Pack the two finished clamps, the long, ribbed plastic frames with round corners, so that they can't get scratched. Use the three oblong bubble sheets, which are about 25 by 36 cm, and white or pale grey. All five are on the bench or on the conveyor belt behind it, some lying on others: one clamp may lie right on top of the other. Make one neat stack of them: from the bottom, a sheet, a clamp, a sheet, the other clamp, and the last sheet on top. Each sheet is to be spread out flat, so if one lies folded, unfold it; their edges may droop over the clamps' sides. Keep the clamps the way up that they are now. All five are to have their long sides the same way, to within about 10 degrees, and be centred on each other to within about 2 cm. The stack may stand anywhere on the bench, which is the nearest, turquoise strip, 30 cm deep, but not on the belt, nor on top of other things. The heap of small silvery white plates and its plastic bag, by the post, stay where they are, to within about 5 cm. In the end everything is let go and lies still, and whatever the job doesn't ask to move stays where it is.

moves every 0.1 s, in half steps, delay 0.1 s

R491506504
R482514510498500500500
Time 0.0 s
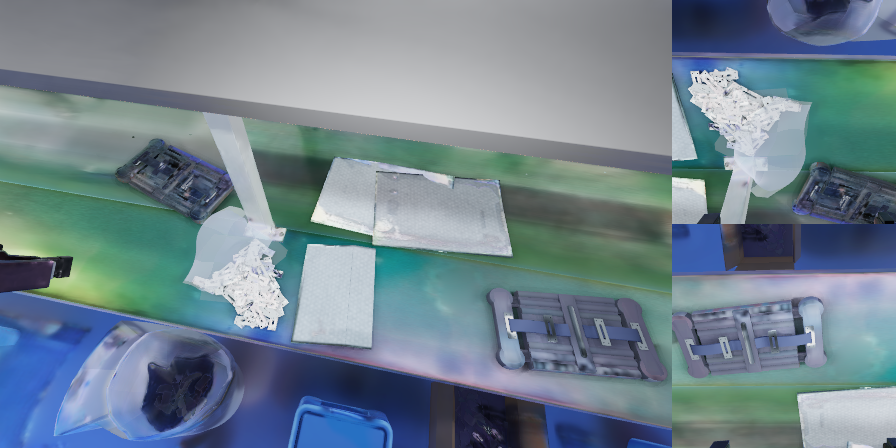C559 R599584257512586549402501521087 L413588293510588547402501519088

R456534524494500501500
R434550535492498502500
R403576554486498503492
R377596565484496503492
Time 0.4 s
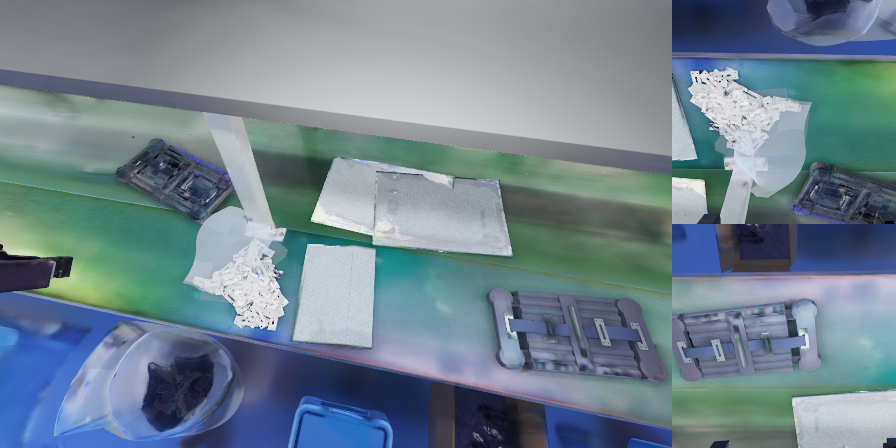C559 R594588260511588547402501520087 L413588293510588547402501519088

R357610576482496504487
R342620583480496502487
R335626587480496502485
R331628588480496502490
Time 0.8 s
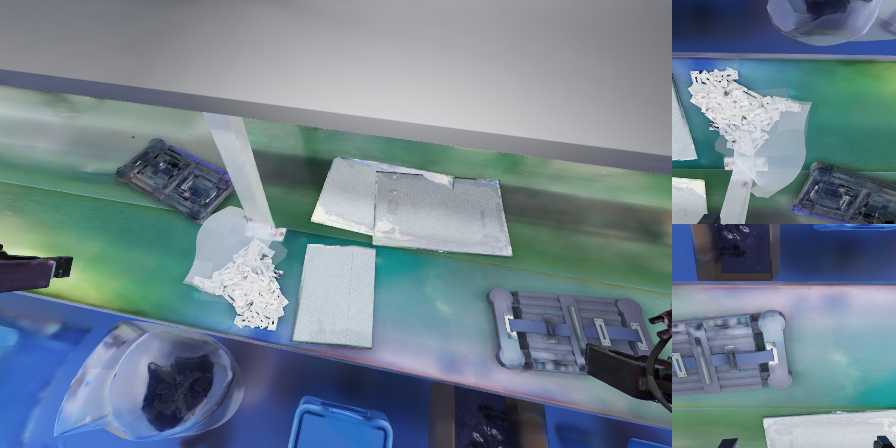C559 R579599268509591541402501519078 L413588293510588547402501519088

R329630588478496503488
R327630588478496503491
R327630588478498503488
R327628588478498503491
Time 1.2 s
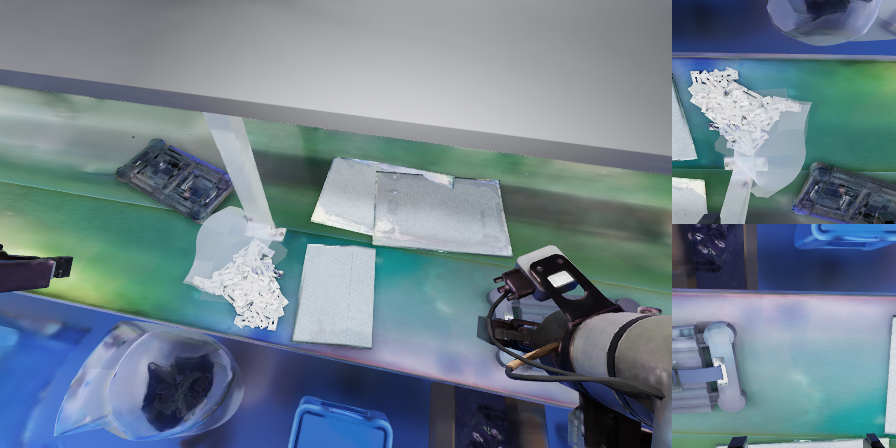C559 R559615279507594533401501517068 L413588293510588547402501519088

R327628588480498504488
R327628588480496504490
R329628590480496504487
R329630590480496502491
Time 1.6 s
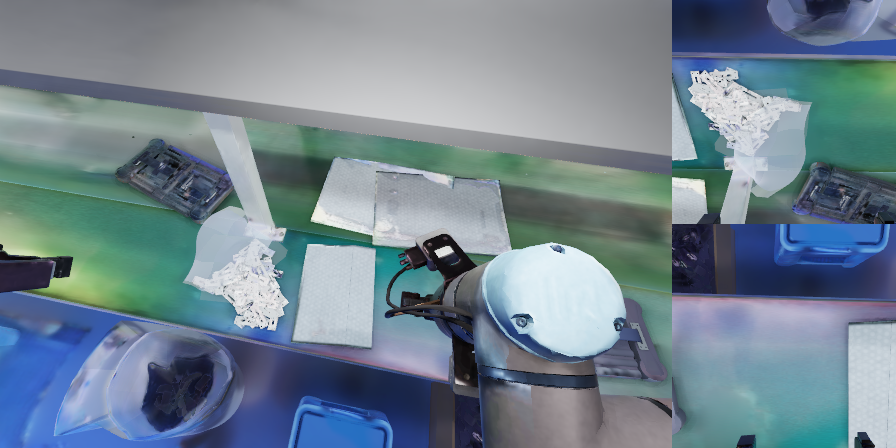C559 R538630290505597525401501516059 L413588293510588547402501519088

R329630590478496503488
R329630590478496503490
R329630590478496503488
R329630588478496505491
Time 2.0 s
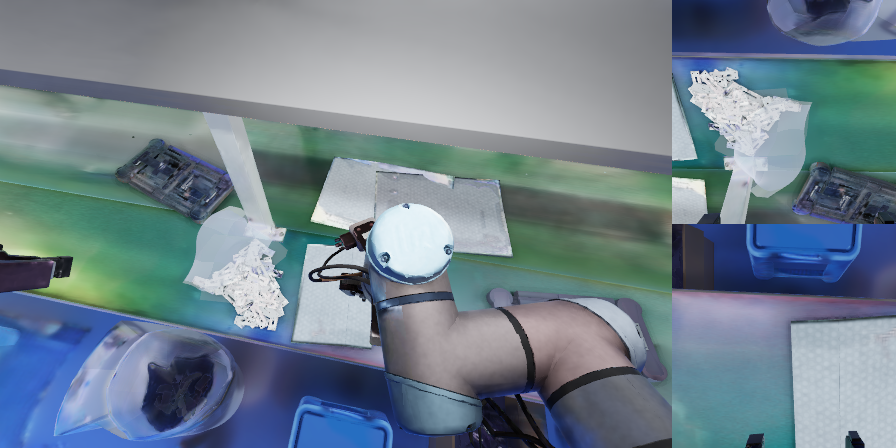C559 R518645301503599516401501514050 L413588293510588547402501519088

R329630588478496505488
R330630586478496505491
R345618578480496504490
R360608571482498504493
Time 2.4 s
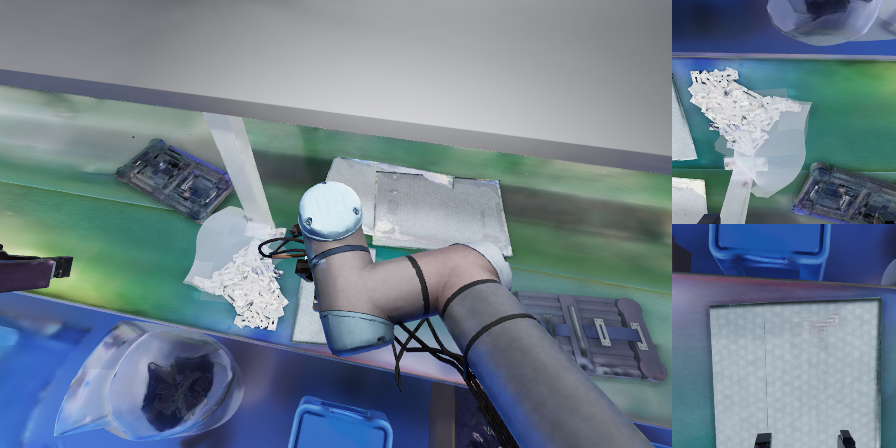C559 R495662313501600506401500512040 L413588293510588547402501519088

R389584555486498503493
R417566542490498502495
R446542526494498501500
R468526515
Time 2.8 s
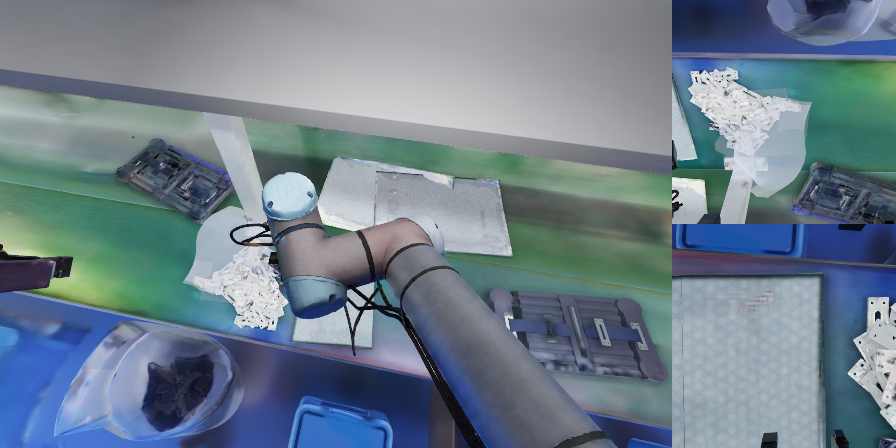C559 R484671319500600501401500511034 L413588293510588547402501519088

R483514508
R491508504
R494504501
R498502500
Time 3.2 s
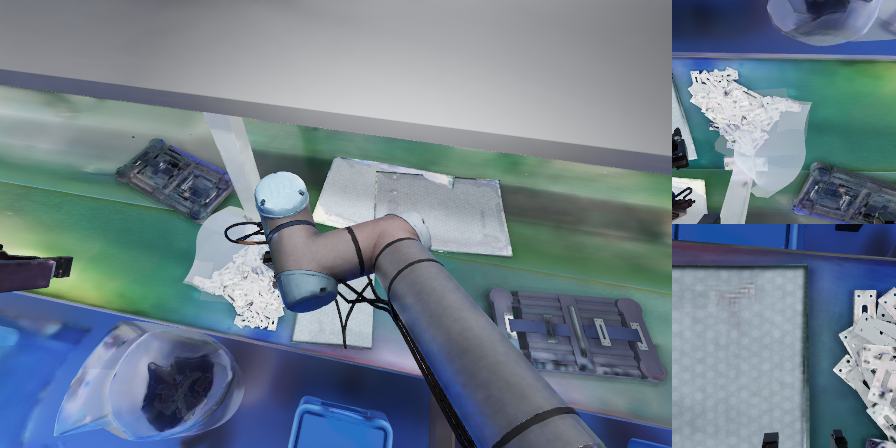C559 R481674320500600500401500511033 L413588293510588547402501519088

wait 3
R502508498
R503514495
R504536491
R504556489
R504566489
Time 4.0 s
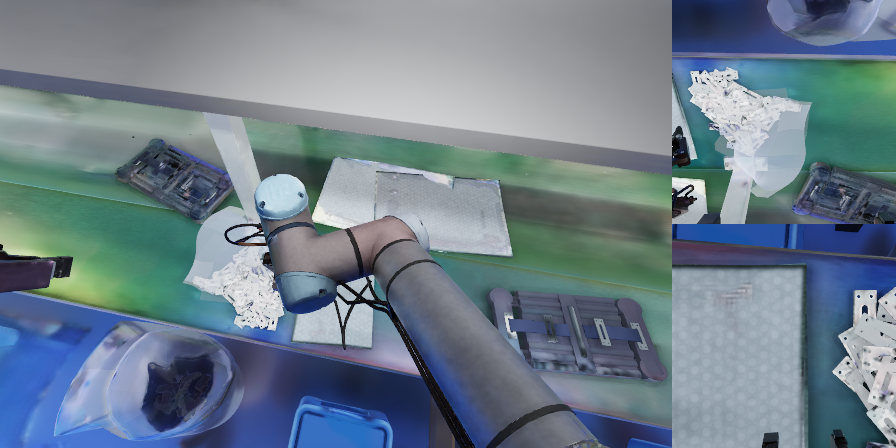C559 R480676320500600500401500510033 L413588293510588547402501519088

R504568491
R503558493
R501548496
R502534498
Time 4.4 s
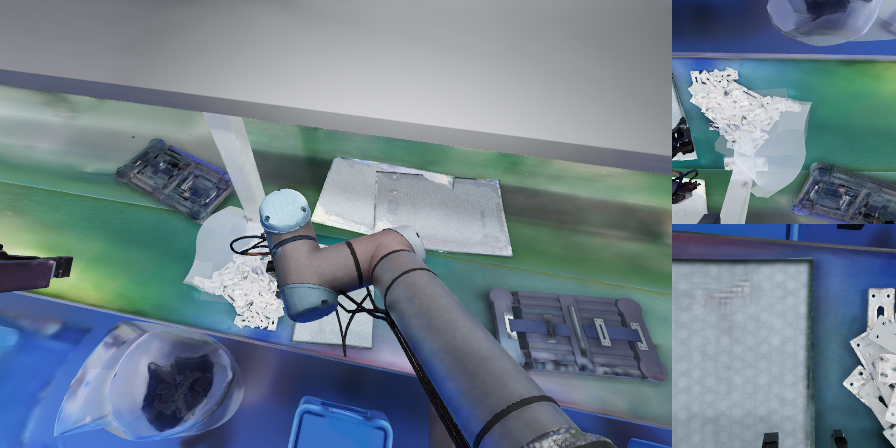C559 R481683319500600500401500510033 L413588293510588547402501519088

R502522498
R502512500500502498467
R502508500500502498467
R502504500500502498467
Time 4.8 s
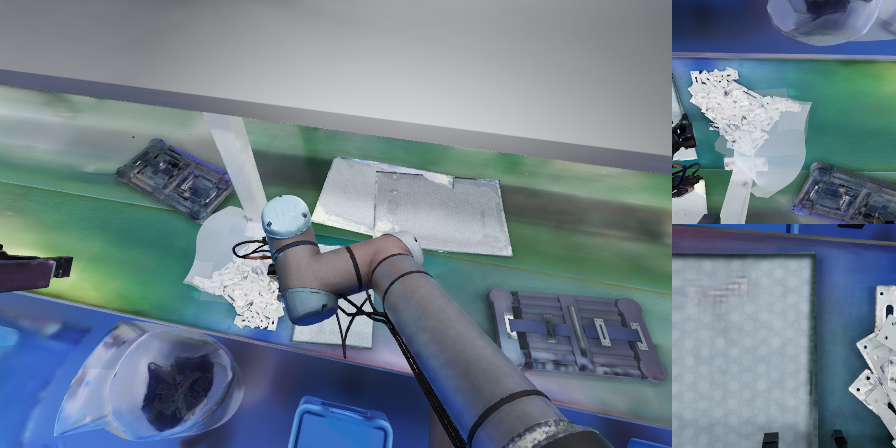C559 R481686319500600500401500511033 L413588293510588547402501519088

hold
R500500500500500500474
R500500500500500500489
R500500500500500500493
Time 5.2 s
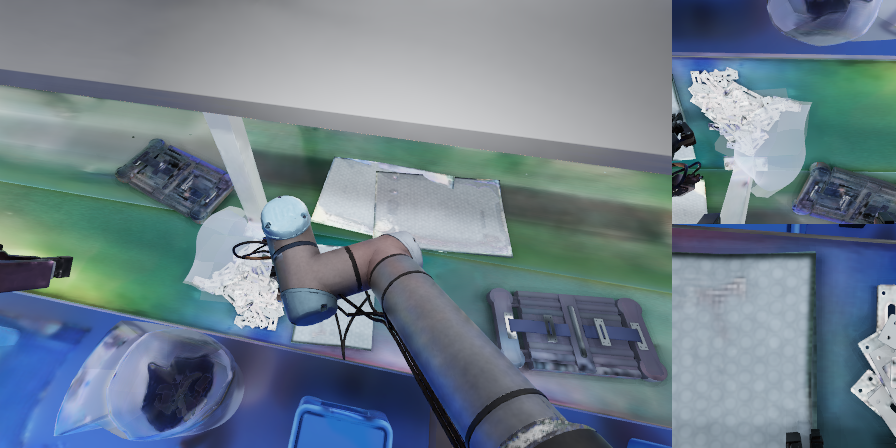C559 R481687319500600500401500511007 L413588293510588547402501519088

R500500500500500500493
R500492500500500502493
R502484500501500504493
R506466499500500510493
R512446499501500514493
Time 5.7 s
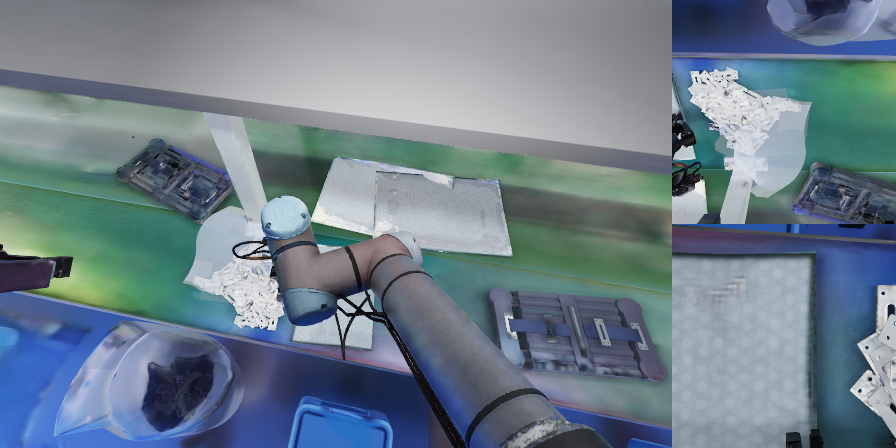C559 R481686319500600500401500511007 L413588293510588547402501519088

R522432497501500516493
R532426495502500518493
R532434495503500516493
R530444496503500514493
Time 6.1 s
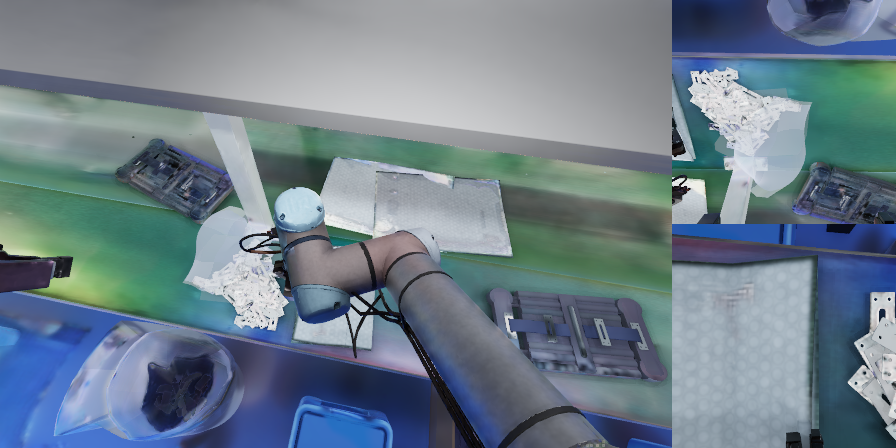C559 R484679318493600500401493511007 L413588293510588547402501519088

R522462495502500510493
R514476497
R508486498
R504490499
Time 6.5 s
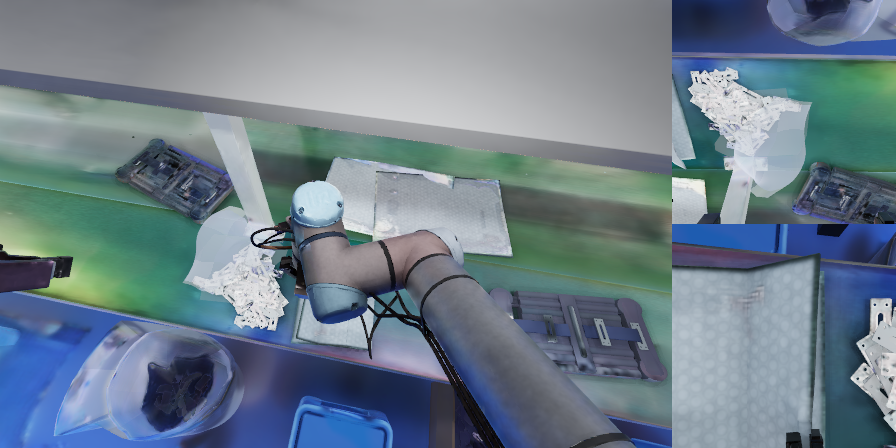C559 R486675318489599501401489511007 L413588293510588547402501519088

R502494500
R500494500
hold
hold
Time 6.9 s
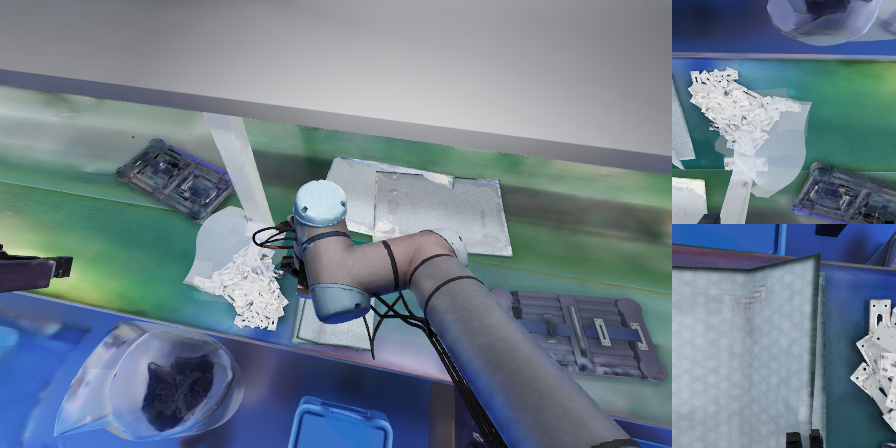C559 R486674318489599501401489511007 L413588293510588547402501519088

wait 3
R508496500
R516488499500500502493
R542470495500500508493
R565454490501500514493
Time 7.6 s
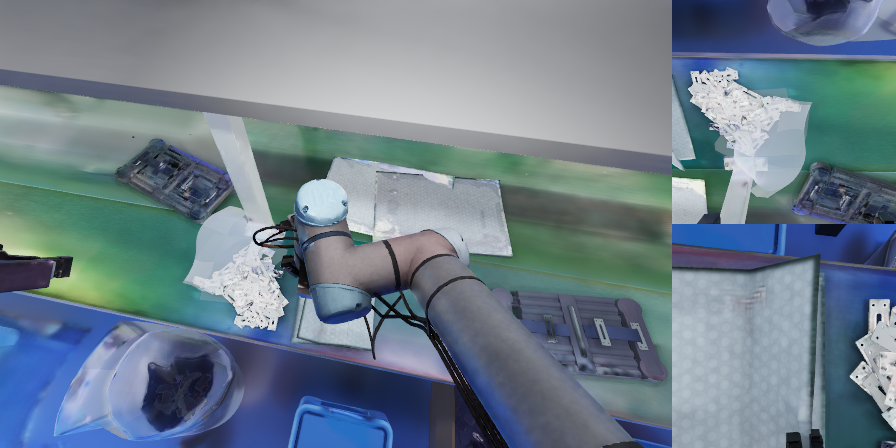C559 R487673318488599501401488511007 L413588293510588547402501519088

R597442485502502520493
R625434481503502524493
R647440479504502526493
R661446478504502528493
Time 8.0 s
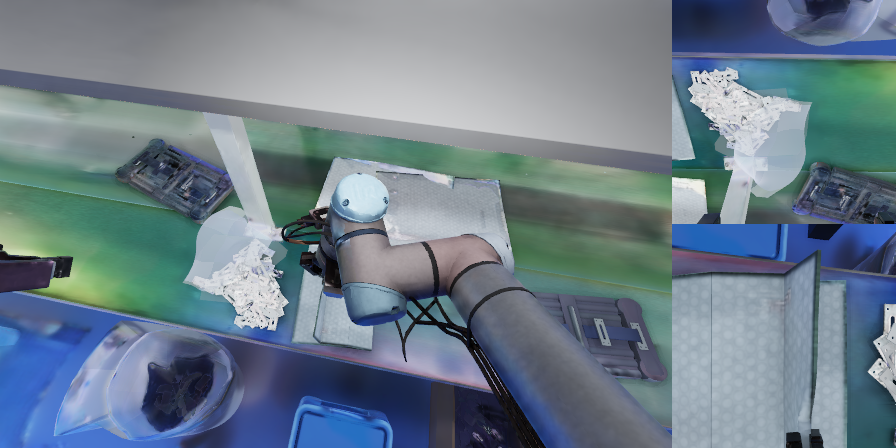C559 R498666317481598502403481512007 L413588293510588547402501519088

R671460476504502528493
R677472474504502528493
R678488474504502528493
R680500471504504528493
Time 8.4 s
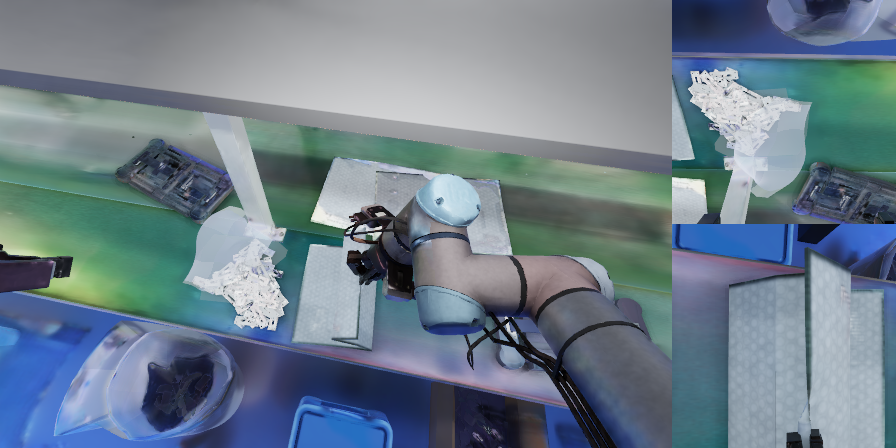C559 R518661314470595504405470512006 L413588293510588547402501519088

R678518472503504524493
R678530472503504522493
R670550474501502516494
R664568475501502512494
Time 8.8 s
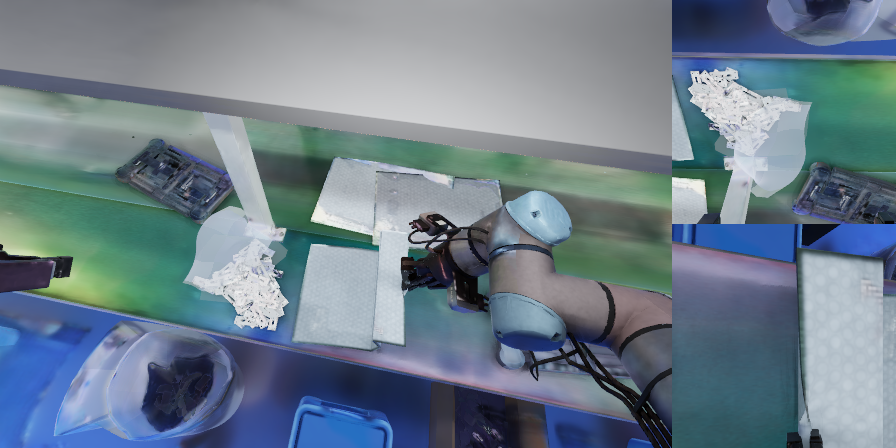C559 R542663311459591506410459513002 L413588293510588547402501519088

R642582478500502508500
R624596479
R598592481
R578584481500502500500
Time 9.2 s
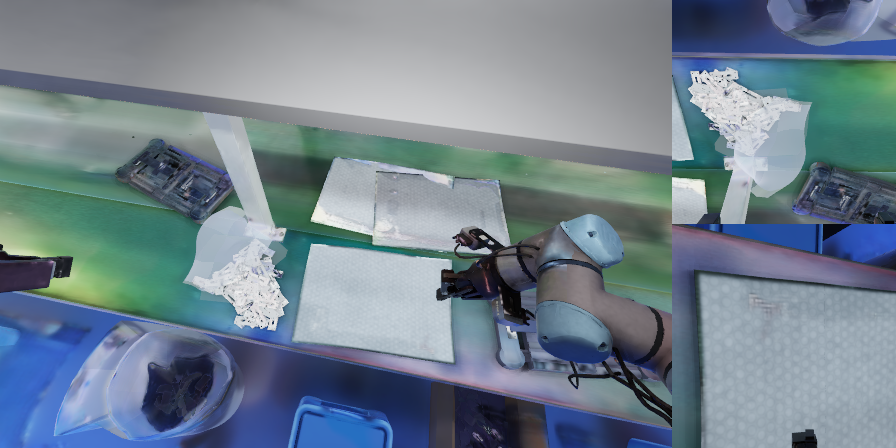C559 R557671309457590506411456513000 L413588293510588547402501519088

R563576480
R555570480500504500500
R545560480
R539552481
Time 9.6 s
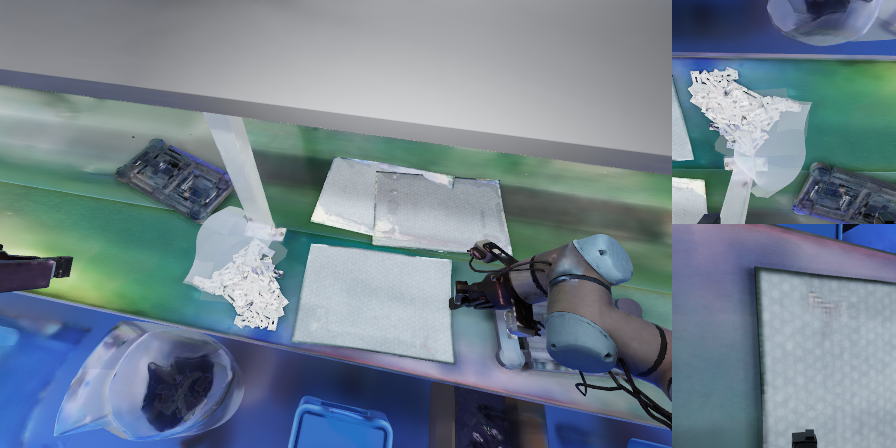C559 R566680307457590507411456514000 L413588293510588547402501519088

R528538486
R516526490
R509516494
R505510497
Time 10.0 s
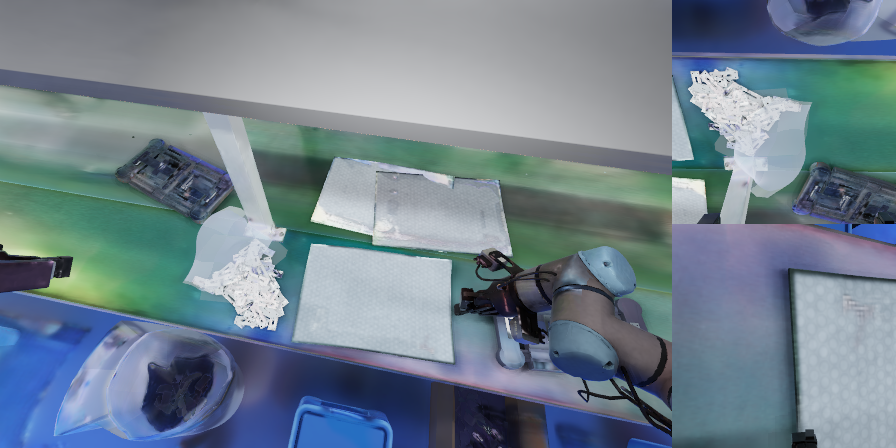C559 R569685305457590508411456515000 L413588293510588547402501519088

R502506498
R502506498
R502504498
hold
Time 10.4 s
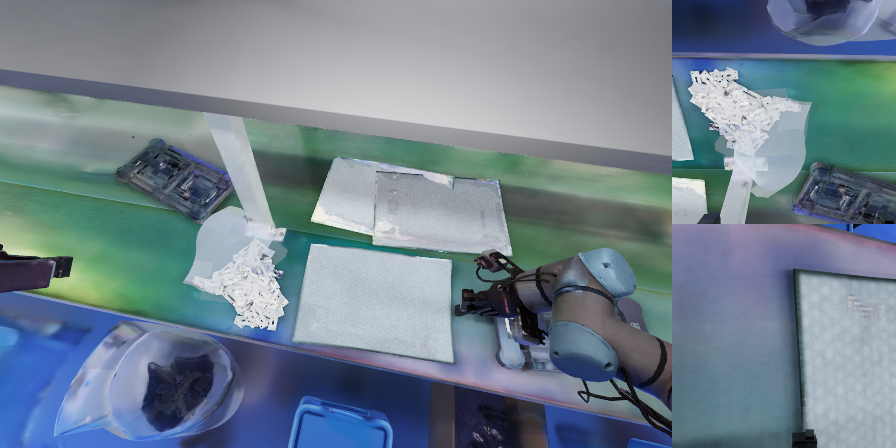C559 R570685305457590507411456515000 L413588293510588547402501519088

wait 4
R502490500
R504480499
R520452498500500500514
R534424497
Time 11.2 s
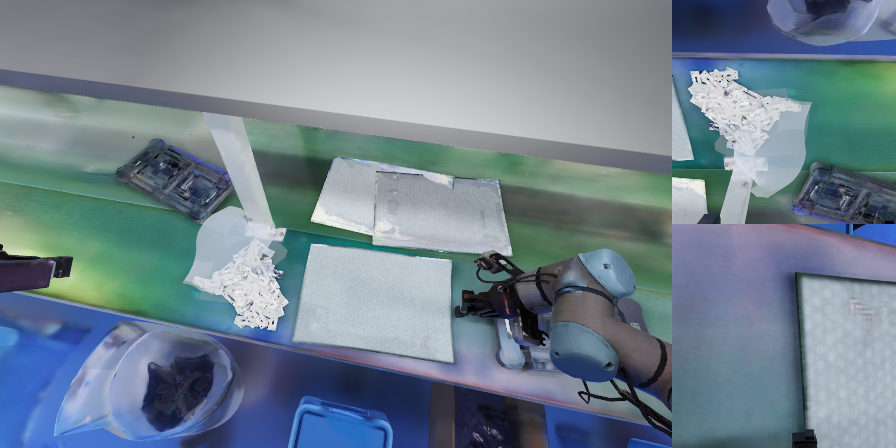C559 R570685304456590507412456515000 L413588293510588547402501519088

R576410490500498490510
R613406482498496480510
R652418475497494468510
R680430470496494462500
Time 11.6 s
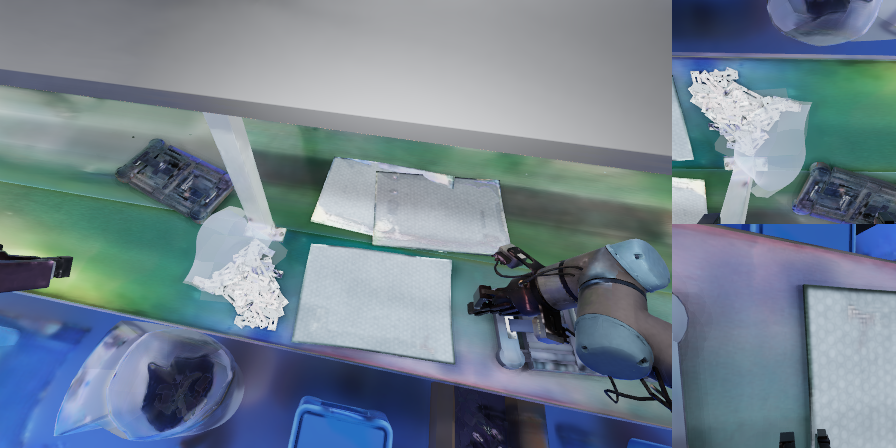C559 R578676303459591506410459515014 L413588293510588547402501519088

R697442466497492458510
R707448464497492456512
R709452463494492454516
R709454463494492454512
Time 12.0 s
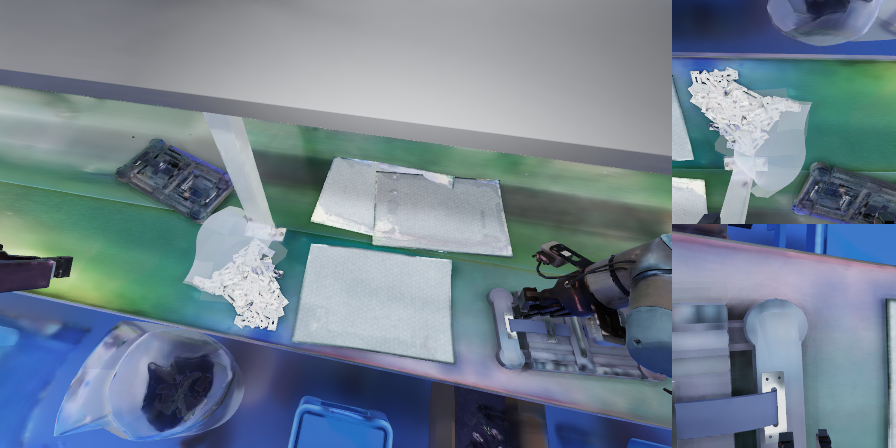C559 R600670299475597504404475512017 L413588293510588547402501519088

R689458465495492458514
R669462470496492462509
R632468478498494472509
R601474484499496478505
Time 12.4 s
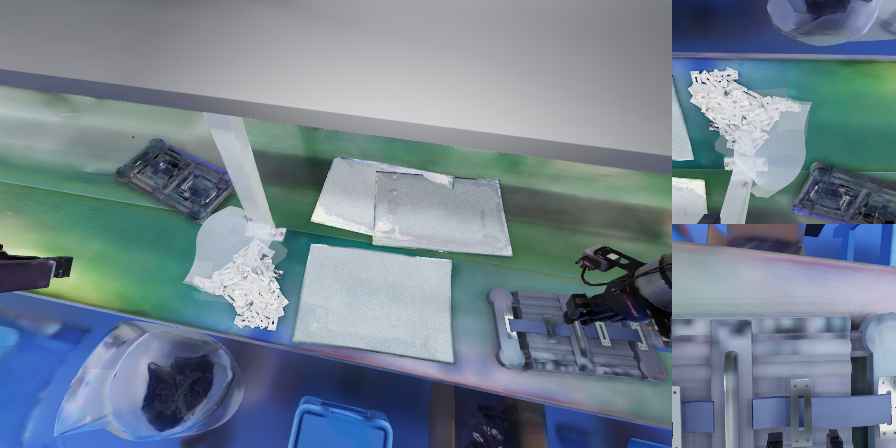C559 R623665295492600500401492510029 L413588293510588547402501519088

R565482490499498486500
R538488496500498492500
R520492500
R510496500
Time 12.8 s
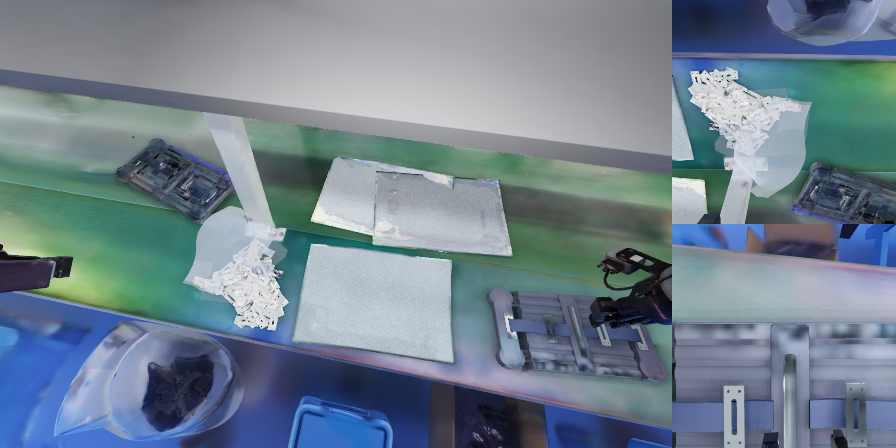C559 R633663293499600500400499508033 L413588293510588547402501519088

R506498501
R504498501
hold
hold
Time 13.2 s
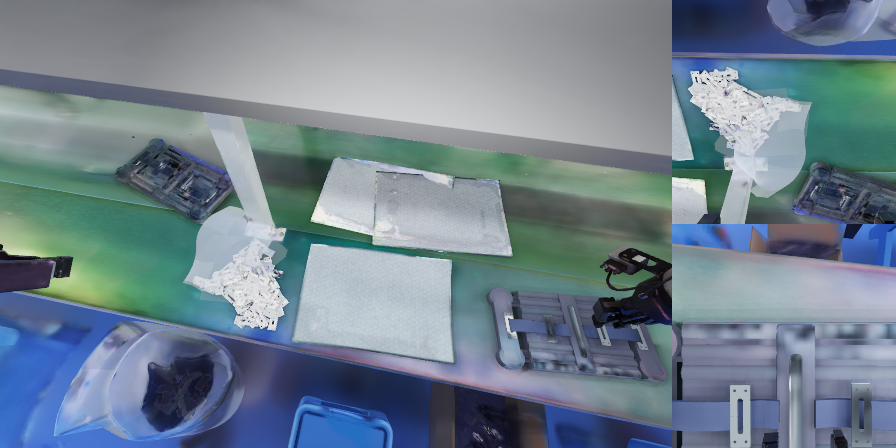C559 R634663293500600500400500508033 L413588293510588547402501519088

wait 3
R498510500
R500518500
R500546502
R500572500
R500594502
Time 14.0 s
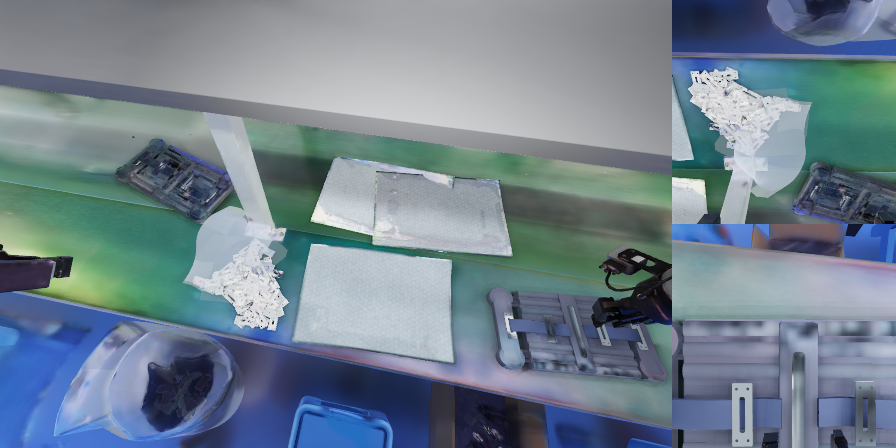C559 R634665293500600500400500508033 L413588293510588547402501519088

R500608500
R498600500
R498588498
R498568498
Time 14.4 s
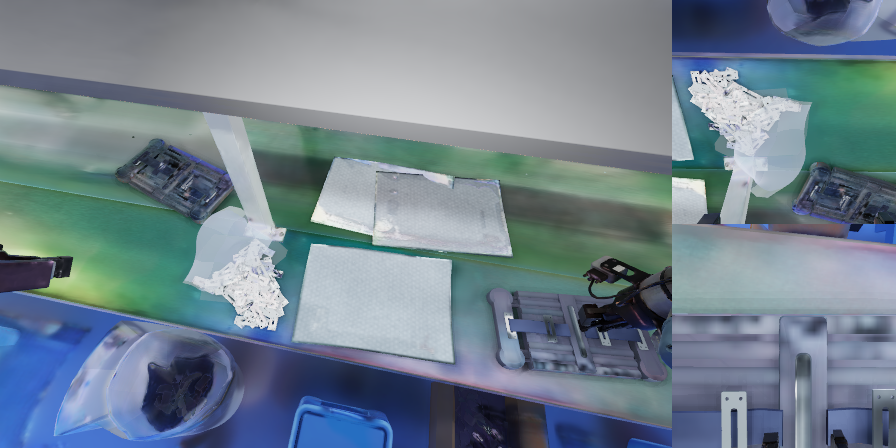C559 R634676294500600500400500508033 L413588293510588547402501519088

R498554498
R498536498
R498524498
R498514498498498500467
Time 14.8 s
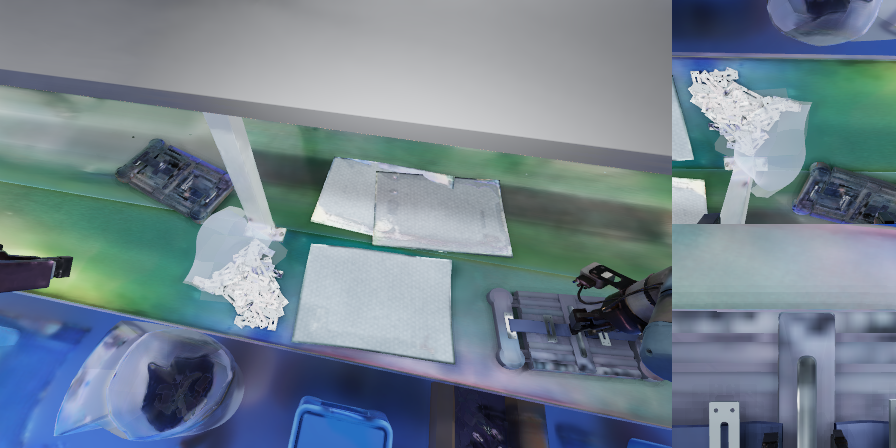C559 R634683294500600500400500508033 L413588293510588547402501519088

R498508498498498500467
R498506498500498500467
R498502498
R498500498500500500474
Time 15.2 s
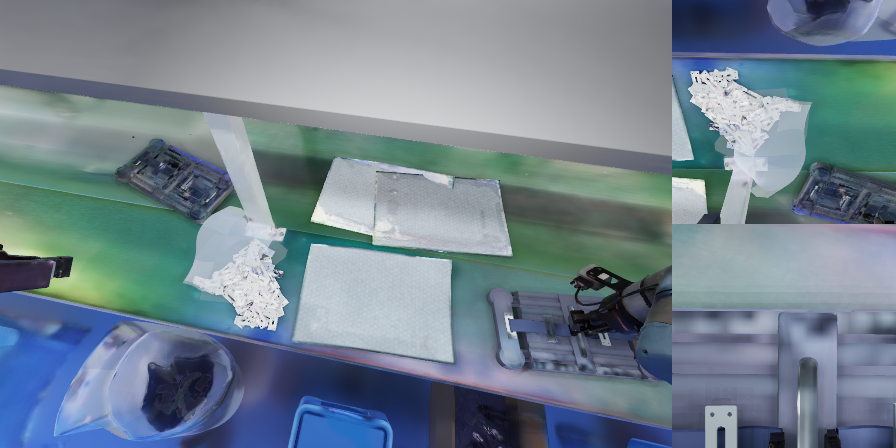C559 R634684294500600500400500507019 L413588293510588547402501519088

R500498498500500500487
R495492495500500500487
R495492495500500500487
R495492495
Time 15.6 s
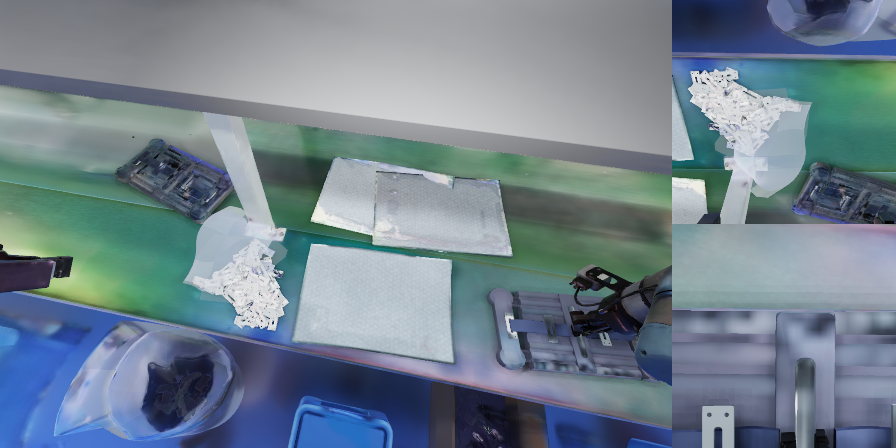C559 R634684294500600500400500507013 L413588293510588547402501519088

R497492497
R498492500
R500494502
R502494502
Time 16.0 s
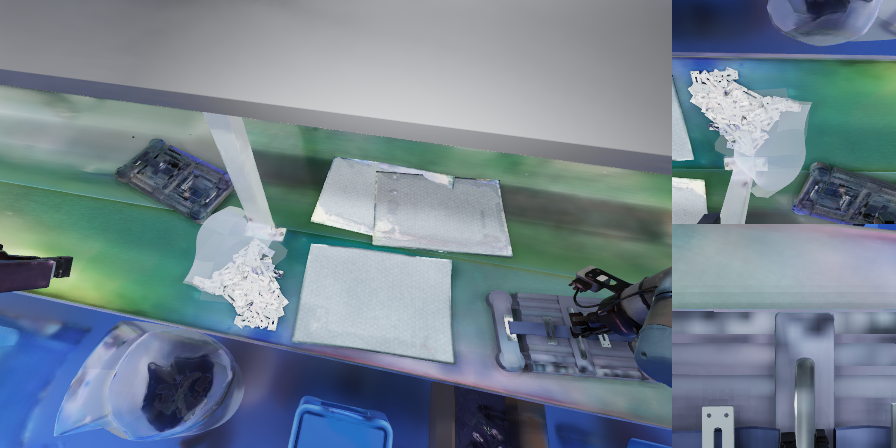C559 R633684293500600500400500507013 L413588293510588547402501519088

R502496502
hold
hold
hold
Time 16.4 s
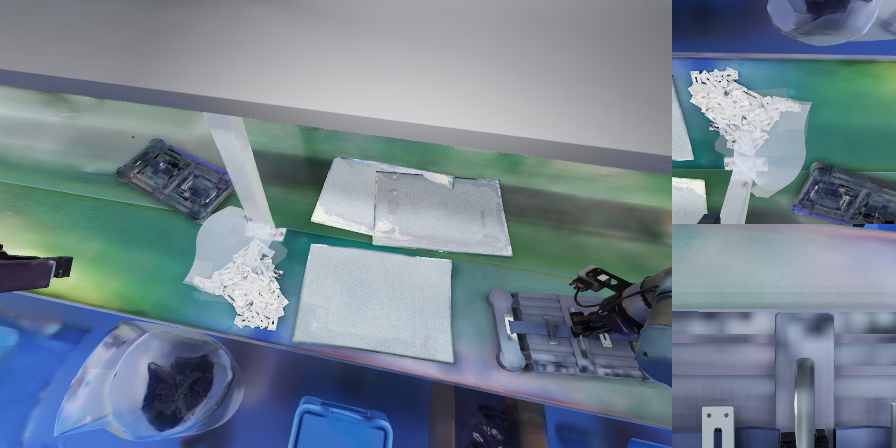C559 R634683293500600500400500507013 L413588293510588547402501519088

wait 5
R498492500
R498482500
R478458505
R461436508
R412442517500502500490
R371454526
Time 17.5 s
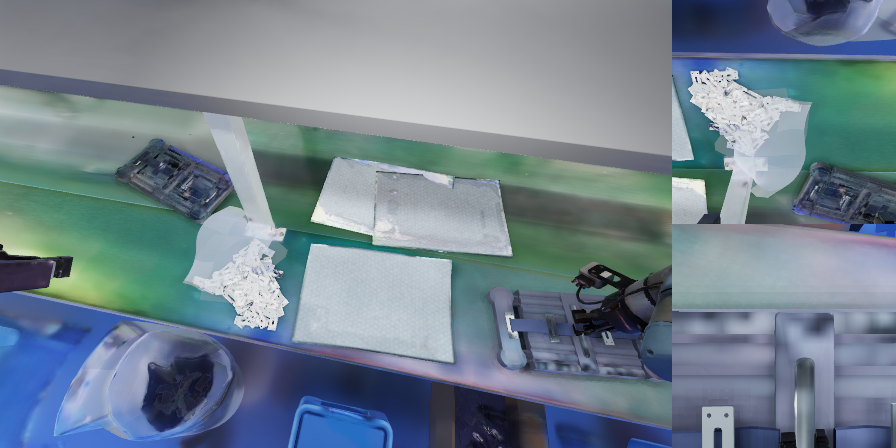C559 R632679293500600500400500507013 L413588293510588547402501519088

R333472532
R307486535500504500490
R293492538
R285496538
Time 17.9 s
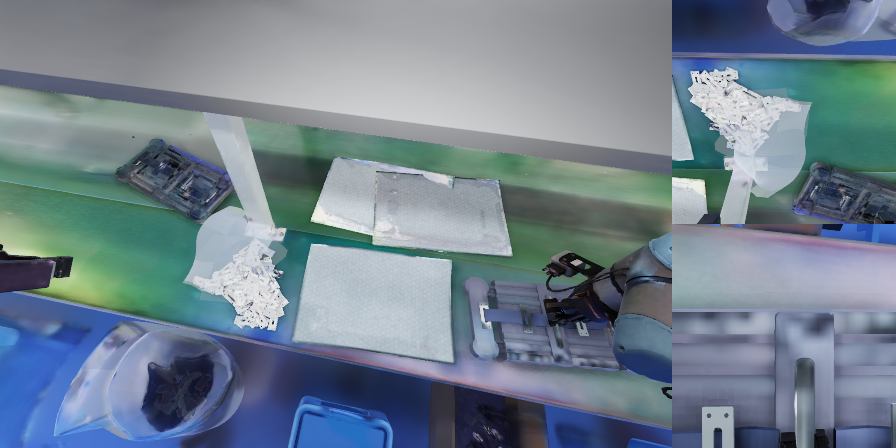C559 R614675297500600500400500508013 L413588293510588547402501519088

R283498538
R281498539500504500490
R281498539
R281498539
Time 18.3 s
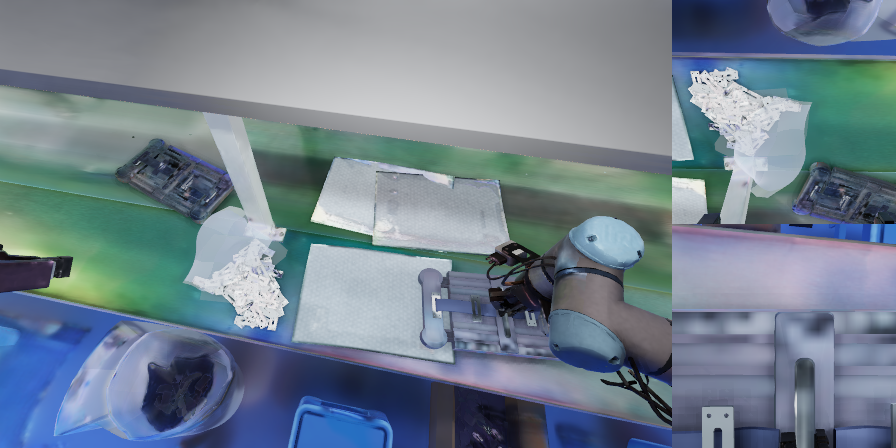C559 R585675303500600500400500510013 L413588293510588547402501519088

R282500541
R281502539500504500490
R281502539
R281502539
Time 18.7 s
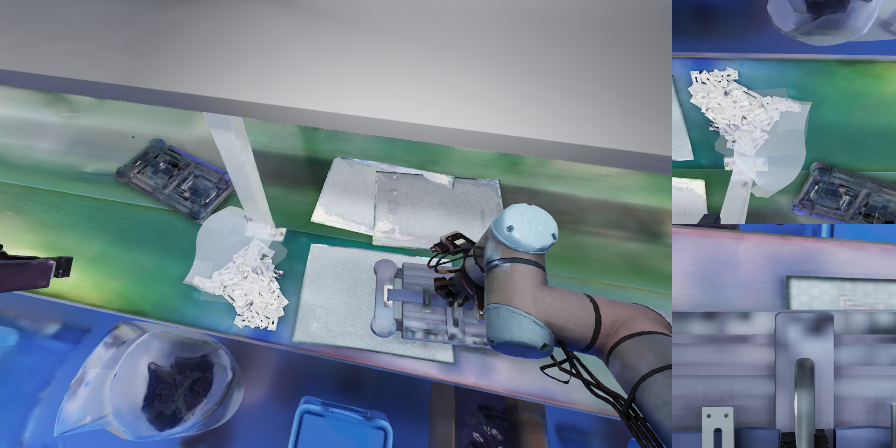C559 R562674308500600500401500511013 L413588293510588547402501519088

R295508536500504500490
R309514533
R352534526
R391552517
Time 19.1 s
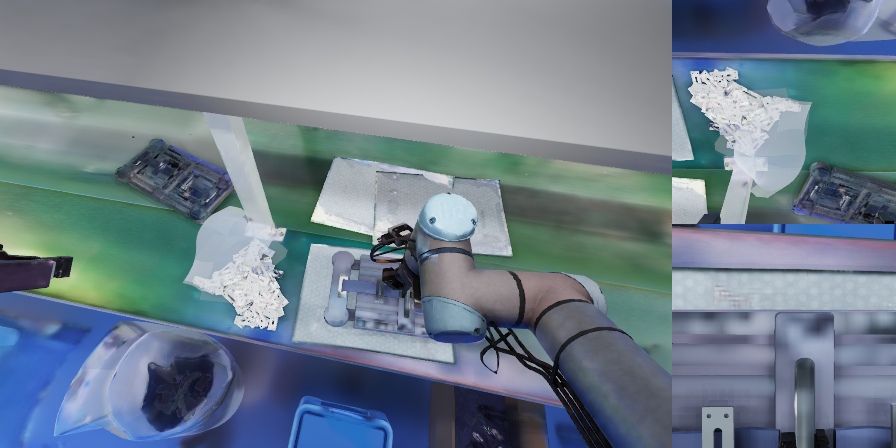C559 R535676313500600500401500513013 L413588293510588547402501519088

R433556510
R462554506
R480538502
R490526500
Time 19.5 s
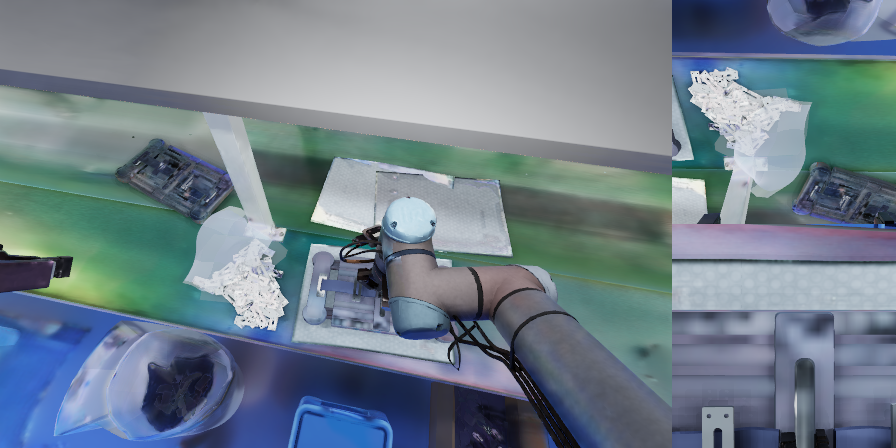C559 R528681314500600500401500513013 L413588293510588547402501519088

R493516497
R497510497
R498506498
R498504498
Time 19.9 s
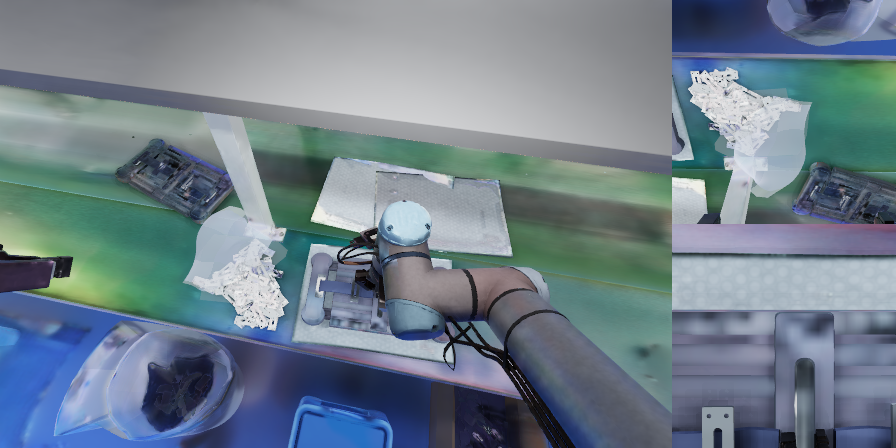C559 R527683314500600501401500513013 L413588293510588547402501519088

R498504498
R498502498
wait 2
R500500498498500500514
R500500498498500500505
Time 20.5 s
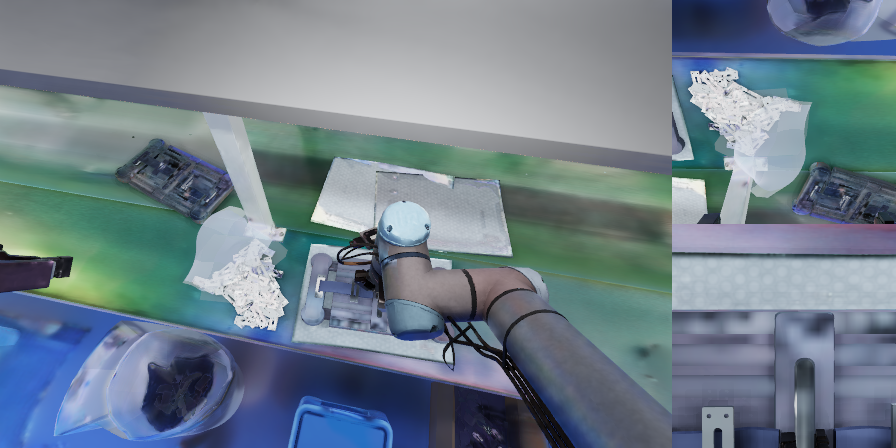C559 R527683314500600500401500513013 L413588293510588547402501519088

R500492498498500500514
R500486498498500500514
R507458503500502500520
R514432509500504500509
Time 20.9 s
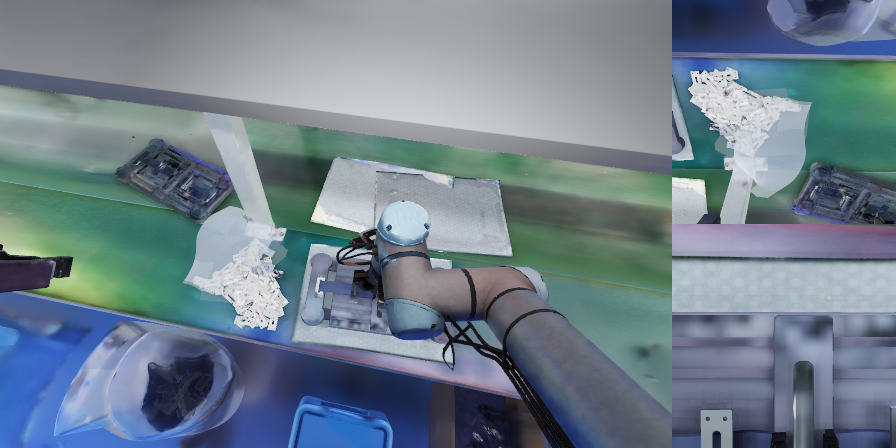C559 R527683314500600499401500513021 L413588293510588547402501519088

R539430528502532500512
R565440543502560500506
R591458562502586500500
R613474576502606500500
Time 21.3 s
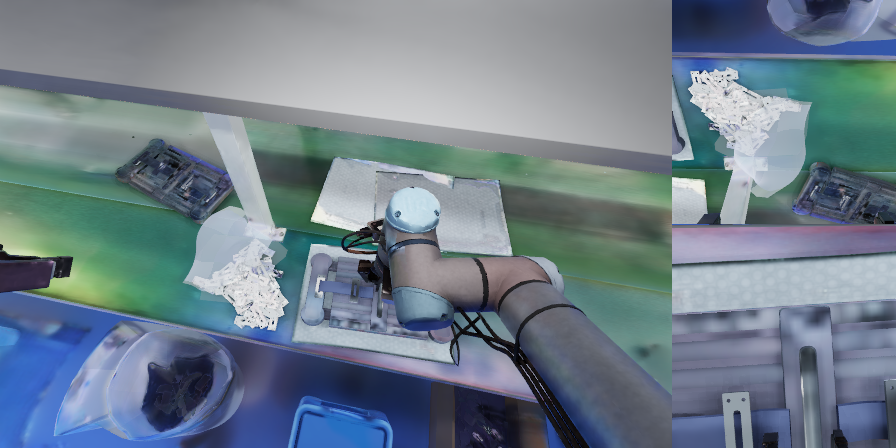C559 R530677316500600500403500524033 L413588293510588547402501519088

R625486586500616500500
R632498588500622500500
R636500591500624500500
R638502591500624500500
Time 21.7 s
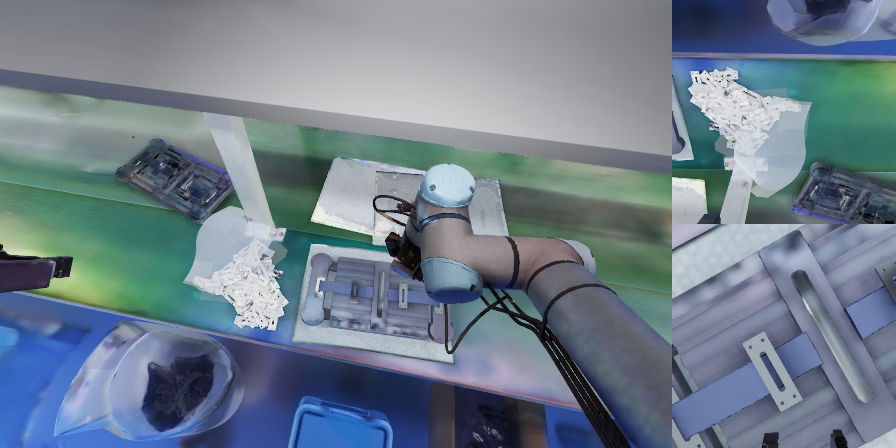C559 R546674328500600500428500570033 L413588293510588547402501519088

R638502591500624500500
R638502591500624500500
R626502583500614500500
R616502575500604500500
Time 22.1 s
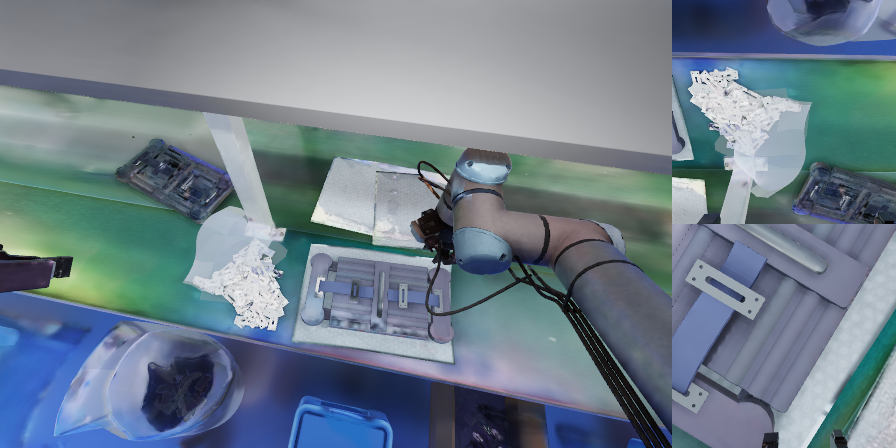C559 R560675337500600500466500594033 L413588293510588547402501519088

R592500558500582500500
R571500544500562500500
R547500529500540500500
R528500516500524500500
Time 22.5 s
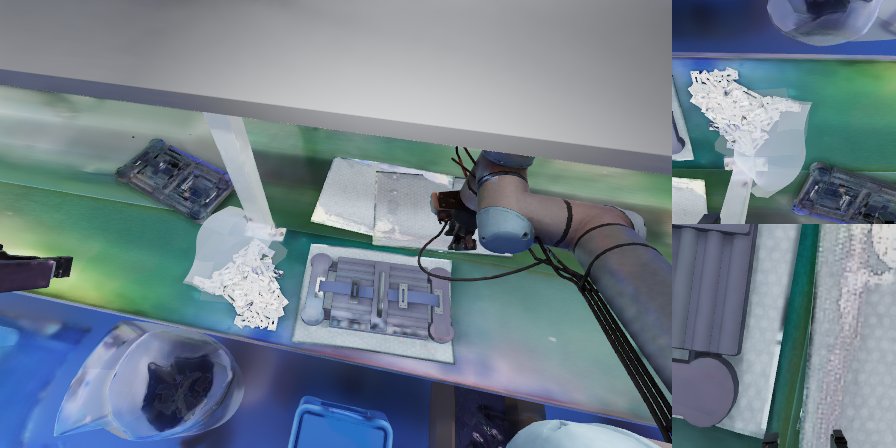C559 R572675345500600500502500600033 L413588293510588547402501519088

R516500509500512500500
R509498504500506500500
R507498503
R504498501
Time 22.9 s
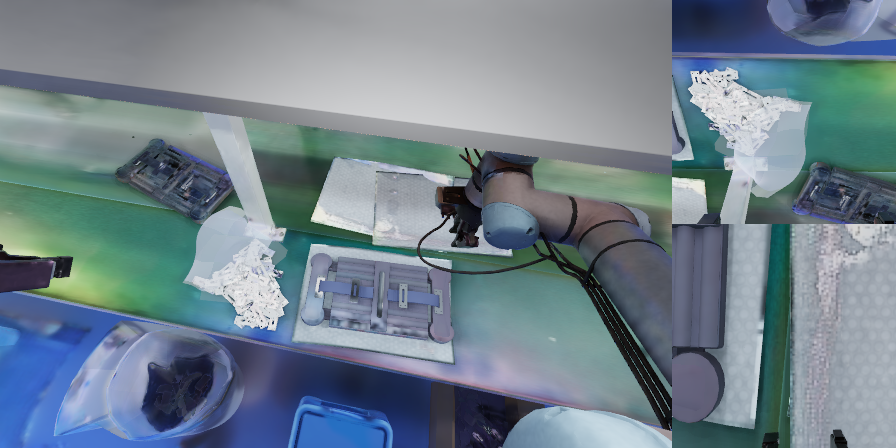C559 R574675346500600500510500600033 L413588293510588547402501519088

R504498501
hold
hold
hold
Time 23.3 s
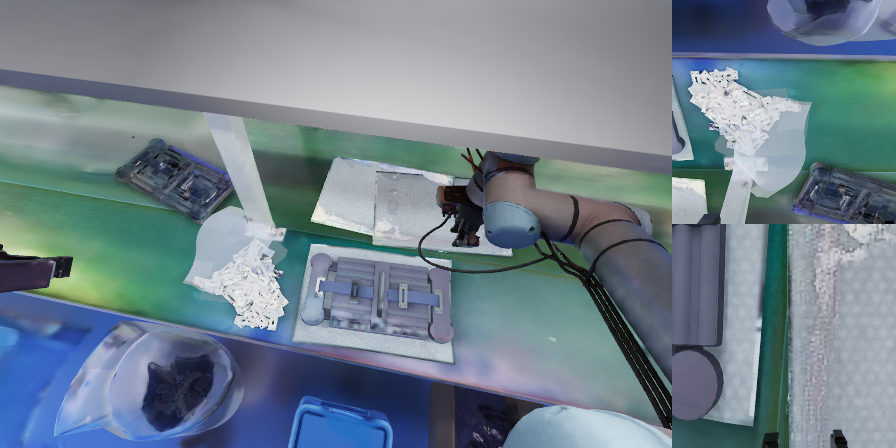C559 R574675347500600500510500599033 L413588293510588547402501519088

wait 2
R508508498
R514514497
R536534494
R554554493
R554568493
R548576494
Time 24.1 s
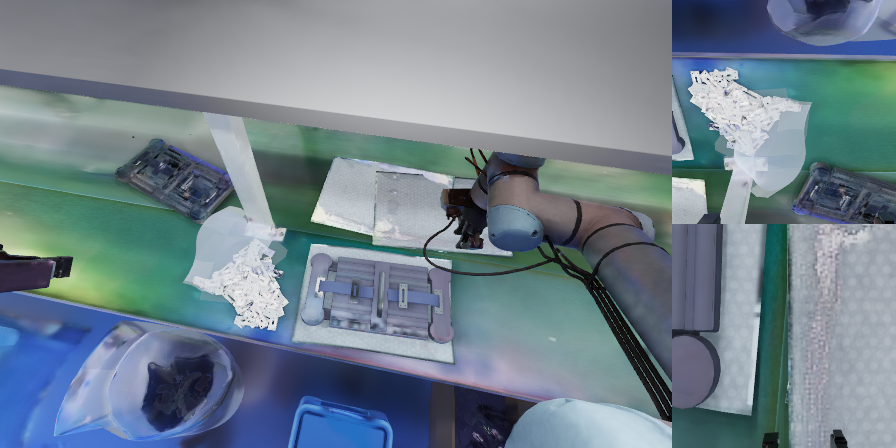C559 R579679346500600500510500599033 L413588293510588547402501519088

R534570495
R520558496
R511540496
R505526497
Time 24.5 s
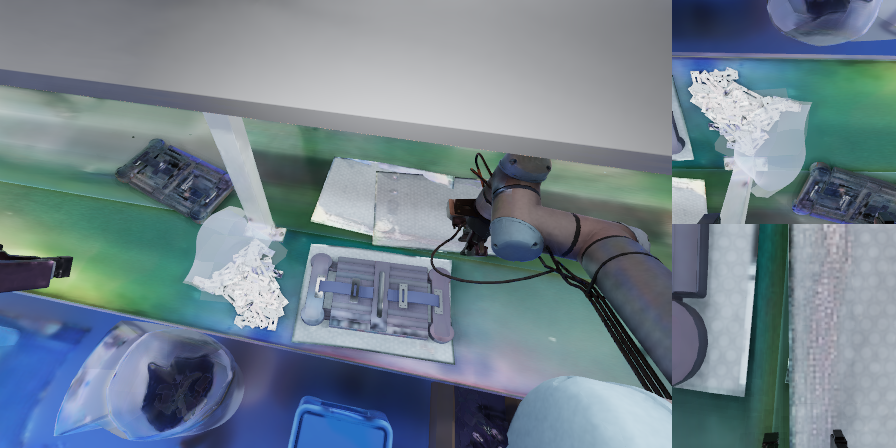C559 R583686346500600500510500599033 L413588293510588547402501519088

R502516498500500500467
R500510498500500500467
R500506500500500500467
hold
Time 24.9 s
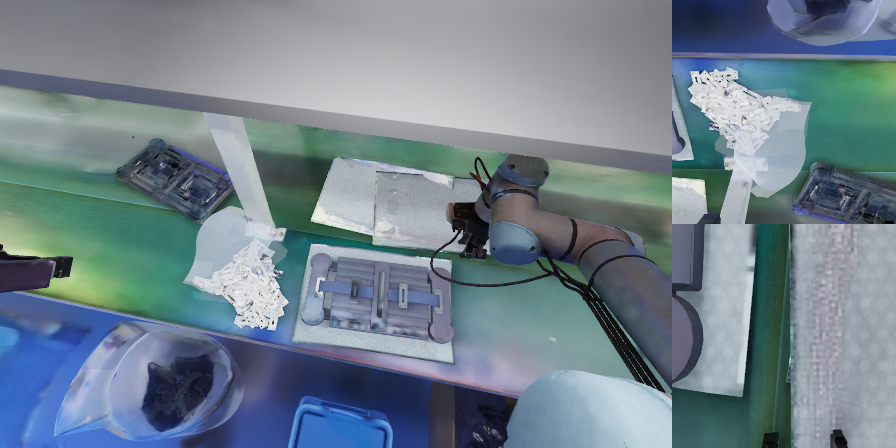C559 R583689345500600500510500599026 L413588293510588547402501519088

R500502500500500500474
R500500500500500500489
R500498500500500500491
R500498500500500500491
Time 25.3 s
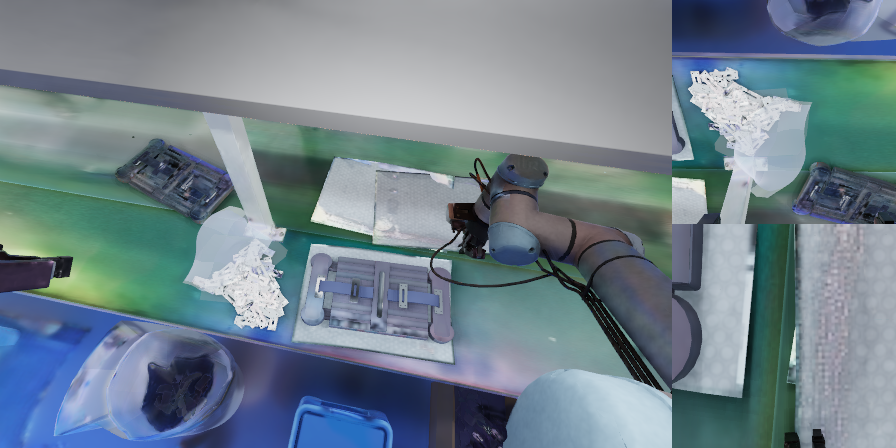C559 R583689345500600500510500599009 L413588293510588547402501519088

R500498500500500500491
R512496497
R526494496
R554494494
R578492491
R582494493
R578496493
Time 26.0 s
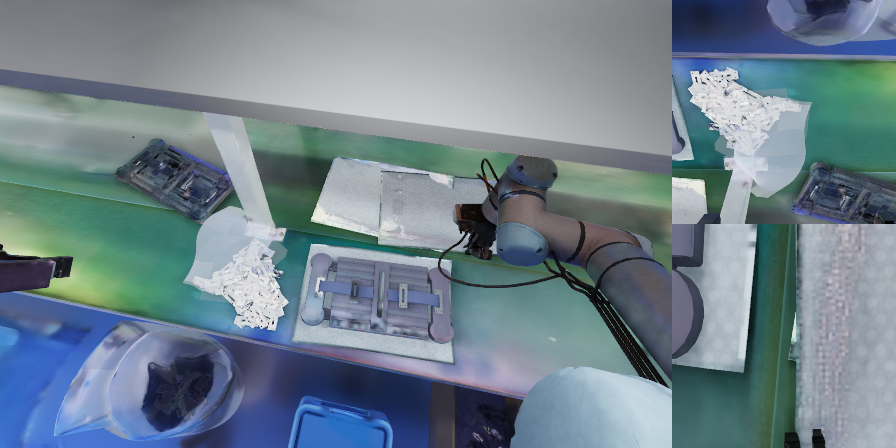C559 R588689345500600500510500600009 L413588293510588547402501519088

R556498496
R536498498
R520500500
R511500502
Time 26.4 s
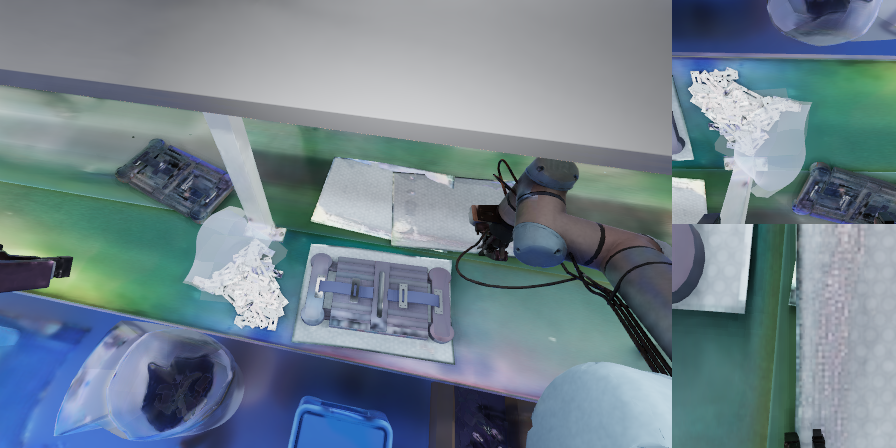C559 R596689344500600500510500599009 L413588293510588547402501519088

R506500501
R502498502
hold
hold
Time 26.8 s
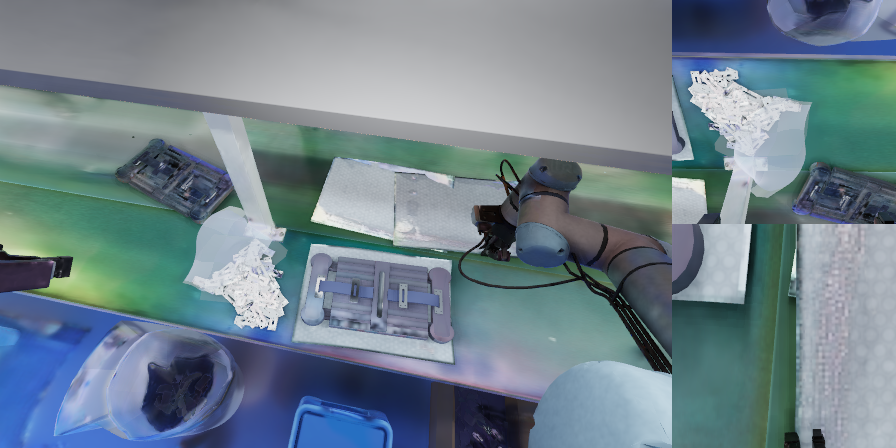C559 R597689344500600500510500599009 L413588293510588547402501519088

hold
hold
R498498500500500500514
R498498500500500500507
R498494500500500500518
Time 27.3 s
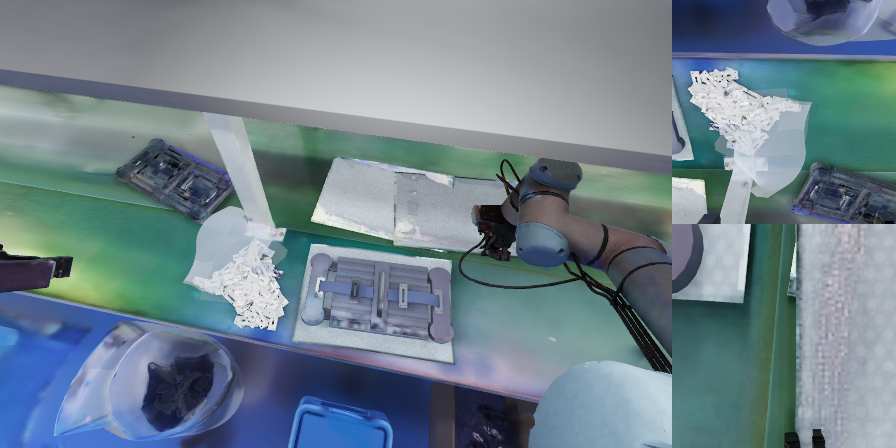C559 R597689344500600500510500599009 L413588293510588547402501519088

R498492500500500500518
R486478501500500500523
R474464504500500500513
R448466507500500500513
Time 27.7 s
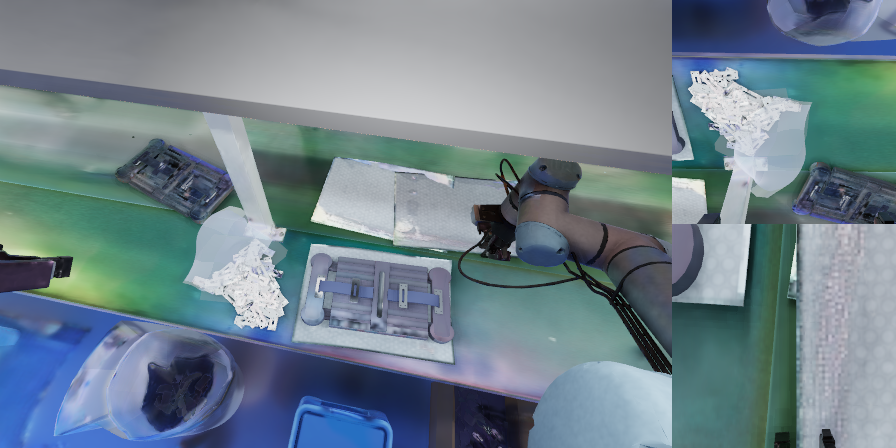C559 R596688344500600500510500599023 L413588293510588547402501519088

R424472510500500500506
R421494511
R422512511
R444522506
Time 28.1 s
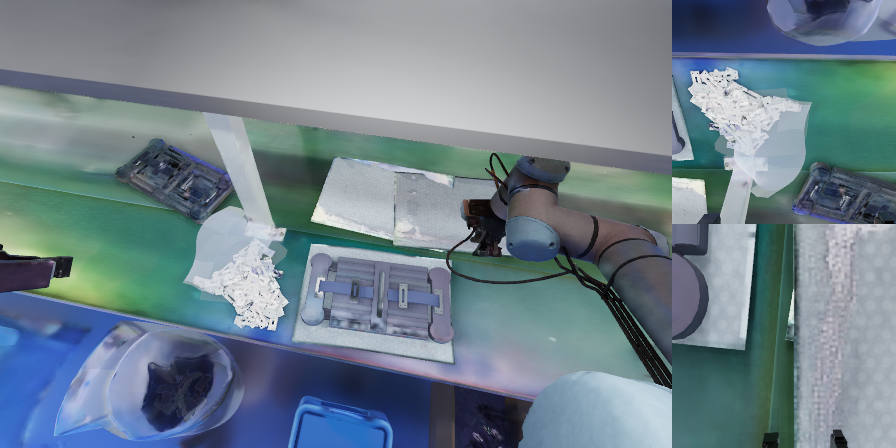C559 R589685345500600500510500599033 L413588293510588547402501519088

R464530504
R480528500
R489522498
R495514497498500500467
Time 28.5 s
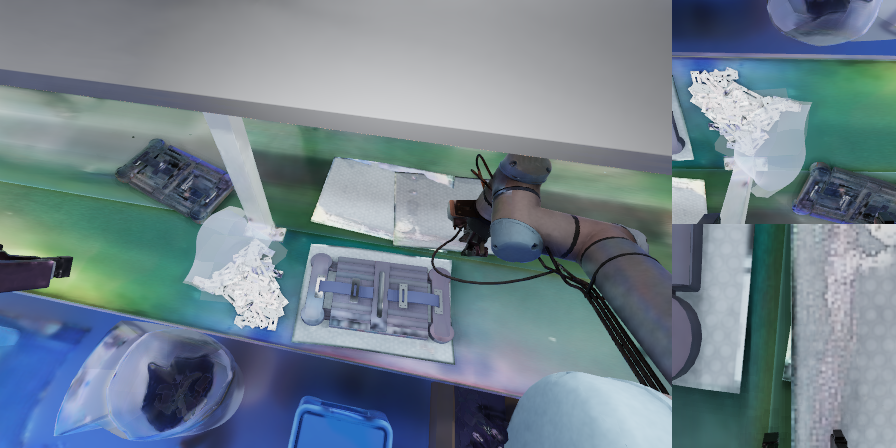C559 R583687346500600500510500599033 L413588293510588547402501519088

R497510497498500500467
R500508498498500500467
R500506498
R500504498500500500474
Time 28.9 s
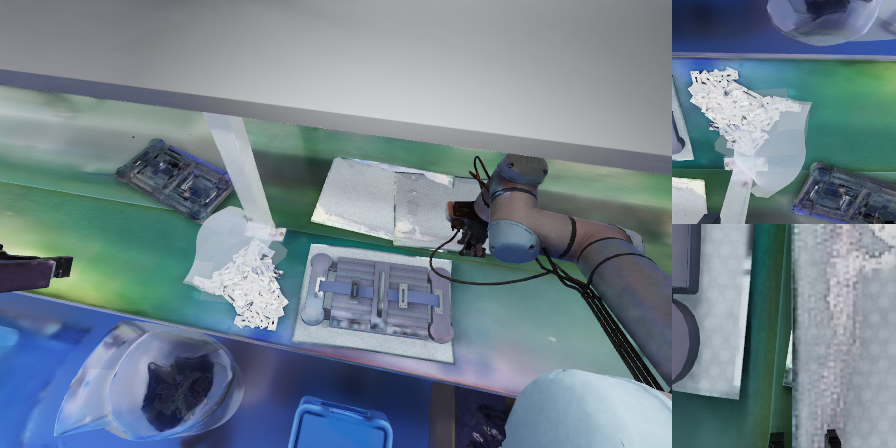C559 R583688346500600500510500599018 L413588293510588547402501519088

R500502500500500500489
R500500500500500500491
R500500500500500500491
R500490498506500501491
R500476498512500499491
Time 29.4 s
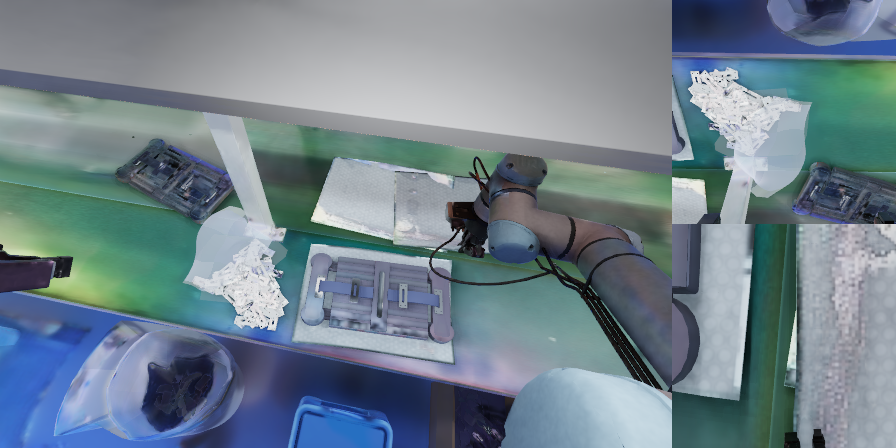C559 R583689346500600500510500599009 L413588293510588547402501519088

R499440496528500498491
R501404496542500495491
R489368494564500494491
R474344493580502491491
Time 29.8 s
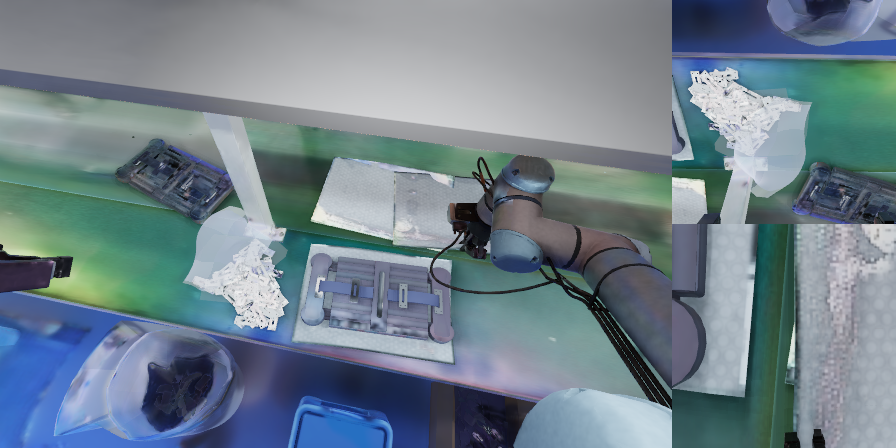C559 R582682346501599512510488599009 L413588293510588547402501519088

R423358494568502494491
R376378494550502495491
R329414496530502498491
R301444498516502499491
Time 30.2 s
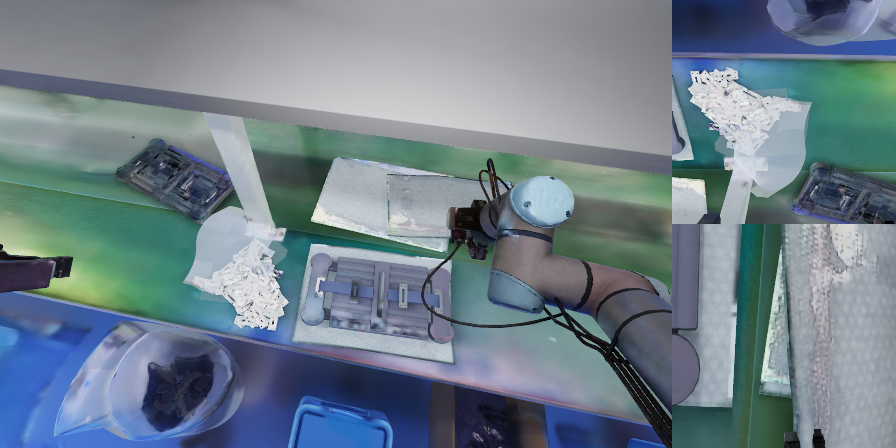C559 R572666345504593537510462592009 L413588293510588547402501519088

R284466495508504498491
R277480491
R283488461496504501491
R292494434488502503491
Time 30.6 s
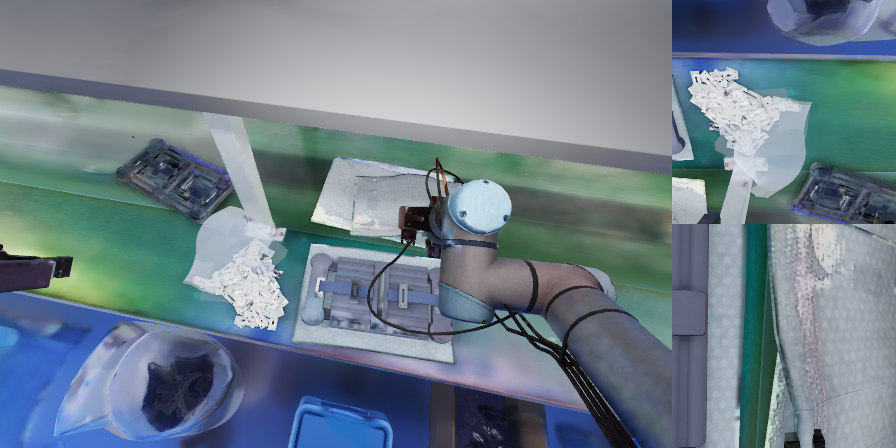C559 R550663344505592540511460591009 L413588293510588547402501519088

R335506382474502504491
R376510343464500506491
R416522311458500505491
R444532295454500506491
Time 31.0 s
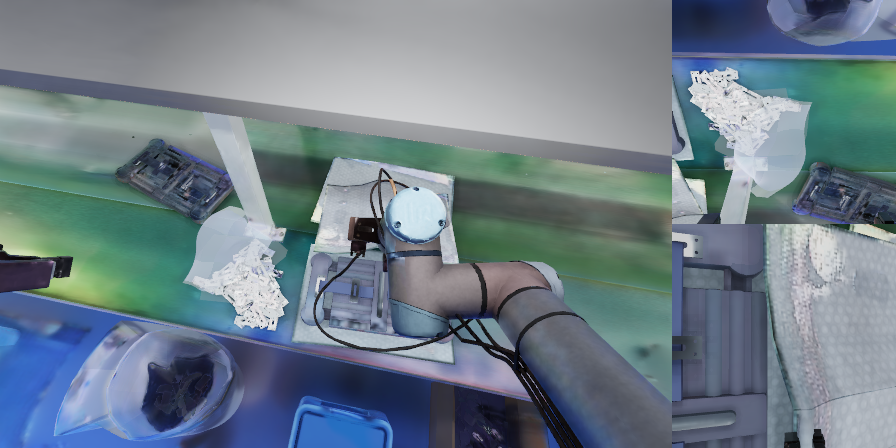C559 R529664333504595531512468594009 L413588293510588547402501519088

R457540292454500506491
R466548295454500506491
R473552318460500505491
R478554341466500505491
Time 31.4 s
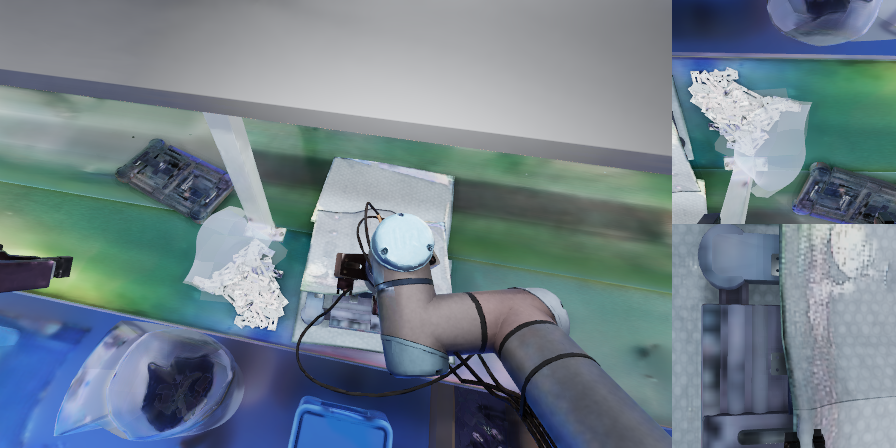C559 R522670305501599510513490599009 L413588293510588547402501519088

R482556371476500503491
R485556393486500503491
R489550419492500502491
R491544439
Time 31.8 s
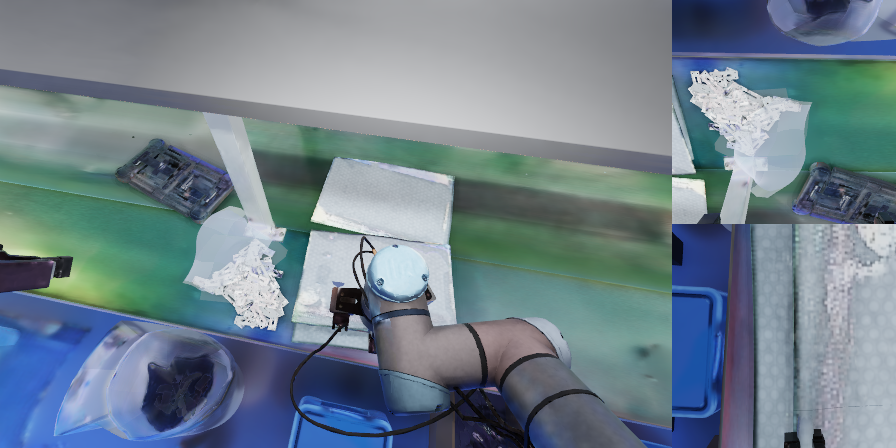C559 R520677290500600501513499599009 L413588293510588547402501519088

R494530460
R495518477
R497508486
R499502494
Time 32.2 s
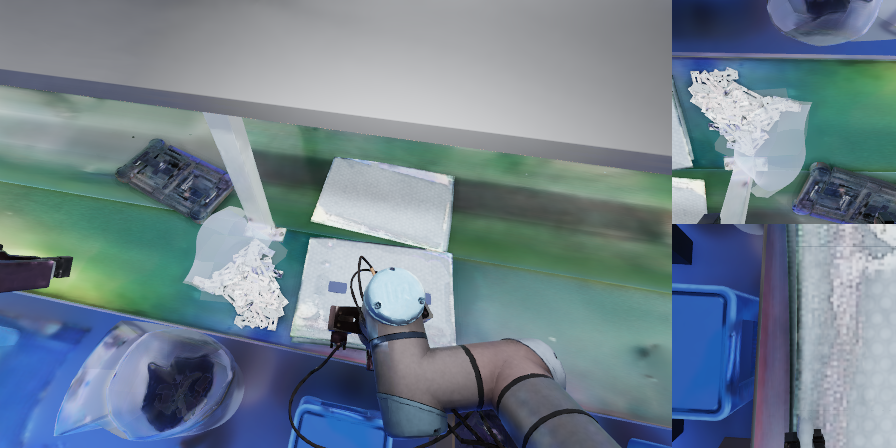C559 R520681285500600500513500599009 L413588293510588547402501519088

hold
hold
R500496502
R500496502
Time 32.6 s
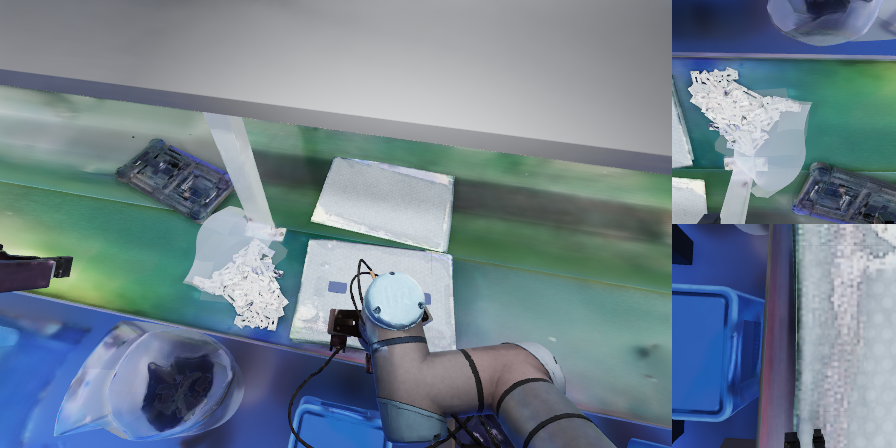C559 R520681285500600500513500599009 L413588293510588547402501519088

hold
hold
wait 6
R500502500500500500514 L497508507
R500500500500500500508 L495518513
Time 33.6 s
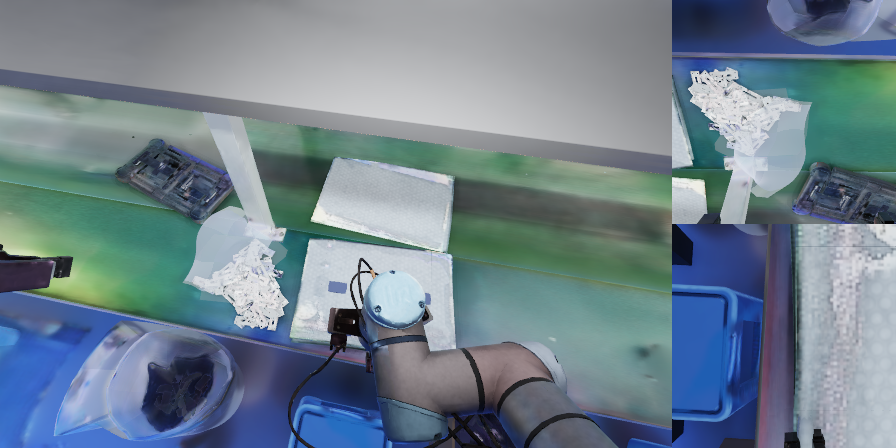C559 R520681285500600500513500599009 L413588293510588547402501519088

R500496500500500500518 L486542530498504500500
R500492500500500500518 L479564545
R502466502500500500522 L468596570497508503490
R507442503500500500511 L458620589495510503490
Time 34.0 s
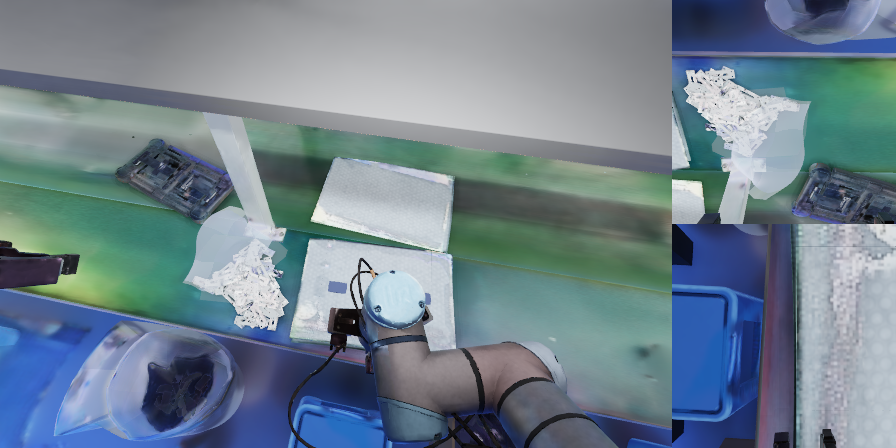C559 R520680285500600500513500599021 L412592296511588546402501520088

R545438521500502500512 L451642605495510503485
R584442539500504500506 L445656614495512503485
R627460559 L442664619494512501488
R659478572500506500500 L440668621494512501490
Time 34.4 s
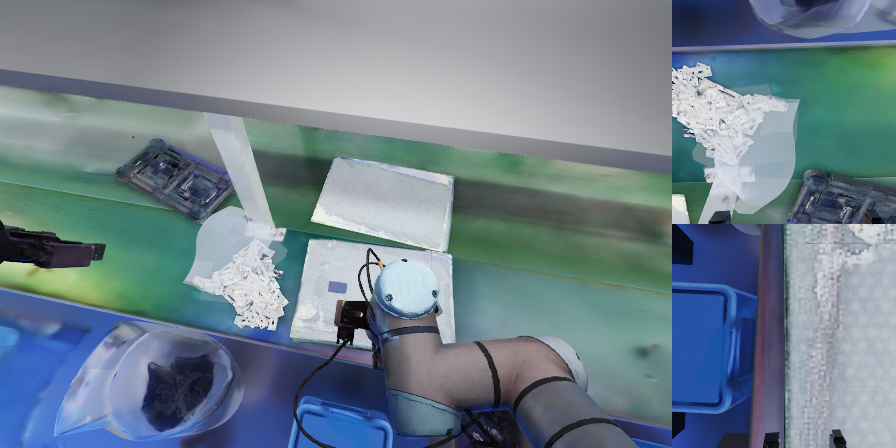C559 R524674287500600500514500599032 L407608308512589544403501525076

R679490582500508500500 L438670622494512501488
R690500586500508500500 L438672622495512503489
R697506587500508500500 L438672622495512503488
R699508588500508500500 L439672624493514504489
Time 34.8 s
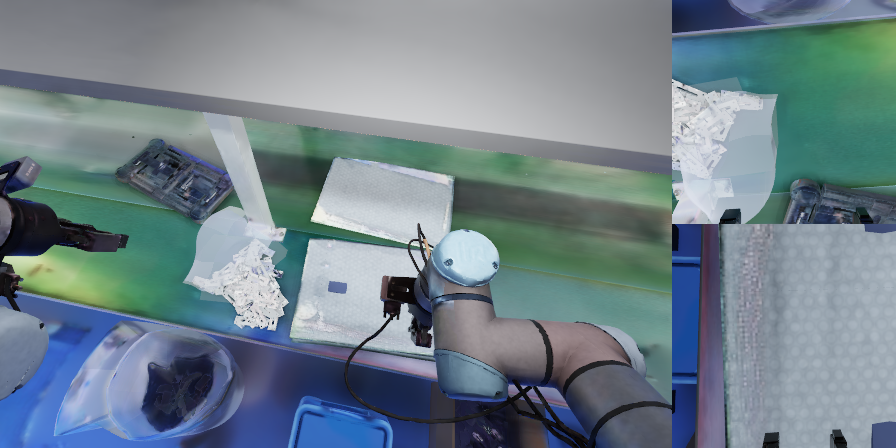C559 R547672298500600500517500599032 L399630325513590541405500530063

R701510588500508500500 L442668629493514504488
R701510590500508500500 L443662635493514504489
R701510590500508500500 L450652646495514503488
R701510590498508500500 L452644656495514503489
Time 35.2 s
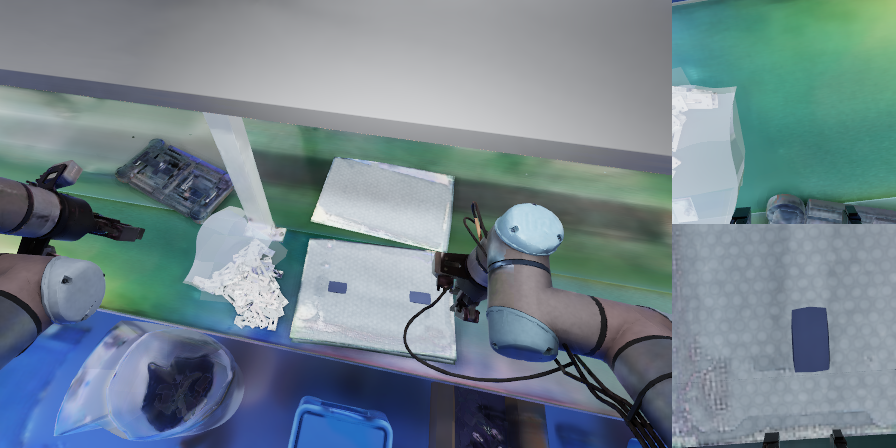C559 R569673308500600500520500598032 L394648338514592537406500535054

R699510588498508500500 L459630669489514504490
R697512587498508500500 L465618679483512508491
R678510578500508500500 L471600688478512511492
R660510570500506500500 L477586695474512512493
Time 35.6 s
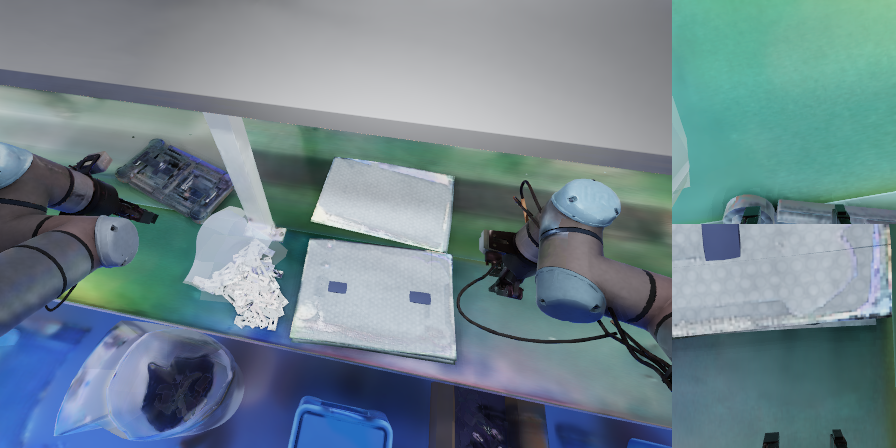C559 R595674320500600500523500597032 L388665361514594531409500541042

R626508553 L484568700472512512494
R594506539 L490552701472512512494
R561506526 L494538683476512511495
R536504515 L498528664478510511500
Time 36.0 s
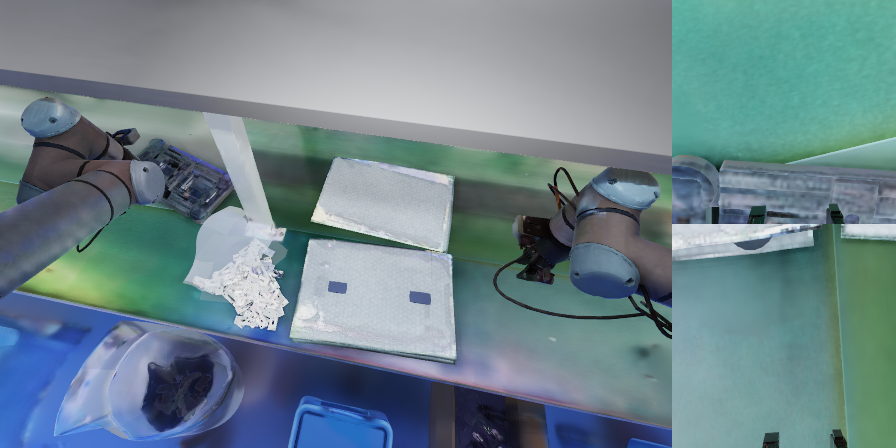C559 R609674326500600500525500597032 L386672383511597521410500545037

R518504508 L501520627484508510500
R509502502 L502516596487506507500
R502502502 L501510561491504504500
L501508535495502503500
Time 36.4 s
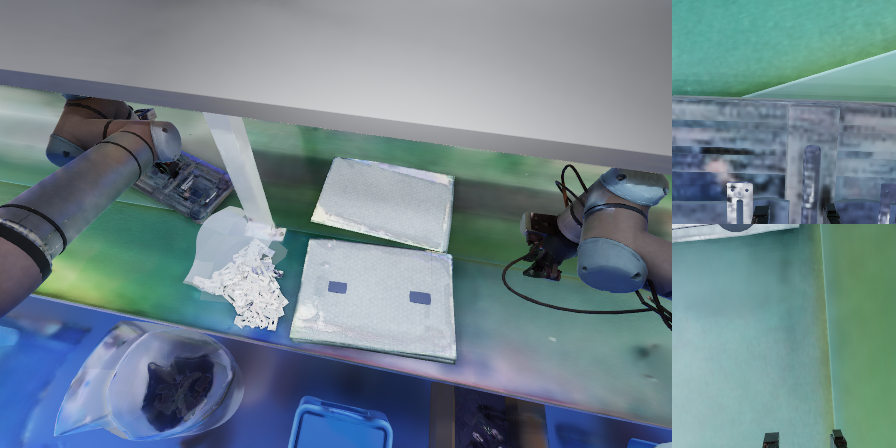C559 R612675327500600500525500597032 L386674399507599514412500548034

L502506518
L502504508
L501504504
hold
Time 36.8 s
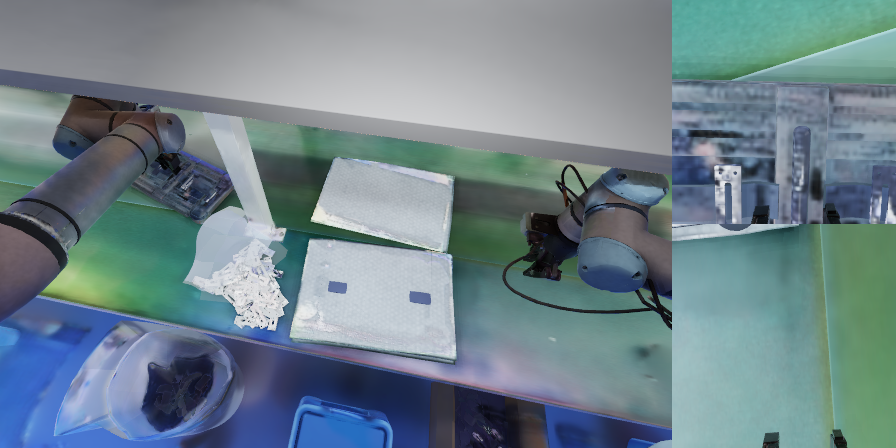C559 R612675327500600500525500597032 L386675403507599512412500548034

hold
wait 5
L500504500496500501500
L498510500493500504500
L496524501485500507500
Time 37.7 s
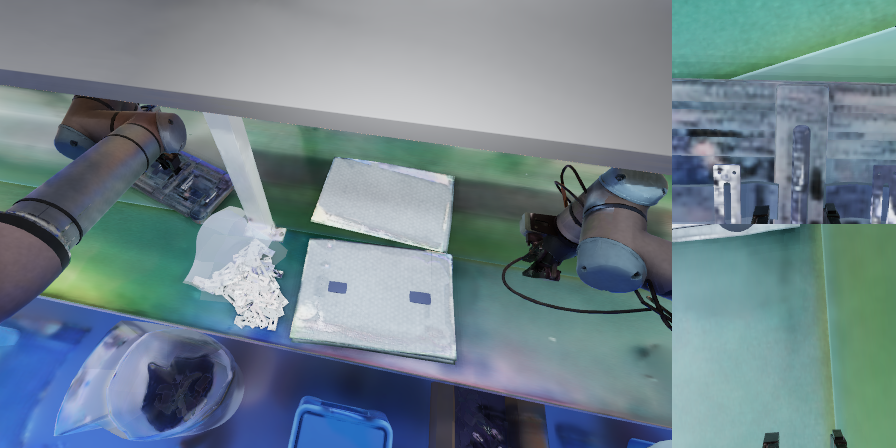C559 R612675327500600500525500597032 L386676403506599511412500548034

L493536504478500513500
L493542504478500511500
L495544503482500510500
L497538503487500507500
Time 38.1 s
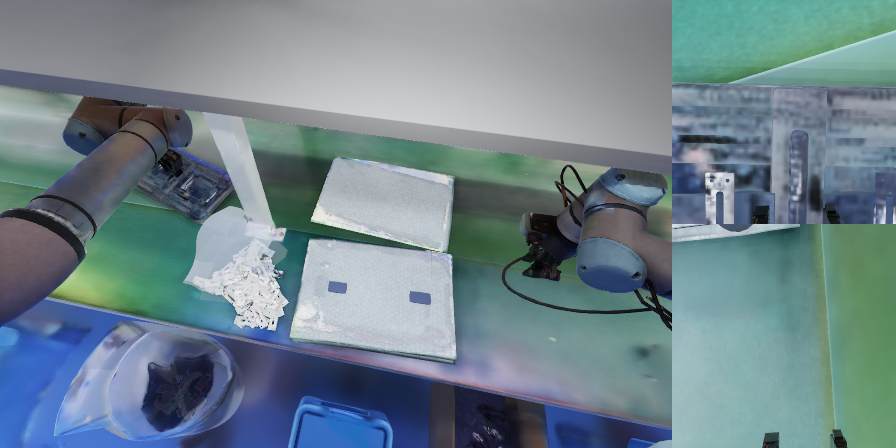C559 R612675327500600500525500597032 L386679403502600504412500548034

L498534500493500504500
L498524500
L500514500
L500508500500500500466
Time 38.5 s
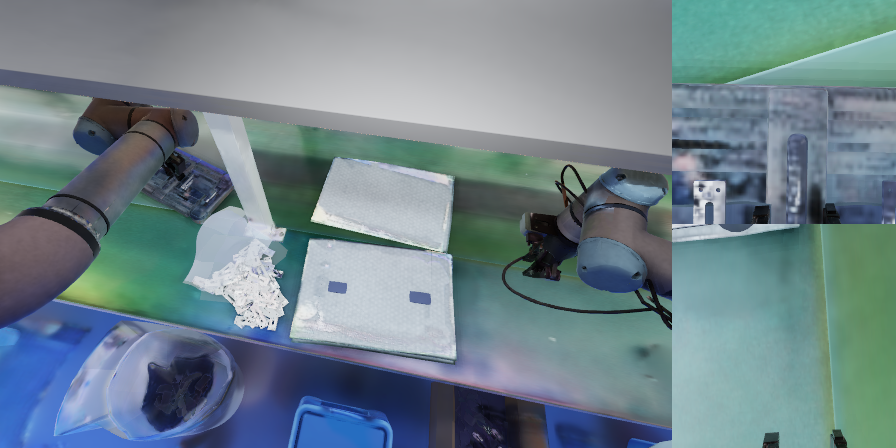C559 R612675327500600500525500597032 L385683403500600500413500548034

L500504500500500500466
L500502502500500500466
hold
L502502500500500500479
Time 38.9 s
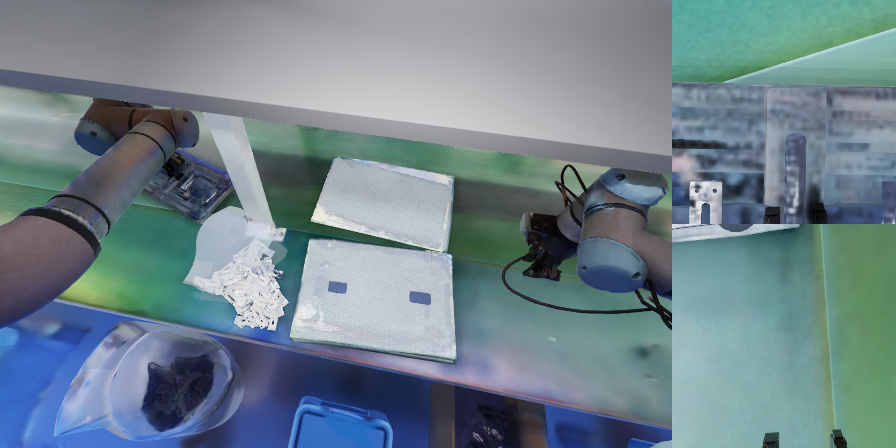C559 R612675327500600500525500597032 L385684403500600500413500548017

L498500498500500500487
L498502498500500500487
L498502498500500500487
L494492499
L487482499
L471458488
L455436479498498500490
L439432437500494500490
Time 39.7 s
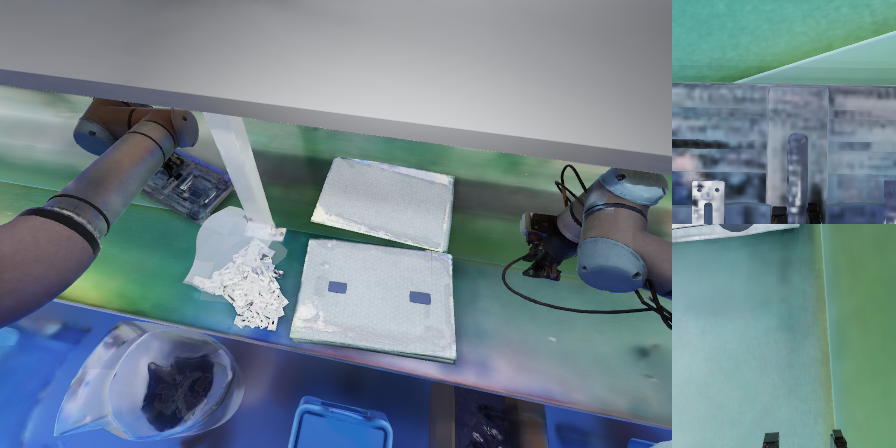C559 R612675327500600500525500597032 L384683403500600499413501549013

L431436400502490500490
L424454357502486500490
L422468327502484502490
L420476309502482502490
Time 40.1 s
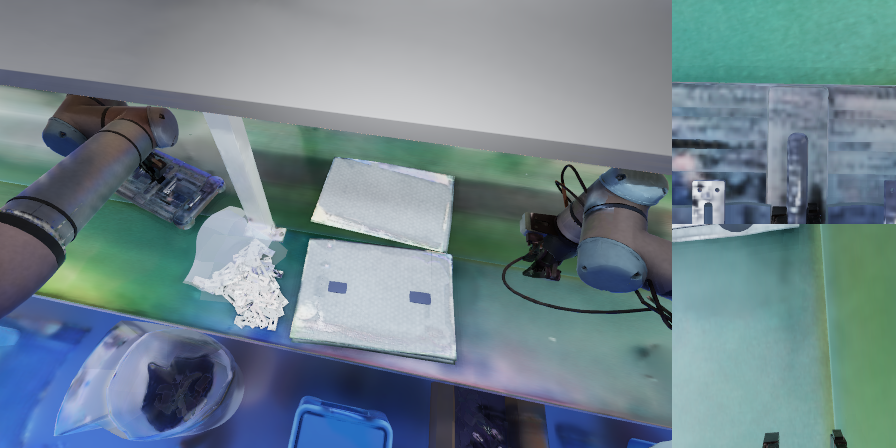C559 R612675327500600500525500597032 L377677392500600499411501546013

L420482298502482502490
L424482291502480500490
L430482288502480500490
L454474287502478500490
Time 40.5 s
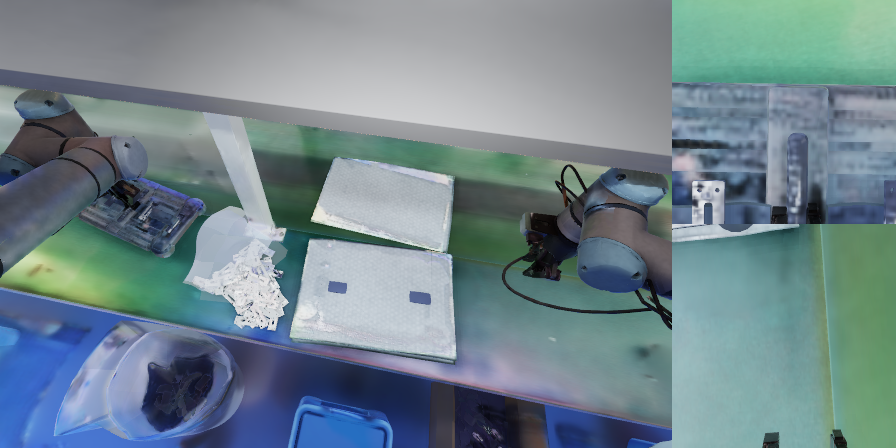C559 R612675327500600500525500597032 L367675368500600499408500539013

L476468284502476500490
L524454296502478500490
L562444311502480500490
L607434340502482500490
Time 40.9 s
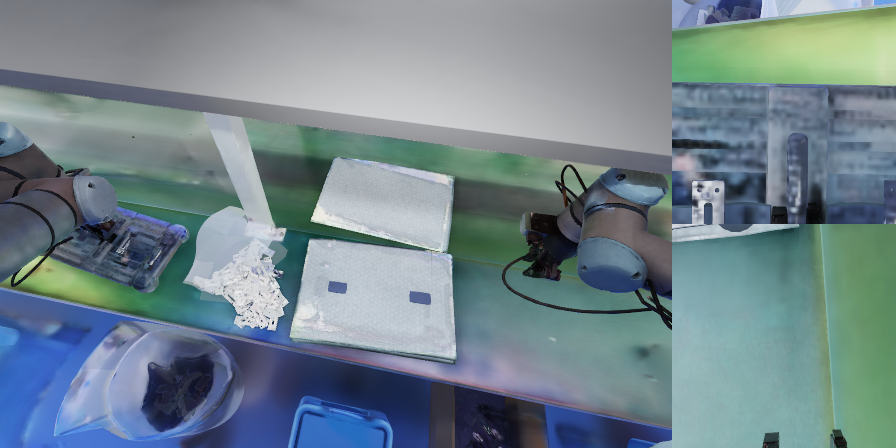C559 R612675327500600500525500597032 L364672343500600499405500530013

L643426365500484500490
L667428390500486500490
L684432405500486500490
L695440419502488500490
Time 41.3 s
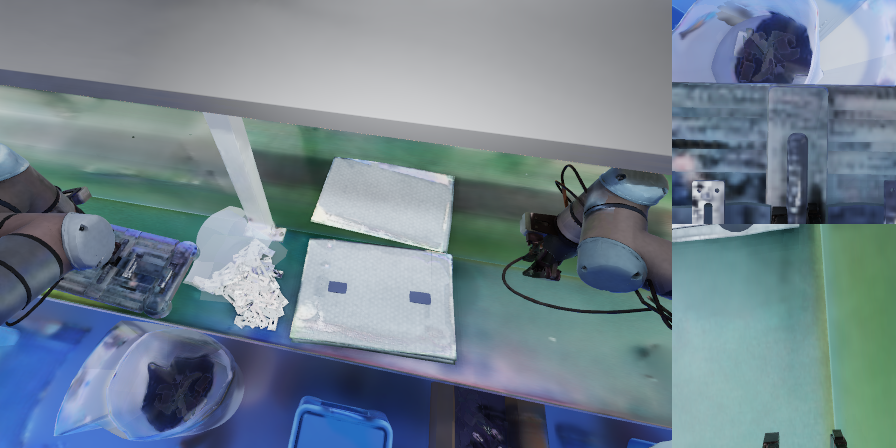C559 R612675327500600500525500597032 L380664326500600499403500524013

L702448430502488500490
L708460439502490500490
L711470446502492500490
L715480454500494500490
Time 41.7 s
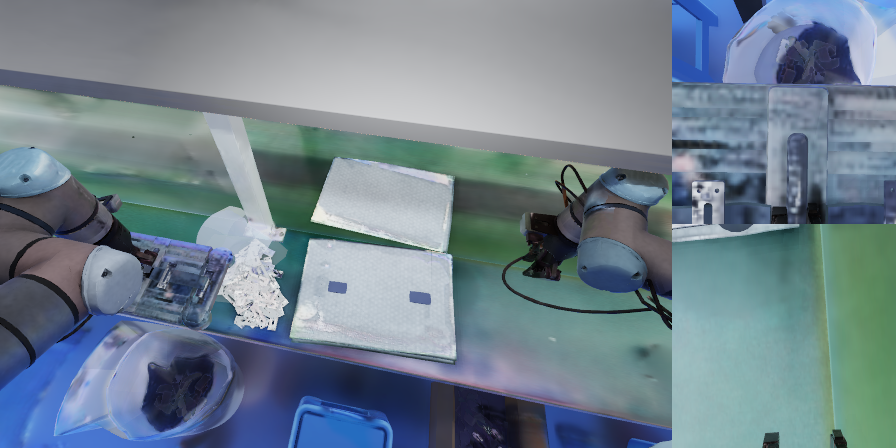C559 R612675327500600500525500597032 L404658317500600499402500519013

L718488459
L720494465500494500490
L722498467
L723502470
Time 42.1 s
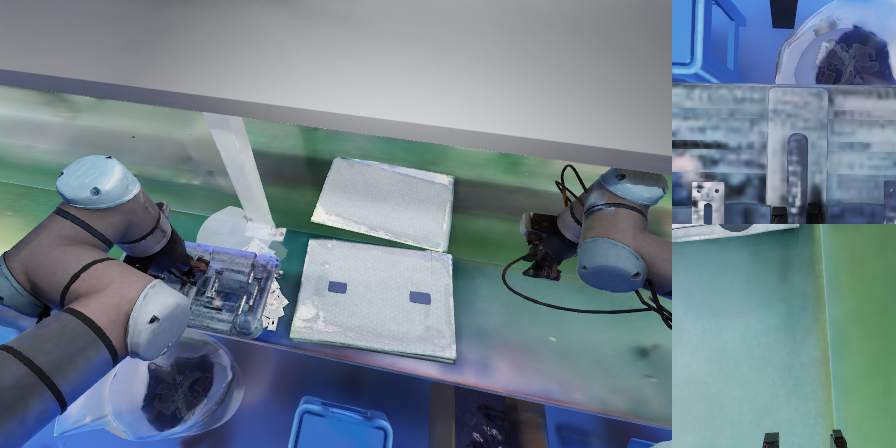C559 R612675327500600500525500597032 L433657312500600499401500516013

L723504472502494500490
L724508478
L724510485
L723514493
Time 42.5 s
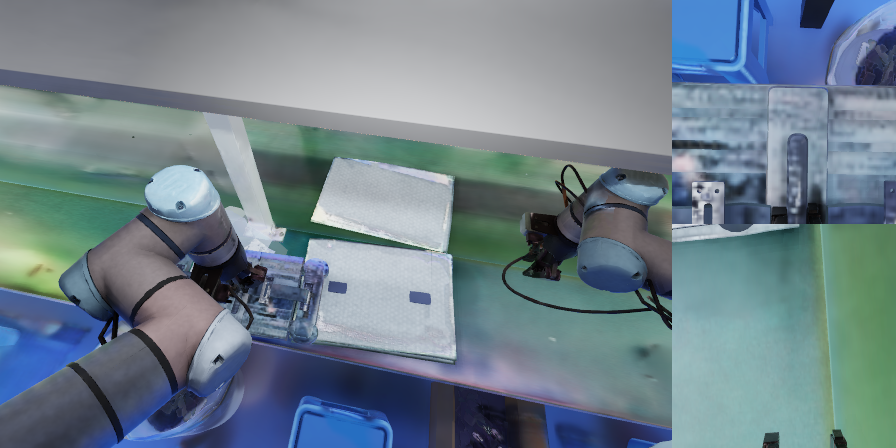C559 R612675327500600500525500597032 L457658309499600499401500514013

L725516499
L724522507
L724526515
L722530522
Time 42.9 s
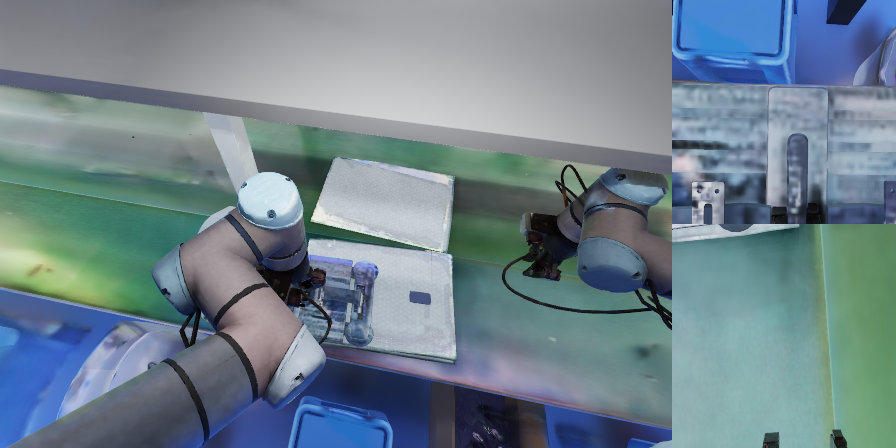C559 R612675327500600500525500597032 L483660309499600500401499514013

L720532526
L706536527
L694542528
L650554521
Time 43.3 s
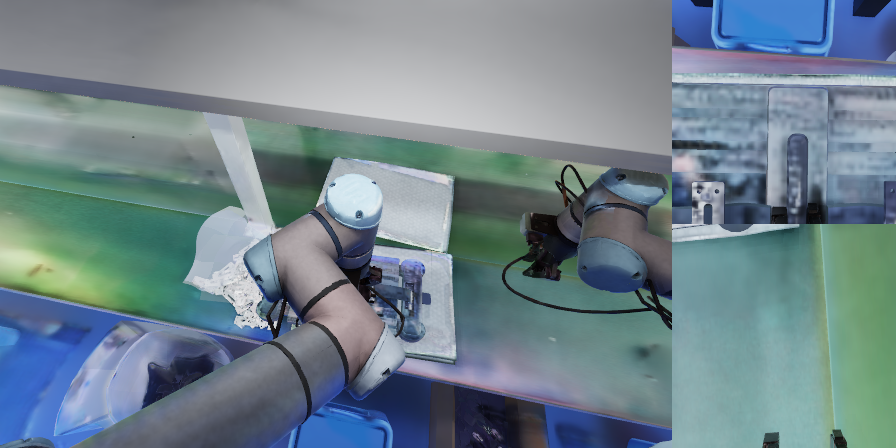C559 R612675327500600500525500597032 L509665312499600500401499514013

L610564515
L568560510
L540554506
L521536504
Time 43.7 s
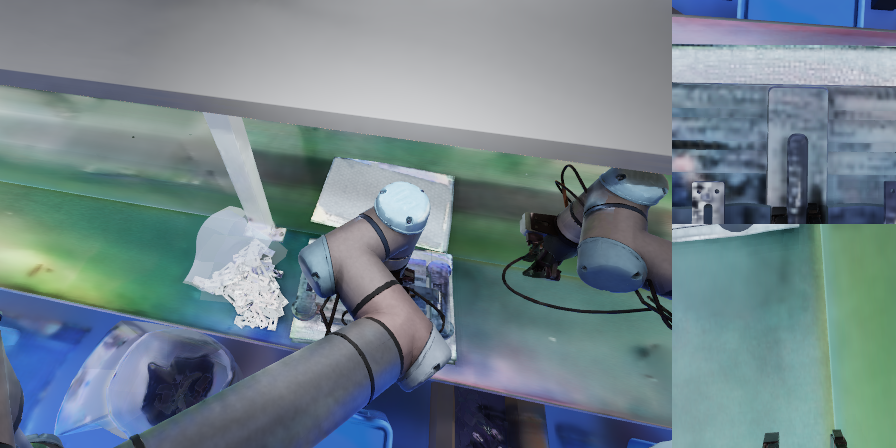C559 R612675327500600500525500597032 L524672314499600500401499514013

L511520502
L507508503
L504502501
hold
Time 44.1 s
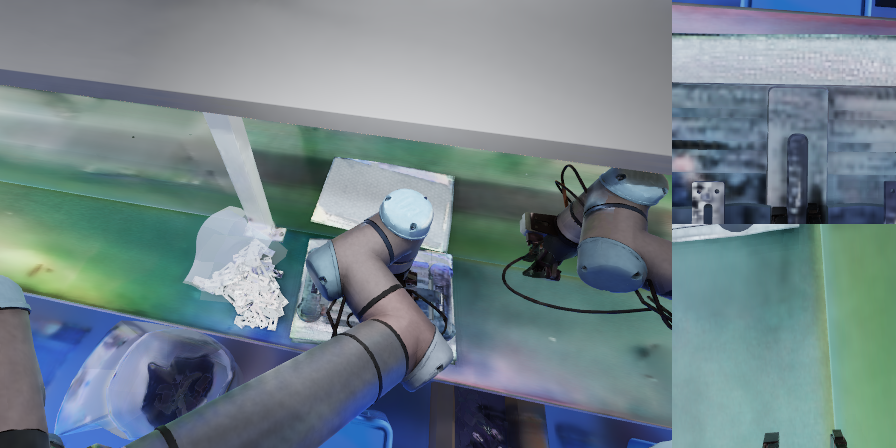C559 R612675327500600500525500597032 L526676314499600500401499514013

hold
hold
hold
hold
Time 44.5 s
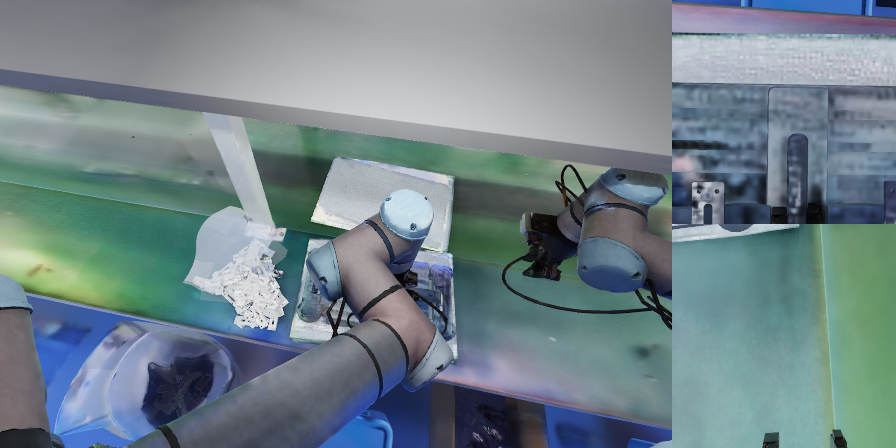C559 R612675327500600500525500597032 L526676314499600500401499514013

L500496500500498500514
hold
L500492500500498500515
L500488500500500500515
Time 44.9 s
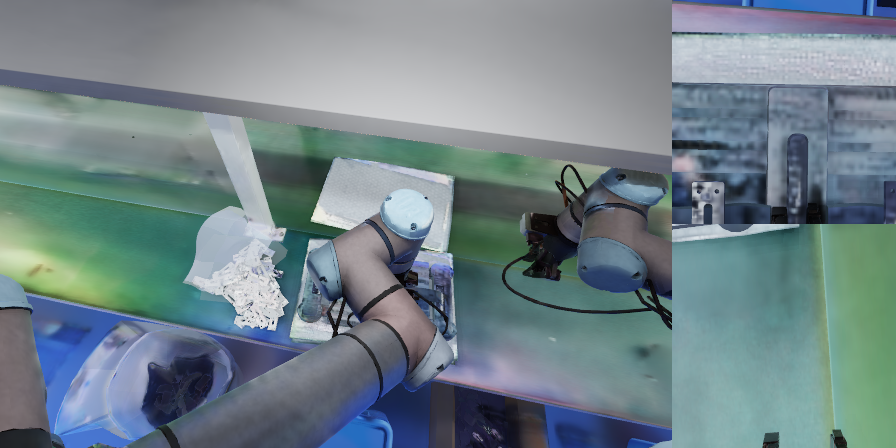C559 R612675327500600500525500597032 L526676314500600500401500513016

R493500506 L496464499500500500515
R485500514 L491442498500500500506
R460500533 L451424490504500499512
R437502550 L412414480508502498512
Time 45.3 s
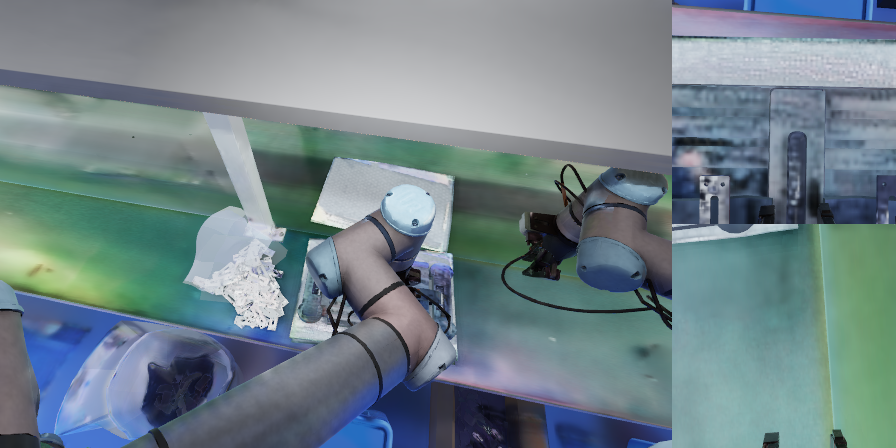C559 R611675328500600500525500597032 L526671314500600500401500513032

R401502574 L367414471514502499515
R374502591 L333418464516504499514
R345500599 L313422460520504498516
R327500599 L303424459520504498514
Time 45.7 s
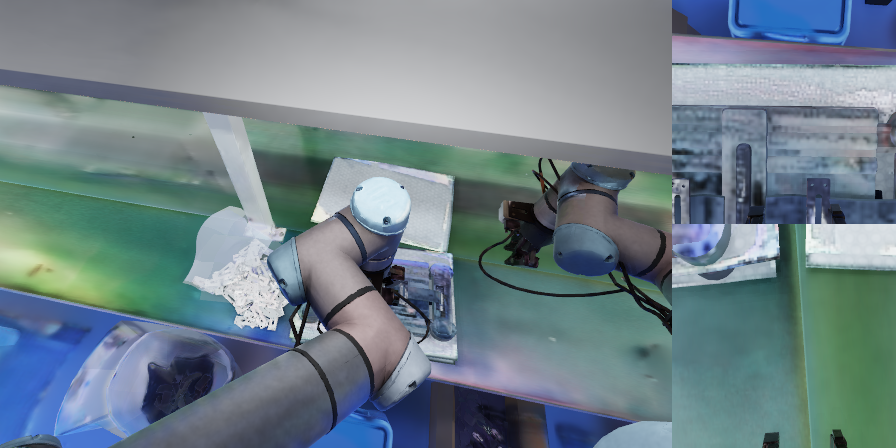C559 R601675336500600500525500597032 L513661311501600505401500514043

R311500590 L296426456520504498515
R300500580 L294428456520504498514
R293502567 L292428455522504497515
R289502556 L292428455522504497514
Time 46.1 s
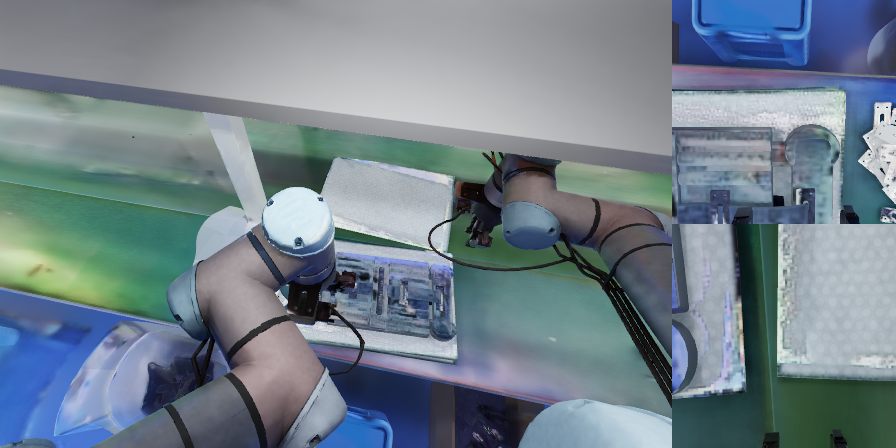C559 R576675348500600500525500597032 L486650306503599515401500516059

R285502548 L292428455522504497516
R284502542 L294428454522504497514
R288500540 L296430454520504498515
R289500537500502500500 L298432454520502498514
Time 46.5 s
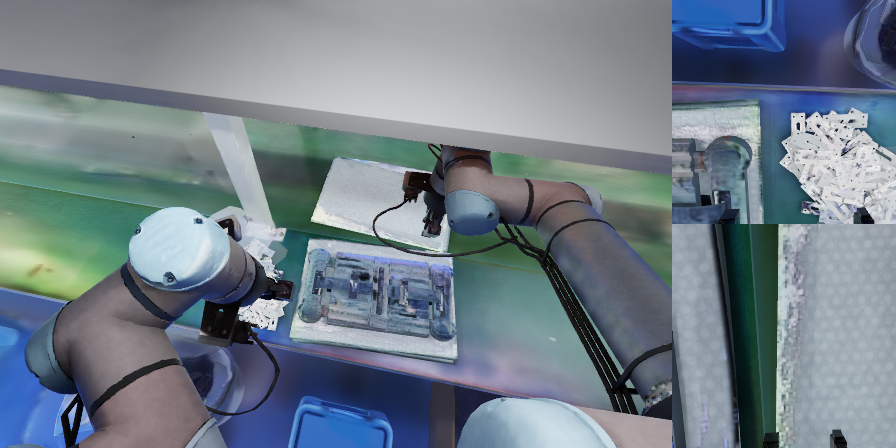C559 R554675354500600500525500597032 L465642301504597523401501517071

R309500533 L317438458518502498512
R328502529 L334446462516502499511
R368502522 L371458471512502499507
R399502516 L401470476510502500506
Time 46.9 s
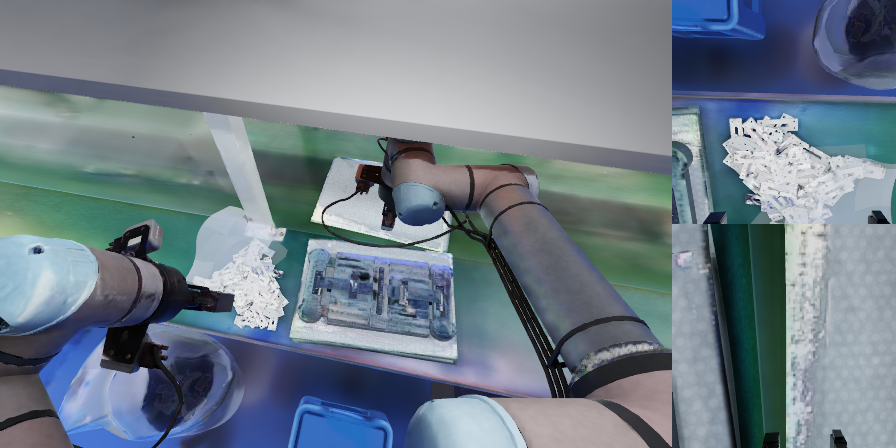C559 R531675358500600500526500597032 L443633296506595530402501518084

R435502510 L435482483506502501500
R462502506 L461492490
R480502502 L478498494
R490502502 L487502497
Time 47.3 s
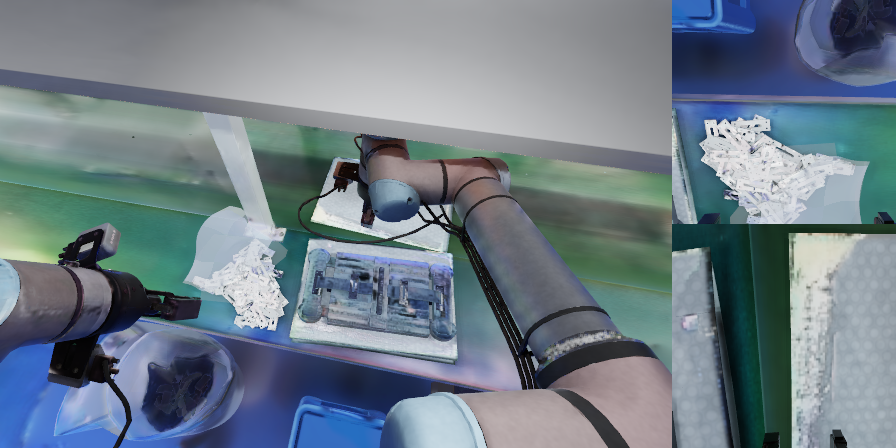C559 R521675359500600500526500597032 L434630294507594534402500519088

R494500501 L491504498
L493504497
L496504499
L498504498
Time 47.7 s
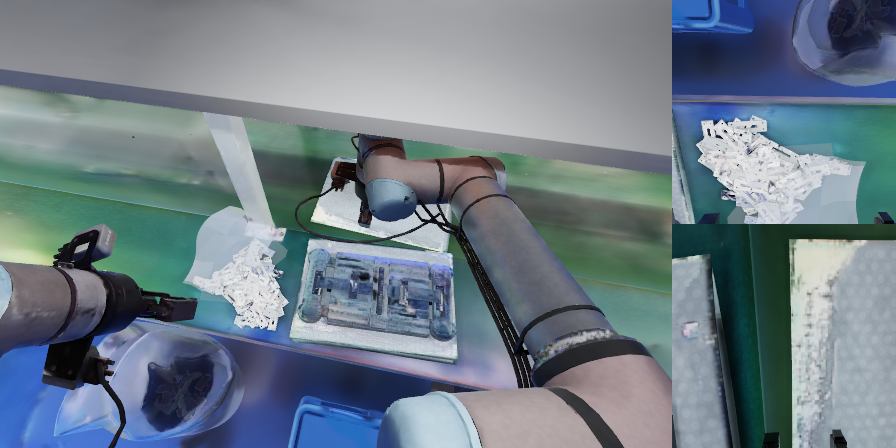C559 R520675360500600500526500597032 L433630294507594534402500519088

hold
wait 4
R510508498
R515516495
R535536490
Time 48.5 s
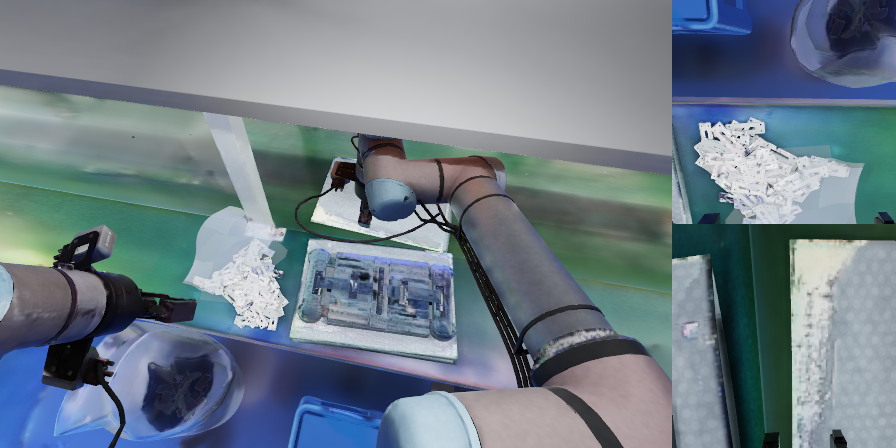C559 R520675359500600500526500597032 L432630294506594534402500519088

R550554487
R550566487
R545572488
R529564492
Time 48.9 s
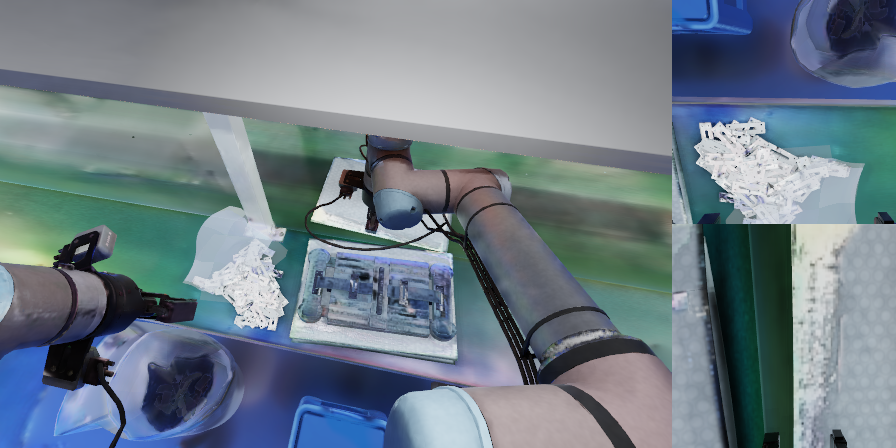C559 R526682358500600500526500597032 L433630294506594533402500519088

R517556494
R509542496
R504526499
R502516500498500500467
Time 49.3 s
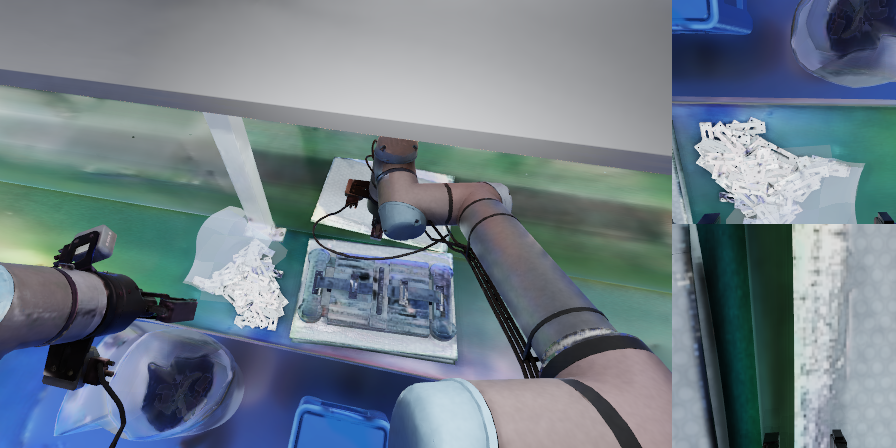C559 R528688357500600500526500597032 L433630294506594534402500519088

R502510500498500500467
R500506500498500500467
hold
R500500500500500500475
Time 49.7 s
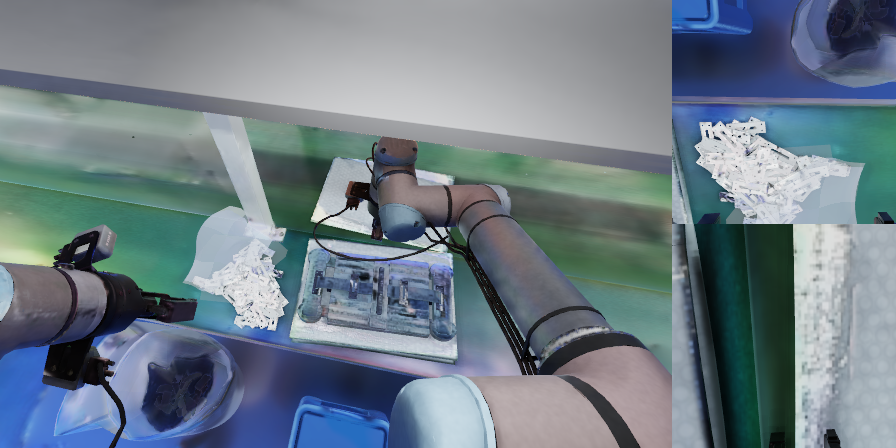C559 R528689357500600500526500597010 L433630294506594534402500519088

R500500500500500500490
R500500500500500500491
R500500500500500500491
R500490502506498499491
R501480504512496497491
R504452511527492494491
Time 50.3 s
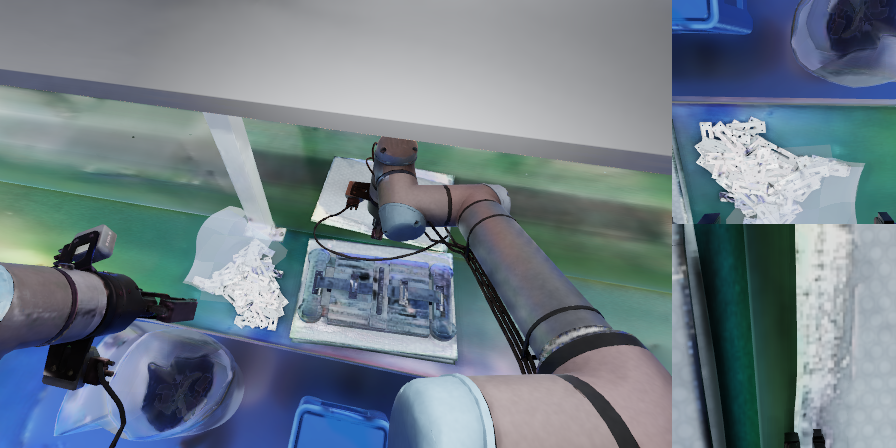C559 R528689357500600500526500597009 L433630294506594534402500519088

R506422517541488491491
R506386519561482487491
R508360519574478484491
R506340501581480485491
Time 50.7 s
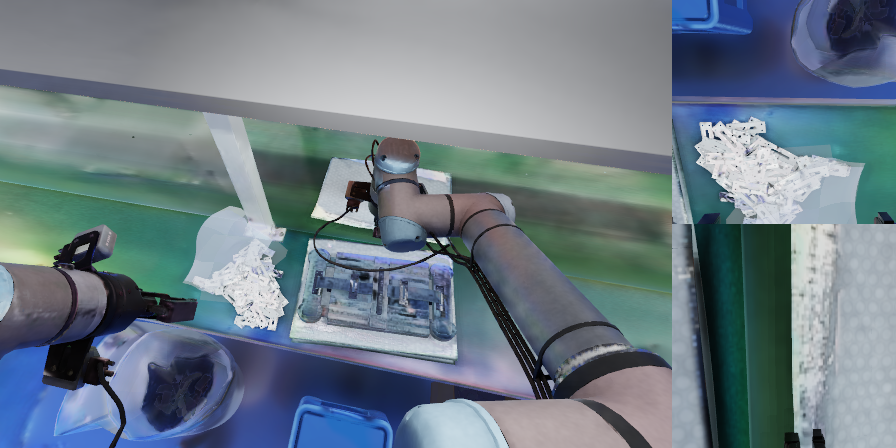C559 R529682359503599515521485597009 L433630294506594534402500519088

R504328481581484485491
R497352429557490490491
R491380383531494493491
R484424342502498500491
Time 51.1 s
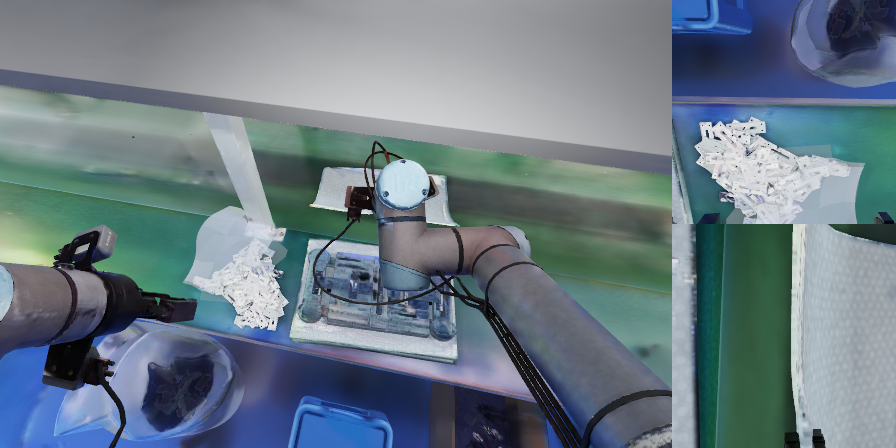C559 R529662356506588547512453587009 L433630294506594534402500519088

R480460312482498502491
R479488296468500505491
R476506284460500505491
R476520284452500506491
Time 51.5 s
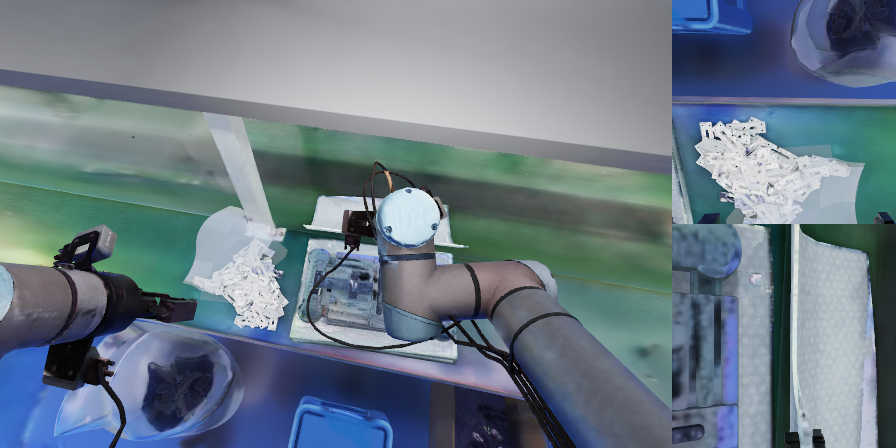C559 R528657337505591541512458590009 L433630294506594534402500519088

R474530287446500507491
R475540297444500508491
R476546305442500508491
R478550331450500507491
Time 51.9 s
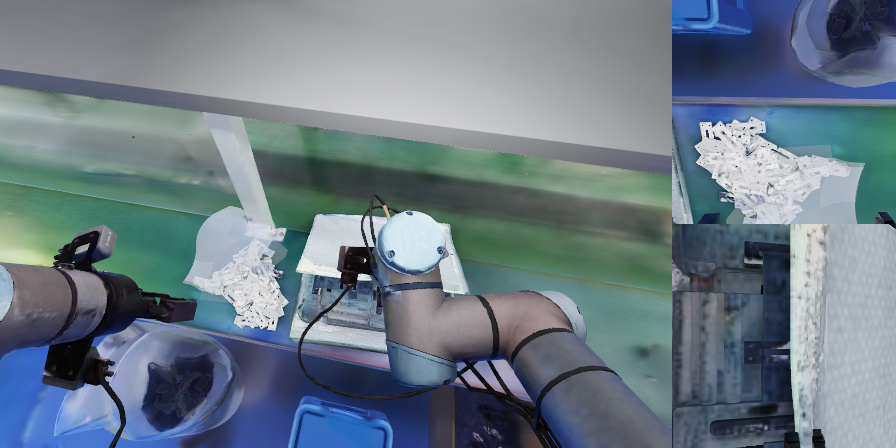C559 R525661312503598521513479597009 L433630294506594534402500519088

R481550355458500505491
R485552383472500504491
R487554403482500502491
R490550424492500502491
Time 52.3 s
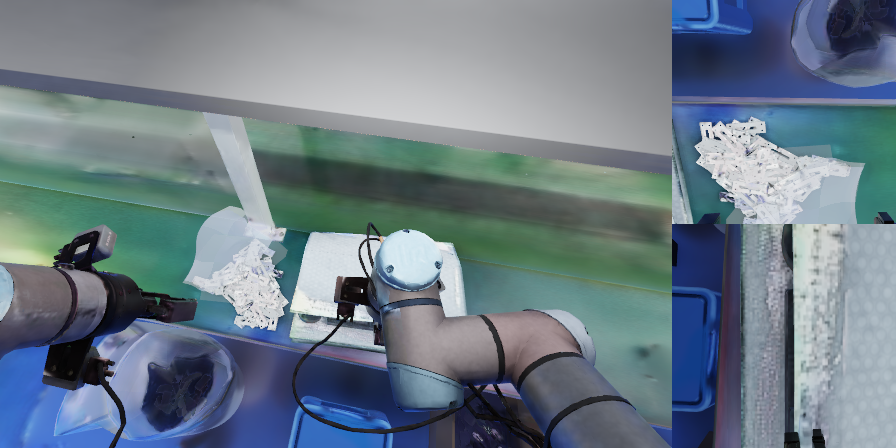C559 R522667294500600503513497599009 L433630294506594534402500519088

R491544441
R494530460
R495518477
R497508486
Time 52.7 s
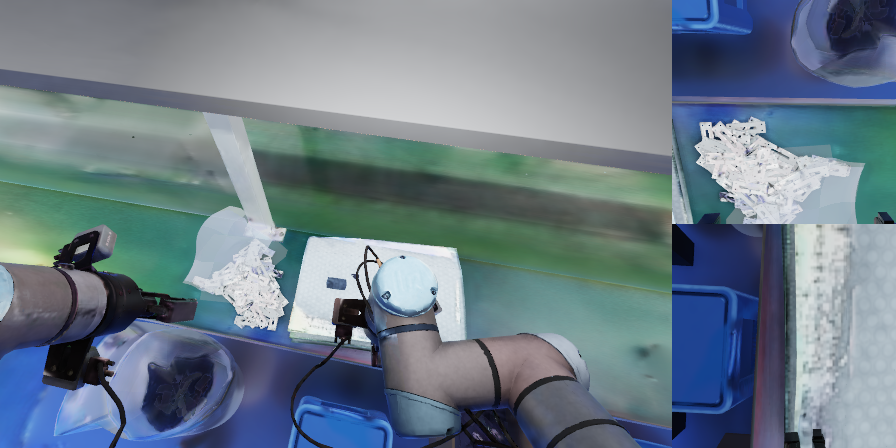C559 R521673285500600500513500599009 L433630294506594534402500519088

R499502494
hold
hold
hold
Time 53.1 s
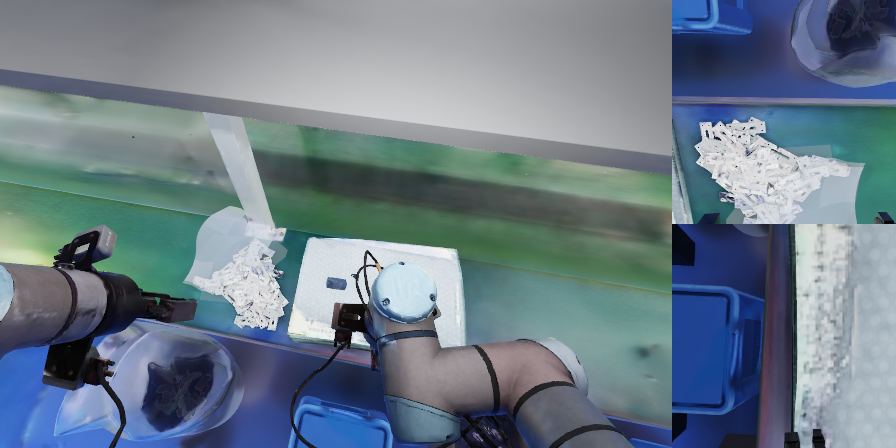C559 R521673285500600500513500599009 L433630294506594534402500519088

hold
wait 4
R500500500500500500514
R500500500500500500507
R500496500500500500518
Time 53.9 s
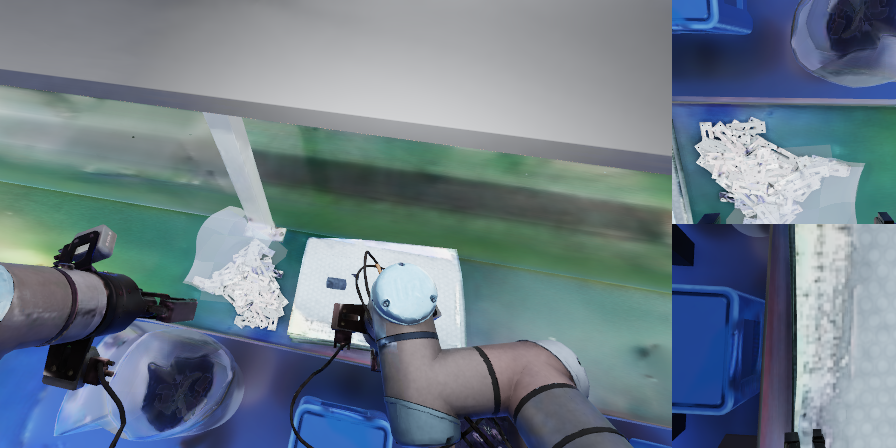C559 R521673285500600500513500599009 L433630294506594534402500519088

R500492500500500500518
R502470500500500500521
R502448500498500500510
R527422484500500500521
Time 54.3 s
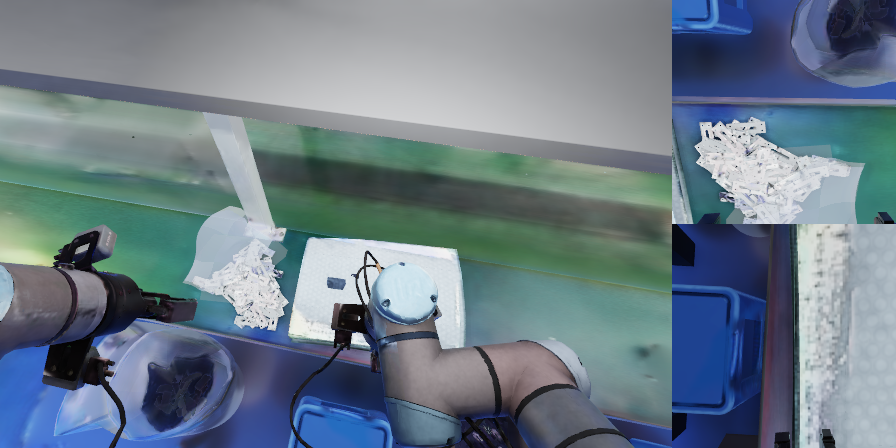C559 R521672284500600500513500599027 L433630294506594534402500519088

R553404470500500500514
R593404447500500500525
R624408428500500500523
R647418413500500500531
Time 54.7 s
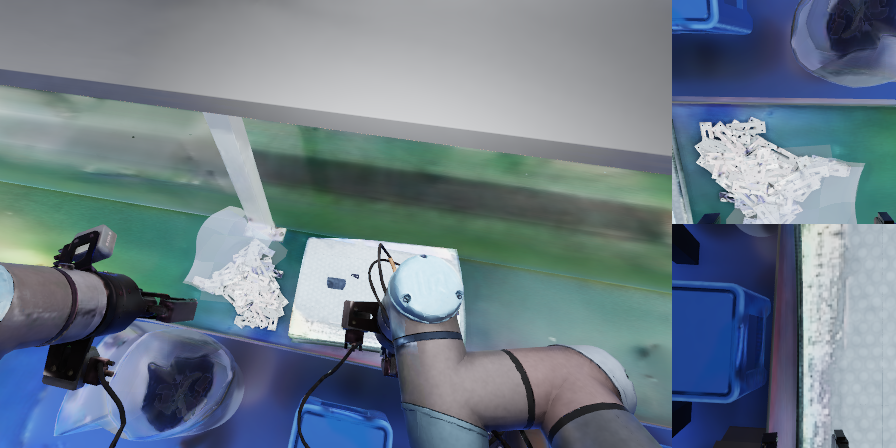C559 R529660281500600500513500599041 L433630294506594534402500519088

R661424404500500500525
R665430401500500500532
R664432399500500500525
R648440409498500500527
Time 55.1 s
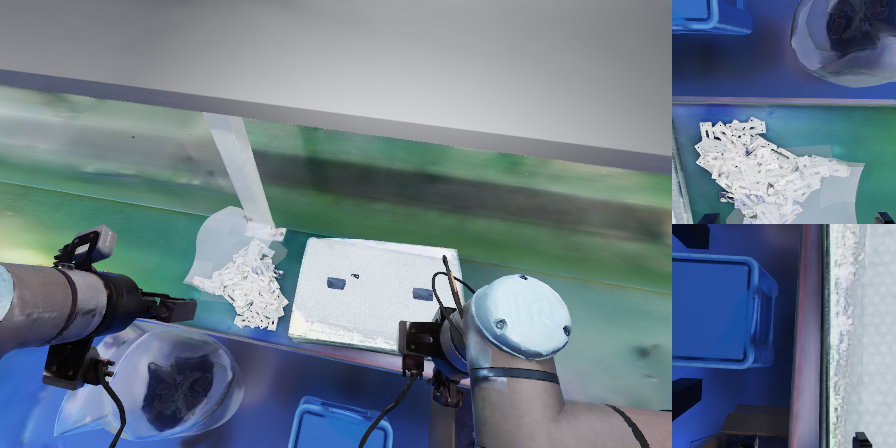C559 R546652271500600501513500599062 L433630294506594534402500519088

R634448418498500500519
R603460435498500500517
R577470451500500500509
R549482469500500500507
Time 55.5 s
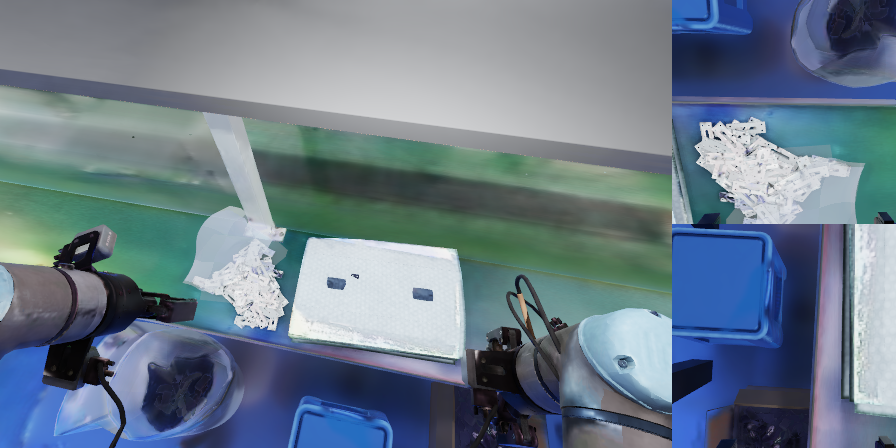C559 R562645261500600500513500599083 L433630294506594534402500519088

R529490482
R514496489
R507498494
R503500497
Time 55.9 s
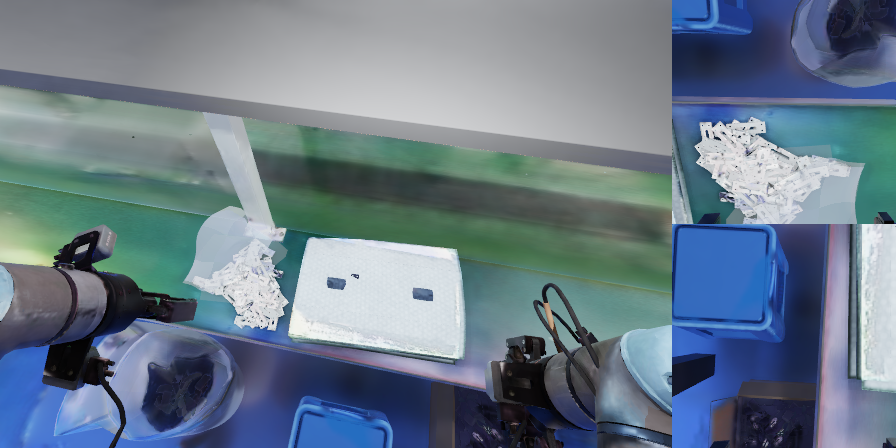C559 R567643258500600500513500599087 L433630294506594534402500519088

hold
hold
hold
hold
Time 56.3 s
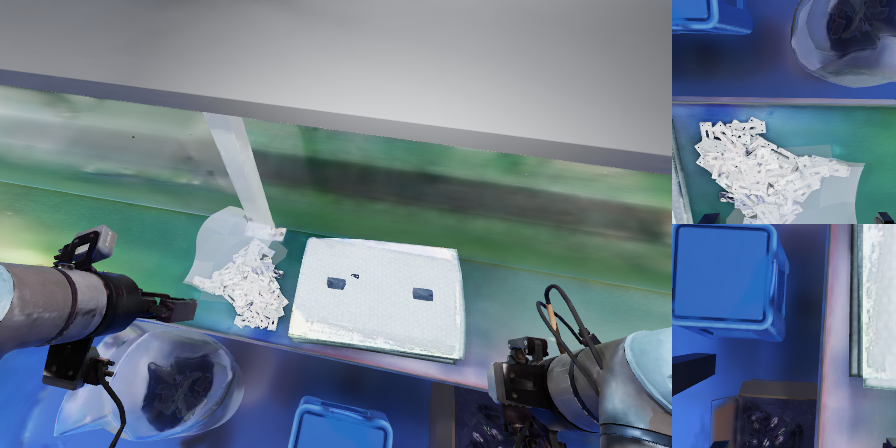C559 R567643258500600500513500599087 L433630294506594534402500519088

hold
hold
hold
hold
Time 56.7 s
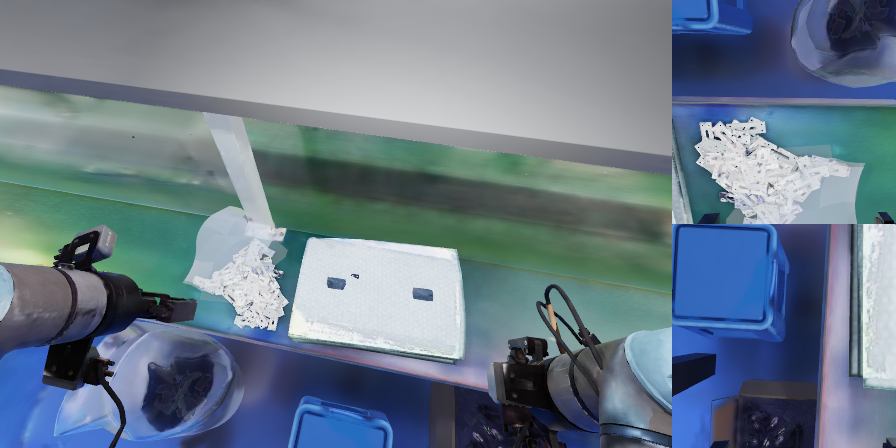C559 R567644258500600500513500599087 L433630294506594534402500519088

hold
hold
hold
hold
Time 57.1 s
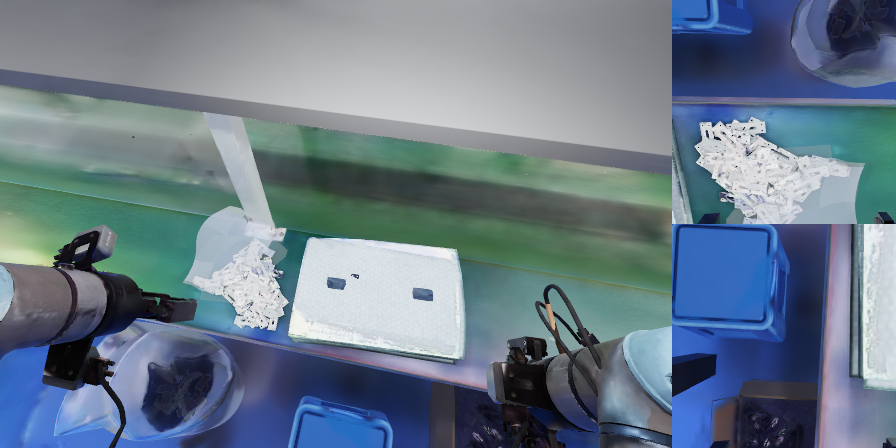C559 R567644258500600500513500599087 L433630294506594534402500519088

hold
hold
hold
hold
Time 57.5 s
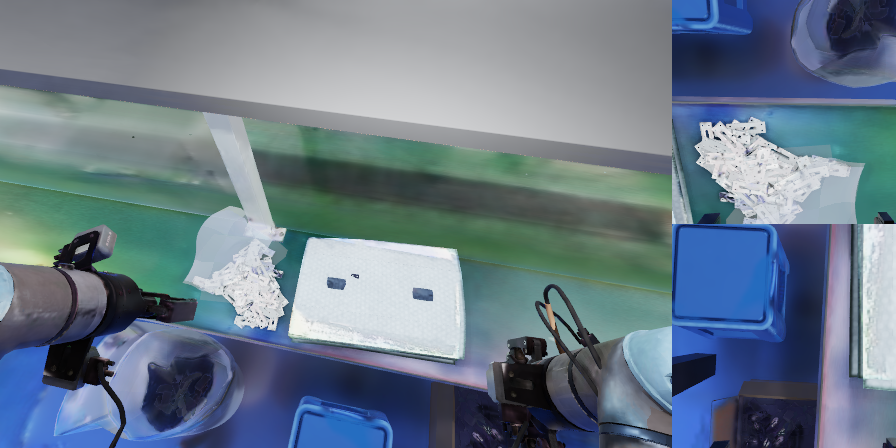C559 R567644258500600500513500599087 L433630294506594534402500519088

done
